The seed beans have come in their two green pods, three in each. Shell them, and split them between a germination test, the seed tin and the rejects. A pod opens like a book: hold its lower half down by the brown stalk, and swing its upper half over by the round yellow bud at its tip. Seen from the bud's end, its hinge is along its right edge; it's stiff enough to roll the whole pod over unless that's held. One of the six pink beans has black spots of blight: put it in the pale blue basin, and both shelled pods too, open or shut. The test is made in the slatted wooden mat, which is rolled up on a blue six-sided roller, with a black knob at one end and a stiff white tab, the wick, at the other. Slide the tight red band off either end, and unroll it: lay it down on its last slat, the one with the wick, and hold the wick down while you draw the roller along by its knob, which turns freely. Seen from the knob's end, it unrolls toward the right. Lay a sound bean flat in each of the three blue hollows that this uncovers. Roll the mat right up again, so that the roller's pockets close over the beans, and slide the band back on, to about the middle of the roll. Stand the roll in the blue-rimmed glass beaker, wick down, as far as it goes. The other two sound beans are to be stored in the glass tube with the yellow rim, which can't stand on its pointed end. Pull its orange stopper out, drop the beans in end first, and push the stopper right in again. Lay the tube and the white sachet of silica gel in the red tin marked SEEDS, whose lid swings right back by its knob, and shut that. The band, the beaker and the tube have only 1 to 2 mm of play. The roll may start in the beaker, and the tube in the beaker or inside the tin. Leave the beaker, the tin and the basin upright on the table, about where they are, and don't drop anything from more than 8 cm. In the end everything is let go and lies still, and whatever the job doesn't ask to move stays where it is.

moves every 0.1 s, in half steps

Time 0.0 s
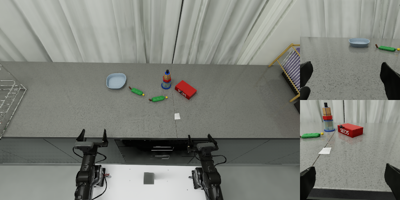C556 R570703332493515599600501507100 L431695336499498600600506501100

R497478506493500508493 L502486508491502505493
R494456515486500517493 L504472516483502507493
R486418533478502531484 L512448530473506513486
R482386549475504541487 L519416542473512517489
R477382570471504546481 L528408558470518519484
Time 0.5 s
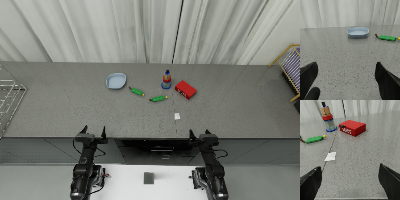C556 R568693338490529595598517505078 L432692341502519598599512495081

R473392584467506548487 L532416569470520519489
R470408594466506546482 L540426576470526517485
R466418599466506546487 L546432582474530515489
R457436604467504544482 L558440582478536510485
R453448604467504544487 L565444583481538506490
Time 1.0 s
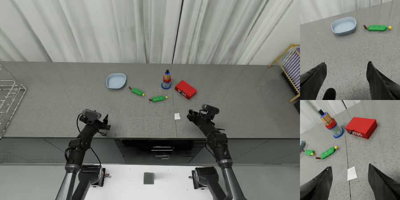C556 R561680358482551584588546491048 L440684356516544588593522472056

R448468604466502542480 L574452580484542504487
R445480602465502540485 L580458577486544503491
R439490596466500537493 L591466573488546500487
R437498592467500535500 L598468569490548499491
R437508584467500532500 L604472563493550495489
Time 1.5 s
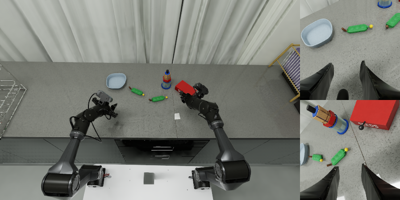C556 R550684380470568567574561471031 L454686373536560572579521443036

R435514576467502532500 L609476556493552492492
R436520566466502530500 L615478550496554489500
R436522558468500529500 L618478544497554486500
R443512541475498525500 L622480537500556484500
R451500527480498522500 L625480531501556481500
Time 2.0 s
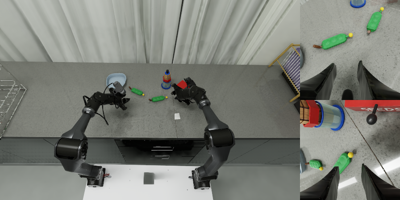C556 R540700396461578548562561451031 L472695387556565550556514419030

R465472508493498516500 L627480523502556478500
R476452495501496511500 L627478518502556476500
R483440486507494508500 L614470507504550475500
R485436485507494508500 L600458499505544472500
R487436484507494508500 L574436484506532474500
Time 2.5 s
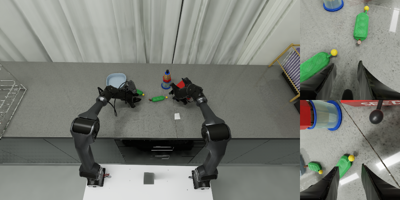C556 R538703398459579544560561448031 L488708395570565531533509406030

R487438484508494507500 L554416477507522476500
R491484491497496504500 L542406472508516477500
R496536500488498500500 L539402471509514479500
R498546501487498498500 L536404471509514479500
R498536501490500499500 L536404471506514478500
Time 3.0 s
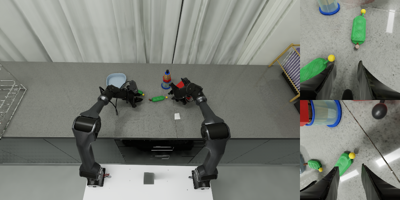C556 R536704398457580541560560447031 L491706396573562529530509405030

R499512498 L531460478495512482500
R498502497 L523528485482508489500
L515546489482506496500
L509534491486504499500
L508508489494504497500
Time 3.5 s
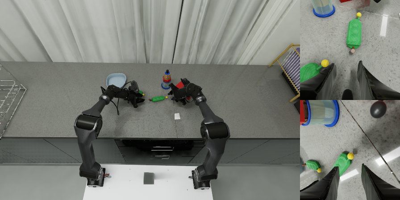C556 R536705398457581540560559446031 L493709395576561524528503404030

L507494487495504496500
L507494487496504497500
L507494487496504497500
L507494487496504497500
L504494491
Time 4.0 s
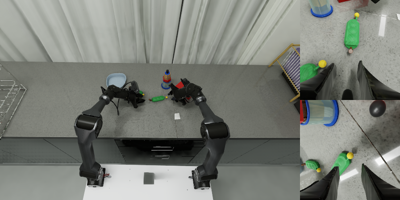C556 R536705397457581540560559446031 L494709394577560522527501404030

L502496495
L502496499
L500496500
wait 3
R494510506500498500493 L514502504502502499493
R488520511500498500493 L527506508501504497493
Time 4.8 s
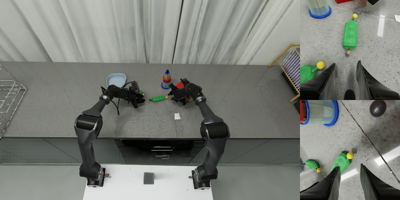C556 R536706397457581539560558446026 L495708394577560521526501403025

R481530520 L540514510
R477536524 L543524511497504499500
R478534526 L539530513
R481530524 L531528515
R487522521 L524528514
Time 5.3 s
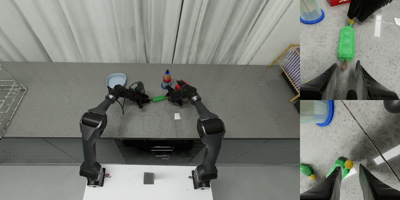C556 R532713400457582538561557445024 L503712395578559518522500402024

R489516518 L521526513
R492510514 L514522513
R492506511 L509518511
R496502509 L503512510
R497502506 L502508508
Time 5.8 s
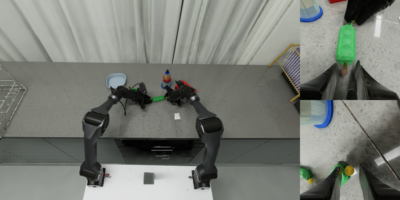C556 R531715402457582539561558446024 L505715395578560518523498403024

R498502505 L501506506
R498502505 L499506507
R497502504 L499506507
R497502504 L498506505
L498504505
hold
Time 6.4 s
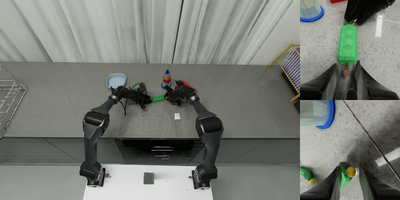C556 R531715403457581540561559446024 L506715396578560519524500403024

R500502500499500503485 L501502502502500499476
R500502500498500501485 L500500500502500499476
R502500499500500500494 L500500500500500500491
L501500497500500500492
L501500497500500500492
L499500498500500500492
R502498499500500500505
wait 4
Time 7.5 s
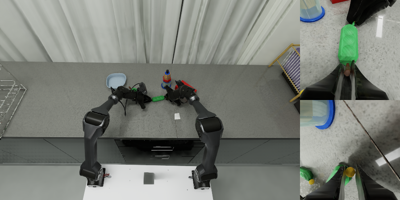C556 R530716403456581539561559446013 L506716396578559520524500403009

hold
R502494499
R500490500
R499482503
R500476504
R499470510
R496468514
R495470519
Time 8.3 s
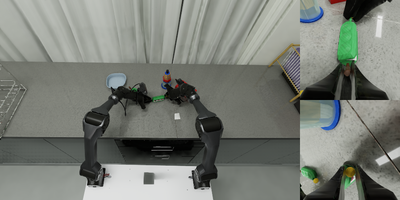C556 R530713404456581539560558446013 L506715396578559519523500403009

R493476520 L497502504
R493478524 L497502504
R492480527
R492484530
R492488530
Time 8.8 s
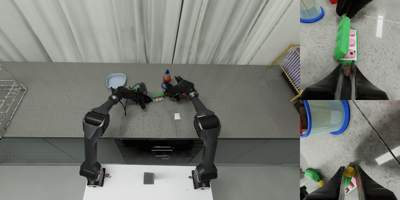C556 R529711408456582538561558445013 L506715396578559520524501403009

R492494530
R492500527
R492504527
R493508524
R494514522
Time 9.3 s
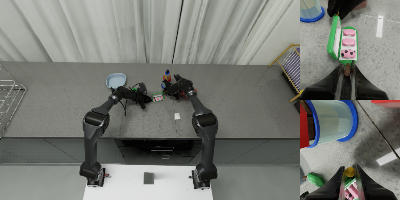C556 R528713412456581538560559446013 L506716396578559520524500403009

R495518519
R495518516
R496516514
R499510510
R497504506
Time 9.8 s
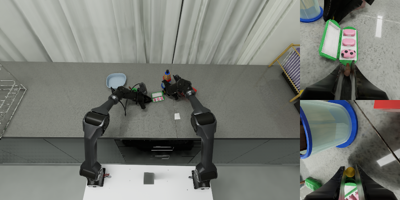C556 R528716414456581539560559445013 L506716396578559519523500403009

R498500505
R498500505
R498500505
R498498505
R497498504
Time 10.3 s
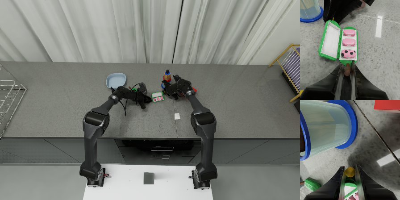C556 R527716414456581539560559446013 L506715396578559519524500403009

R499498503
hold
hold
R505498504502500499514 L495500503501500502514
R510500506502502499510 L490502506501498502511
R514492501 L485496502500498500507
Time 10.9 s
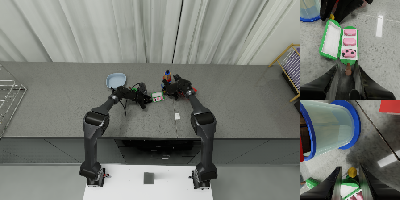C556 R527715415456581540560559446023 L505716397578559520524500403019

R516486496 L483492498
R523464487 L472480491
R529444482501502497500 L463470484
R532426475503504489500 L459462480
R534418474507506480500 L460462477
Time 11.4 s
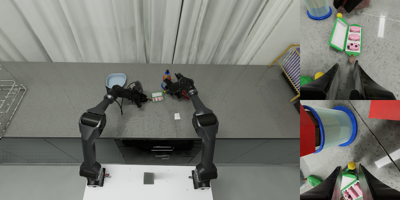C556 R531709413460582540563556446023 L498712397578559522526501403019

R538426474511508466500 L475476480
R539438476513508458500 L490488483
R541452479515510453500 L498496485
R546462479516512450500 L503498485
R548472480516512447500 L503496485
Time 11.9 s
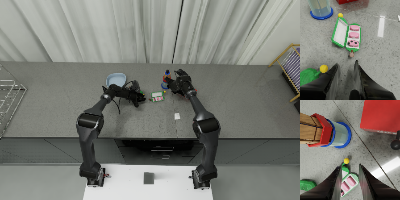C556 R538699408487586549575541448023 L496709396578559521526501403019

R553482480516512447500 L503496489
R554492481515512446500 L502498495
R556496482515512446500
R557502487517512445500
R558506486519510444500
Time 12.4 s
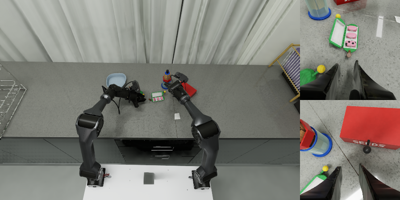C556 R546700404518581555582518446023 L496709395578559520525500403019

R552506491517510449500
R547504494517508456500
R537496500515504469500
R529490502511502478500
R523486503507502484500
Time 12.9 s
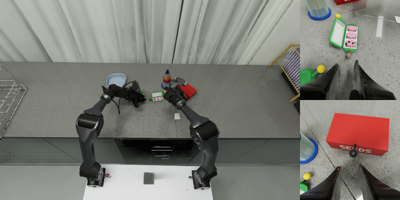C556 R550703402533573559583508444023 L496709395578559520525500403019

R522484502506502485500
R522486502504502486500
R523486503504502486500
R522488502504502486500
R518490499503502489500
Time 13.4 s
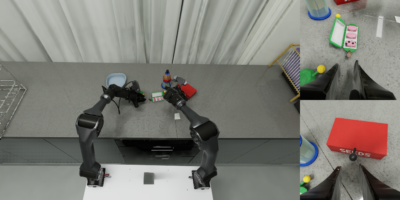C556 R551701403536571561583506445023 L496709395578559520525500403019

R511494499501502493500
R506498499
hold
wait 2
R504508507
R510518513
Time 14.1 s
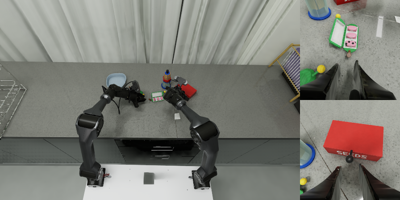C556 R552701403538570561583504444023 L496709395578559520525500403019

R512526521
R516536525
R515540526
R515536526
R513530523
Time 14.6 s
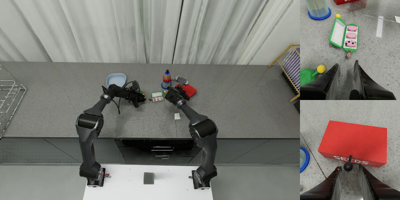C556 R555706406539570561583503444023 L496709395578559520525500403019

R511526519
R506518515
R503512510
R502506508
R501504506
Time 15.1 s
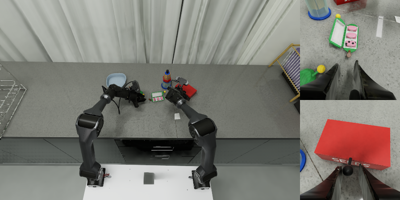C556 R556708408539570560583502444023 L496709395578559520525500403019

R501504506
R501504506
R501504506
R500502504
R499500503501500502484
R500500500501500502484
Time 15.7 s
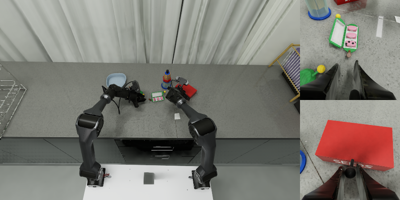C556 R556708408538570561583503444016 L496709395578559520525500403019

R502500499500500500492
R500500500500500500492
R500500500500500500492
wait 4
R499492498
R497484499503500498490
R501470502506500494490
R504456503509500491490
R509440509510500490490
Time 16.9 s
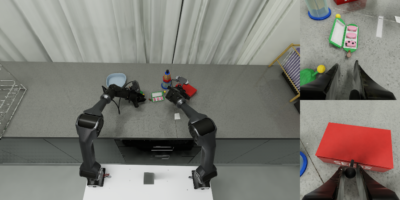C556 R557706409539568562583503444016 L496709395578559520525500403019

R515430510512500489490
R519428514512500489490
R523428517512500489490
R531432522512500489490
R534436524512500489490
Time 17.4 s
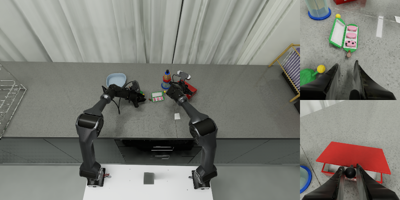C556 R560696413544562566583501444016 L496709395578559520525500403019

R538442527510500490490
R540448530510500490490
R541456532509500491490
R542462534508500489490
R544470537506500490490
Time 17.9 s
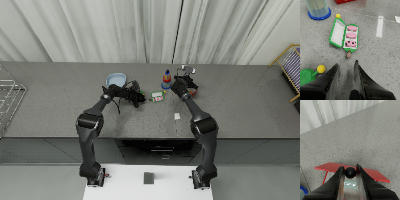C556 R567688419547556569583500444016 L496709395578559520525500403019

R545474539507500492490
R545478539507500492490
R545484539508498493490
R545490539506498494490
R545492539506498494490
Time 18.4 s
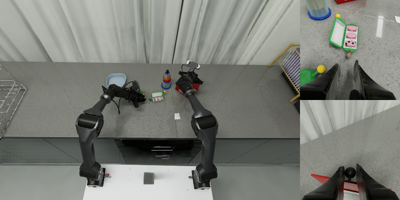C556 R576687428548551571583500444016 L496709395578559520525500403019

R541500537504500495490
R537504534
R532506528
R530508525503498498490
R521506518
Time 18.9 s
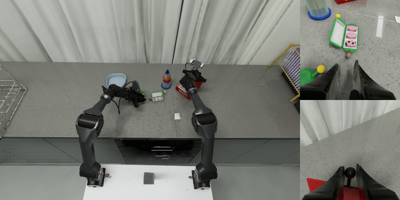C556 R583690434549550571583499444016 L496709395578559520525500403019

R515504515
R508498509
R503494505
R501492502
R498490501
R498490501
R498490501
R498496501
R499504503500500500490
R499504503
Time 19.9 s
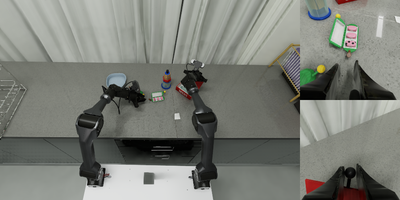C556 R585692436550549571583499444016 L496709395578559520525500403019

R498504501
R497502502
R496502500
hold
R496500500
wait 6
R497500499500498500514 L490496506493490499500
R497500499500498500513 L480490513487478498500
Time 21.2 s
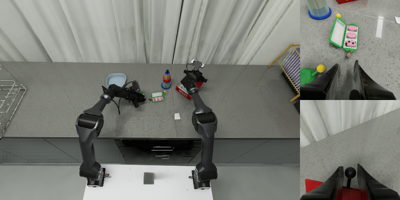C556 R585692436550549571583499444023 L496709395578559520527497404019

R489496492500498500509 L464482525477462497500
R484490484 L452476536473448497500
R466478468499492498500 L442474544469438497511
R452468456496488497500 L438474549468434495511
R430468452495474496500 L437474551469434494506
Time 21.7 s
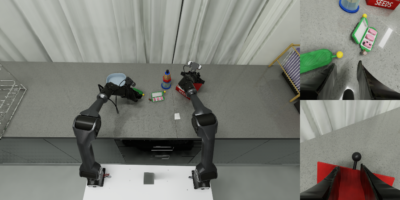C556 R578691431546551572585497448027 L487706400570564532558475422029

R415470454494460497500 L435476552470432496500
R400480457492450498500 L434478555470432496500
R393490461489444497500 L433480556471432498500
R390498463489440497500 L431482557473430497500
R386502465489438497500 L429488558471430498500
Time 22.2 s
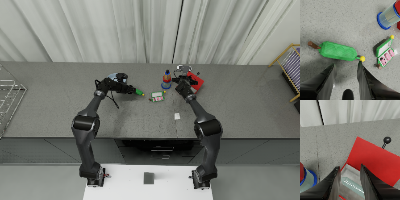C556 R558689422521557580598492480027 L476702408555572542583458464029

R384506464490438499500 L430496555471432498500
R381508463491438500500 L430500555471434498500
R379512464492440502500 L438500549478444498500
R379514464493440504500 L445500545485452502500
R378518465491440505500 L460498536495470503500
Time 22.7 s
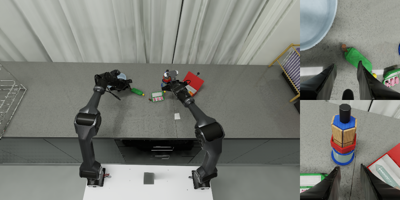C556 R536694413490566574597489523027 L467704414540582542588453509029

R379518467492440507500 L473494529503482505500
R377522468493440508500 L481490524510492506500
R377528468493442508500 L483488523513494507500
R378536470491444508500 L483488523513496507500
R379536472491444509500 L483488523513496507500
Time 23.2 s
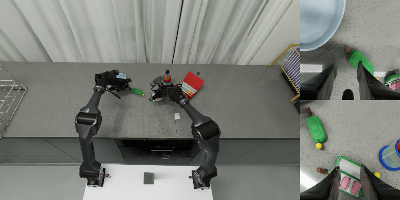C556 R513702404462573556577492563027 L465705415538583542588454513029

R393528477492454511500 L487488521512496505500
R409522480493462513500 L491490517509498504500
R441506492496480514500 L494492510505498502500
R463494500499494514500 L496494505
R478486505499502514500 L499496503
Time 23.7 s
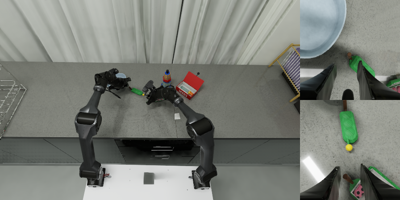C556 R501708400451576543560494580027 L464704417536582545588455512029

R483484507499504514500
R483484507499504514500
R485486506499506514500
R487488505499506514500
R490490506500504512500
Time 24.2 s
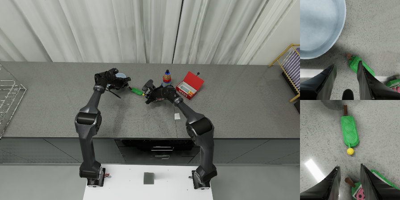C556 R500706401449574543562497579027 L464703417535582546588455513029

R494494506499502507500
R499496503
R502498503
R504498503
R504498503
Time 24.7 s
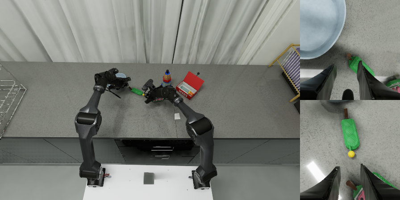C556 R499706401447573543562499578027 L464703417535582546588455513029

hold
hold
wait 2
R494504501503504494500 L506510503503502501493
R491508505506506485500 L515518506506504499493
R485514506510510476500 L518528511508504498500
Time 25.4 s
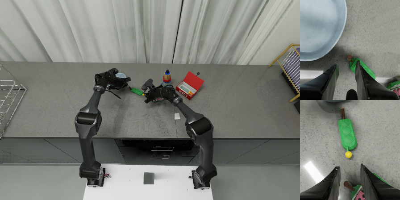C556 R499706402451574546564495577027 L464704418535581547588455512023

R482518508511510471500 L522530511508504498500
R483516510511508475500 L527528512506504499500
R487512510510506481500 L525526511
R494512510505504488500 L523528512
R495514512503502494500 L521528513
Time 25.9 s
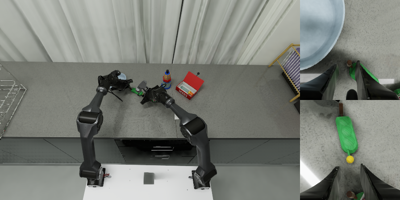C556 R495710403463577551566483573027 L466710421535580549588454510023

R493518513503500494500 L521526513
R491520517504500495500 L520518512
R491518517504500495500 L518512508
R490514515505498497500 L516506507
R492508511507498496500 L514500504
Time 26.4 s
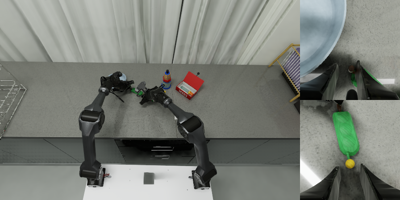C556 R494715406464579550566484573027 L468715422535580548588455511023

R493502508508498498500 L513498502
R494498506508498498500 L513496502
R496496505505498497500 L513496502
R497496502505498497500 L512496500
R498494501505498497500 L510496501
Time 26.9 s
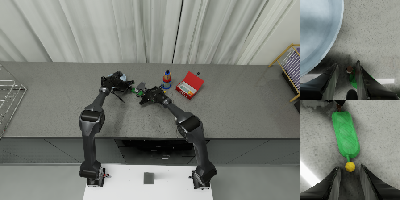C556 R494716407464578551566483573027 L469714422536580549588454510023

R498492501505498497500 L505498502
R498492501505498497500
R498492501
R500494500
R501494502502500499481 L500500500500500500477
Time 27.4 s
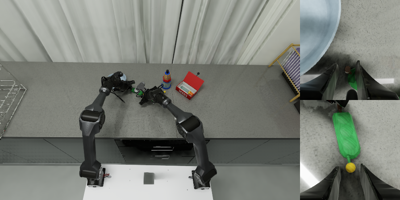C556 R493716407465578552565481573022 L469714422536579549588454509016

R502496499502500499482 L500500500500500500477
R502496499500500500492 L500500500500500500491
L500500500500500500492
L500500500500500500492
hold
R502498499500500500505
R500498500
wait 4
R503494501
R506488503
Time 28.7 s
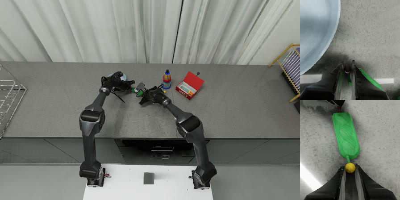C556 R494716407465578552565481573013 L470714422537579549588454509009

R506482506
R507476508
R506474510 L496500500
R507474512 L496500500
R507476517 L494500501
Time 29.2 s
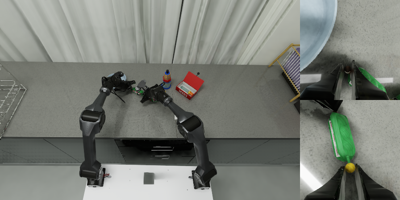C556 R496713408466578552566480573013 L471714422538579549588453508009

R505478518 L494500501
R505482520 L493502499
R506486524 L493504499
R508490527 L495504498
R508496527 L495504498
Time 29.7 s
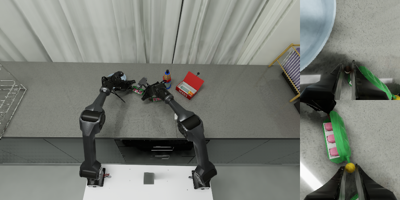C556 R497711411465579551565481573013 L471713423538578549588453509009

R511502528 L496506497
R511506528 L496506497
R511512528 L498504497
R513516527 L499502498
R514520524
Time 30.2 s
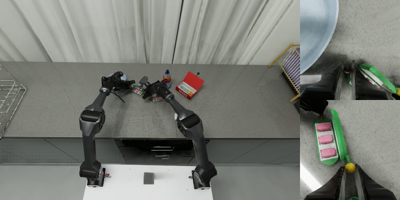C556 R498712415465578551565481574013 L470714423537579550588453509009

R514524524
R512524521503502501500
R511524519
R509520516
R508518514
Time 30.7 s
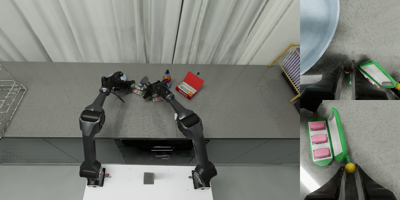C556 R499714417464578552565481573013 L470714423537579549588454509009

R509516511 L503500498
R508516509 L503500498
R508516509 L503498498
R508514509
R507512508
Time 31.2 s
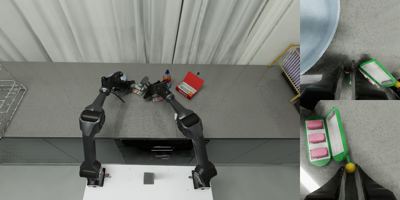C556 R499715417464577552565480573013 L470714423537579549588454509009

R506508506
R505504504
R504502503
hold
hold
hold
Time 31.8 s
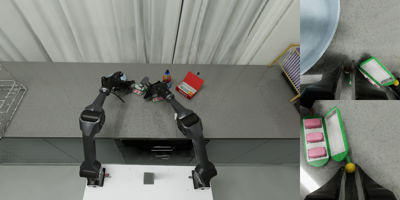C556 R500716418464577552565480573013 L470714423537579549588454509009

R500500500500502500514 L498500501499500498514
R497500499500500500510 L496500500499498498511
R500492496 L494492497500498500507
R498486488 L490482494
R502466478499498498500 L484462484503500501500
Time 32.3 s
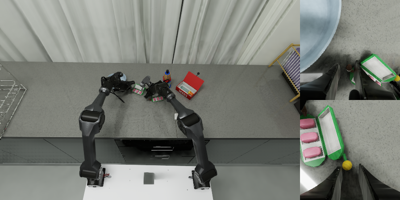C556 R502715419465577553567481572023 L469714421537580548588454509019

R508446470 L479444475506504503500
R531424465499500498500 L491432471513518516500
R549416465499502498500 L504426470522530527500
R576420469498506497500 L520430475531546542500
R593426473498508497500 L538432479536558553500
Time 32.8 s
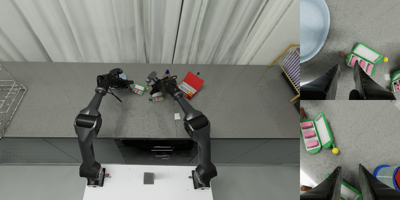C556 R513700415468576556571480568023 L468700415534579550594468487019

R601430476496510497500 L548438483539564561500
R601432476496510497500 L548440487541566564500
R598434475496510497500 L546446488539564565505
R596438474495508498500 L545450491539564565505
R579450477495506498500 L543456492538564568510
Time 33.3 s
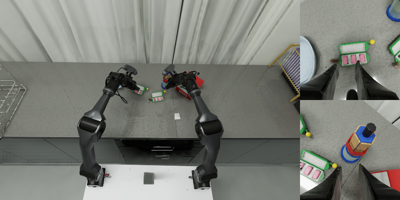C556 R537685413475577559578480559023 L479691410526580554579515440025

R563458481495504498500 L543462492536564569508
R526474485 L544468493535562570500
R500488488 L544474493533562571500
R485498490497494502500 L543482494531562572500
R482500492497494502500 L542490497529560573500
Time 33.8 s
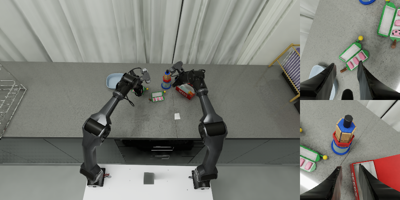C556 R545680413477577560580480557023 L488686405517580558527553420030

R482500492498494501500 L543502499526560575500
R482502492497494499500 L543510499525558578500
R483502494497494499500 L543520499522558580500
R485500494 L541524500520556581500
R492502498 L539530501518556582500
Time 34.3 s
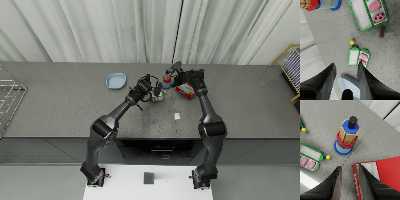C556 R543680412476577558579480559023 L498690402504579562463558428030

R496504500 L538534502518554582500
R498504501 L538538502516554583500
R498504501 L535544501515552583500
L534552499513550584500
L531554499511550585500
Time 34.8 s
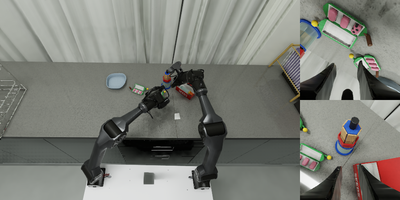C556 R543679411476577558578480559023 L507701399492575566415530456030

L523546501511542577500
L516538505512534567500
L502516508512520546500
L494500510511510528500
L488490511511502519500
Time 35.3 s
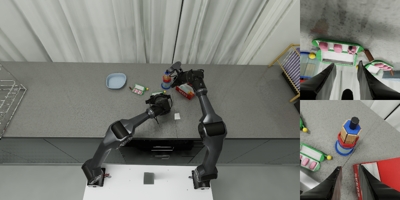C556 R543680411476578558578480559023 L512708398486571568403505475030

L486488512511500515500
L486486512512500514500
L489486513512500514500
L490488510510498510500
L491492508507498508500
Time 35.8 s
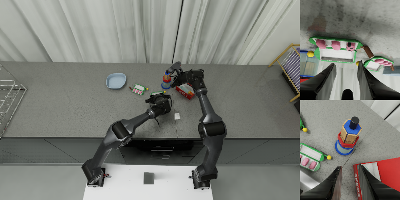C556 R543680412476578558578480559023 L511707399483568571403501476030

L494494506505498504500
L497494504
L499496503
hold
hold
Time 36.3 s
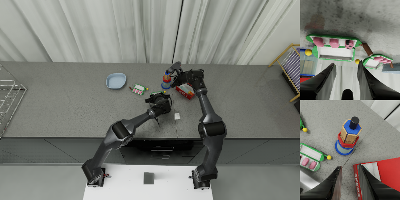C556 R543680412476578558578480559023 L511707399481567572403500475030

hold
hold
hold
L498510501500502500490
L495520503500502500490
L495528503500502500494
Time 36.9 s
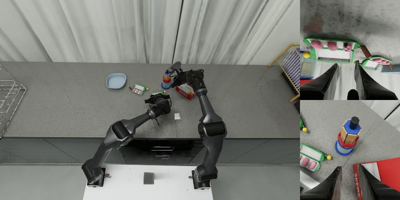C556 R543680412476578558578480559023 L510709399481567572403499475021

L497528504
L497518504
L497510504
L496506505
L496504505
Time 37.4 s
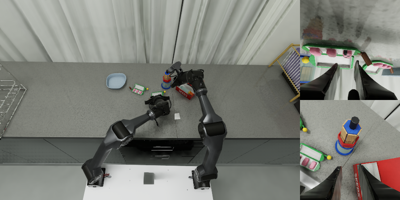C556 R543680412476578558578480559023 L510711399481567572403500475020

L496504505
L495504503
L497508502
L497510502
L499510503
L499512503
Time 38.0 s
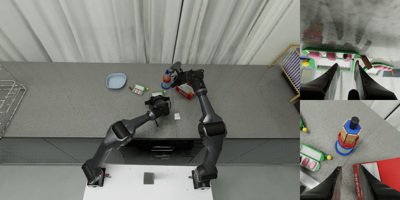C556 R543680411476578558578480559023 L510712399482567572403500476020

L498512501
L498514501
L498510501
L498506501
L498504501
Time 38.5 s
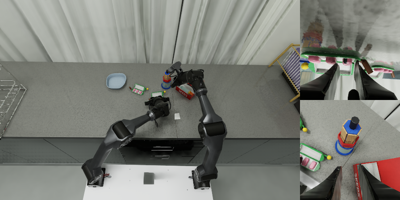C556 R543680411476578558578480559023 L510714399482567572403500476020

L498504501
hold
L498504501
L498502501500500500488
L498502501500502500488
L498500501500500500495
hold
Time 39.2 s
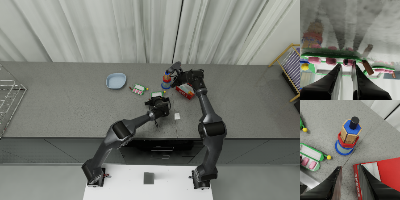C556 R543680411476578558578480559023 L510714399482566573403500477013

hold
hold
L500500500499500498504
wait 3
L499492498
L499484498
L497466499
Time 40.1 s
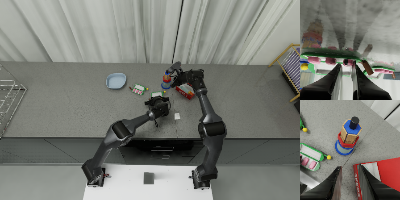C556 R543680411476578558578480559023 L510714400483567572403500477013

L494448501
L467434514503498501500
L444428527503494501500
L413436544504490503500
L392446556504488503500
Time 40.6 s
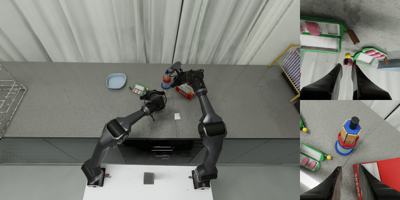C556 R543680411476578558578480559023 L500704405480567572404500472013

L381456562504488503500
L378466564504488503500
L383474565504490503500
L386478566505492502500
L386484566505492502500
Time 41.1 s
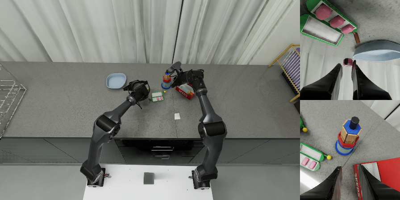C556 R543680411476578558578480559023 L472699418470565569408499461013

L386486566505492502500
L387492568505492502500
L389498571507492501500
L392506574507494501500
L394512573505494502500
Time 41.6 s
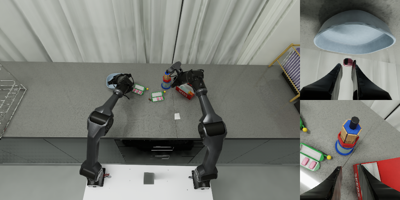C556 R543680411476578558578480559023 L445700431462564567413498452013

L413510565505496502500
L430506555506498499500
L466498537506500499500
L497490523506504499500
L513484516506506499500
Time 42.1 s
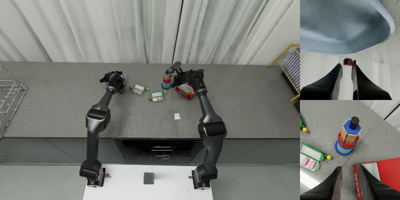C556 R543680411476578558578480559023 L431704438457563564415497447013

L516482512506506499500
L516484512508506498500
L518486511505506497500
L515486510505506497500
L512488505503504498500
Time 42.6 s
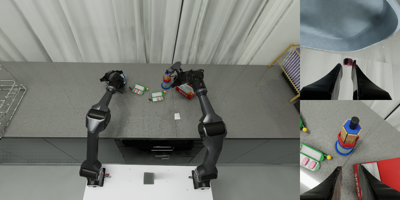C556 R543680411476578558578480559023 L432703439459562566414499448013

L509494504
L505496502
L503496501
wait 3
L504510500
L505522502
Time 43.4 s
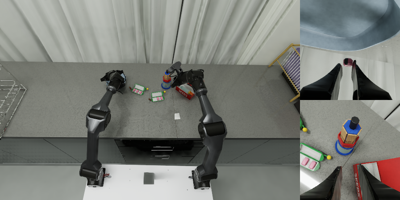C556 R543680411476578558578480559023 L434702440460562567414500449013

L506538503
L504552503
L499554503
L498550501
L497538502
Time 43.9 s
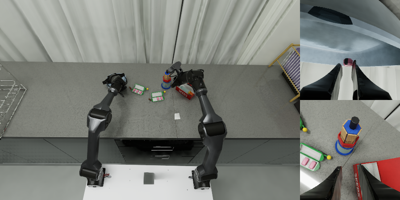C556 R543680411476578558578480559023 L435710440461562568414501450013

L496528500
L495520498
L494514497
L494510497
L494510497
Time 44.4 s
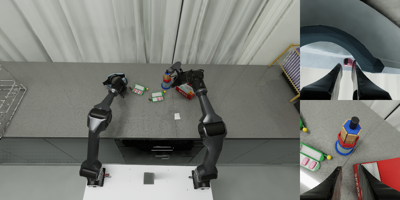C556 R543680411476578558578480559023 L435712441461562568414501450013

L494510497497500504514
L495508496499500503511
L496506497498500501506
hold
hold
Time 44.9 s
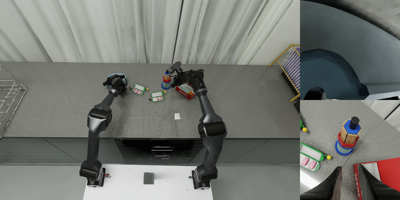C556 R543680411476578558578480559023 L435713440460562568413500450024

hold
hold
hold
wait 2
R519516501498498497506 L497478499
R536534503495498491506 L497460499
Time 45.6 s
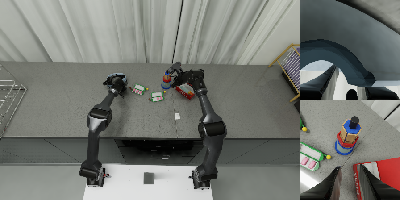C556 R544681412476578558577480560027 L435712441461562568413499451024

R563562506491496484500 L494444497
R581580510489494481500 L493436495
R594592512489494476500 L493450495
R595596511489494476500 L494470497
R581582510491494480500 L495486498
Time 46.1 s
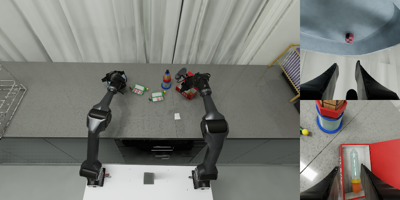C556 R560696413485584551571474565028 L435704440461563567413499451024

R570570507492494482500 L496492497
R545544502493496488500 L497492499
R525524500496498493500 L497492499
R511512496 L497494499
R509506495 L497494499
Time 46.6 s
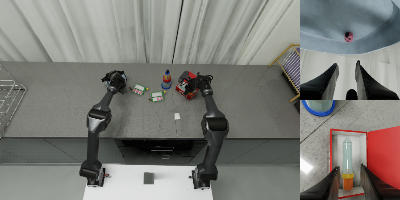C556 R566702414488586549568471567028 L435704440461563568413499450024

R509506495 L499496498
R509506495
R509506495
R505504497
hold
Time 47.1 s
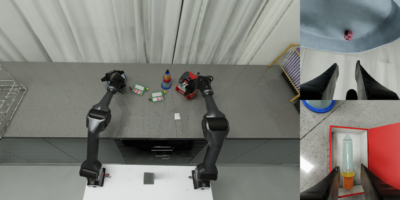C556 R567703414489587548568472567028 L434703440461562568413499450024

hold
hold
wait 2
R496510505
R491524512499498498500
R487540518
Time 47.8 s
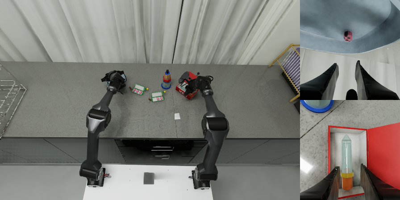C556 R567704415489587549568471567028 L434703440461563567413500450024

R485552522496496497500
R483552523
R485544522
R488532520
R490522519
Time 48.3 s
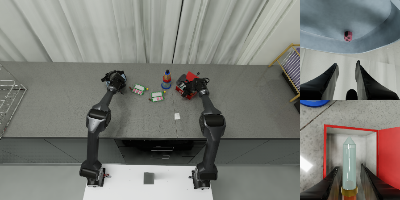C556 R566714418490588547567471568028 L434703440461563567413500450024

R489512513
R490508506
R489506504
R488504502
R488504502
R488504502
R489504501
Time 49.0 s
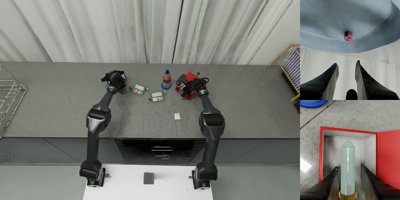C556 R565714419490587548567470568028 L434703440461562568413500450024

R494504501
R497502499498500501481
R497502499498500501481
R499500498498500501490
R503500498498500501490
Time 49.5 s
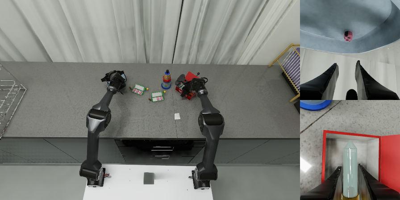C556 R564715420489587547566471569021 L434703440461562568413500450024

R503500496498500501490
hold
hold
hold
hold
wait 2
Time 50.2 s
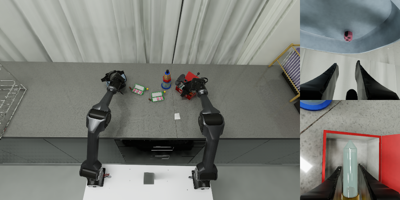C556 R564715419489588547567471569021 L434703440461562568413500450024

R502490499 L509498488503488489500
R502482499 L519494476505480476500
R504464500 L526490456507464459500
R505444504 L536490441506456446500
R506428506506502499490 L544492432508448436500
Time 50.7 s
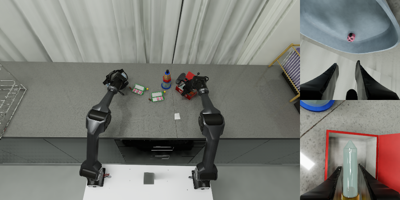C556 R564711418488589544566474570021 L437701434461567564427521434024

R505418504506502499490 L548494430508446432500
R505422504506502499490 L551496431508444432505
R505428504506504499490 L551498431506444433505
R506452503506504499490 L555500430505444431510
R505472504506504499490 L559502433505444431508
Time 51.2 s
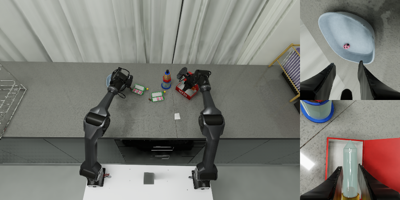C556 R564700418488589544566474570021 L446696421470577556475551417033

R485470502508506509490 L561502434505444431500
R465456499512508521490 L564502434505446431500
R437434494514514538490 L568504437505446431500
R413420491517516550490 L571504438504446429500
R396418490513518559490 L574504440504446429500
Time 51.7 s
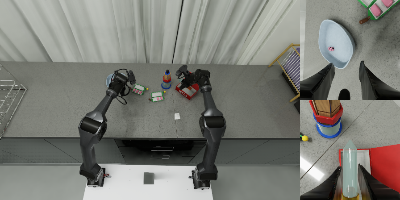C556 R555693416476584548575485564021 L457692408485583554533556424035

R389422491510520563490 L578504443506446428500
R388432489503520567490 L583502447506446428500
R386440488500520569490 L585502450507446427500
R386452488492520571490 L587502451506448428500
R383458487485522572490 L588502453506448428500
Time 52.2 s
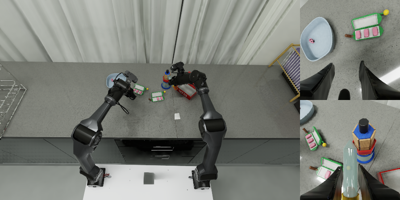C556 R534684413450571550582521553021 L470688396500581558580535452035

R383468487479522573490 L591502454506448428500
R382476486472522573490 L594502454506446428500
R381490484465522572490 L591500458507448430500
R379500485459522571490 L589500462506448433500
R379522485451522569490 L576502469505456442500
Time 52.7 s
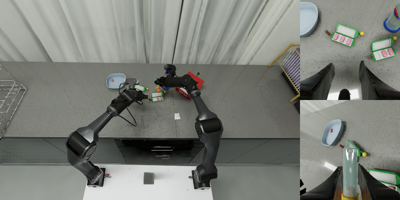C556 R511684408429555544569566530021 L486684386512573567599493490035

R380538487443522566490 L569506475503464452500
R395540488446520555490 L546512488501480472500
R412536490453518547490 L530518497499492487500
R443514493471512530490 L520522503
R470498496486506519490 L517522502
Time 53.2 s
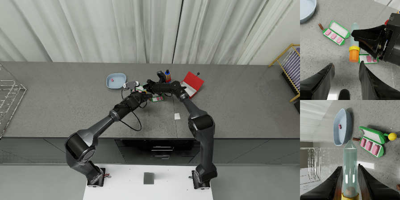C556 R494694406420546538550587499020 L491683384514569571597477504035

R485488497495502512490 L515522503
R489484497499502510490 L515522503
R491486496498500508490 L514520504
R490488494498500508490 L511520503
R490488494498500505490 L507514501
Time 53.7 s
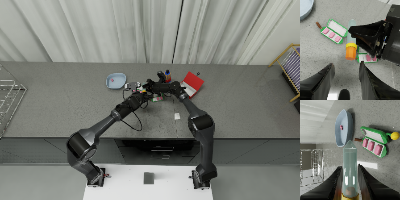C556 R494693406419544539547588496020 L492685384514569571597477503035

R493490495 L504506500
R495492496
R498494497
R499494498
R499494498
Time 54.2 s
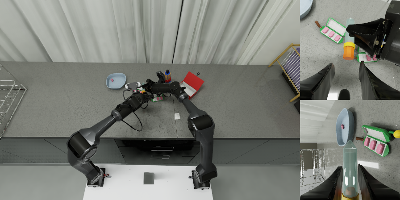C556 R493693406419544538546589496020 L493685384514570570597478503035

R499496498
R500496500
hold
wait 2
L501512513499500503495
L503522526498502505495
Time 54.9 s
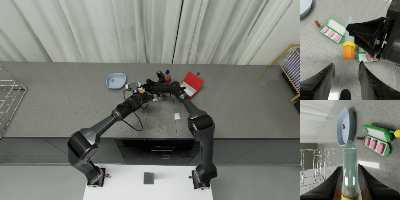C556 R493693406419544538546589496021 L493687384514570570598479502032

L503530535
L504530539
L501522534
L500514530
L497502520
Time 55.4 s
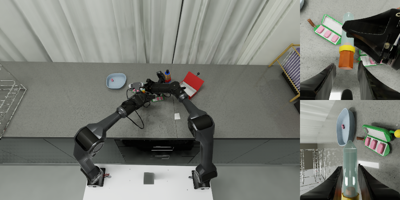C556 R493693406419544538546589496021 L495694390513572568598481501031

L495494512
L494490506
L494488506
L494488506
L492488507
L493490504
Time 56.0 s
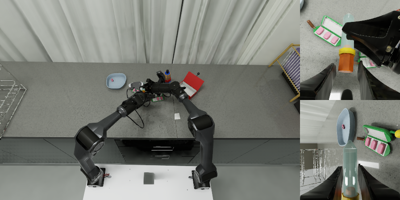C556 R493693406419544538546589496021 L495694391513571569598481501031

L495494503
L498494501500500500478
L500494500500500500478
L499496498500500500490
L499498498500500500490
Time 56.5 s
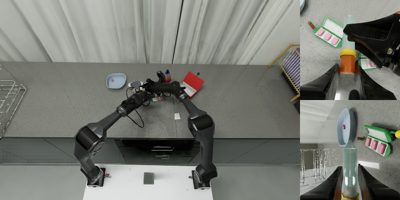C556 R493692406419543538546589496021 L494693391513571569598480501019

L499498498500500500490
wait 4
L501498493
L503500485
L501500477
L502502467
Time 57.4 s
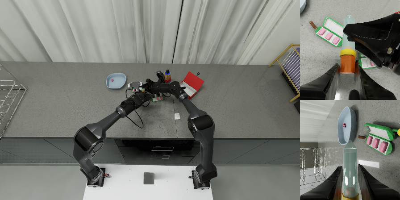C556 R492692405418543537545589496021 L494693390513571569598480502019

R505504504 L504502461
R506504506 L504502461
R505504504 L503502469
R501504502 L500508475
R499504498 L500512484
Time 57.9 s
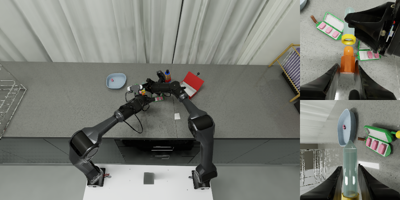C556 R493692406419543539546589496021 L495691384514570570598479501019

R499504498 L500514491
L500512496
L498514497
L498514497
L498512497
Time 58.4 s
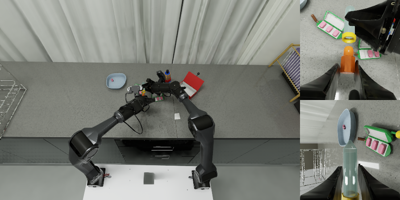C556 R493692406419543539546589496021 L494691383514570570598479501019

L499510498
L499508498
L500508500
L500506500
L500504500
L500504500
L500504500
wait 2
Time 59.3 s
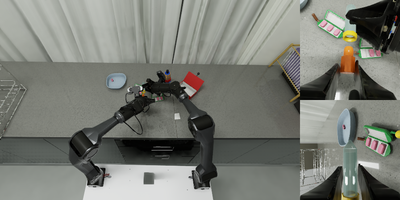C556 R493692406419543539546589496021 L494692383513571570598480501019

hold
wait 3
L491508491498496501490
L480516481497494504490
L451536470493484508490
L427546463491476512490
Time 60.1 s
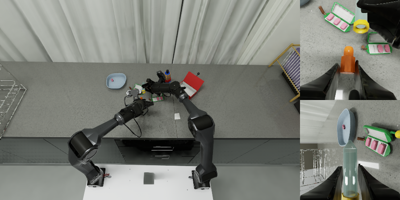C556 R493692406419544538546589496021 L490698379507573568599484507019

L411554463490470515490
L403558465490466515490
L410552470492468514490
L416546473492472514490
L428538478493476513490
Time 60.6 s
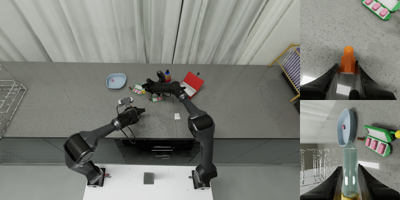C556 R493692406419544538546589496021 L475709372489577562597493525019

L433532482493478513490
L444526486495482512490
L450524489497484511490
L461524492497486511490
L468524495498488508490
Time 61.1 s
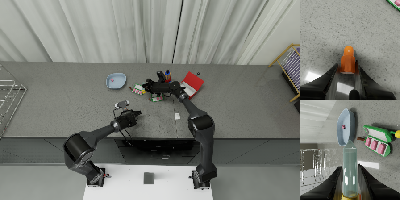C556 R493692406419544538546589496021 L469714370482578560595497532019

L473524497498492508490
L476526498498494508490
L478520498498494508490
L480514497497494506490
L480510497495494507490
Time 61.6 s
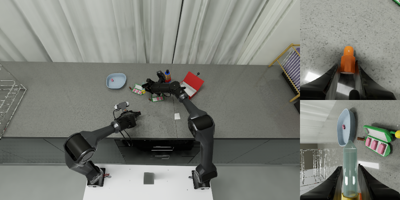C556 R493692406419544538546589496021 L468716370482578560594496533019

L480510497496494509490
L480510497496494509514
L480510497496494509512
L481506499497496506508
L486504499498496505500
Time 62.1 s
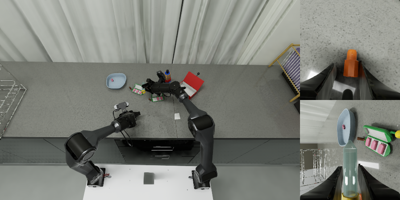C556 R493692406419544538546589496021 L467717370479578559594499535030

L490502499
L495502498
hold
hold
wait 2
L502492495
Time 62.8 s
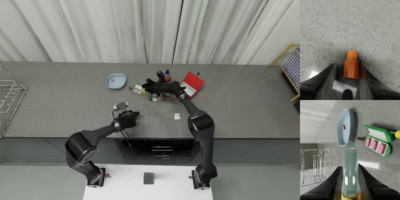C556 R493692406419544538546589496021 L465717370477578559593501536030

L505482488
R509504492486506508490 L510464481
R521506484473512513490 L516448475
R535508472451522523490 L520438491502510495500
R543500462437530531490 L523438508502516495500
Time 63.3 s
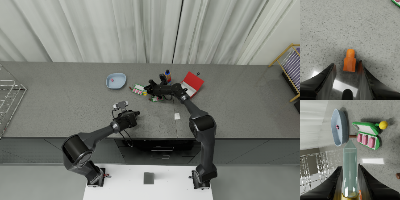C556 R497696403419546538539589476021 L467710368477577559594502534030

R545498454428532536490 L534436545503534496500
R545500450425532537490 L542434575505546497500
R544502448423532538490 L551436600507560496500
R543504446421532539490 L562444612509568495500
R542506444421532539490 L569460615513570495500
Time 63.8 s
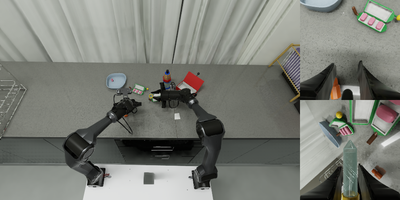C556 R507698394419546536507569428021 L472701384496578562600504503030

R540506445421530539490 L573466618516572491500
R533506452432524534490 L574480619519570489500
R525504459441520530490 L575484621523570487500
R510500469463510520490 L568484606524558486500
R499498478478502514490 L562476594525546484500
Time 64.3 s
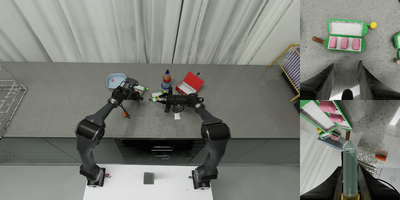C556 R514699388418545535482538409021 L481709404523580556590504457030

R494496485489498509490 L548458565524526482500
R494496485492496507490 L535442542523510480500
R494498485492496507490 L528432530523500480500
R493500488492496507490 L525428528522498478500
R494500490494496506490 L524428526522496478500
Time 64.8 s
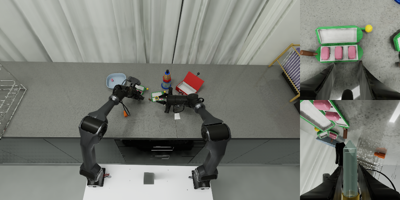C556 R514699386417544533482535408021 L484711407529579554586504448030

R496500493496496505490 L524430526522496478500
R498502497 L518458524516496484500
L513490520509496491500
R498504501 L507502512
R499504503 L505504509
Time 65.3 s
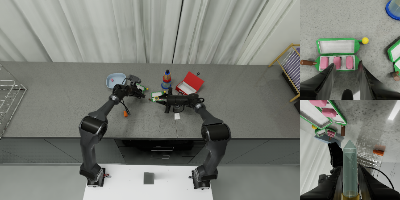C556 R514698386416543532482534407021 L486708410532575558586501450030

R501504502 L502498508
L502494508
L502494508
L504494507
L503496505
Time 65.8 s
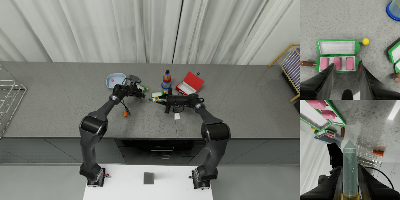C556 R514699386416543531482533407021 L486708410533574559587501450030

L502496503
hold
hold
hold
L506502499499494498500
L513506499499488498500
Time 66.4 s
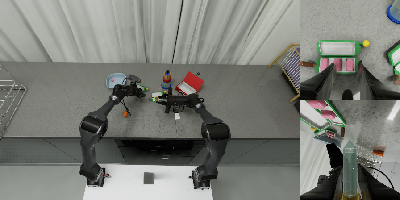C556 R514699386416543531482533407021 L486708411532574559588499453030

L513514499500486500489
L513522499501490502489
L507524501502496503495
L503528498
L500522496
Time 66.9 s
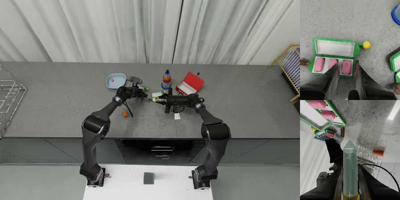C556 R514699386416543531482533407021 L488712411529573562591499459020

L500512496
L502506495
L502504495
L502504495
L502506495
L501506497
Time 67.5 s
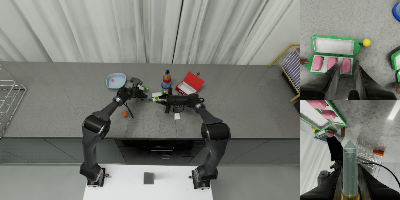C556 R514699386416543532482533407021 L488713411528574561591500458020

L499508498
L500512500
L500514500
L500514500
L500514500
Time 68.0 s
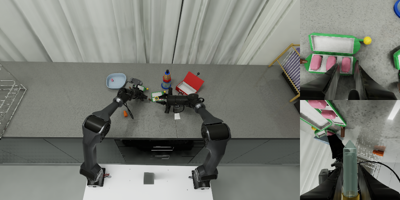C556 R514699386416543532482533407021 L488715411528573562591500458020

L500510500
L500506500
L499504498
hold
hold
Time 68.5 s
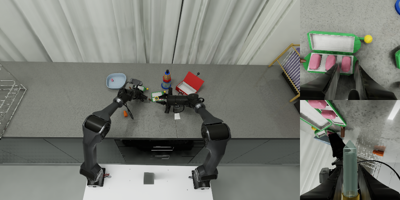C556 R514699386416543532482533407021 L488716411528574562591500458020

hold
L500500500498500501488
L500500500500500500488
L502502499500500500495
hold
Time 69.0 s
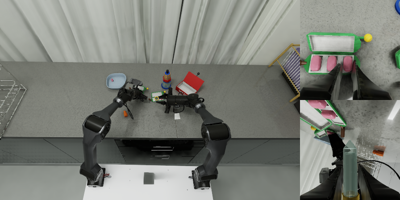C556 R514699386416543532482533407021 L488716411528574562591500458013

hold
hold
L500500500499498498504
hold
hold
hold
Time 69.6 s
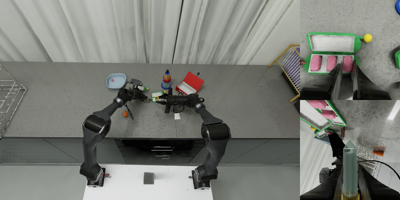C556 R514699386416543532482533407021 L488716411528574562591500459013

L500492500
L500484500
L499466498
L501446497499498498500
L505420488495490482500
L508400482492480470500
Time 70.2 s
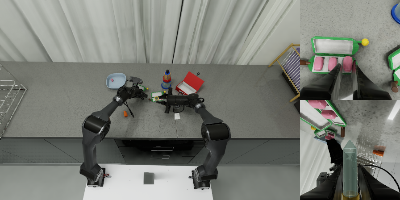C556 R514699386416543532482533407021 L489709410529574561592496461013

L517390470485470449500
L524386461479462434500
L527394455471458427500
L527400455467458425500
L526410453461460426500
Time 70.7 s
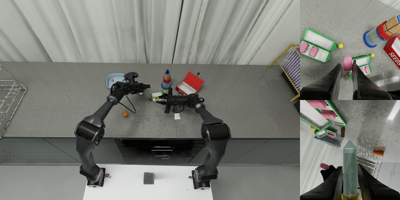C556 R514699386416543532482533407021 L495689402543569559588453491013

L529418454459460427500
L529430454453462428500
L529438454449466430500
L531448453444468433500
L531456453441470435500
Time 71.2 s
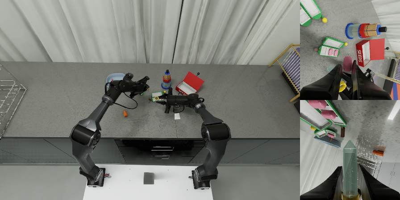C556 R514699386416543532482533407021 L501678394557565551557424533013

L533466452437472437500
L534474451435474440500
L534486451429476443500
L533498449426478445500
L533506449422480450500
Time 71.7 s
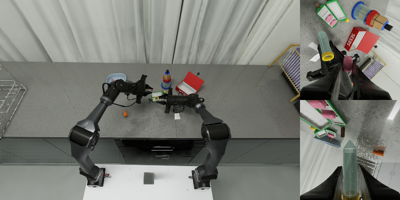C556 R514699386416543532482533407021 L507675386570561538519434572013

L533512449421480453500
L531518457429484459500
L528528464435488465500
L523528476454496475500
L519528485467500482500
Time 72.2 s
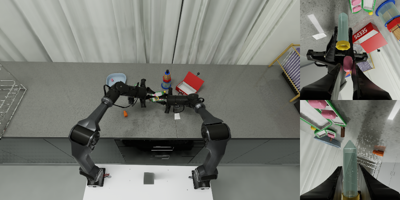C556 R514699386416543532482533407021 L510680381576559527498461592013

L514518488479502487500
L512508489484504488500
L509500488487504489500
L510498490487504489500
L508498489487504489500
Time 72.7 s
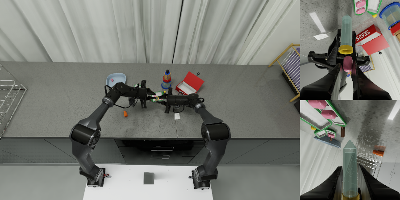C556 R514699386416543532482533407021 L511682381577559525497464593013

L508498489487504489500
L509498488490504490500
L508498489492504493500
L505500493495502496500
L502502495
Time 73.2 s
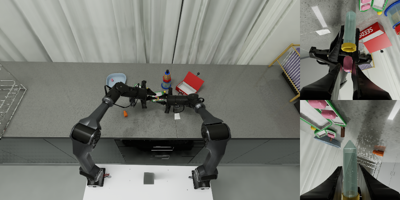C556 R514699386416543532482533407021 L512681380580556521497468595013

hold
hold
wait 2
L501500502
L502504503501502497500
L503506505502502495500
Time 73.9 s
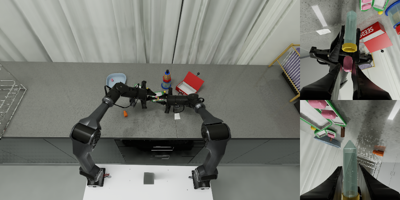C556 R514699386416543532482533407021 L512682380581555521497468595013

L503510505502502495500
L503510505
L500508504
L500504504
L500504504
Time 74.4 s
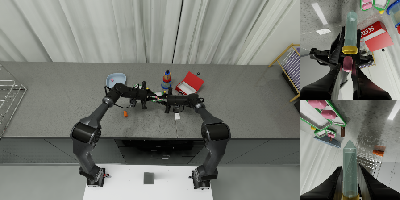C556 R514699386416543532482533407021 L512683380582554520498468595013

L500504504
L501506506
L501510506
L501512506
L501512506
L500512504
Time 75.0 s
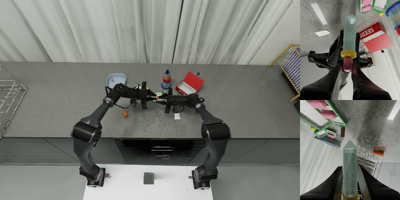C556 R514699386416543532482533407021 L512685381582553521497468595013

L500512504
L502510503
L501506502
hold
hold
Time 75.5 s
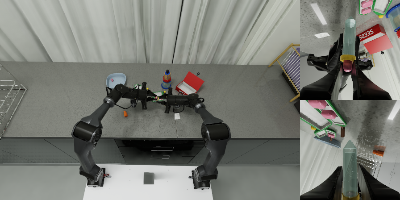C556 R514699386416543532482533407021 L513686381582553521497468595013

hold
hold
L500500500500500500514
L500500500500500500508
hold
hold
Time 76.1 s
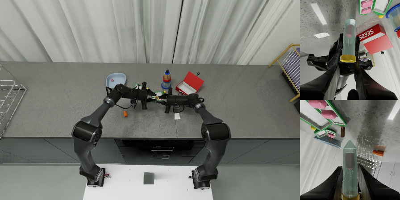C556 R514699386416543532482533407021 L513686381582553521497468595021

hold
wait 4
L498490497
L496478493
L491474496507506508500
L482468501517512514500
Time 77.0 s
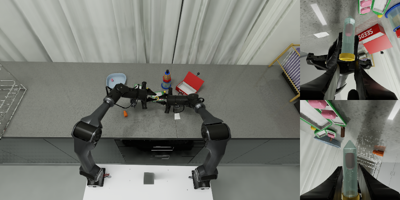C556 R514699386416543532482533407021 L512685382581554521498467594021

L470482512531524526500
L463502523540532535500
L458522535548536544500
L454534541551538547500
L452536545552540549510
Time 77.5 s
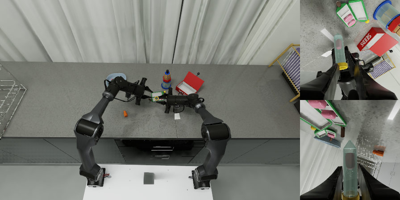C556 R514699386416543532482533407021 L505686387572567519530446578023

L450534546555540549510
L450532546555540549505
L448528547558540550500
L448526550558540550500
L449524552560540549500
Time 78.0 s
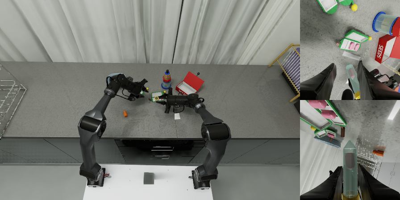C556 R514699386416543532482533407021 L497694394556579524567439543030

L447520557562540550500
L447518562564538549500
L444518563565538551500
L440520565563538552500
L440516565566538552500
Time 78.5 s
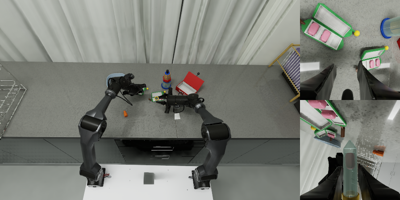C556 R514699386416543532482533407021 L488702403543582539589454499030

L442512564566538552500
L443506566568538551500
L443496566569538551500
L449486561564534545500
L455478555556528539500
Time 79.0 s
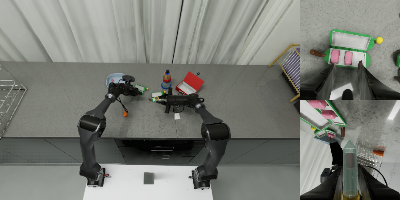C556 R514699386416543532482533407021 L480711411534577554592486463030

L469468543542518527500
L481460531532508516500
L486458524524504510500
L489458522520502507500
L488458520520502507500
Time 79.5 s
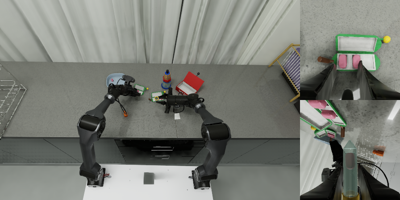C556 R514699386416543532482533407021 L478712413533575558590494457030

L490458519520500507500
L490468519517500506500
L493486513509500504500
L498496508
L498498505
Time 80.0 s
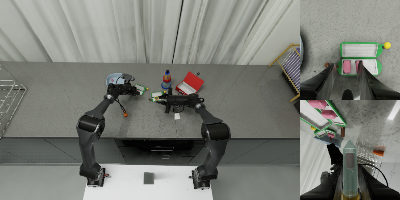C556 R514699386416543532482533407021 L477708415531571563590499456030

L498498505
L498498505
L498498505
L500498504
hold
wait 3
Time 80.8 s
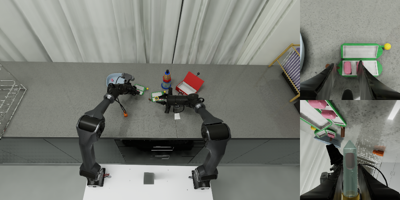C556 R514699386416543532482533407021 L477708416531571563590500456030

hold
hold
hold
hold
L500510500500496500490
L501518497500494500490
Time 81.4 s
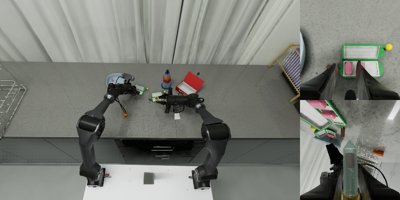C556 R514699386416543532482533407021 L476708416530571564590500457023

L500528496500490500494
L503536494498490501500
L505528493
L506516494
L506508494
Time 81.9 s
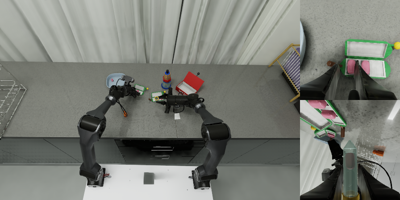C556 R514699386416543532482533407021 L475712416526571566593501462020

L506506494
L506506494
L506506494
L506508494
L503510496
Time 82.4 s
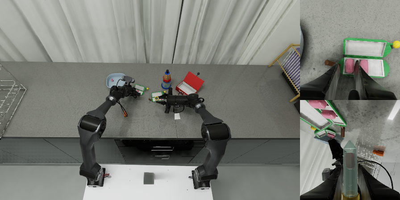C556 R514699386416543532482533407021 L476713416526571565593501462020

L502512499
L500514500
L500514500
L500514500
L500510500
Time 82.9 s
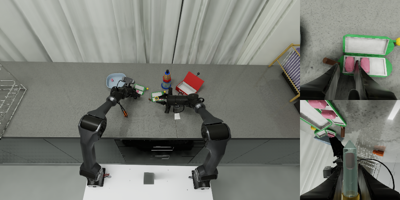C556 R514699386416543532482533407021 L476715416526571565593501462020

L502504499
hold
hold
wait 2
L500502500499502498488
L500502500499502498488
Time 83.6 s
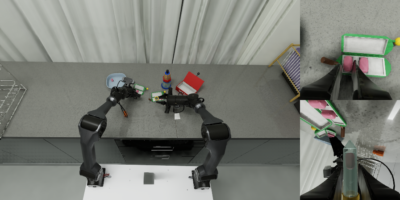C556 R514699386416543532482533407021 L476716416527571565592501462013

L500502500500500500495
L496502500
L496502500
L497502499500500500504
hold
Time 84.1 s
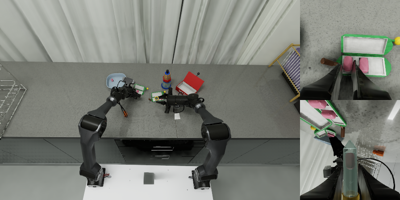C556 R514699386416543532482533407021 L477716416527571566592501462013

hold
hold
hold
L499492498
L499484498
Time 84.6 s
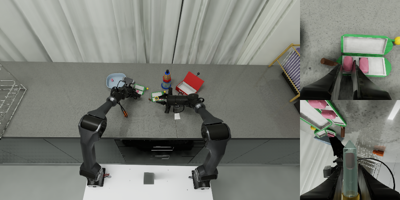C556 R514699386416543532482533407021 L477716416527571566592501461013

L501466497499498498500
L503446496498498497500
L512418489496490481500
L519396480496482468500
L533384468489470447500
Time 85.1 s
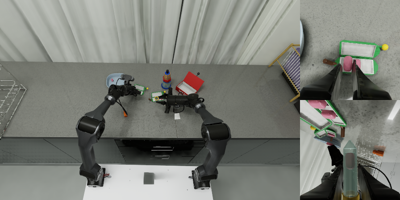C556 R514699386416543532482533407021 L478705413529571564594490468013

L543382458481462433500
L552390450474460425500
L558398447470462423500
L559410446464464424500
L559418446460466424500
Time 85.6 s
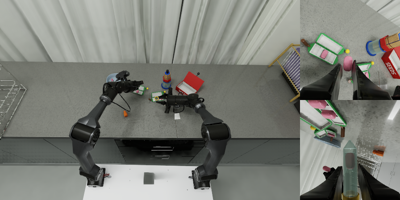C556 R514699386416543532482533407021 L486686404543566562583444502013

L560428444455468427500
L560436444451470429500
L562448443446472432500
L562458443442472434500
L560468444438474438500
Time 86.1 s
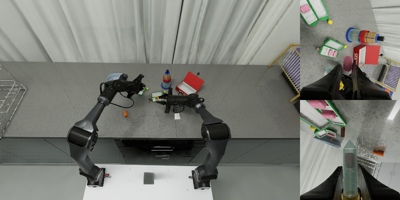C556 R514699386416543532482533407021 L496677394557563552546422543013

L560476444435478440500
L559486442430480445500
L561490441428480449500
L561500441426482454500
L559508442423484456500
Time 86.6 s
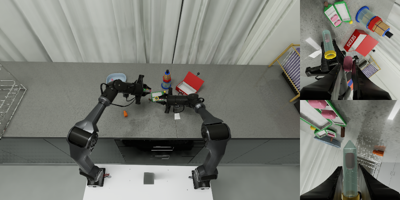C556 R514699386416543532482533407021 L504675385569562538510440580013

L554522449429488464500
L550534458436492472500
L539538471454496480500
L529536479467500486500
L524522482478504489500
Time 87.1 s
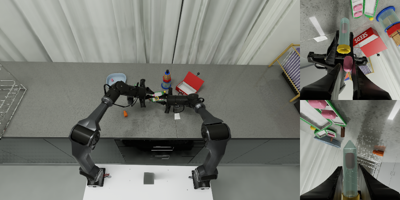C556 R514699386416543532482533407021 L509681381574562527497463593013

L522510486483504491500
L519504485486504492500
L519502485489504492500
L519502485489504492500
L519502485489504492500
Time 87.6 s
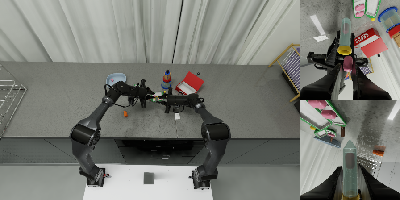C556 R514699386416543532482533407021 L510681381575561526497465594013

L515502485490504494500
L511502487491504496500
L506502490495504498500
L503500494
hold
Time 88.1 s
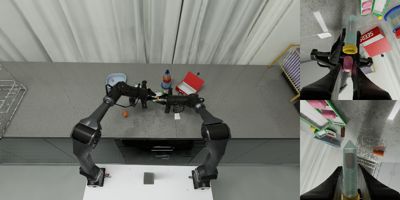C556 R514699386416543532482533407021 L512682380576561522497469595013

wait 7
L499502503
L499506507
L499508507501500497500
L499510507
L497508506
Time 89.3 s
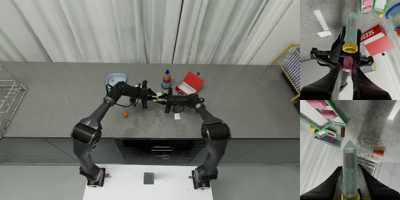C556 R514699386416543532482533407021 L513682380577560521498469595013

L495510507
L493510508
L493508508
L493510508
L494512510
L496514509
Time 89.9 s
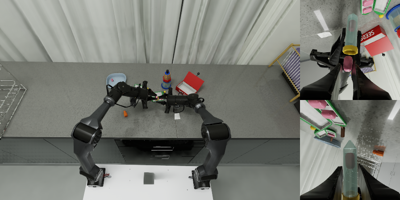C556 R514699386416543532482533407021 L513683380577560521498469595013

L498514508
L498514508
L498514508
L497512506
L497510506
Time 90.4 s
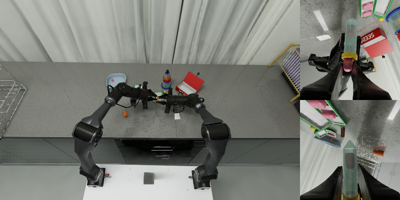C556 R514699386416543532482533407021 L513686381577560521498469595013

L497506504
L497504502
L497502502
hold
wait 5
L500502500500500500514
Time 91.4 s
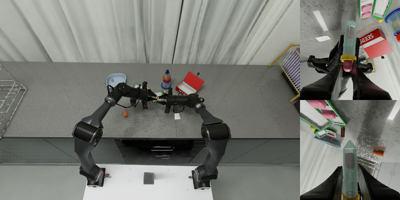C556 R514699386416543532482533407021 L512686381577560521498469595015

L500502500500500500508
L500500500
hold
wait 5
L501488493
L500476488501502502500
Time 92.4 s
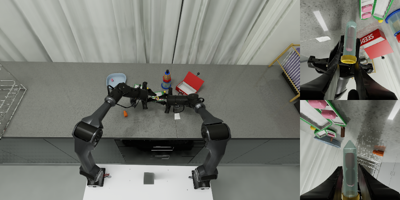C556 R514699386416543532482533407021 L512686381577560521497469595021

L488474484505506509500
L475472480510510517500
L460490474516518532500
L451508470520524544500
L443522472522528552504
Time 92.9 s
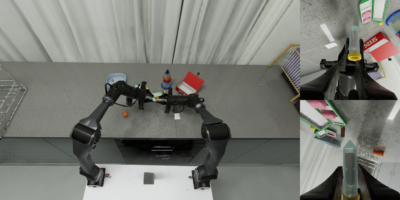C556 R514699386416543532482533407021 L507685378568571519512464592021

L438530475524530555500
L436532476527532556509
L436532476527532556508
L435534479528532558500
L434538480526532559500
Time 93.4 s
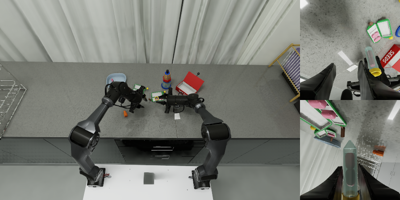C556 R514699386416543532482533407021 L495691373545587519545460580031

L431540479527532561500
L428542483528532562500
L427540484528532562500
L425538489528532562500
L425536494531532563500
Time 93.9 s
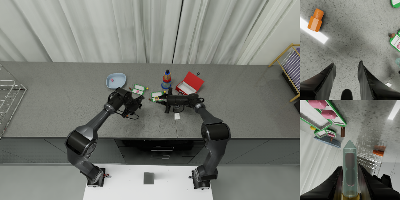C556 R514699386416543532482533407021 L484699366517595525573471562031

L425534496533532564500
L424532499533534564500
L423530502533534564500
L432522506529530557500
L440516511527526549500
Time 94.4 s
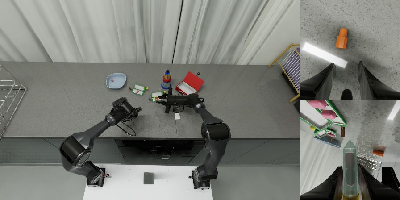C556 R514699386416543532482533407021 L472706361492592538590490542031

L457506517522516536500
L471498521516510525500
L479494523513508520500
L480492522512508518500
L480492522512508518500
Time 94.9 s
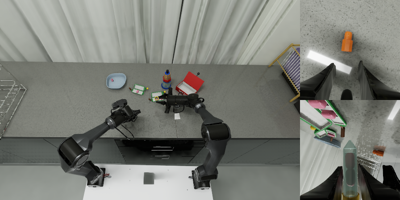C556 R514699386416543532482533407021 L470707361488590542592494538031

L479494521510506517500
L481494520509506516500
L484496516507504512500
L488498511506502510500
L492500507502502508500
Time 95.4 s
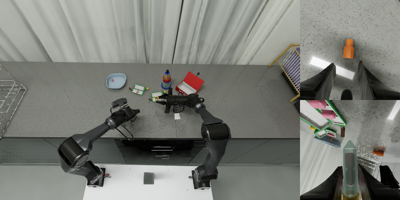C556 R514699386416543532482533407021 L468706363484587547593498536031

L496502505
L497502502
hold
hold
hold
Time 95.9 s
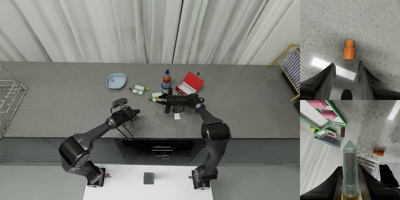C556 R514699386416543532482533407021 L468706364484587546594499535031

L498510505
L496522509
L494534515500502500500
L495542516
L494540517
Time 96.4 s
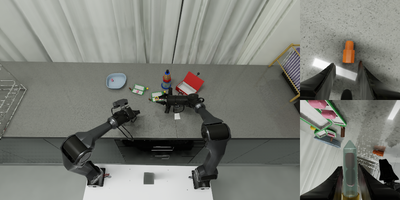C556 R514699386416543532482533407021 L467711365483587546594501533031

L494536517
L494530517
L494526515
L498516508
L497508504
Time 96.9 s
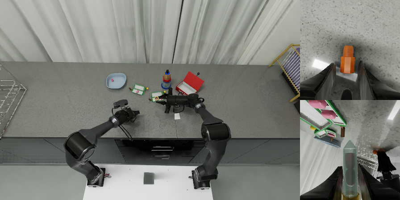C556 R514699386416543532482533407021 L467717368483587546594501533031

hold
hold
hold
hold
hold
hold
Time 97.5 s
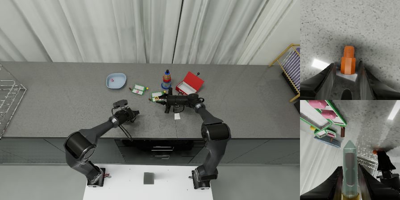C556 R514699386416543532482533407021 L466717368483587546594500534031

L500498500501500497477
L502498499502500499477
L502498499502500499489
L501498497500500500490
L499498498500500500490
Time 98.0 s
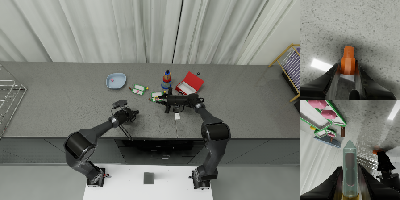C556 R514699386416543532482533407021 L466717368484587547594499534019

L499498498500502500490
hold
hold
hold
hold
L503486501501498497490
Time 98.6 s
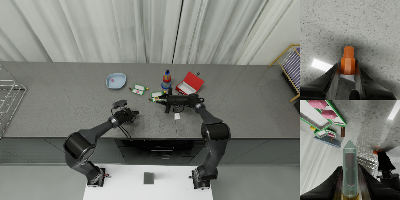C556 R514699386416543532482533407021 L466717368484587547594500534019

L505474502501496493490
L515452503503490480490
L524434505502486467490
L533422507501480453490
L543416508501478444490
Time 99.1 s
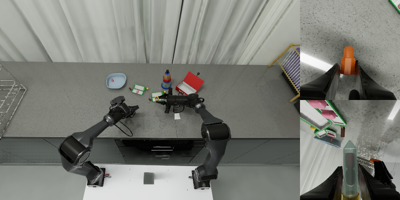C556 R514699386416543532482533407021 L470706369496588547589482542019

L552416507500476438490
L558416509498478435490
L560418510495480434490
L563418511495482434490
L569420512492484433490
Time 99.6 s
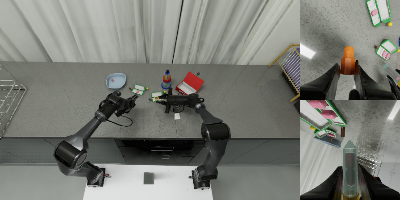C556 R514699386416543532482533407021 L479692371523586546567452556019

L571420513491484431490
L572424515489486431490
L575428515486486430490
L576432517483488429490
L578438516479488429490
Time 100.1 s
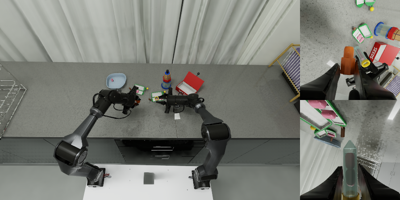C556 R514699386416543532482533407021 L489681372551576541538438568019

L579442518476488429490
L577444519473488428490
L578448521468486426490
L577450523466486427490
L578458521462486427490
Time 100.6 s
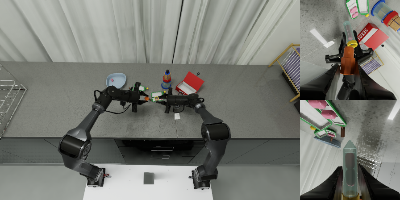C556 R514699386416543532482533407021 L502676374575559531510445583019

L577464519457486428490
L568476519458486434490
L557482521463486443490
L542486518474490457490
L533486514483494466490
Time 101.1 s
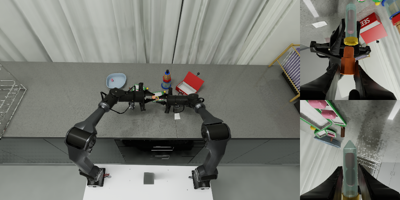C556 R514699386416543532482533407021 L510680378586543527490463592019

L524476507490496474490
L522468502492498477490
L520462498493498479490
L519462496493498479490
L519460496493498479490
L519460496493498479490
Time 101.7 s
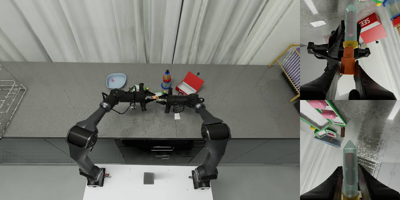C556 R514699386416543532482533407021 L512681378587541527488465593019

L516472500492498482490
L514486504492498486490
L509492504492498491490
L507490501496500493490
L507486501498500492490
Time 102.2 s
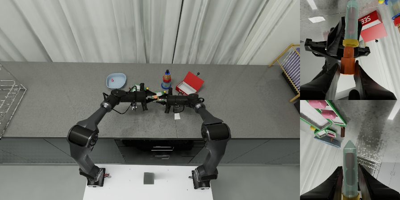C556 R514699386416543532482533407021 L513681379588539527486468594020

L506484499498500492490
L506484499498500492490
L506484499498500492490
L504486500499500494490
L503490498
L503494498
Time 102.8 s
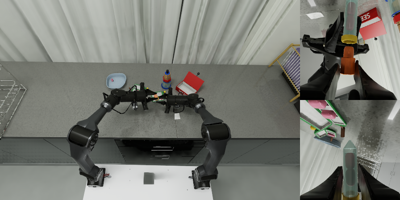C556 R514699386416543532482533407021 L513679379589537527484469594020

hold
hold
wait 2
L497506504
L498512508498500501490
L497510506
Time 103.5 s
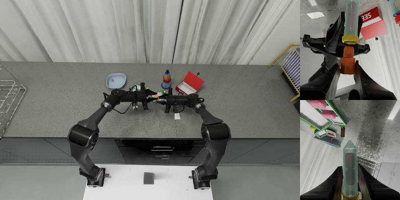C556 R514699386416543532482533407021 L514680379589537526485470594020

L497506506
L496500505
L496500505
L496502505
L496506505
L497510506
L497512506
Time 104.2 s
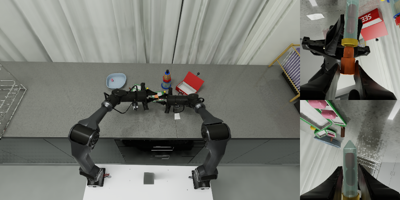C556 R514699386416543532482533407021 L514681380589537526485470594020

L498516508
L499520507
L499524507
L498526508
L498524508
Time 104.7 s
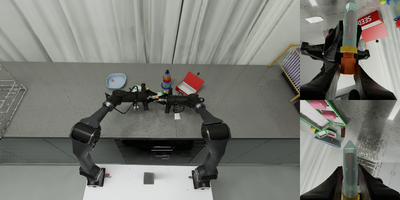C556 R514699386416543532482533407021 L515683381590536525486469594020

L498524508
L497522506
R496498497 L494520506
R495498496 L493520504
R495496496 L495520503
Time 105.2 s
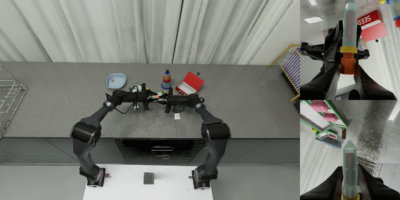C556 R514699386416544532481533407021 L515684381590535526486469594020

R495496496 L495520503
R495498496 L495520503
R496498497 L495518503
R498496497 L495516503
R499496498 L497514502
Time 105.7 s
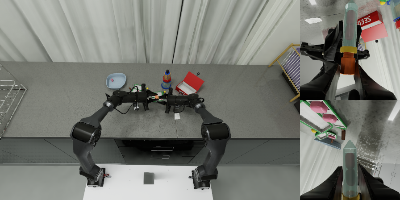C556 R514700386416544532482533407021 L515684381590535526485469594020

R499494498 L497512502
R499494498 L497510504
R499494498 L499510503
R500496500 L498502501
R500496500
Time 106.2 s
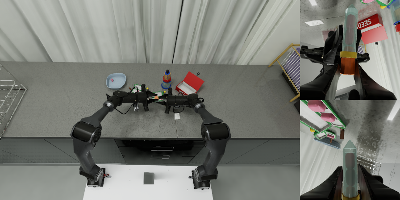C556 R514700386416544531483533407021 L515686381590536526485470594020

hold
hold
L500498500500500500514
L500498500500500500513
L500498500500500500508
R503508505 L504484495
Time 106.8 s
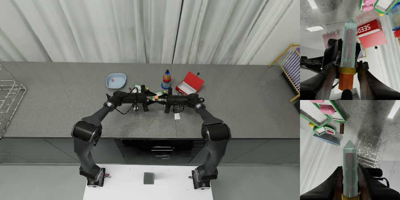C556 R513697385415542531483533407021 L514689382588539526485471594031

R504512507 L506478494
R504512507 L504480495
R504512507 L496478493
R503510505 L491478491
R513500511513498490490 L474474487
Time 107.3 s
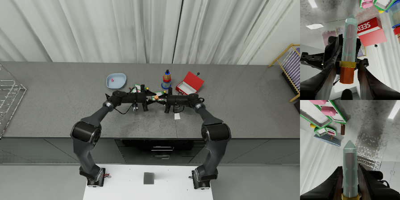C556 R513698386415543532482534408021 L513687382589538526485470594031

R522490515527492483490 L462476485
R536476523547486469490 L455480481
R546464529560482460490 L457484480
R554458534568478453490 L473492485
R558454534570476449490 L490498490
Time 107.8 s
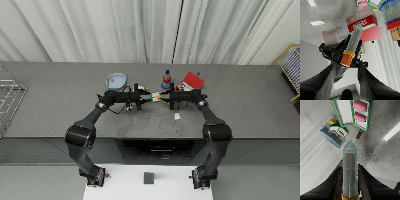C556 R520693391421549536505564423021 L505682380589536527484470594031

R560458538570476445490 L499504494
R562462537567476444490 L501506493
R562468537566474442490 L502504495
R564470540564474442490 L502504495
R565474542562474438490 L500502496
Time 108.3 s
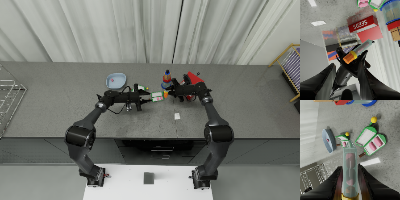C556 R530688397431559543546581462021 L505682380589537527484470594031

R566478544559476437490
R569486546555476435490
R572490551554476433490
R574494555551474432490
R575498557548474430490
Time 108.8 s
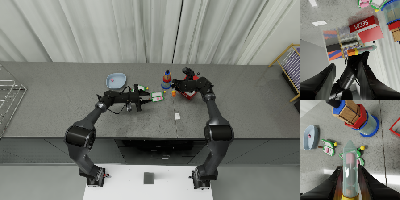C556 R540686402446569548580560503021 L505682379589537526485470594031

R575502557545472429490
R577504556542472428490
R578506557540470427490
R581508558537470427490
R579510559534468426490
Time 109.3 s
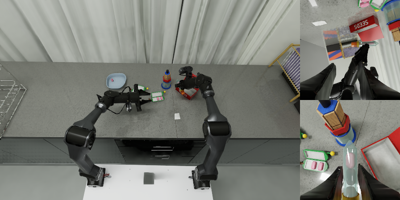C556 R551692410465579550591516537021 L505682379589537526485470594031

R576512558532466427490
R576514558528466427490
R577514560526466428490
R568508556524470436490
R561502551523474443490
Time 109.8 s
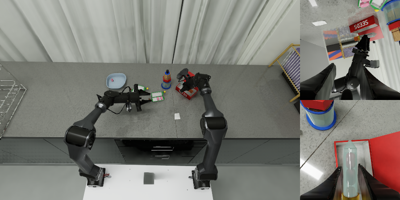C556 R562701416485586548575478562021 L505682379589537526485470594031

R544486542522486462490
R531474535522494478490
R522464531523500487490
R519460530524502489490
R519462530522502490490
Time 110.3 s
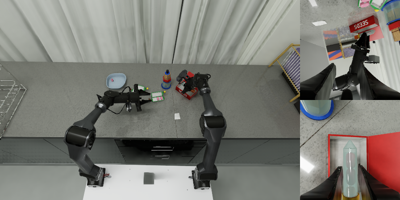C556 R564703417489587548569472567021 L505682379589537526485470594031

R519462530523502492490
R517478527518502492490
R513496523510502494490
R510502513505502497490
R506502510
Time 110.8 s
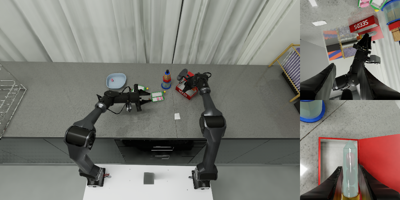C556 R566702420492585552568466565021 L505682379589537526485470594031

R505500509
R505496509
R505496509
R505496509
R504496507
R505496504
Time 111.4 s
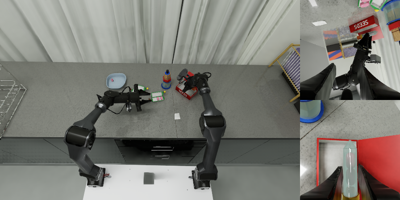C556 R566702421493584553568465565021 L505682379589537526485470594031

R504498503
hold
hold
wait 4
R500512500
R500524500
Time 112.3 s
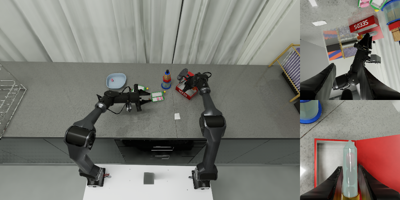C556 R566702421493584554568464564021 L505682379589537526485470594031

R499542498
R501556497499502498490
R499556498
R497550499
R495538498
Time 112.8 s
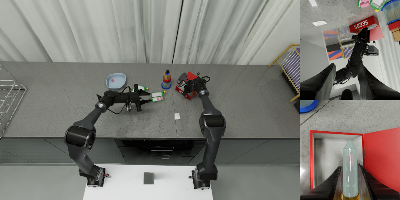C556 R568711421494584555569464563021 L505682379589537526485470594031

R493528499
R492518498
R492512498
R492510498
R492510498
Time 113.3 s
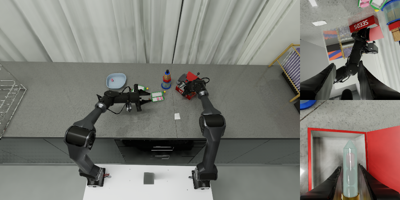C556 R568713421495583555569463562021 L505682379589537526485470594031

R491508496498498501514
R491508496498498501508
R494508497
R496506497
R496504497
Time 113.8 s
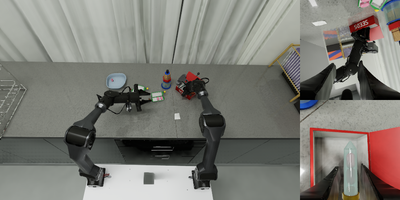C556 R567714421494583555569464563028 L505682379589537526485470594031

R497502499
R497502499
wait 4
R499484498
R501468497
R502442499
R503418498
R500418488501504502500
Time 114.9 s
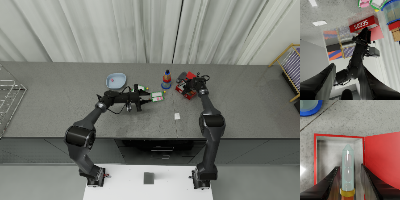C556 R566708421494584553568465564028 L505682379589537526485470594031

R497428479499508503500
R488448450495516507505
R479464425492522511505
R472478397487530514509
R469492382484536516507
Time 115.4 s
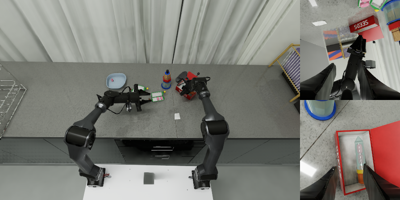C556 R561700408494587550579474556037 L505682379589537526485470594031

R466500374482540517515
R467506372482540517512
R468514373479540516505
R471522374479540516500
R472530376478538514500
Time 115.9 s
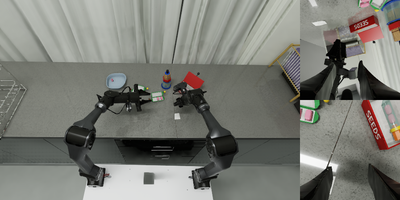C556 R552700381493591541593491534050 L505682379589537526485470594031

R471536379477538513500
R479536397478532510500
R484536415481528506500
R497528449487518501500
R506522474489508497500
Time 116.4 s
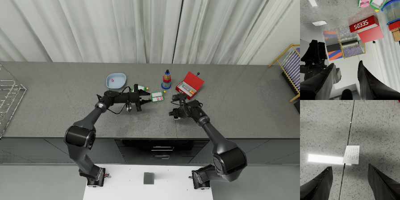C556 R547703364491593535599503516050 L505682379589537526485470594031

R513520490492504493500
R513520495491500491500
R513520495491500491500
R513520495491500491500
R511518496493500492500
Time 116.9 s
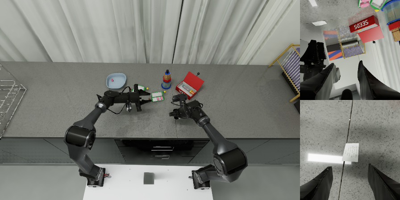C556 R547703363492594534599502516050 L505682379589537526485470594031

R508516498494502494500
R504512500
R502508499
hold
hold
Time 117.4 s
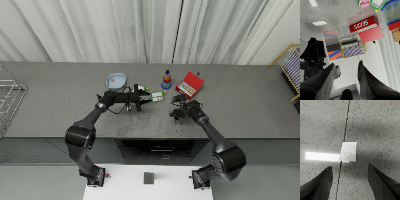C556 R548705363495595532599500515050 L505682379589537526485470594031

hold
R498510505
R495520512
R491534521
R489542529503502501500
R491542528
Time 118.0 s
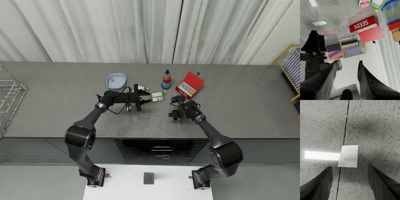C556 R547711365496595530599500514050 L505682379589537526485470594031

R491538525
R494528517
R495520512
R498512508
R497508506
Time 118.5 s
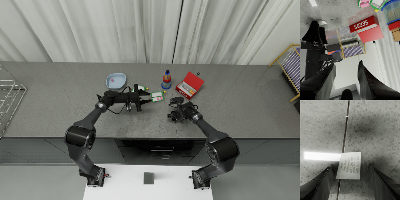C556 R547717367496595530599500514050 L505682379589537526485470594031

R497502506
R497502504
hold
hold
hold
hold
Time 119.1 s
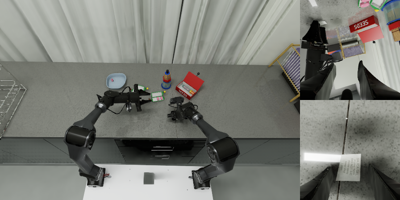C556 R547717368496595532599500514050 L505682379589537526485470594031

hold
hold
R500502500500500500471
R500502500500500500471
R499502498498500501485
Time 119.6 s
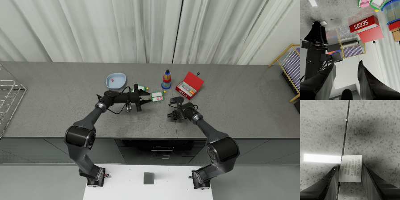C556 R547717368496594533599500514032 L505682379589537526485470594031

R499502498498500501490
R499502498498500501490
R499500498498502501490
R499502498
R499502498
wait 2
R501490502
R503480505500504500490
R511460524504512500490
R519440542512520498490
R533422575523532496490
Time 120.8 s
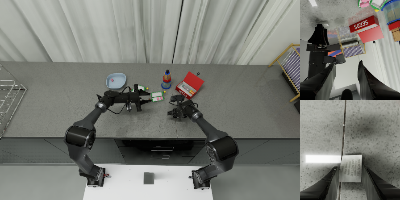C556 R547714371498595533600500506032 L505682379589537526485470594031

R546414598528540493490
R555414611532546491490
R560416615536550491490
R562420619538552490490
R565422620540552489490
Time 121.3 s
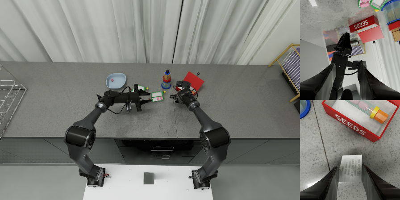C556 R555704392515588546596498473032 L505682379589537526485470594031

R565428617540552489490
R567432612541552491490
R563436596538544490490
R557438581535538489490
R543436549526524490490
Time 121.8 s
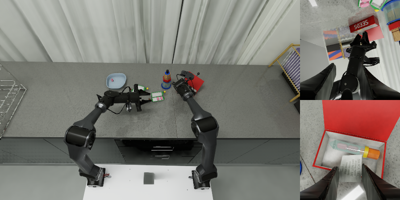C556 R562704412533579551583501444032 L505682379589537526485470594031

R533434525520512491490
R528430509517504490490
R527428508517502490490
R527430508517502490490
R526430506516502491490
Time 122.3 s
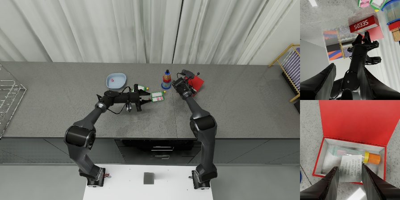C556 R564703414536577552581501442032 L505682379589537526485470594031

R522454506511500491490
R513484507503500494490
R506502506
R503506505
R504504503
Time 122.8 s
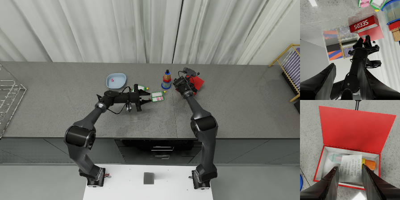C556 R566699415538575554581501441032 L505682379589537526485470594031

R503504501
hold
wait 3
R501512502
R501522502
R498536501
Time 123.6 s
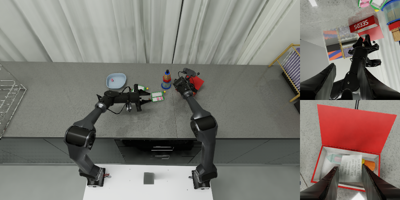C556 R566701415539575554581500441032 L505682379589537526485470594031

R495546503
R495546503
R495540503
R494530501
R496522500
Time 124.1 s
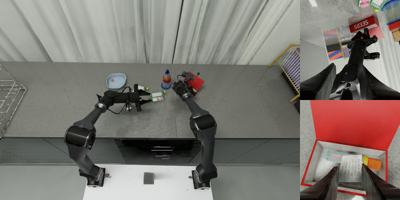C556 R566709415539575553581499441032 L505682379589537526485470594031

R495514498
R495508498
R496506497
R495506498
R495504498500498500514
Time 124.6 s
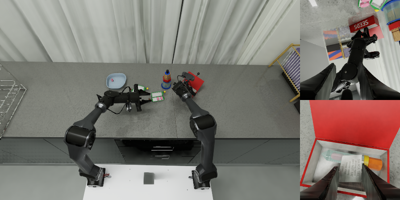C556 R566709415539575554581500441034 L505682379589537526485470594031

R496504497500498500513
R496504497500498500508
R496502497
R497498499
R497496499
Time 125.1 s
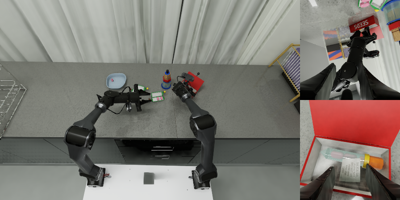C556 R566710415539575554581499442043 L505682379589537526485470594031

R497496499
R498496501
R500496500
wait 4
R500482500
R500468500
R502448499
R503436496
R510432501502502499500
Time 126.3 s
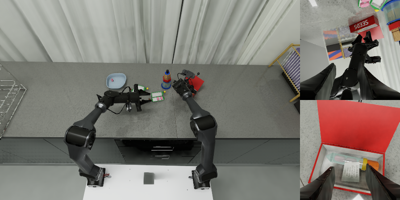C556 R566702415539574555582500443043 L505682379589537526485470594031

R515434506505502497500
R530432520512502493490
R544426530519502489490
R561432544527502483487
R569442553531502478491
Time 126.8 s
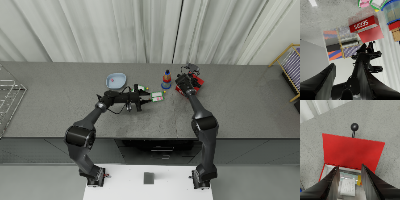C556 R572690420544565562582500442028 L505682379589537526485470594031

R562462553530500481500
R552482549528500484500
R533502534516500491500
R518510520506500494500
R509510511
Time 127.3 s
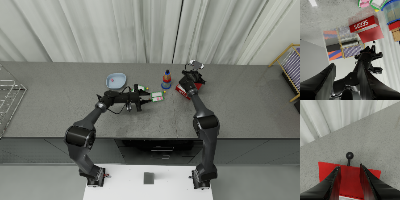C556 R579686427548553570581502442026 L505682379589537526485470594031

R506506506
R506506506
R506506506
R506506506
R505502504
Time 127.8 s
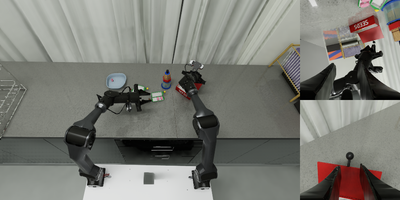C556 R580687428549552570582501442026 L505682379589537526485470594031

R504500503
hold
R500496500
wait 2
R505504509
R512512518
R519518526
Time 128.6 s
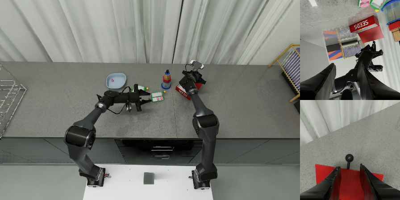C556 R581688429549552570581501442026 L505682379589537526485470594031

R522524531
R519520530
R516516528
R512510521
R507506517
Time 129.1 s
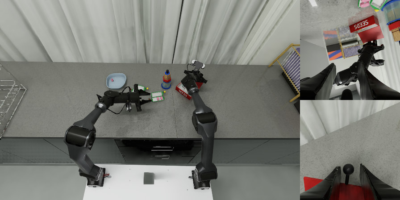C556 R586693435550552569581501441026 L505682379589537526485470594031

R503500510
R498498505
R497498502
R496496500
R496498500
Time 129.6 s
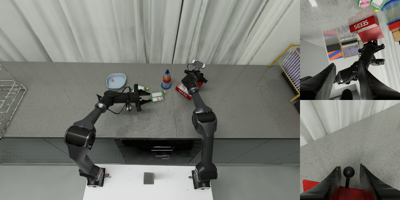C556 R586694436550552570581501441026 L505682379589537526485470594031

R496496500
R497498499
R497498499
R497498499501500502481
R497496499500500500481
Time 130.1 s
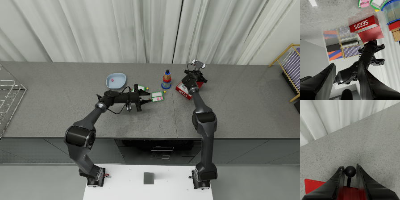C556 R586694436549552570581501442016 L505682379589537526485470594031

R499496498500500500492
R499498498500500500492
R499498498500500500492
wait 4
R495492496
R491488491
R482480485502500499490
R477474479
R474472473
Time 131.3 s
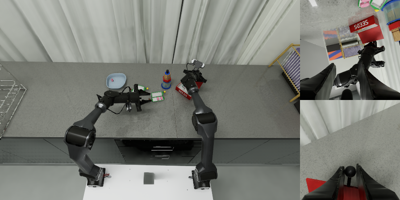C556 R583691434548553570582501442015 L505682379589537526485470594031

R472472470
R468476467
R467478466
R467482466
R466486464502500499490
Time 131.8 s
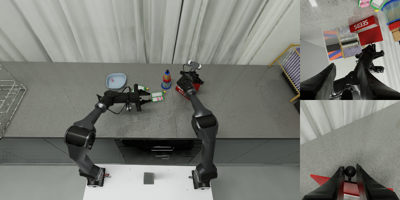C556 R576687427548553570582502443015 L505682379589537526485470594031

R466490464500500500490
R466494464
R466500464500502500490
R466506464498504501490
R469512465498504501490
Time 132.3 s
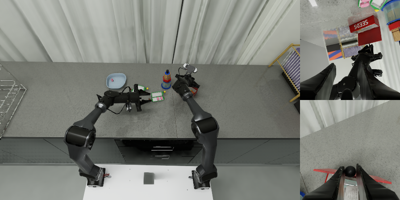C556 R568688419546556569582502443015 L505682379589537526485470594031

R470516466497504502490
R471522468497502504490
R472528470497502504490
R473534469496504505490
R473540472494504506490
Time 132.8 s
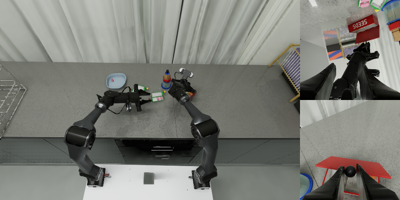C556 R562692413544559568583503444015 L505682379589537526485470594031

R476546474492504507490
R477552476492504507490
R482558480491504508490
R484562484491504508490
R491564489490504510490
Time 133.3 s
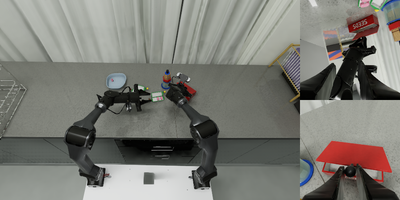C556 R557698408541564565582504444015 L505682379589537526485470594031

R495566491490504510490
R498562497491504508490
R502560499490504506490
R505554502491504505490
R505552502492504502490
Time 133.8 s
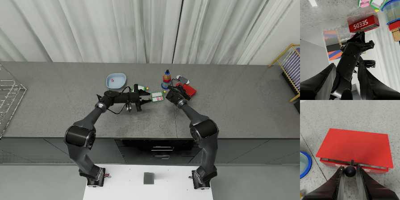C556 R556704407538568563582507444015 L505682379589537526485470594031

R507544501494504501490
R507538501495506498490
R508534502495506498490
R510532501495506498490
R510530501495504498490
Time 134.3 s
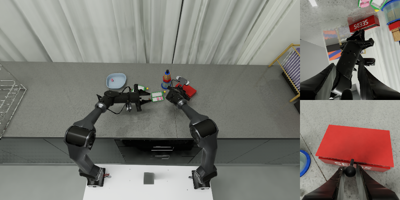C556 R556706407537569562582507443015 L505682379589537526485470594031

R510528501495504498490
R509524500
R509516500
R508508498
R506502499
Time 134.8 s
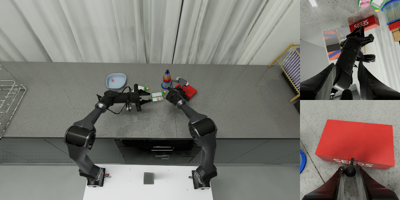C556 R556709408538570561582506442015 L505682379589537526485470594031

R505502497
R503502498
R503502498
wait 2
R502500499500500500514
R500500500500500500513
R499500498500500500509
R495498498
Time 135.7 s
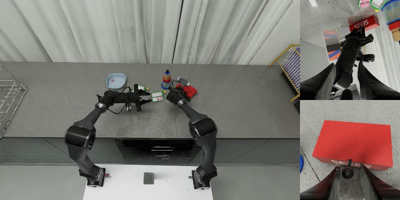C556 R557709408539570560580506441027 L505682379589537526485470594031

R493498499
R493498499
R489490492
R483484486
R475462480503494498500
R470440475505490497500
R463420491512478493511
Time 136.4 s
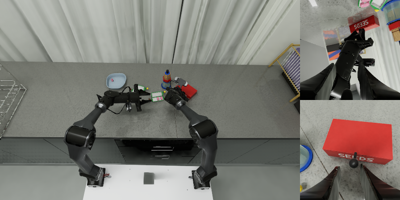C556 R552704405536568563583507445030 L505682379589537526485470594031

R458410507515468489511
R455412525520458487516
R451412539524452486511
R442420548529448486517
R439428550531446485513
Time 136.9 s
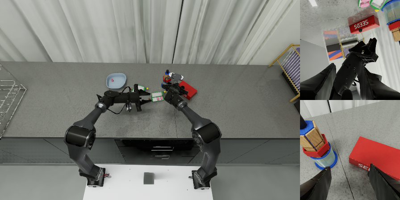C556 R544692410522558579596503471057 L505682379589537526485470594031

R440442549530446488506
R441454547530446488500
R453468538524454489500
R459478532520460491500
R472486520514476497500
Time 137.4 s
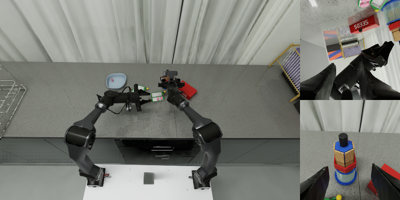C556 R534686418499543590600496503060 L505682379589537526485470594031

R484492512507488501500
R493492504503496505500
R497492502
R497490502
R499492503
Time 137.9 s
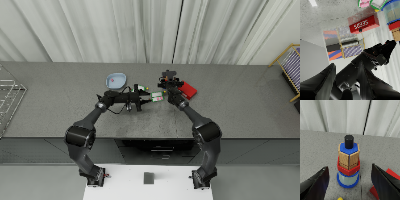C556 R533686419496542591600495507060 L505682379589537526485470594031

R499492503
R498492501
R498492501
R498492501
R498492501
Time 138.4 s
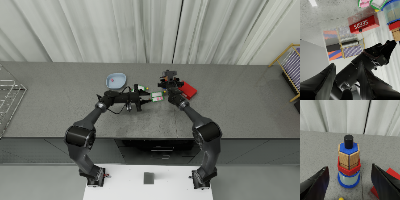C556 R533686419496542591600497506060 L505682379589537526485470594031

R498492501
R500494500
R500496500
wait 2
R501504513502498499500
R499510526
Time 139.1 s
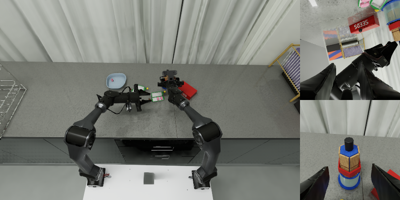C556 R533685420495541591600498507060 L505682379589537526485470594031

R497520540503496496500
R497530548502496495500
R498528545
R497520540
R497512531
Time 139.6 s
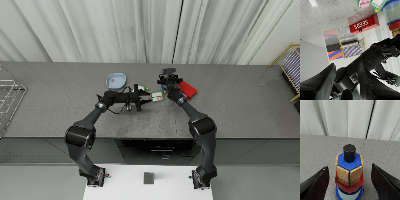C556 R532689429494540591600496508060 L505682379589537526485470594031

R498508524
R499506514
R499504507
hold
hold
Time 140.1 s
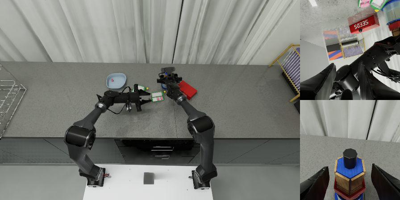C556 R532690432494540591600496508060 L505682379589537526485470594031

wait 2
R500504500
R500506500
R500506500500500500467
R500504500500500500467
R500504500499500498482
R500504500499500498488
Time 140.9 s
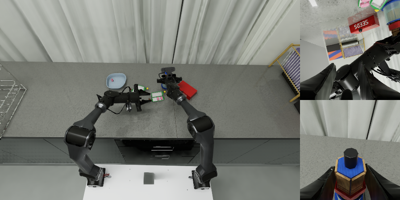C556 R532691432494540591600496508040 L505682379589537526485470594031

R500504500499500498489
R500504500500500500488
R500504500
R500504500
hold
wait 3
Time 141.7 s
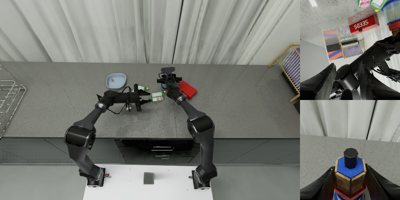C556 R532690432494540591600496508040 L505682379589537526485470594031

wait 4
R501494497
R501486497
R499468498
R501452497
R503430498
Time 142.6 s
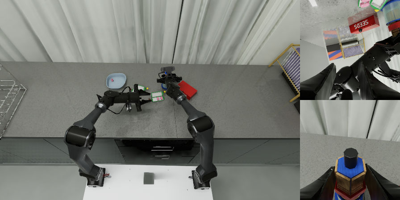C556 R532690432495543590600495508040 L505682379589537526485470594031

R502412499
R499398498506498503490 L496504500515506506500
R496392497509496504490 L488504500530510508500
R495398496511496503490 L481508499553520516510
R495404496511496503490 L474512499567526522510
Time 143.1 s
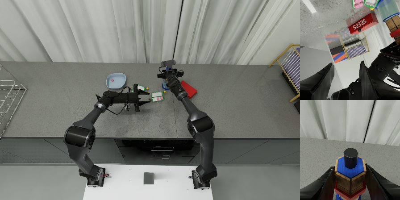C556 R533680432496546589600495507040 L503683379589537527493453588038

R495422496512496505490 L471510498576530526511
R494436497514496504490 L469512494582532528507
R486442487509490511490 L469514494582532528509
R477440476503486521490 L469514494585534528507
R466438459497480531490 L469514494585534528509
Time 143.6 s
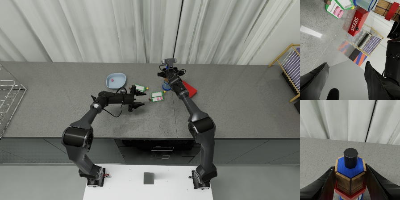C556 R532677430492549587600500510040 L496685379588537528521415549054

R458438450493476541490 L469514494585534528507
R451446445489474545490 L469514494585534528510
R450456443488472548490 L469514494585534528508
R450466443486472549490 L469514494585536528500
R448470444487474551490 L468514493585536528500
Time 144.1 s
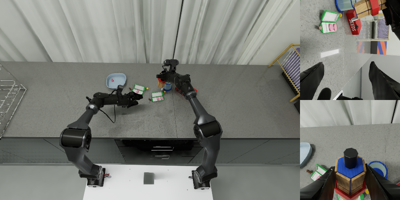C556 R524676417464559573593529522040 L489687378588537529542410488065

R449478446485476552490 L468514493582534528500
R449484446485478554490 L471514493580534529500
R450492448485478554490 L476512493568530524500
R447500447483478555490 L480512493559526520500
R448508449482478554490 L490510494536518512500
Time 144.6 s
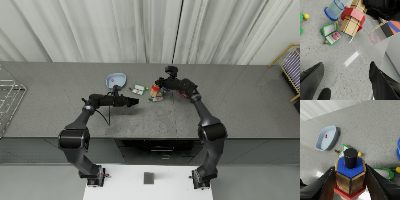C556 R515682405437556554576559528040 L483689378588537530548436440065

R448512449480480555490 L497506495517510506500
R452514451481482552490 L502502495505506502500
R453512453481482552490 L502502495
R457508460482484546490 L502504495
R460508465485486543490 L503504496
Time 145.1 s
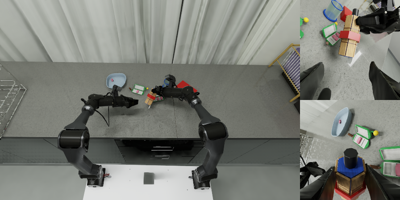C556 R509691396420546540557578526040 L483689378588537529547440436065

R465508469485486538490 L516508500
R467504475488488536490 L528514505
R471494482489490534490 L537518509
R475486484492492530490 L541520516
R477476488492494527490 L528514517
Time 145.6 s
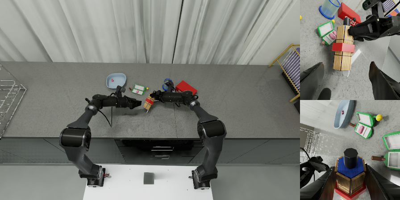C556 R507697392415541533550584523040 L488692377588538527546440435065

R481472490496496525490 L515506515
R482470492496496525490 L507500512
R482468492497496523490 L505498509
R482468492497496523490 L505498509
R480468493495496524490 L505498509
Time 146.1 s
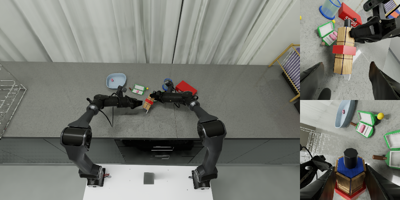C556 R506697391414539532547585523040 L489693378588538528546440435065

R483470494496496521490 L504498507
R487476498497498515490 L502500503
R493482499500500512490
R497486502499502507490
R498492501
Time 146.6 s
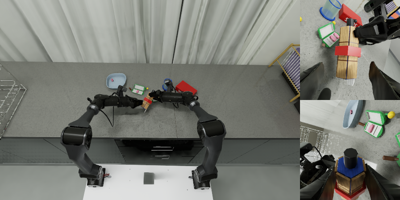C556 R504694391411533531540589522040 L489693379588538529547440435065

hold
hold
hold
L515506506499500498494
L526512510499500498494
L538516515
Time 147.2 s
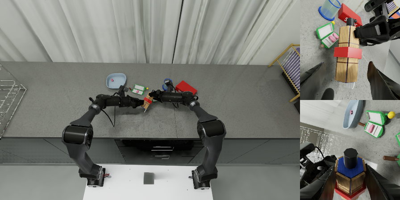C556 R504694391411533531540589522040 L492694380588537528546439435060

L542516518
L541514516
L537512513
L528508509
L523504508
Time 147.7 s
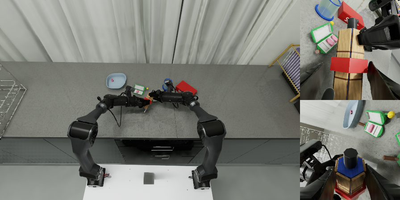C556 R504694391411533531540589522040 L500698383588537528546439436060

L514500504
L507496501
L502492499
L499492498
L499492498
L501494497
L501494497
L499494498
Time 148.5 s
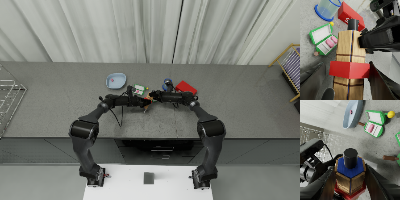C556 R504694391411533531540589522040 L501698384588537529547439436060

L499494498502502499477
L499496498502502499477
L497498499502500499487
L497500499500500500487
L497500499500500500487
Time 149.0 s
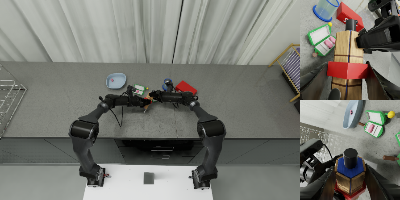C556 R504694391411533531540589522040 L502698383589537528546439435051

hold
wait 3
R498500501500498500515
R498500501500498500515
R501500502500500500510
hold
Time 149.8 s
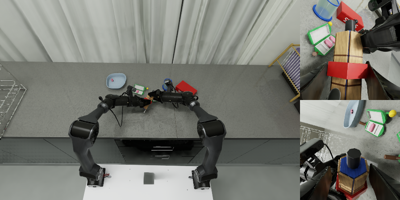C556 R504693390411532531540589522054 L502698383589537528546439435051

R502502503
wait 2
R509498500
R517496497
R535490489
R548488480
R563492465507494492500 L502500487512506509490
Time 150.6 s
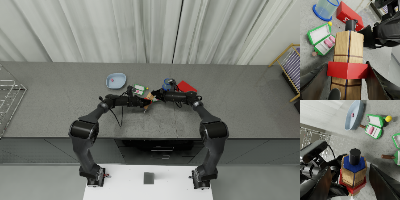C556 R510690390411531533540589523054 L502698383589537528546440435051

R569496455513492486500 L502500476522512520490
R570506440527484471500 L503502460537520534490
R565514432539478462500 L505506447545526544490
R559524426547472453492 L506514442552530551490
R554530424551468451492 L505520442555530554490
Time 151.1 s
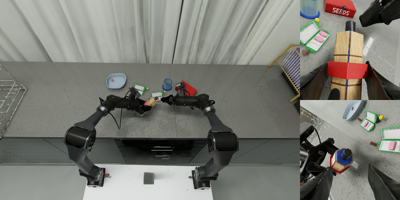C556 R523687378415542531552569550049 L502697372583550523542471414051

R548536425550464449488 L502526446557528553490
R541540426548462450492 L500530452558528555490
R534544430546458451500 L499532457559526552490
R531546432543456451500 L497532463559524552490
R524548436540454452500 L496532472556520547490
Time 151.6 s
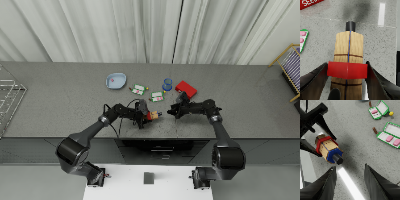C556 R531689362423558526547524585039 L504702356570568523517516403051

R519550436538452453500 L497528486553516541490
R511552439536448457500 L496524497548510533490
R508552441532446459500 L498518505544506526490
R506550453524452466500 L501512513540504519490
R505548463518460471500 L505506520537502513490
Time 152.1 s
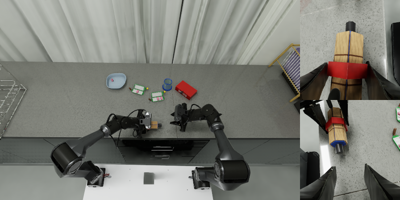C556 R532693349432571518513488598039 L502708347557577529496538407051

R504542482508478482500 L507508528532500507490
R503538494499492489500 L509512532529498502490
R494546506493500495500 L511516535525498500490
R485556511491504496500 L513518539523496496490
R478564514491506496500 L514512541521496497490
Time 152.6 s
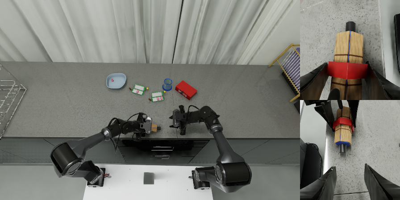C556 R530695346434573516503482598039 L501712346554578532492542410051

R477568520491506496500 L515510540520496495490
R486560519491506496500 L515504540519496496490
R494548517492508498500 L512504537519496496490
R499540514492508498500 L511502535517496497490
R502538512489506497500 L511504535517496497490
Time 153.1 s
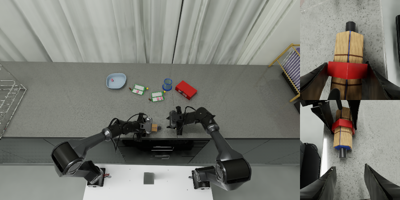C556 R527698347434573516503481598039 L502713347555576533493544410051

R502538512489506497500 L511504535517496497490
R502538512489506497500 L509502536518496499490
R503530510494506497500 L506502531515496498490
R502518503 L504500523511496499490
R501508502 L501500518507498501490
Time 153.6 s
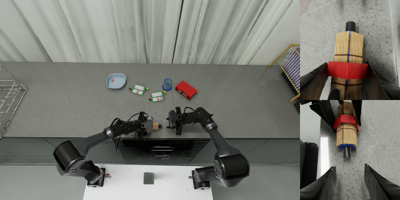C556 R528703349436575515505485599039 L503713350556574538495549413051

L500500512
L499500507
L500500504
hold
hold
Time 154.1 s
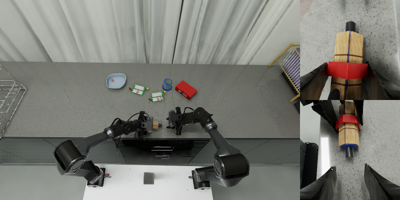C556 R528703349436575515506485599039 L504713351556573539495550414051

hold
R491510500500498500487
R481522504500498500487
R472536507500498500494
R465542508
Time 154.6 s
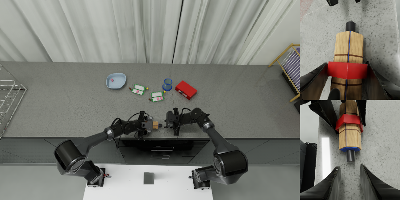C556 R524707349436575514505486599027 L504713351555573539495550414051

R465538508
R470532508
R478524505
R484518504
R491508500
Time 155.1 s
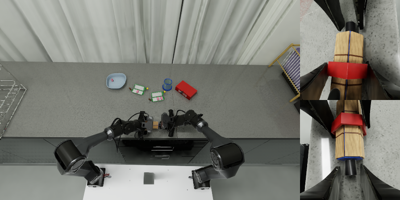C556 R519714351436575514506487599027 L504713351555573539495550414051

R496502500
hold
hold
hold
R501496497
R501496497
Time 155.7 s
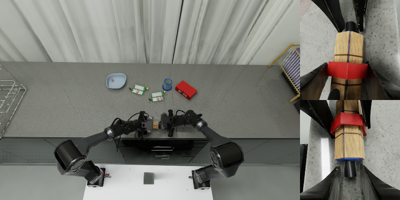C556 R519714351436575514506486599027 L504713351555574539495550414051

hold
R501498497500498500480
R499498498500498500480
R499498498500498500490
R499498498500498500491
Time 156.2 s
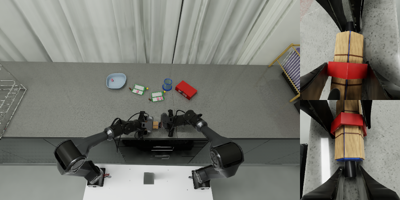C556 R519714351436575514505486599017 L504713351555574539494550414051

R501498497500498500491
hold
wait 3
L489500501
L480500502
L469500501
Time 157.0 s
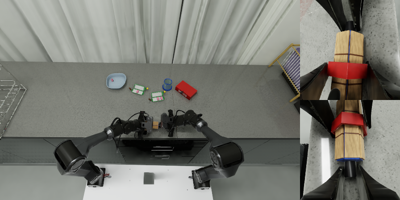C556 R519714350436575514505486599017 L503713351556574538493550414051

L457502501
L451502502
L448500501
L446500502
L447500504
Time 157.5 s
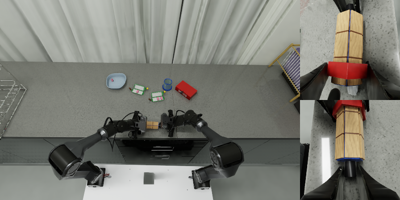C556 R519714350436575513504486599017 L495713351556574538493550414051

L449500503
L451500502
L451500502500496500490
L454498500
L465500494
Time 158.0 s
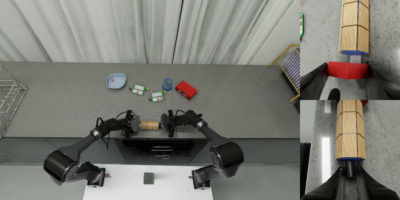C556 R519714350436575513503486599017 L485713353554574540494551414051

R498500505 L473500492
R498500505 L486498492
R500500504 L497498490
R499500503 L501498490
R500500504 L503498489
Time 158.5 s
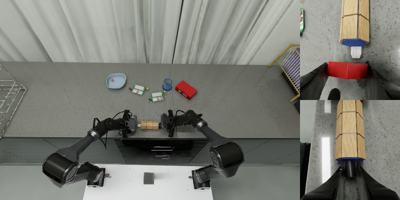C556 R519714350436575513503486599017 L482713353554574540493551414051

R499500503 L504498491
L504498491
L504498491
L503498494
L503498496
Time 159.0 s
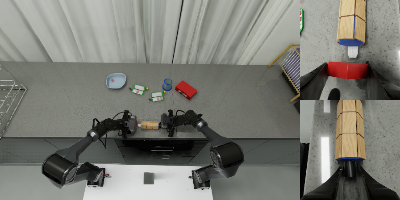C556 R519714350436576513504486599017 L482713352555574539494550413051

hold
hold
hold
R500502500501500497490 L492486507500494500490
R503506501501500493490 L484474512502490499490
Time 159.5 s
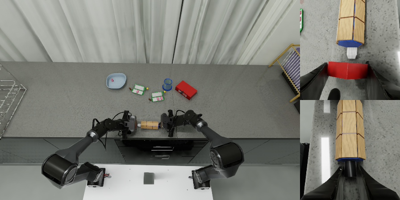C556 R519714350436576513504486599017 L481712351555574539495549413051

R503506501501500493490 L468458529502478499490
R504504503502498495490 L457446547504470500490
R505504502 L450454558504462500490
R504504500 L447466562504458500490
R504504500 L453486559506460499490
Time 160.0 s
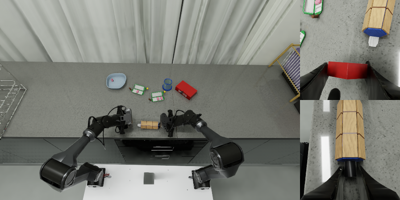C556 R519714350437576514505486599017 L473706358546575548514547413051

R504504500 L457496558508462498490
R503504501 L465504556509468500490
R503502501 L469512552509472500490
L473516542508478502490
L478516538510482501490
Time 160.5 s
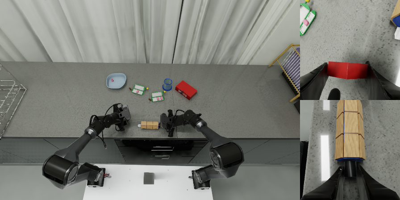C556 R519714350438577514503485599017 L468710364537575555530547417051

L484514532510488501490
L488512527511492503490
L491508525511496503490
L493504524510496501490
L494500522510496501490
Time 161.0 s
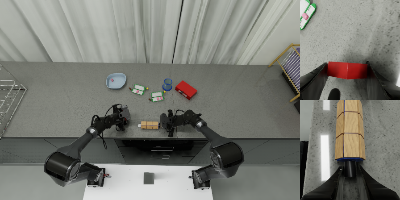C556 R519714350438577514503485599017 L467713366535574557533548418051

L494500517508498502490
L493500516508498502490
L493500516506498503490
L494500515506498503514
L494500515506498503509
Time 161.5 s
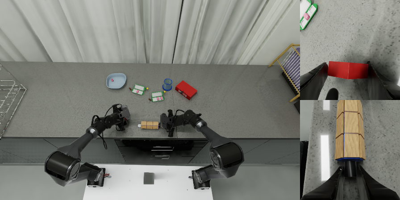C556 R519714350438577514503485599017 L467713367534574558533548419057

L493500513506498503500
L494496510
L497498506
hold
hold
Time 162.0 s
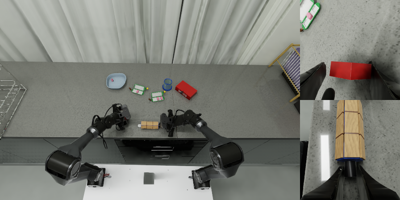C556 R519714351438577514503485599017 L466713368533573560533551420059

hold
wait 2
L500496500
L499494498
L501492497
L500490496
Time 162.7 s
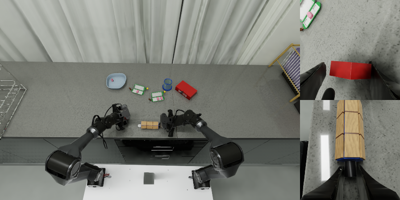C556 R519714351438577514503485599017 L466713368533573560534551421059

L500490496500502500509
L501490497500502500509
L503492496500502500505
L503494494
L502494495
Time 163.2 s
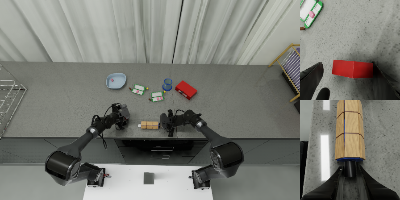C556 R519714351438577514503485599017 L465713368532573561534551421067

L503494494
L500488491
L498482488
L490466478501500497500
L483456470
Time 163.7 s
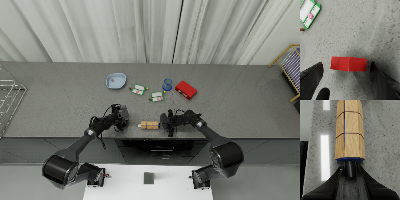C556 R519714351438577514503485599017 L465710365533573559532550420068

L492444465493490488492
L503440464487482477492
L523442471473468465479
L539448476464460456482
L548462480456454454475
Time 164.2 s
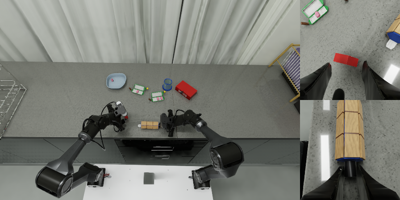C556 R519714351438577514503485599017 L467698358537575555555530422039

L551476481450452455483
L551496481445450462478
L549508482443452468485
L548520483443452477480
L546528484442452482486
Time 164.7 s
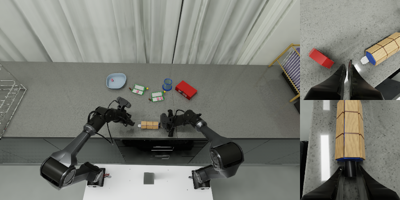C556 R519714351438577514503485599017 L476697355538584539582489444001

L543536483443452488500
L540542482443454493500
L537546480445456501500
L534548479447456504500
L528544480456462507500
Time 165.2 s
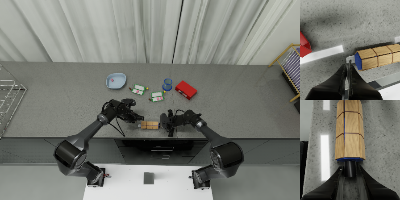C556 R519714351438577514503485599017 L484705353530594518594473481000

L521538479463470507500
L511524482476482506500
L505512484486492503500
L501504486492498502500
L499502487493502504500
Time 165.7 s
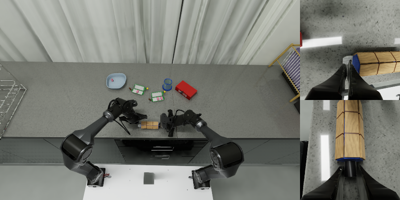C556 R519714351438577514503485599017 L486709352527596511596474495000

L499502487493502504500
L498502485495502503500
L498502488
L498502492
L497502495
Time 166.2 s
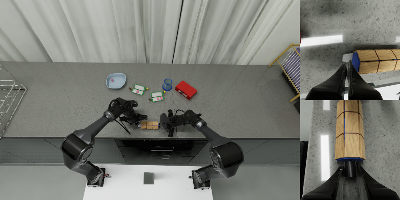C556 R519714351438577514503485599017 L487709351526596509597475495000

L498502497
hold
hold
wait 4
L503508501
L505516504
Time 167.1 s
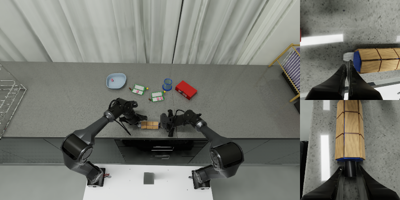C556 R519714351438577514503485599017 L486710350525596508597475495000

L508526507
L510532510
L509536509
L508534507
L508530507
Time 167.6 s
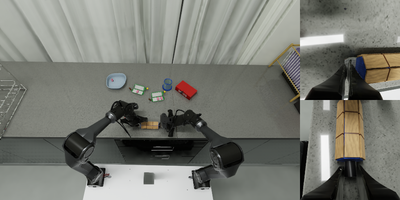C556 R519714351438577514503485599017 L487715351525597508597476495000

L508528507
L506524506
L507522505
L506522503
L505520504
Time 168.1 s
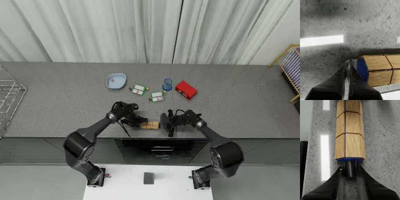C556 R519714351438577514504485599017 L487717351525596509597475495000

R501498502 L505520504
R501496506 L505520504
R502494515 L505520504
R502492524 L505520504
R502492536 L505520504
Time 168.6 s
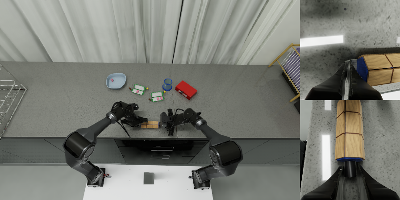C556 R519714352438577512502486599017 L487717351525596509597475495000

R502492545 L505520504
R503494551 L505520504
R503496551 L505520504
R503494551 L505520504
R502494554 L505520504
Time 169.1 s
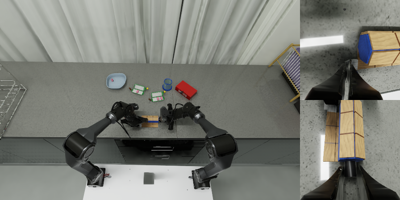C556 R519714361438577512501486599017 L487717351525596509597475494000

R503496551 L505520504
R503492551 L505520504
R504494553504506503490 L504520503
R505494550 L504520503
R505494545 L504520503
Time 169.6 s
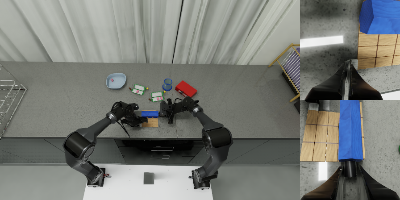C556 R519714370437577512501485599017 L487717351525596510597475494000

R506498543 L504520503
R503498530 L504520503
R503498526 L504520503
R505500520503506501490 L503520501
R503502514 L503520501
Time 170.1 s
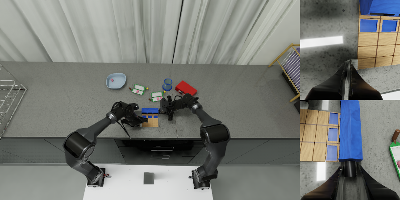C556 R519714374437577512500485599017 L487717351526596510597475494000

R503502510 L503520501
R504502507 L503520501
R504502507 L503520501
R504502507 L503520501
R504502507 L503520501
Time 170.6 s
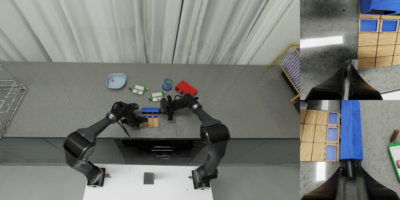C556 R519714375437577513500484599017 L487717351526596510597475494000

R503502505 L503520501
R505502504 L503520501
L503520501
L503520501
R496498493 L502520499
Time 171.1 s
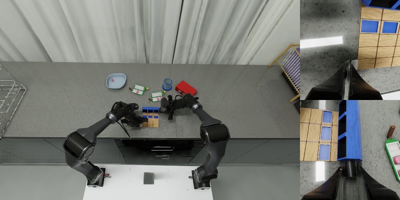C556 R520714376437577515504484599017 L488717352526596510597475494000

R496498493 L502520499
R497498495 L502510499
R497498495 L502502499
R497498495 L500488500
R497498495 L497472499
R497498495 L490456506498500501514
R497498495 L484440516503500501506
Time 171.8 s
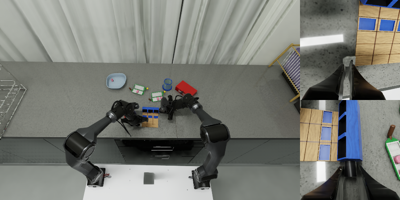C556 R520714376437576515505485599017 L487714351525596508597475494005

R498498497 L473434550513504502500
L462434579523508503500
L459442610531514506512
L459456628534516508512
L465464639539518508514
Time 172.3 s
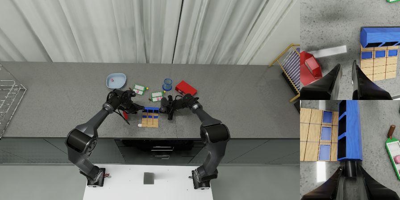C556 R520714376437576515505485599017 L481705370524595520596479484016

L471466645543518508509
L484466651548518508513
L492466653552518507509
L503472652554518506500
L510472650556518505500
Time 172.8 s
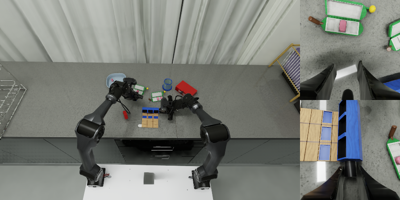C556 R520714376437576514504485599017 L480706398523588541594491467030

L518470630550516504500
L519466611546514504500
L511456574535508501500
L503446546529504498500
L498438529523502496500
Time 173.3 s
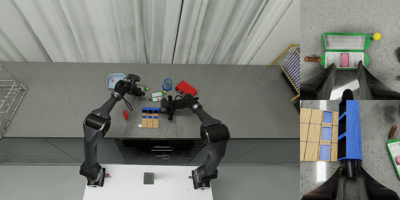C556 R520714376437577514504485599017 L483711411524583550591498459030

L498436524521502497500
L497438523520500495500
L497436523520500495500
L496462518514500497500
L498494513505500502500
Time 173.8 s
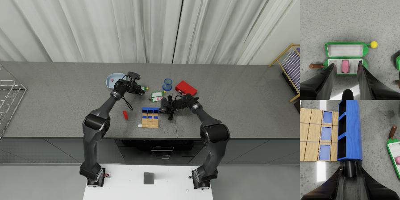C556 R520714376437577514504485599017 L484707413525580555591500458030

L498508508
L498508505
L497506504
hold
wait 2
L501508502499496498495
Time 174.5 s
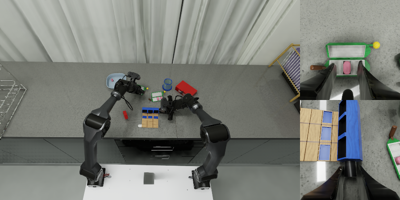C556 R520714376437577514504485599017 L483708414525580555591501458029

L499516503499492498495
L499526503501488497500
L498534501500488500500
L503536498500492500500
L507532496
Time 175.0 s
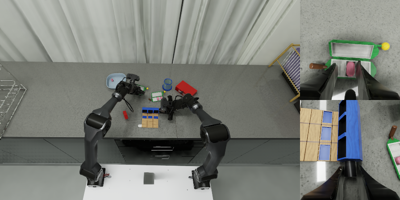C556 R520714376437577514504485599017 L482713415521580557594500465026

L507524496
L505518497
L506512494
L506510494
L506508494
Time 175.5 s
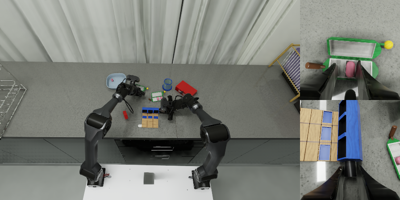C556 R520714376437577514504485599017 L482715415521579557594500466026

L506506494
L506506494
L506506494
L504504495498500501483
L503502496500500500483
L499502498500500500492
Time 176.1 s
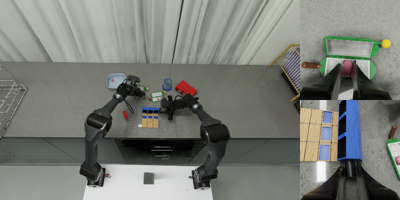C556 R520714376437577514504485599017 L483716415521579557594500466013

hold
hold
hold
L499502498498500501504
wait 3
L499494498
L498484497
L498466497
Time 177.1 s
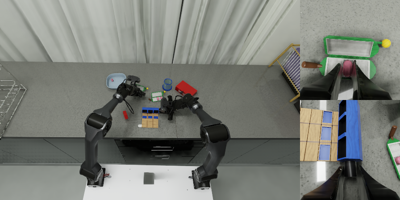C556 R520714376437577514504485599017 L483716414520580556594500466013

L500446496
L504412491509508500500
L509384483515516498500
L515364469522528499500
L520356457524534498500
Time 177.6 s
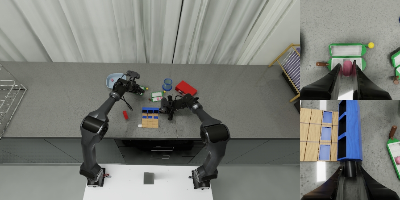C556 R520714376437577514504485599017 L483699410525578558590504457013

L522358444526542501500
L523366434527548503500
L526390424526556506500
L529412417524562510500
L531456416516566512500
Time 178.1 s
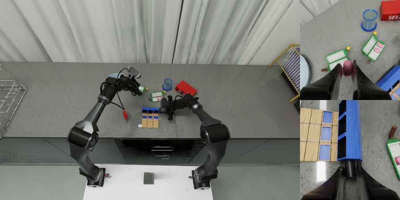C556 R520714376437577514504485599017 L487675395543570557566518427013

L533492415512568514500
L533536420502564512500
L534564426494562510500
L532588434485556506500
L529604438480552505500
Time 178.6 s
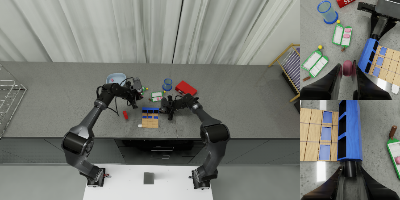C556 R520714376437577514504485599017 L491684378556576534525523406013

L529608445475544500500
L528610452472538499500
L526600460470528496500
L524588466470522496500
L522572469474516494500
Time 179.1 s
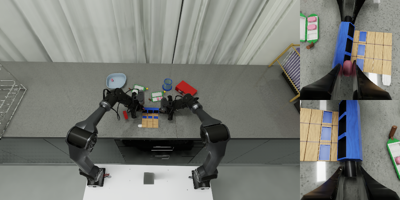C556 R520714376437577514504485599017 L493703370557581511502512401013

L520562470473514492500
L518550474475510491500
L519540476477508492500
L516526480482506492500
L514516481483504491500
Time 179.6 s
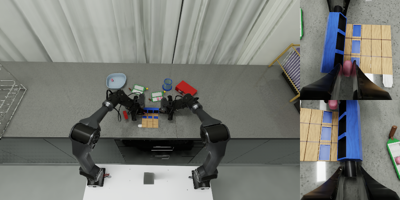C556 R520714376437577514504485599017 L494710368557582504496508400013

L514510483483502491500
L514510483483500491500
L514510483483500491500
L514510483483500491500
L513506486484500493500
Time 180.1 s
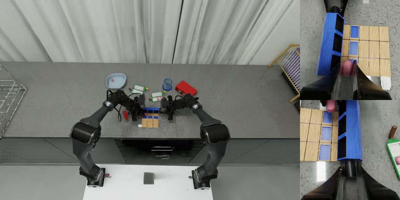C556 R520714376437577514504485599017 L495711367559581501496504400013

L508502489490500494500
L505500493
L503498498
hold
hold
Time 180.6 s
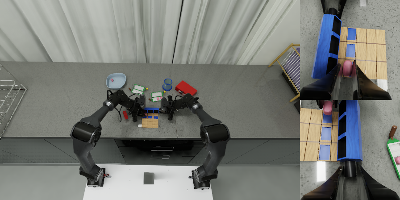C556 R520714376437577514504485599017 L496711366561579498496500400013

hold
L499506498
L499512498
L499518498
L500522500
L499520503
L500518504
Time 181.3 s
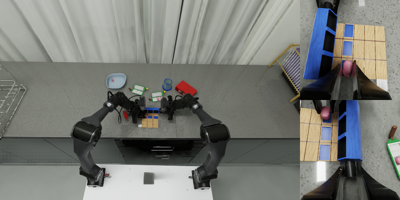C556 R520714376437577514504485599017 L496715365561579497496499400013

L500514504
L500512504
L500508504
L500504504
L499502503
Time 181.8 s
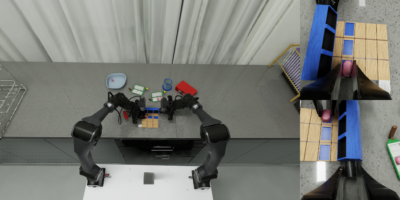C556 R520714376437577514504485599017 L496716365561579497496500400013

hold
hold
hold
L499502503501500502514
hold
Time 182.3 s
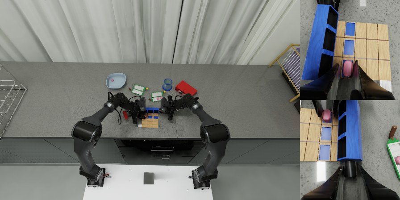C556 R520714376437577514504485599017 L496716366561579498497500400021

L498500501500500500496
L498500501500500500492
hold
hold
hold
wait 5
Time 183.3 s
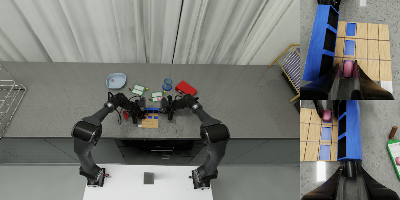C556 R520714376437577514503485599017 L496716366561579498497500400016

R500502500500500500514 L497490499
R500502500500500500511 L493480499
R500500500500500500506 L485464497498496501500
L479450496497490502500
R506492499 L475452489493472504500
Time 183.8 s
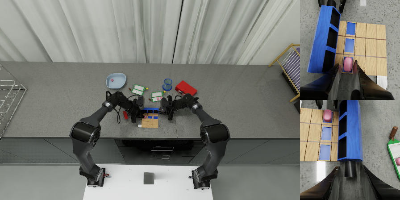C556 R520714375437577513503485599027 L493712365560580499500498400016

R515484498 L474460482487456505500
R529466498499504498505 L474476478481440506493
R540452498499508498505 L474490478480428509493
R536444512497524499500 L477496479478424510486
R529444523496538500500 L478498480478422510490
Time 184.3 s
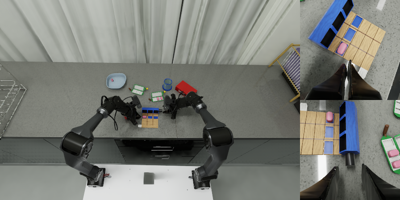C556 R525707375438577515508487599031 L488708359552585511542485411000

R516454541492556502500 L477498483480422509500
R508462555492570502500 L475498484481422511500
R500472566494578501500 L476498486481422511500
R499476572495580503500 L474500487482422512500
R500482573497580502500 L473500488484422512500
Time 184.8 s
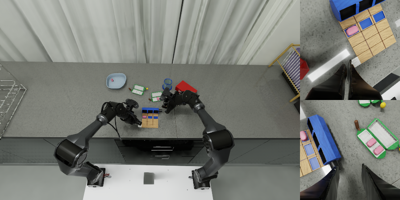C556 R524702382450581532550497586031 L484708353536591519583478449000

R502486577498582501500 L472500486482424512500
R501494580499582503500 L474500490486436512500
R501498580501582502500 L478500494491448512500
R502502581504580503500 L487496505499468507500
R500502582507576501500 L492494514506484506500
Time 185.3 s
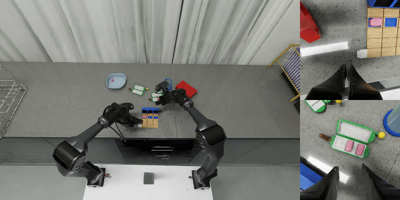C556 R523706392475586544589502546031 L480709349522596518597480488000

R501500575510564501500 L495494516509496504500
R502498565510554501500 L496494518509500504500
R503488551513530499500 L496494518509502504500
R504478539517514497500 L496496518509502504500
R504472532519502496500 L499498514506502503500
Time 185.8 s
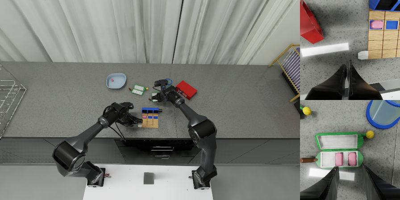C556 R523710398489588546598503518031 L479708350521596520598481488000

R503470530519498496500 L500498512505500502500
R503470530519496496500 L502498508
R503470530520496498500 L501500506
R501482527517496497500
R500496521510498497500
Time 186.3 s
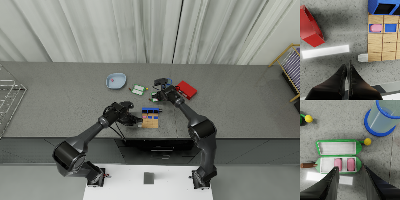C556 R523708400490586550598501519031 L479708351520595522598482488000

R501500511
R501502506
R501498506
R500496504
R500496504
R500496504
R500496504
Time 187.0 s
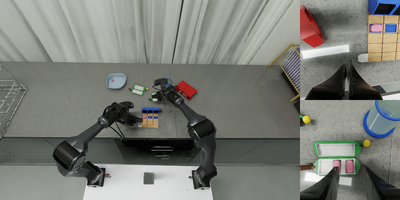C556 R523709401490586551598500519031 L479708351520595522598482488000

R500496504
R499498503
hold
hold
hold
hold
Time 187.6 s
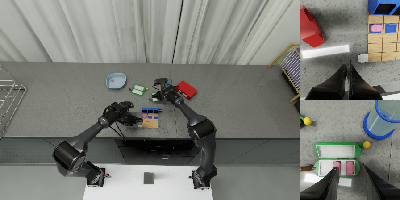C556 R523708401490585551598500519031 L479708351520595522598482488000

R501508502500500500489
R501516502500500500489
R501528502500498500495
R503538498
R505540497
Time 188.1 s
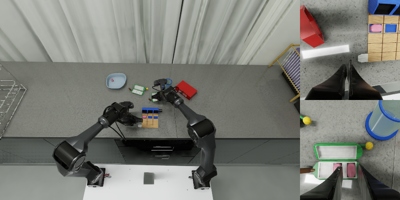C556 R523711402489584552598500520021 L479708351520595522598482488000

R506536499
R506528499
R506524499
R507518496
R507514496
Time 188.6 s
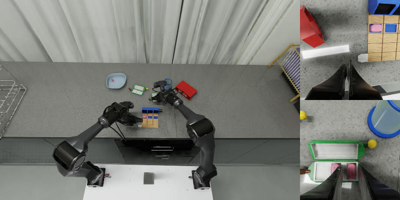C556 R522715402489584552598500520021 L479708351520595522598482488000

R507510496
R507510496
R507510496
R507510496
R505508497497500499488
R503504498498500501488
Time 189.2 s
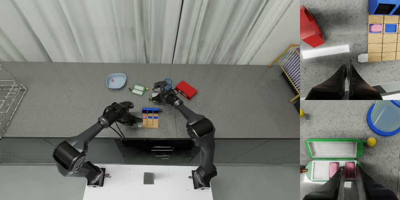C556 R523716402489585552598500520014 L479708351520595522598482488000

R502502499500500500495
hold
hold
hold
R501502497497500499505
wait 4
R501494497
R501484497
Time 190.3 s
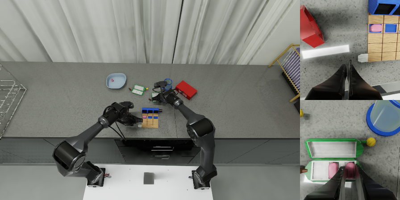C556 R523716402490585551598500520013 L479708351520595522598482488000

R501464497500500500500
R499446498
R494412494511492503500
R488382491516484505500
R481358478524470505500
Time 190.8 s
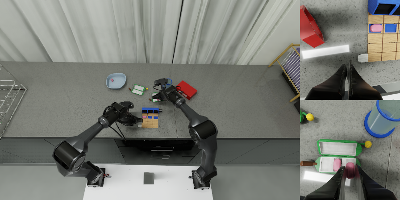C556 R523705399487585551597499525013 L479708351520595522598482488000

R474348471526462506500
R469350460530452504500
R466354455531446503500
R462376448531438499500
R457396444529434495500
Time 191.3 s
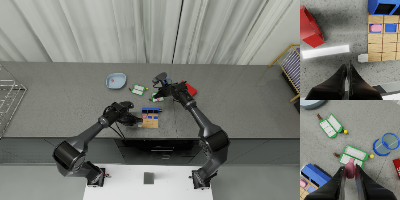C556 R518680390467576556581493558013 L479708351520595522598482488000

R456440442523430492500
R455474440517430490500
R456522442508432489500
R457556444499436487500
R458584450491442489500
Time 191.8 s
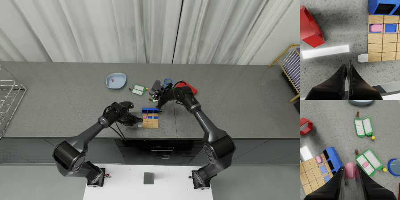C556 R511681377451578540542481589013 L479708351520595522598482488000

R459598452486446492500
R461608460481454495500
R466612464475460496500
R472598470477470499500
R474584473478476501500
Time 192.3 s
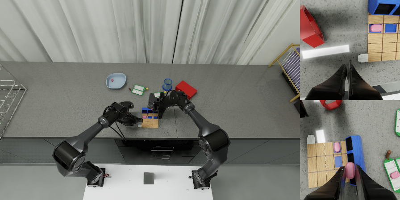C556 R507701370449585516512489599013 L479708351520595522598482488000

R476568477479484503500
R477558479480486505500
R479546479481490504500
R481536478482492505500
R485524481485496506500
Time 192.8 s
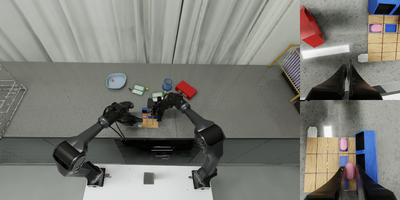C556 R506710368450586507503494600013 L479708351520595522598482488000

R485514481485498506500
R486508483488500507500
R487506484488502507500
R487506484488502507500
R485504485488502507500
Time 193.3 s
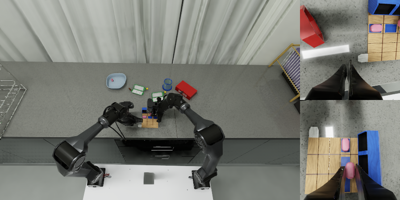C556 R505711368449586505503496600013 L479708351520595522598482488000

R488506486490500506500
R492504491492500502500
R496502493
R498500497
hold
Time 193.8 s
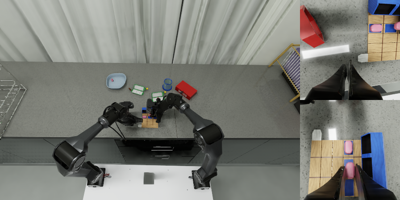C556 R504712366448585502504499600013 L479708351520595522598482488000

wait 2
R497504499
R495510498500498500500
R495516498
R495520498500496500500
R497520499
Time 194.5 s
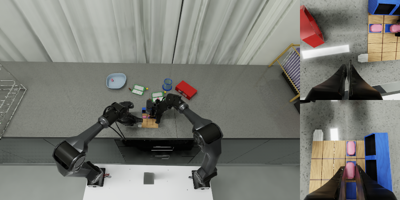C556 R504714365448585500502501600013 L479708351520595522598482488000

R498518501
R500514500
R500512500
R501510502
R501506502
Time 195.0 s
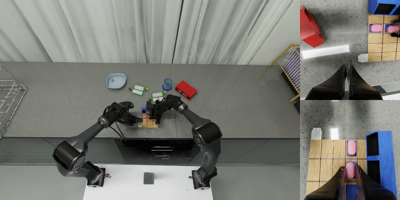C556 R503716365448585500502501600013 L479708351520595522598482488000

R501504502
R501504502
R501504502
hold
R500502500502500499514
R500502500502500499505
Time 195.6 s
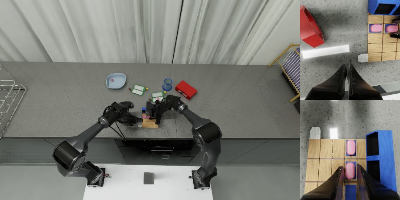C556 R503716366448585501502500600020 L479708351520595522598482488000

hold
hold
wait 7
R504490500
R509480500
R513464499
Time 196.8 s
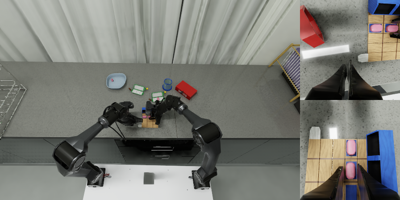C556 R504716365448586501501500600018 L479708351520595522598482488000

R517446502
R519434510501510502500
R519430517501518502500
R520426535501536502500
R520422548502548503500
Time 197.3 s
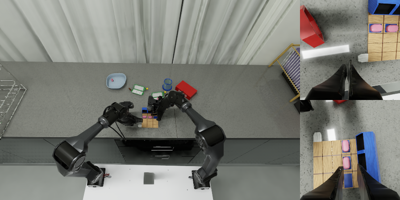C556 R507705368449586506513500599018 L479708351520595522598482488000

R522424559502560503506
R523428565502566503506
R525442569503570505511
R522452572505572504508
R521468575507572505500
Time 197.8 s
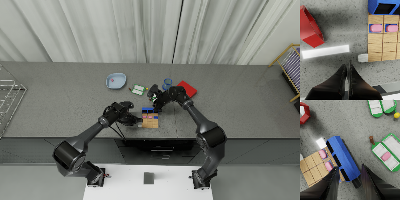C556 R511696379457587526555502583031 L479708351520595522598482488000

R520480581509572504500
R521502582509570504500
R520514585511570503500
R520526585513568502500
R520530585515566503500
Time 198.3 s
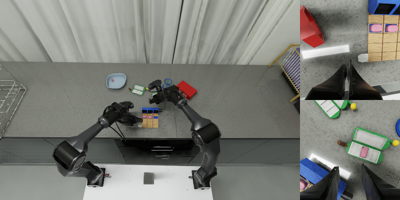C556 R515703391476588541588503547031 L479708351520595522598482488000

R518526577517556502500
R516520569517546502500
R509498552517528502500
R504480539519512501500
R501466531519502501500
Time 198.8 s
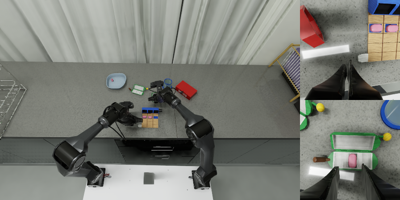C556 R517711397488588545598503521031 L479708351520595522598482488000

R500464530520498498500
R502464529518498499500
R502464529518496499500
R501476522513498499500
R502490515508498498500
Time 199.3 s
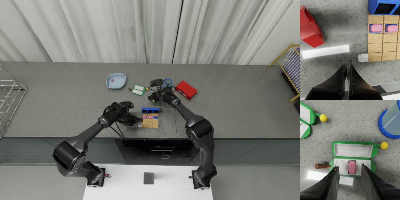C556 R517709400487586550597501523031 L479708351520595522598482488000

R502496508
R503498505
R503498505
R503498505
R502498503
R502498503
R502498503
hold
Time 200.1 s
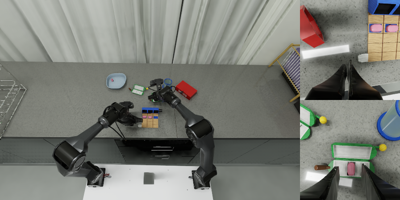C556 R517708400488585551597500523031 L479708351520595522598482488000

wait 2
R501508502500502500495
R503516501500506500495
R503528498500508500500
R503538494497508499500
R501540493
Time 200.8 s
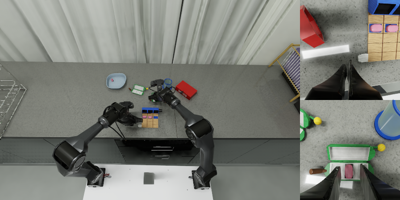C556 R518711401489584553598500519026 L479708351520595522598482488000

R498538492
R498530492
R497524490
R497518490
R497514490
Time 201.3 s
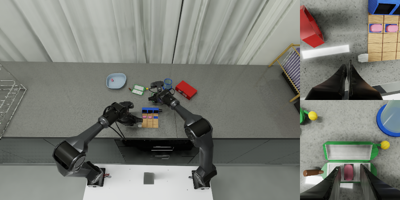C556 R518714401490584553598500518026 L479708351520595522598482488000

R498512492
R498512492
R498510492
R500506496
R501504497500500500483
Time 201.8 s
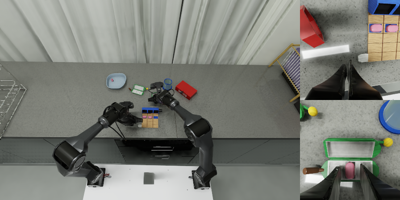C556 R517716400490585552598500519022 L479708351520595522598482488000

R502502499500500500483
R502502499500500500492
R503502498
hold
hold
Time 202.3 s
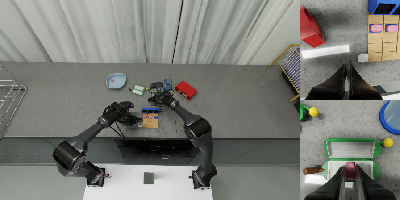C556 R517716400490585552598500519013 L479708351520595522598482488000

R503502498499502498505
hold
hold
hold
R501494497
R501486497
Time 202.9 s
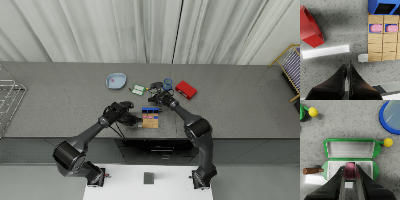C556 R517716400490585552598500518013 L479708351520595522598482488000

R503466496
R501446497500498500500
R496412493506490503500
R490382490513482507500
R489358481521470509500
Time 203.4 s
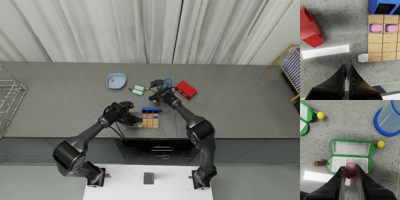C556 R518705397489585551597498524013 L479708351520595522598482488000

R490346474525462509500
R488348466528450505500
R486354458529444502500
R482376451529436498500
R480396447527430494500
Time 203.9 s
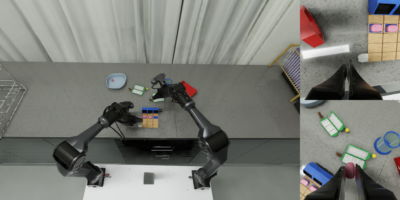C556 R517680388469577556581491557013 L479708351520595522598482488000

R479438445522428490500
R478476444516428488500
R476524445508430489500
R475554447499432489500
R474580453490440494500
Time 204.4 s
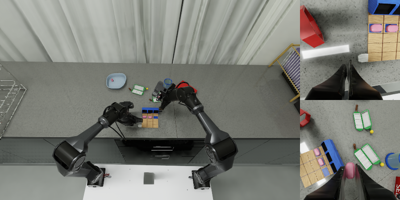C556 R516681376454580539541480589013 L479708351520595522598482488000

R475594455484444495500
R475600464479454500500
R475604468476460502500
R475594475475470505500
R476582477476476506500
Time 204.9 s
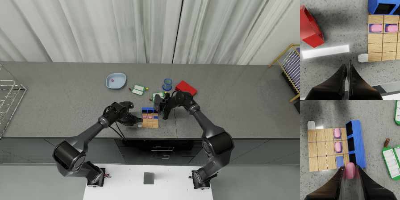C556 R516701369452586516511488599013 L479708351520595522598482488000

R478566480477484508500
R479554482478488510500
R479542482481492511500
R478534485481494511500
R479520487485496511500
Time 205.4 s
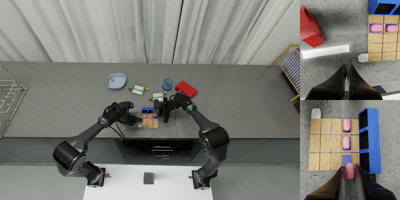C556 R515710367452587506503494600013 L479708351520595522598482488000

R481510490486500512500
R481504490488500511500
R481504490488502511500
R481504490488502511500
R479504491488502511500
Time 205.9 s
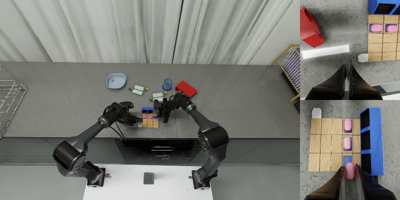C556 R515711366450587505502496600013 L479708351520595522598482488000

R482502492490502510500
R488500495492502507500
R494498497
R496498497
hold
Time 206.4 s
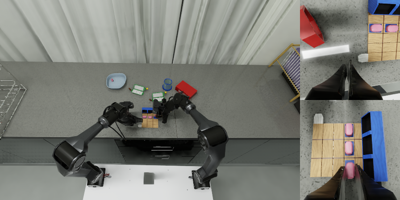C556 R513712366448585502503499600013 L479708351520595522598482488000

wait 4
R498502501
R498508501501498502500
R497514502500498504500
R497520502
R500522500
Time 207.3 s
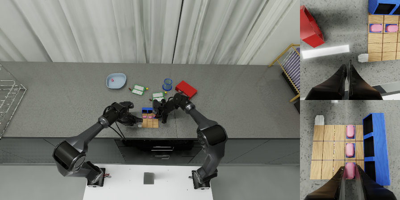C556 R512713366446584501502501600013 L479708351520595522598482488000

R502522499
R503518501
R503514501
R502512499
R503510498
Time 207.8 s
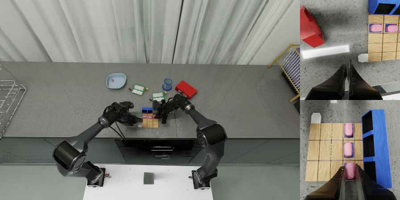C556 R512715366445584502503500600013 L479708351520595522598482488000

R503508498
R503508498
R503508498
R503506498
R502502499500500500514
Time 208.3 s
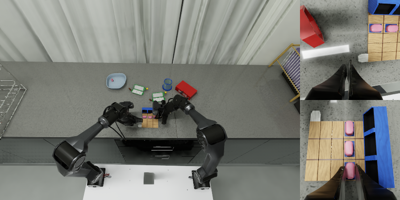C556 R512716366446584502503500600015 L479708351520595522598482488000

R500500500500500500505
hold
hold
hold
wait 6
R504490500 L531504499499498498500
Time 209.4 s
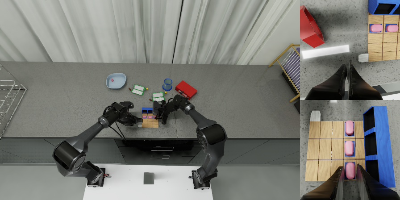C556 R512716366446584502503500600018 L480708351520596522598482488000

R507480501 L562508495498496497500
R513464499 L553506496
R518448499 L529502498
R528436505508500502505 L509498500
R534430511511500503505 L504498500
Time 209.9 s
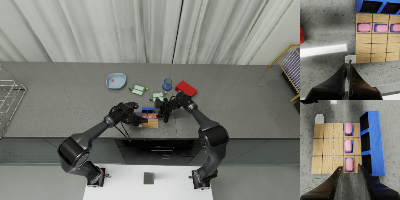C556 R515709367445583502504500600021 L486709351521596521598480490000

R550442525522498506515 L504498500
R563456536530496508513
R562484537530496508506
R553506532526496510500
R531510522517498506500
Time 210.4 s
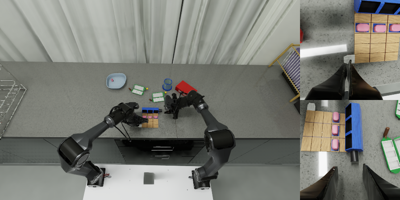C556 R527705373440579514502484599034 L487709351521595521598480490000

R514502513512500505500
R500496504
R497496499
R497494499
R499494498
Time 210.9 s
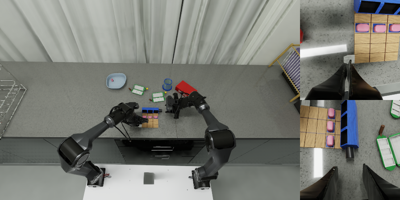C556 R528706374439578517503481598034 L487709351521595521598480490000

R499496498
hold
hold
hold
hold
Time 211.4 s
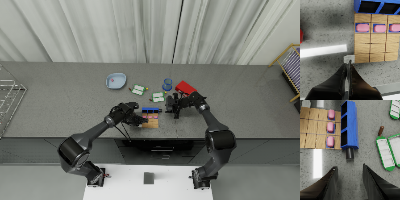C556 R528705374439577518503480598034 L487709351521595521598480490000

R493510504500498500490
R483520507499498498490
R473532508497498499495
R464544509
R465544508 L503508501
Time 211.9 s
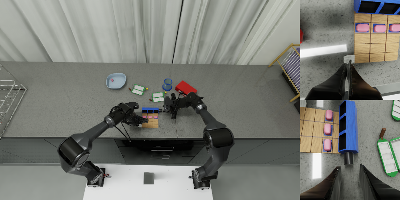C556 R524709375439577518503480598025 L487709351521595521598480490000

R470542508 L506518503
R477534504 L507528505
R480528502 L506536503
R487520501 L503536501
R490514499 L500534500
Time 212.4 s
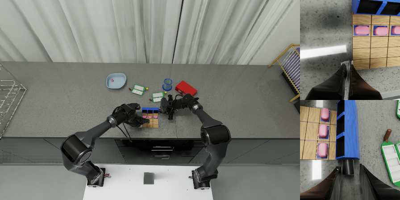C556 R521713377439577518503480598025 L489714352522595522597480490000

R494510497499496498482 L499530498
R495508496499496498482 L498528497
R495508496499498498491 L498524497
R495508496497498499491 L496522497
R496508497497498499491 L494520494
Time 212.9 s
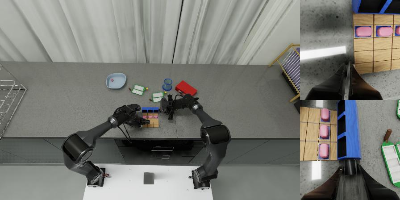C556 R521713377439577518503480598017 L489716353523595523597479490000

R499506498 L493520492
R498506492498500497490 L493520492
R499504487499500494490 L493520492
R499504473499500489490 L493520492
R499504462498502488490 L493520492
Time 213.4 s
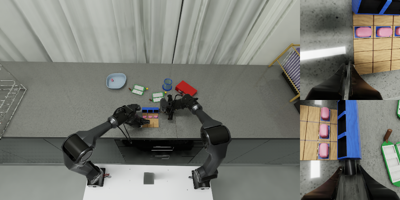C556 R521713376441579520503478597017 L489717353523595523597479490000

R499506448496502489490 L493518492
R496506436494500490490 L493518492
R496510431492498491490 L493520492
R496510436494500490490 L493518492
R496510436494500490490 L493518492
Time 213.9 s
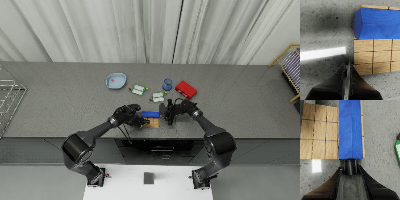C556 R521713367447582520503478597016 L489717353523594524597479489000

R497512433494500490490 L493518492
R497508442495500491490 L492518491
R497510437494496490490 L492520491
R498514446495496491490 L493520492495502503500
R499510457498498492490 L492518491495502503500
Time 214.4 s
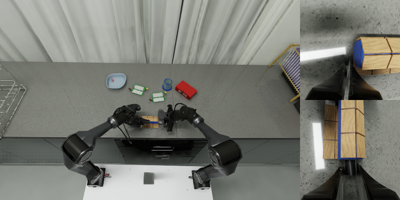C556 R521713357450584520504479598017 L489717353523594524597479489000

R498512460498496492490 L492518491495500503500
R500512468498496492490 L492520491495500503500
R500508475499496494490 L494520490495500503500
R501508477501494493490 L492518491495500503500
R501508481499494494490 L492518491493500504500
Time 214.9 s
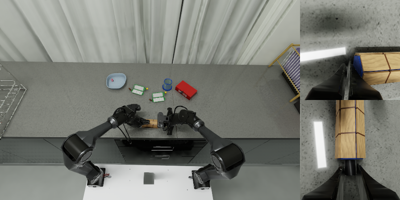C556 R520713353452585520505480598016 L489717353523594524597479489000

R501510486499494494490 L492520491493500504500
R501510490499494494490 L492518491493500504500
R502510492500494496490 L492518491493500504500
R501510493500496496490 L492520491493500504500
R502510495502496495490 L492518491493500504500
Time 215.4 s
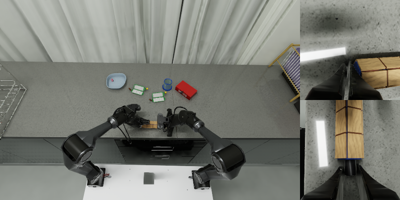C556 R520713351453586518503482598016 L489716353523594524597479489000

R502508499 L492518491493500504500
R501506502 L492520491493500504500
R501504502 L492518491495500503500
R502504499 L492518491495500503500
R502504499 L494518490495500503500
R502504499 L492516491495500503500
R502504499 L492516491495500503500
R502504499 L492518491495500503500
R502504499 L494518490495500503500
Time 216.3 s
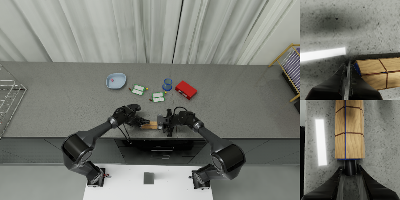C556 R520714351453587519503480598016 L489717353523594524597479489000

R502504499 L492516491495500503500
L492516491493500504500
R502504499 L494516490495500503500
R502504499499498498514 L492508491495500503500
R502504499499498498511 L492500491493500504500
R503504501497500499507 L492486491493500504500
R504494507 L490472490495498503500
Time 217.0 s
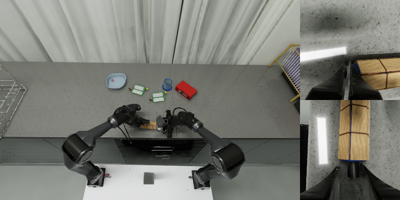C556 R520715349454587517500481598027 L489716353522595522597480488000

R507484505 L485452490497502504514
R512476505 L483432494504506503507
R520458503502506503500 L472410504518522508512
R527438499505508504500 L462400510528536514508
R533434498499524507500 L451406518538550522523
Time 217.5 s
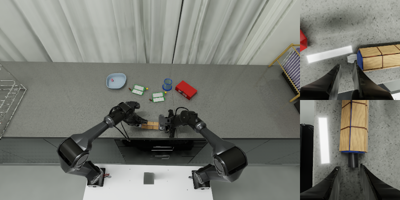C556 R524711348455588516502483599027 L485706351518595524596488475020

R536442498492538511500 L445416524542560527519
R535460501484560516505 L442432528546564529527
R533472502479574521505 L440444529548566528519
R531484501477584524506 L441466530549566530525
R529490502476588527500 L445480533551566529517
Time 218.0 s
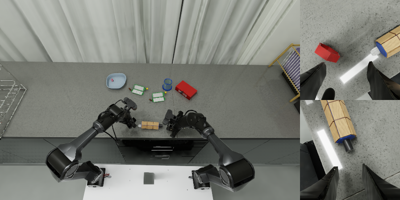C556 R530706346455586523544499590034 L473699354515590540573517434063

R524490507477588529506 L449494535551566529508
R522490511476588532500 L450504537552566528500
R518490511477588533506 L460508536548558524500
R514488513477588536500 L470506533542550518500
R508488514478588538506 L488492527530530508500
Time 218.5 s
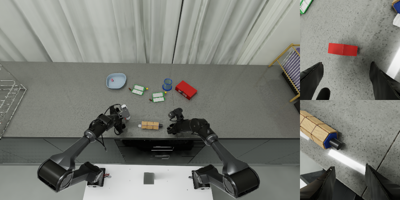C556 R534706345456584532585527546043 L462707358520582553536545418067

R503488514476586539500 L500478521521514500500
R499488514475584541506 L506470519513504495500
R494486515476584543500 L507470517512500493500
R488486516474582544508 L507470517512500493500
R485486518474580547507 L507470517512498493500
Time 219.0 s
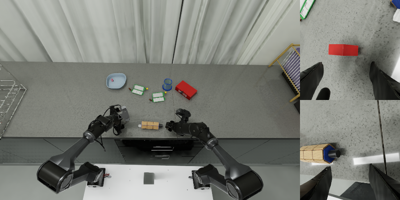C556 R532707344455581538583554484054 L462706359522581555531548418067

R478486519474578547500 L505474513510498494500
R472484520472578548500 L504480511507498496500
R465484520470576549500 L502488508
R462486521468574550500 L500494504
R454488524466572549500
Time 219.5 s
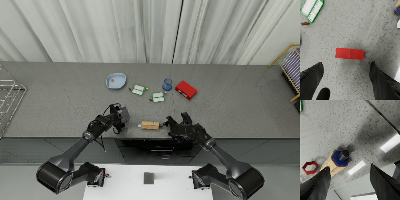C556 R526706343452578541541561432056 L463704360523578558533550420067

R448488527466570549500
R451484527472560543500
R455480530479550537500
R470478528493530524500
R483478528502516512500
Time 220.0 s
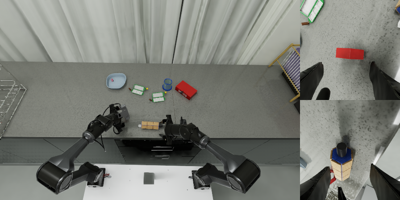C556 R518707343450577540500546411056 L463704361523578558533550420067

R491478528510506506500
R492478527512504505500
R493480524513502502500
R493480524513502502500
R496482521511502503500
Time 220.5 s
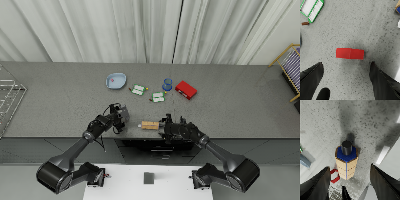C556 R517706345450575542498548412056 L463704361523578558533550420067

R498488513507500501500
R499494507
R500498504
hold
hold
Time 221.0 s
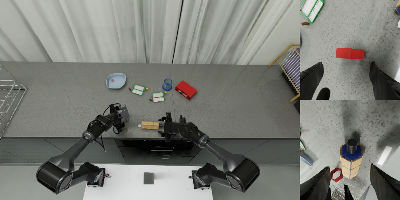C556 R517705346449574544497550413056 L463704361523578558533550420067

hold
hold
R495506503500504500493 L505510504500502500490
R490512506498506501493 L509520509500502500490
R484520509498506501500 L513530516500504500494
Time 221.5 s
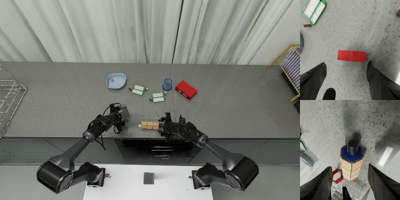C556 R516706347450574545496550413050 L464704362524577560533551421058

R481526511498506501500 L512544518
R479528512 L511546519
R482528512 L509546520
R485522511 L507538517
R488518507 L505534513
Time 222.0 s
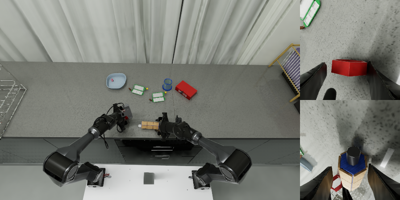C556 R513712350452575546495550413050 L466710366524577559533551420057

R491510500 L501524506
R495504498 L500518500
R496500497 L499512498
R497500495 L498512497
R497500495 L498512497
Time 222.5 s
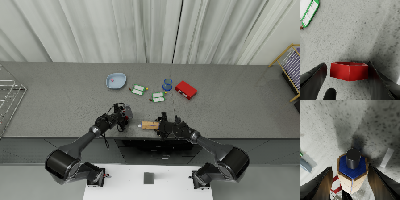C556 R512713351452575546495550413050 L467712367524577559532551420057

R498498497 L498512497
R500498496 L498510497
L498506497
R501500497499500503478 L499502498498500501479
R501500497499500503478 L500500500500500500479
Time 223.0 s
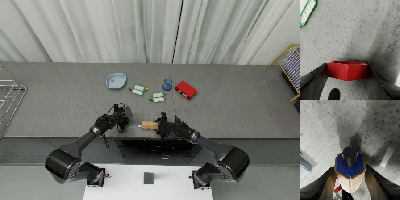C556 R511713350451574545495549413041 L466713367524578558532550420051

R502500499500500500488 L500500500500500500486
R504500500500500500488 L500500500500500500486
R504500500500500500488 L500500500500500500486
hold
hold
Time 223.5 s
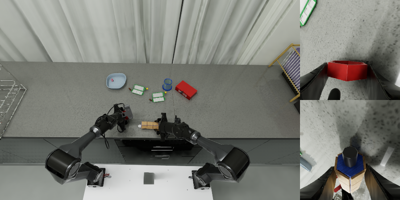C556 R512713350451574545495550413040 L466713367524578558532550420051

hold
hold
hold
hold
R500488500 L504488495
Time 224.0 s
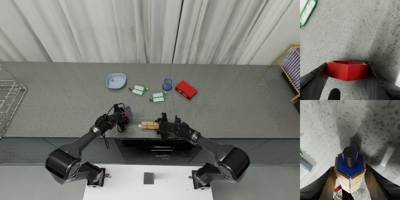C556 R512713350451574545495549413040 L466713367524578558532550420051

R500478500500498500490 L507478492500504500490
R499464503502488499490 L520460475500512500490
R497450511506478499490 L536444462502522499490
R494456510507480501490 L552450446501530497490
R492470507506488503490 L561466436501536497490
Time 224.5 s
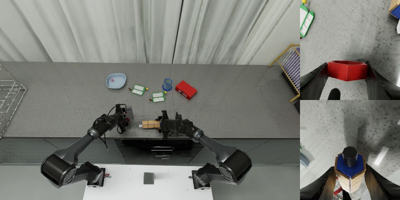C556 R513708350448575541503550413040 L471707361530578555521551416051

R492482502504496503490 L557490438501534497490
R493486504 L551506444501530497490
R493488504 L538518453499522498490
R492488502 L533520465501518497490
R494490501 L528514475500512496490
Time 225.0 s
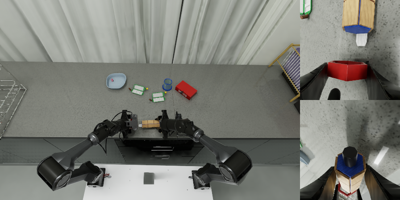C556 R512707351447574541503551414040 L479710351539579548504551414051

R496492500 L522510481502510495490
R496496500 L516504488500504496490
L512500493
L510496494
L507496496
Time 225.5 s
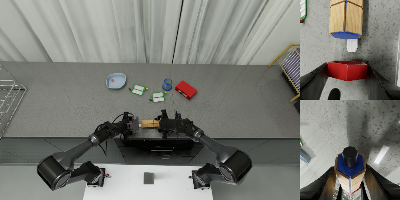C556 R512706351447574541503551414040 L480711350541578547502551414050

L505496497
L504496500
L504498500
L503498498
hold
hold
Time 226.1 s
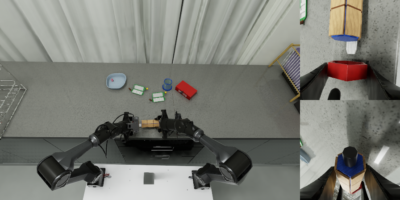C556 R512706351447574541503551414040 L481711349541578547503550414050

hold
hold
L504498500
L510496497500498500490
L517496497
L523494501501496502490
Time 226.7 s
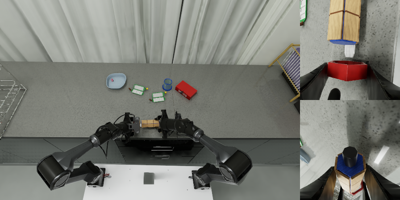C556 R512706351447574541503551414040 L483710348542578547505550414050

L527492503
L526494506
L518494504
L511492503
L506492503
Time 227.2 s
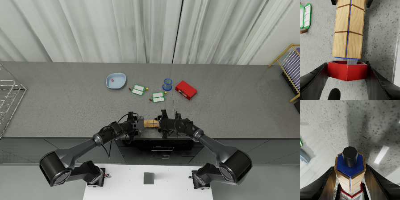C556 R512706351447574542503551414040 L488708349541577549507551414050

L504494503
L502496503
L500498504
L500498504
L500498504
L500498504
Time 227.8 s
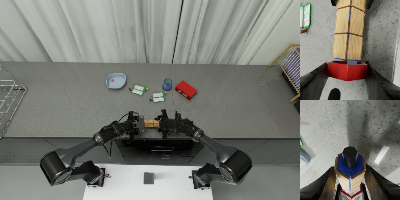C556 R512706351447574542503551414040 L488707349540578548506550414050

hold
hold
hold
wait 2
L501500502
L501500506
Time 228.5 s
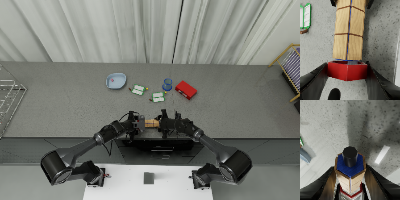C556 R512706351447573542503551414040 L488707349540578548505551414050

L500500504
L500500504
L501500502
L504500503
L507500501
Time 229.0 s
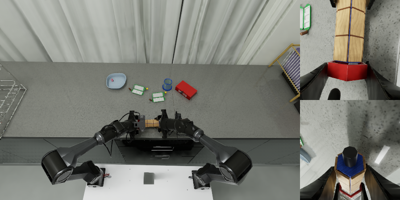C556 R512706351447573542503551414040 L489707350540578548504551414050

L510500501
L510500501
L511500499
L509500500
L509500500
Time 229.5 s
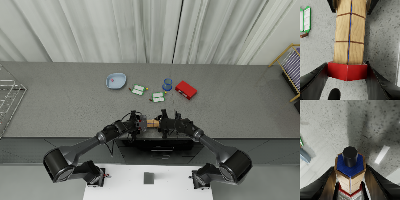C556 R512706351447573542503551414040 L491707350540578548504551414050

L504500500
hold
hold
hold
L509500500
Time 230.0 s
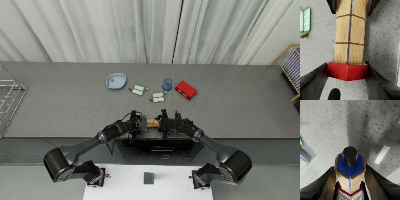C556 R512706351447573542503551414040 L491707350539578548504551414050

L516498500
L526498501
L535496501
L544494501
R497498499 L548494500
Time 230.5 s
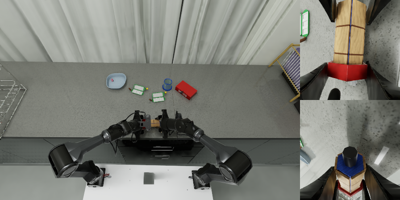C556 R513706351447574542504551414040 L496708351538579548505550414051

R497496499 L546492500
L544492501
L535494501
L530494500
L516494500
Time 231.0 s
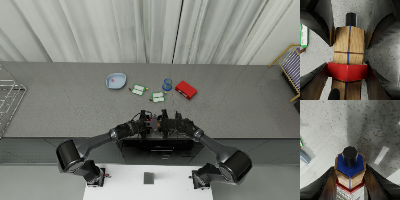C556 R512706351447574542504551414040 L504708351539579548505550414051

L506492499
L502492499
L502494499
L502492499
L502492499
L502494499
L502494499
L502494499
L502494499
L500494500
L500496500
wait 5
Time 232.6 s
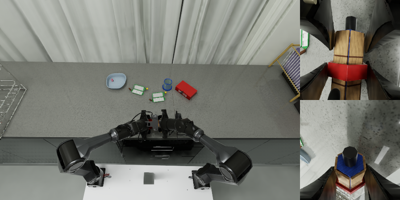C556 R512706351447574542503551414040 L504708351539578549505551414051

hold
L500500500499502498516
L500500500499502498516
L500500500500500500511
L494506501
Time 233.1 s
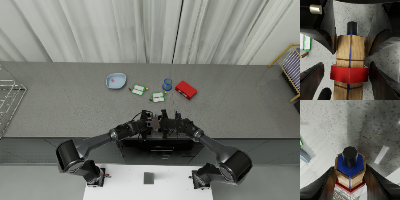C556 R512706351447574542504551414040 L505706351541577549505552415065

L494508501
L494508501
L494508501
L496508500
L494500497
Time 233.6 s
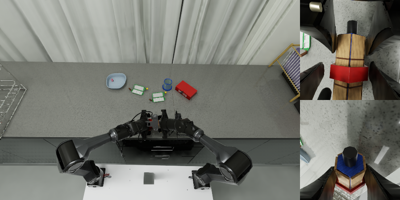C556 R512706351447574542504551414040 L505706351540578549505551414065

L492494493
L485480485
L481464478
R503486505501498497490 L480458472
R504472511504496495490 L483460470
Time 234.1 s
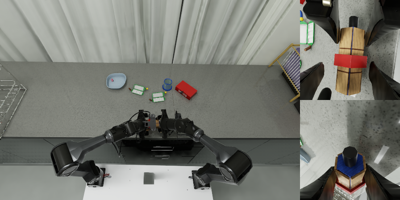C556 R512705351447574541504551414040 L501701348539578549506551414065

R511446535514488483490 L490474478
R520428556523482471490 L497488486
R529418580531474457490 L502496492
R534416598537470447490 L503502494
R539406615547468444490 L501510493
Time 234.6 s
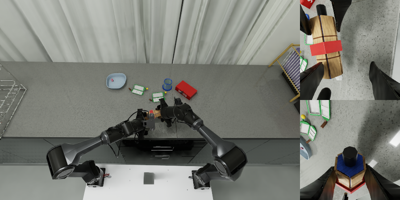C556 R515691364457579544532559425040 L500697347541576550507552415066

R541398622552468446490 L497516490496504505500
R545410617552466441490 L499512494
R546424612547464437490 L503506496
R548430611548464434490 L503502501
R548430611550464433490
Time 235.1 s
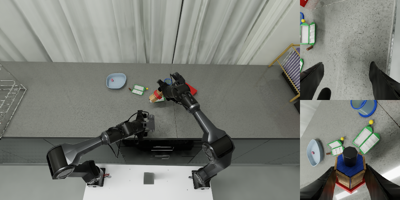C556 R521675388473575560570559459040 L500699346540578548505551414066

R548432611552466434490
R548432611552466434490
R546436607552466437490
R544434604554468440490
R540434592552472446490
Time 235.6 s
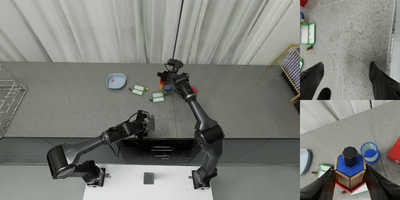C556 R528670410483566574595532493040 L500699346540578548504551414066

R536434581549474452490
R530436566545478461490
R527436556541482466490
R521438546537486472490
R519438538534488479490
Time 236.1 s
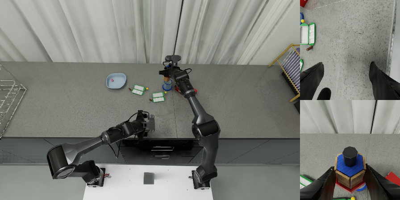C556 R532670423485557581599509512040 L500699346540578548504551414066

R515446531531492485490
R510454526526494490490
R505458522524496494490
R505460518523498496490
R508450509521500497490
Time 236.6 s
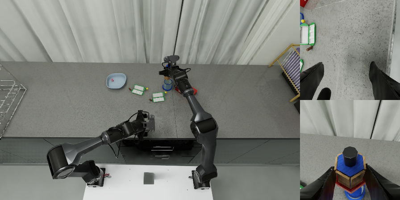C556 R532673428485554583599504515040 L500699346540578548504551414066

R509444504520500498490
R509442500520500498490
R508440498520500498490
R508438498520500498490
R508440498518500499490
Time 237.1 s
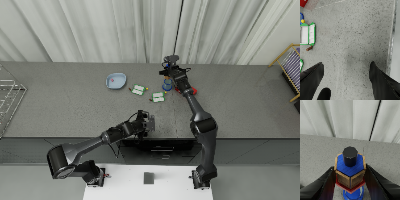C556 R533673429486552584599502515040 L500699346540578548504551414066

R503476505511498499490
R499516514501500497490
R500524512
R500522509
R501508506
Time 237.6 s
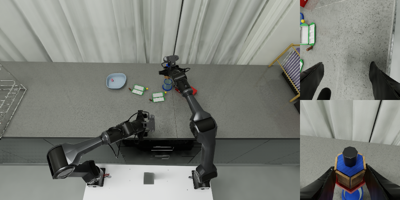C556 R532674430486551585599501516040 L500699346540578548504551414066

R501500502
hold
hold
R504498491
R507500480
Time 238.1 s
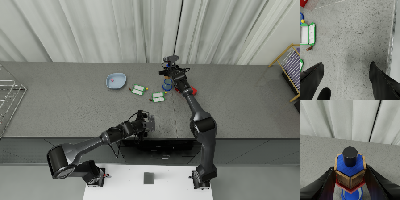C556 R533675430487552584599501515040 L500699346540578548504551414066

R511500471499500503490
R511496466
R510490476
R504490486
R503494494
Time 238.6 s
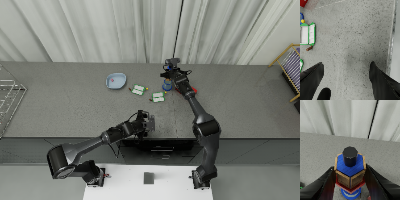C556 R534674425486552584599502515040 L500699346540578548504551414066

R503498496
hold
R503498496
R501496497
hold
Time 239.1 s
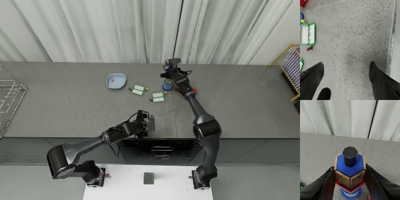C556 R534674425486552584599502515040 L500699346540578548504551414066

hold
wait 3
R498508501
R497514502
R496522505
R496526505497498499490
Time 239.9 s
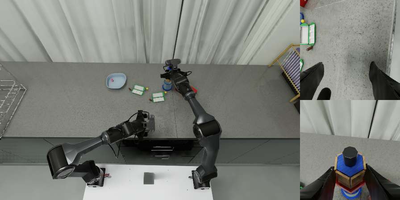C556 R534676425486551585599502515040 L500699346540578548504551414066

R497528506
R500530509
R500530509
R500528509
R499524507
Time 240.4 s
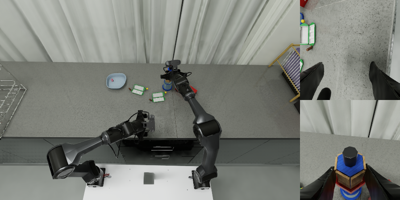C556 R535678426485551585599502515040 L500699346540578548504551414066

R498520505
R498518505
R497518504
R497518504
R497514504
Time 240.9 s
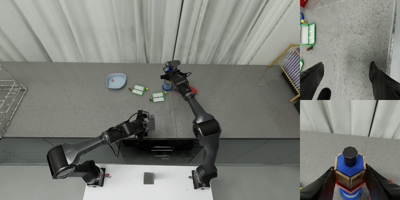C556 R535679426485552584599502516040 L500699346540578548504551414066

R499510503
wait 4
R500500500
R498502501
R500502500
hold
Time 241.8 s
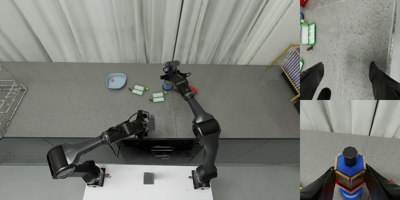C556 R535680427485552584599502516040 L500699346540578548504551414066

R500506500
R500508500
R500510500
R500512500
R500516500
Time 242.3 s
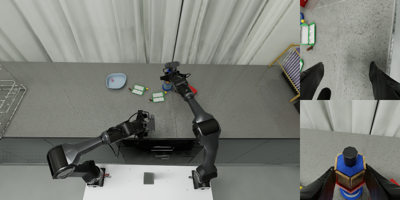C556 R534682426485552584599503516040 L500699346540578548504551414066

R500518500
R498524501
R500532500
R498536501
R497534499
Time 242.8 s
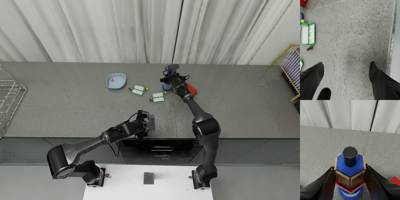C556 R535687426485552584599503516040 L500699346540578548504551414066

R497528499
R497522499
R496516500
R496512500
R497508499
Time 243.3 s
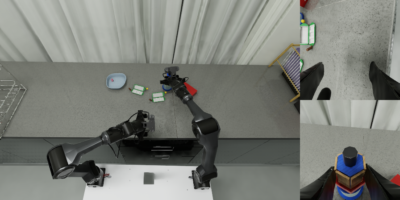C556 R535691427485552584599503515040 L500699346540578548504551414066

R496506497
R496506497
R496506497
R496506497
R496506497
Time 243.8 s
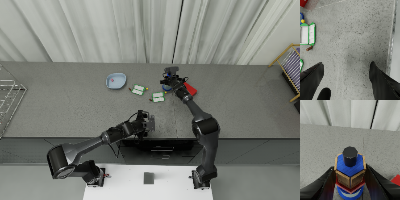C556 R535691427485551584599503516040 L500699346540578548504551414066

R498506497
R498506497
R499504498
R499504498
R499504498
R499504498
R499504498
R499504498
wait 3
R502504499
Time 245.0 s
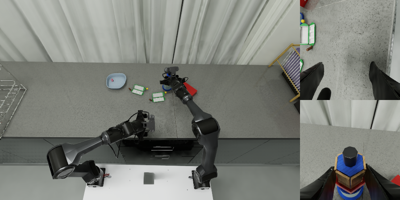C556 R535691427485551585599502516040 L500699346540578548504551414066

R502504499498502501517 L495504524490494499493
R502502499498502501517 L490508547480488497493
R502502499500500500511 L486514577467482491484
R504498503 L482518590457482485487
R505492497 L485516596456486474482
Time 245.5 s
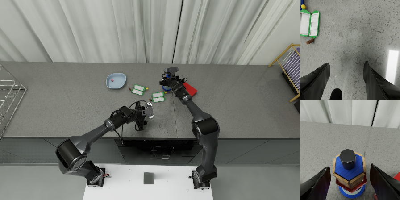C556 R534692426486553584599503515056 L498701360540583538517534408044

R506486490 L487510592457492464487
R509476475 L492504585465498458482
R511462462 L497496577471500452487
R508454457 L501490568478504448494
R505456456 L506484561485506444500
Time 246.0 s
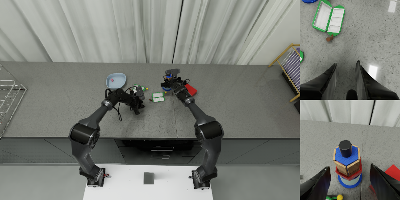C556 R536689420486553584599502515056 L493706382559577524527509404024

R502470471 L510476554491506443500
R501482486 L511468549495506441500
R502492495 L515462535498506446500
L520456523499508453500
L524452502500508463500
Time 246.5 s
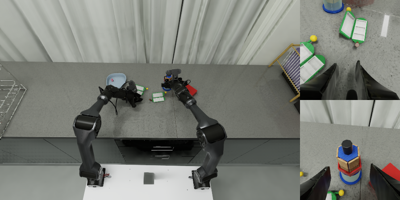C556 R536686417485552584599503516056 L490709396576560525531501405024

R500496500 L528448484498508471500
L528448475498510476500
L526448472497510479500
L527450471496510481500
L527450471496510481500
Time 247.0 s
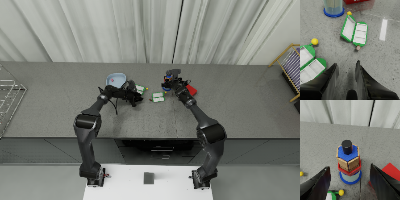C556 R536686417485552584599503515056 L491708396579557525530500405024

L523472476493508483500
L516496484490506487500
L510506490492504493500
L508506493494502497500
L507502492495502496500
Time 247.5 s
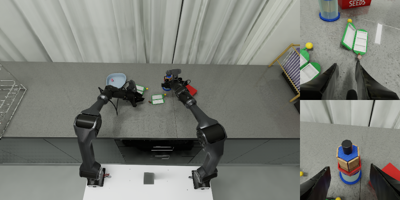C556 R536686417485552584599503516056 L493707395581554522529496404024

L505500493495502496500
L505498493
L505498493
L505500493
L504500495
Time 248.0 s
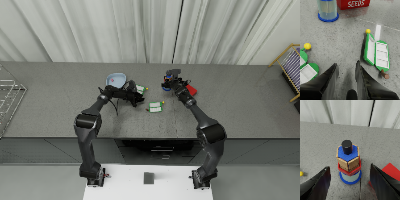C556 R536686417485552584599502516056 L493707394582553521528494404024

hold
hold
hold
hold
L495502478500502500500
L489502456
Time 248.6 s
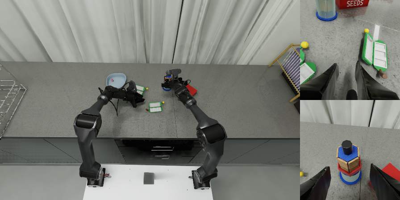C556 R536686417485552584599503516056 L493708392583553519528492404024

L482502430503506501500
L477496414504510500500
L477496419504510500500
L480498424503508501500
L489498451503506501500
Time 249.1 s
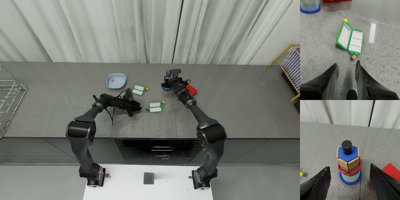C556 R536686417485552584599503516056 L489707377583553517524492403024

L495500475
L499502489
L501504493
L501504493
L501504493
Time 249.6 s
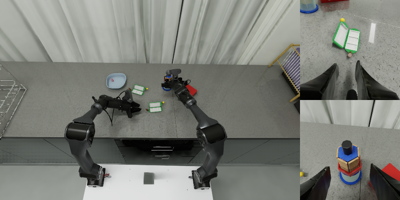C556 R536686417485552584599503516056 L489707376583553516524493403024

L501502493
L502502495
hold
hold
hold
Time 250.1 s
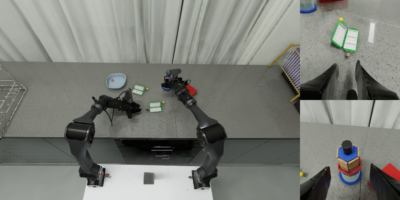C556 R536686417485552584599503516056 L489707375584553516523493403024

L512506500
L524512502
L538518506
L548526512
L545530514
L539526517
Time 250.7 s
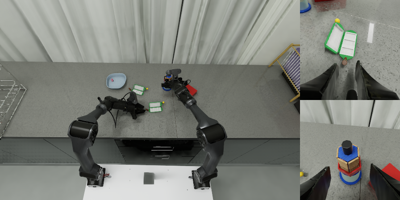C556 R536686417485552584599503516056 L496711375584552515522492403024

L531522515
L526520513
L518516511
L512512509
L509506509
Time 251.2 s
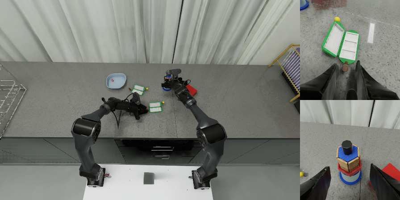C556 R536686417485552584599503516056 L499714376584552515523492403024

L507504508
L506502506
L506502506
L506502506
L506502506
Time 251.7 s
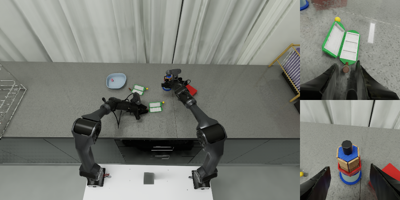C556 R536686417485552584599503516056 L500714377584553516523493403023

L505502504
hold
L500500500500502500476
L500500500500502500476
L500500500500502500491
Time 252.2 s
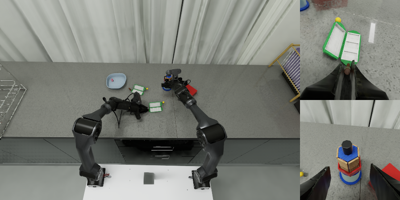C556 R536686417485552584599503516056 L500715377584553516523493403009

L499500498500502500492
L499500498500502500492
L498500497500502500492
hold
hold
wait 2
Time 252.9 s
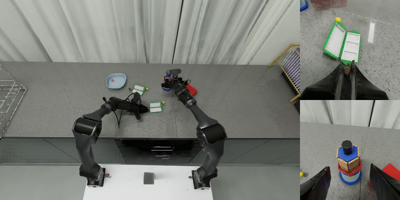C556 R536686417485552584599503516056 L501715377584553515522493403009

hold
L495490503
L491478508500496500492
L471462521500490500492
L453448535500484500492
L429440553499476503492
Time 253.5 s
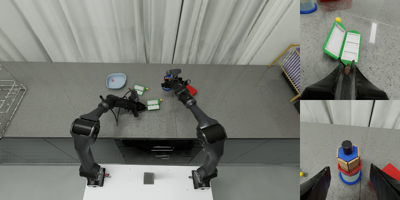C556 R536686417485552584599503516056 L495710381583553518526493404009

L413440565499472503492
L399446573497468504492
L394450577497466504492
L393456578498464505492
L392462581500464504492
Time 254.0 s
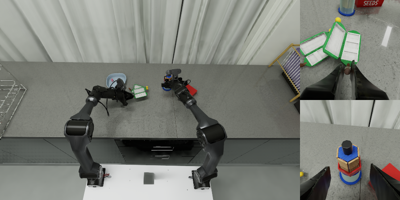C556 R536686417485552584599503516056 L475700395575556534545493411009

L391470584499462503492
L388476586499460503492
L386478587499460503492
L385478589500460504492
L385480589503460505492
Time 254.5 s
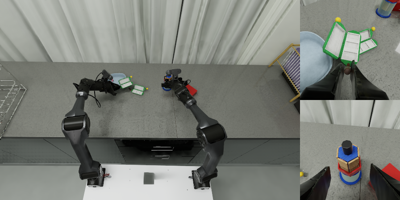C556 R536686417485552584599503516056 L453697411564560548564493423009

L386482587505458504492
L401484576505462504492
L413484569506466503492
L442480548508476502492
L466478533510482501492
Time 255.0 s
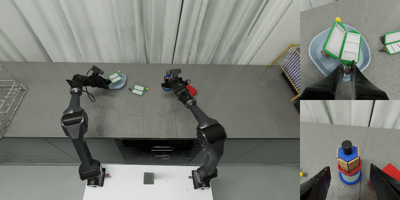C556 R536686417485552584599503516056 L437699421555563555575492434009

L483474523510488501492
L487472521510488501492
L487472521510488501492
L487474518511488503492
L487486518508490502492
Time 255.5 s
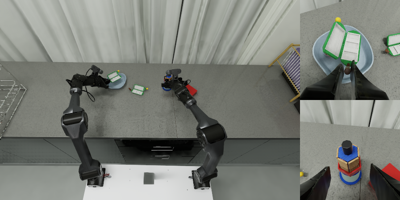C556 R536686417485552584599503516056 L436699423553562557577493436009

L490498515505492502492
L496500509
L497500506
L498500505
L500500504
L500500504
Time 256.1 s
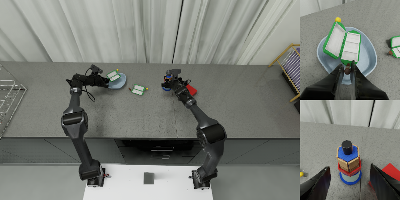C556 R536686417485552584599503516056 L435698424552562559578494438009

L498500505
L499500503
hold
hold
hold
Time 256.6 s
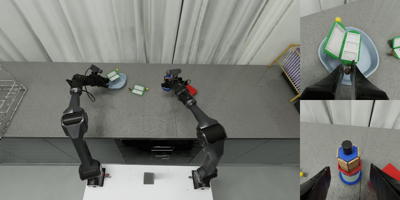C556 R536686417485552584599502516056 L435698424551562560579495438009

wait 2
L503510498
L503520498
L501532497
L500538496
L501536497
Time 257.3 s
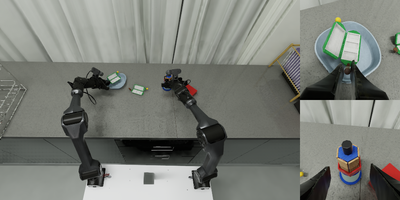C556 R536686417485552584599502516056 L435704424551561560579494439009

L499532498
L500522500
L502518499
L501512497
L501510497
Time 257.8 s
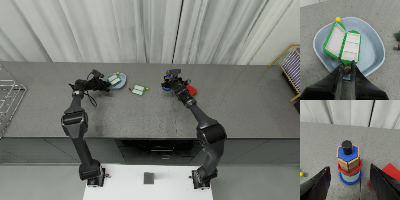C556 R536686417485552584599502516056 L435707424551561561579496439009

L503508496
L503508496
L503508496497502499514
L503508496497502499512
L503508496497502499508
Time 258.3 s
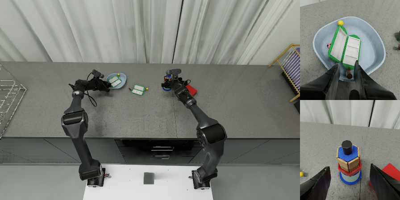C556 R536686417485552584599502516056 L435708424551561561579495439019

L503506496
L501502497
hold
hold
hold
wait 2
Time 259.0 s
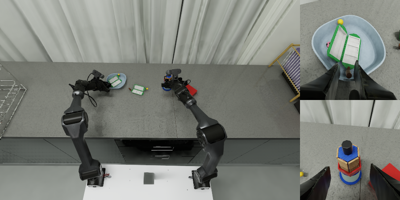C556 R536686417485552584599502516056 L435708424551561561579495439019

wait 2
L495490496
L493482492
L491462484497498499500
L490444478
L511438475488484491500
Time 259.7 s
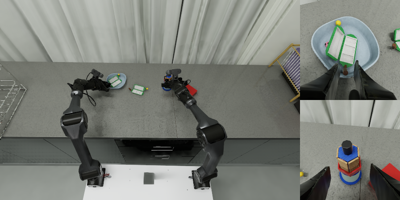C556 R536686417485552584599502516056 L435704421552562559579492439019

L535442473478472485500
L570466474465456474500
L600488474455448468500
L611512477450440464500
L607526482448436465500
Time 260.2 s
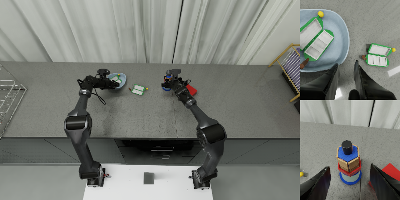C556 R536686417485552584599502516056 L453700415547570554588462472019

L587530488457442472500
L568528494467450477500
L533516502484468488500
L508510509495482496500
L493506513502490503500
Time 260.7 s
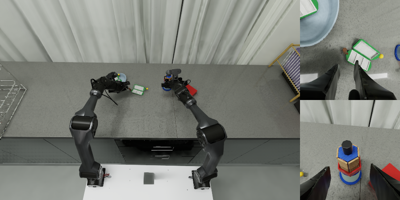C556 R536686417485552584599502516056 L465703412544575549585448504019

L490504515505494504500
L490504515506496506500
L492504514507496505500
L493502513506498506500
L495502507
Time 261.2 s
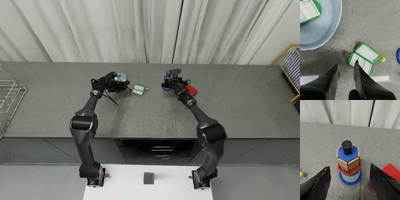C556 R536686417485552584599502516056 L464704413542575551586449504019

L497502504
hold
L501496502
L501496502
hold
hold
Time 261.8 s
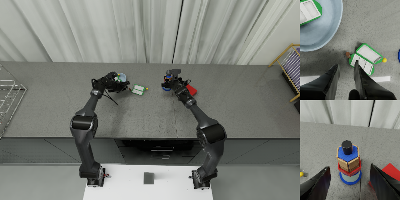C556 R536686417485552584599502516056 L464704413541575551586450504019

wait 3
L506510506499498498500
L511518515
L517528522
L521534525502498499500
L520532523
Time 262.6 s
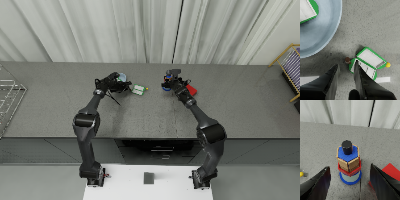C556 R536686417485552584599502516056 L467709417541576551586450505019

L517528522
L514520517
L511514515
L508508509
L506504506
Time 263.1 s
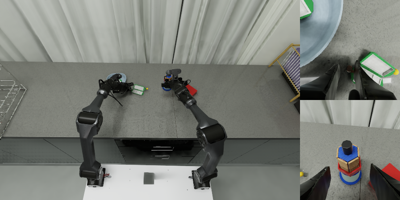C556 R536686417485552584599502516056 L469715420540576551587450506019

L506498503
L505496502
L504494500
L503494501
L503494501
L503494501
L503494501
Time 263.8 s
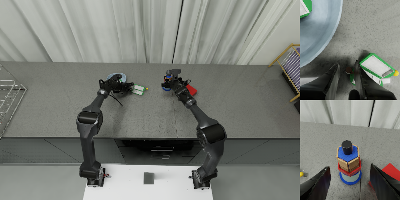C556 R536686417485552584599502516056 L469715420541575552586450506019

L502494499
L500496500500500500480
L500496500500500500480
L500496500500500500492
L500498500500500500492
L500498500500500500492
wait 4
L495488498
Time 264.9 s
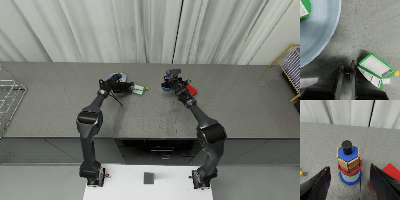C556 R536686417485552584599502516056 L469714420541575552586449505009

L490478499500498500492
L469456501499490503492
L447438504499480507492
L419422506500470509492
L396416510501460513492
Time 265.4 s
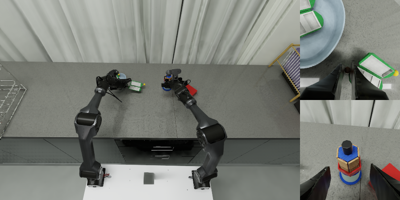C556 R536686417485552584599502516056 L463704421533577555587453514009

L388426512501454513492
L386436513500450516492
L395456513501448518492
L402470513501446518492
L414488514501446518492
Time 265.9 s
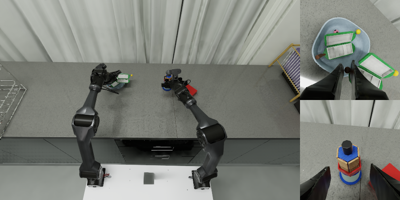C556 R536686417485552584599502516056 L444693423505579561582462543009

L424504515502448520492
L444520515501456518492
L455528514501462518492
L467520511502476515492
L475508509502488512492
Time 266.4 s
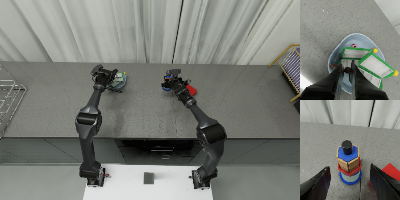C556 R536686417485552584599502516056 L436696425484579559570467563009

L479500507501496511492
L482498505501498511492
L481500504501498511492
L481502504501498511492
L484502504502498508492
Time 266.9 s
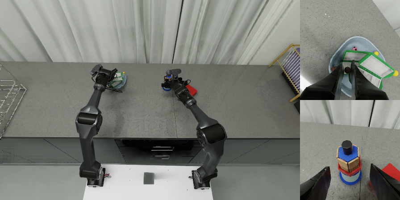C556 R536686417485552584599502516056 L435696425481578559570469564009

L490502503
L495504503
hold
hold
hold
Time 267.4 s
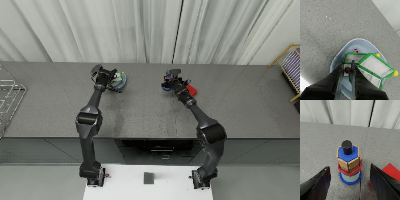C556 R536686417485552584599502516056 L434696426480578559571470564009

hold
hold
L498510501
L497520502
L497532504
L497538504500502500492
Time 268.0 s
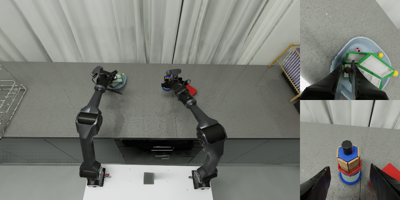C556 R536686417485552584599502516056 L434700426480578559571470564009

L497536504
L496532505
L495522503
L495516503
L496508500
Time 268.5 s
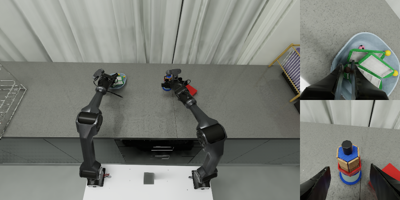C556 R536686417485552584599502516056 L435706426481578560572470563009

L496502500
L496500500
L496500500
L495498498500498500514
L496498500500498500512
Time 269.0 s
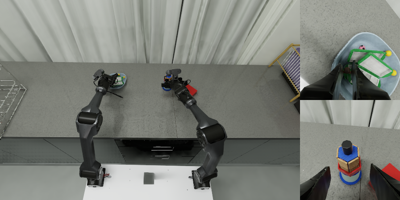C556 R536686417485552584599502516056 L434706426480578560571470563015

L496500500500500500508
hold
hold
hold
hold
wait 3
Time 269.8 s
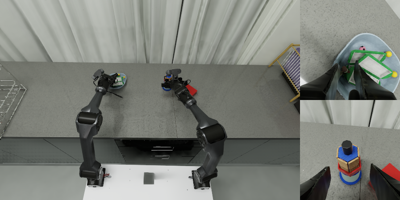C556 R536686417485552584599502516056 L434706426480578560572470563019

L503492496
L505484493
L507466487
L507448480
L508436477
L510434476
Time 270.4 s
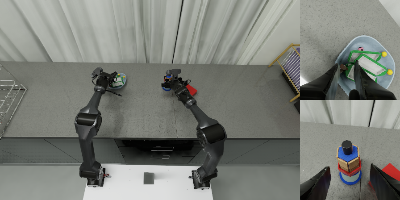C556 R536686417485552584599502516056 L434700424480578560571470563019

L511456482
L512476489
L510490494
L511494496
L510494497
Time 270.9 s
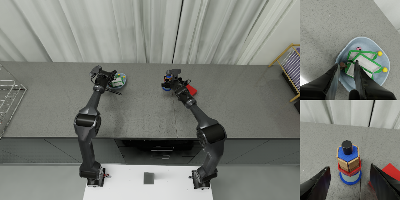C556 R536686417485552584599502516056 L434696423480578560571470563019

L510494497
L507494496
L505496497
L502496499
hold
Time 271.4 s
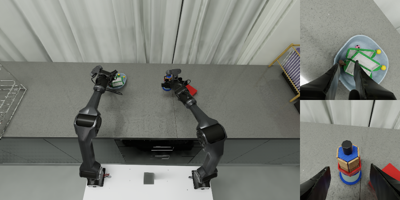C556 R536686417485552584599502516056 L435696423480578560571470563019

hold
hold
hold
hold
hold
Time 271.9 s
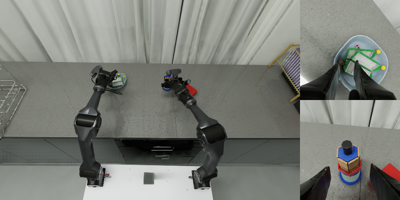C556 R536686417485552584599502516056 L435695423480578560571470563019

hold
hold
hold
hold
hold
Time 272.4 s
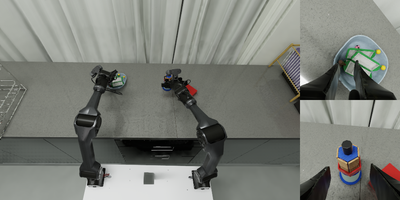C556 R536686417485552584599502516056 L435695423480578560571470563019

hold
hold
hold
hold
hold
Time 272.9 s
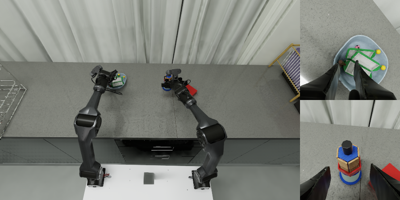C556 R536686417485552584599502516056 L435695423480578560571470563019

done
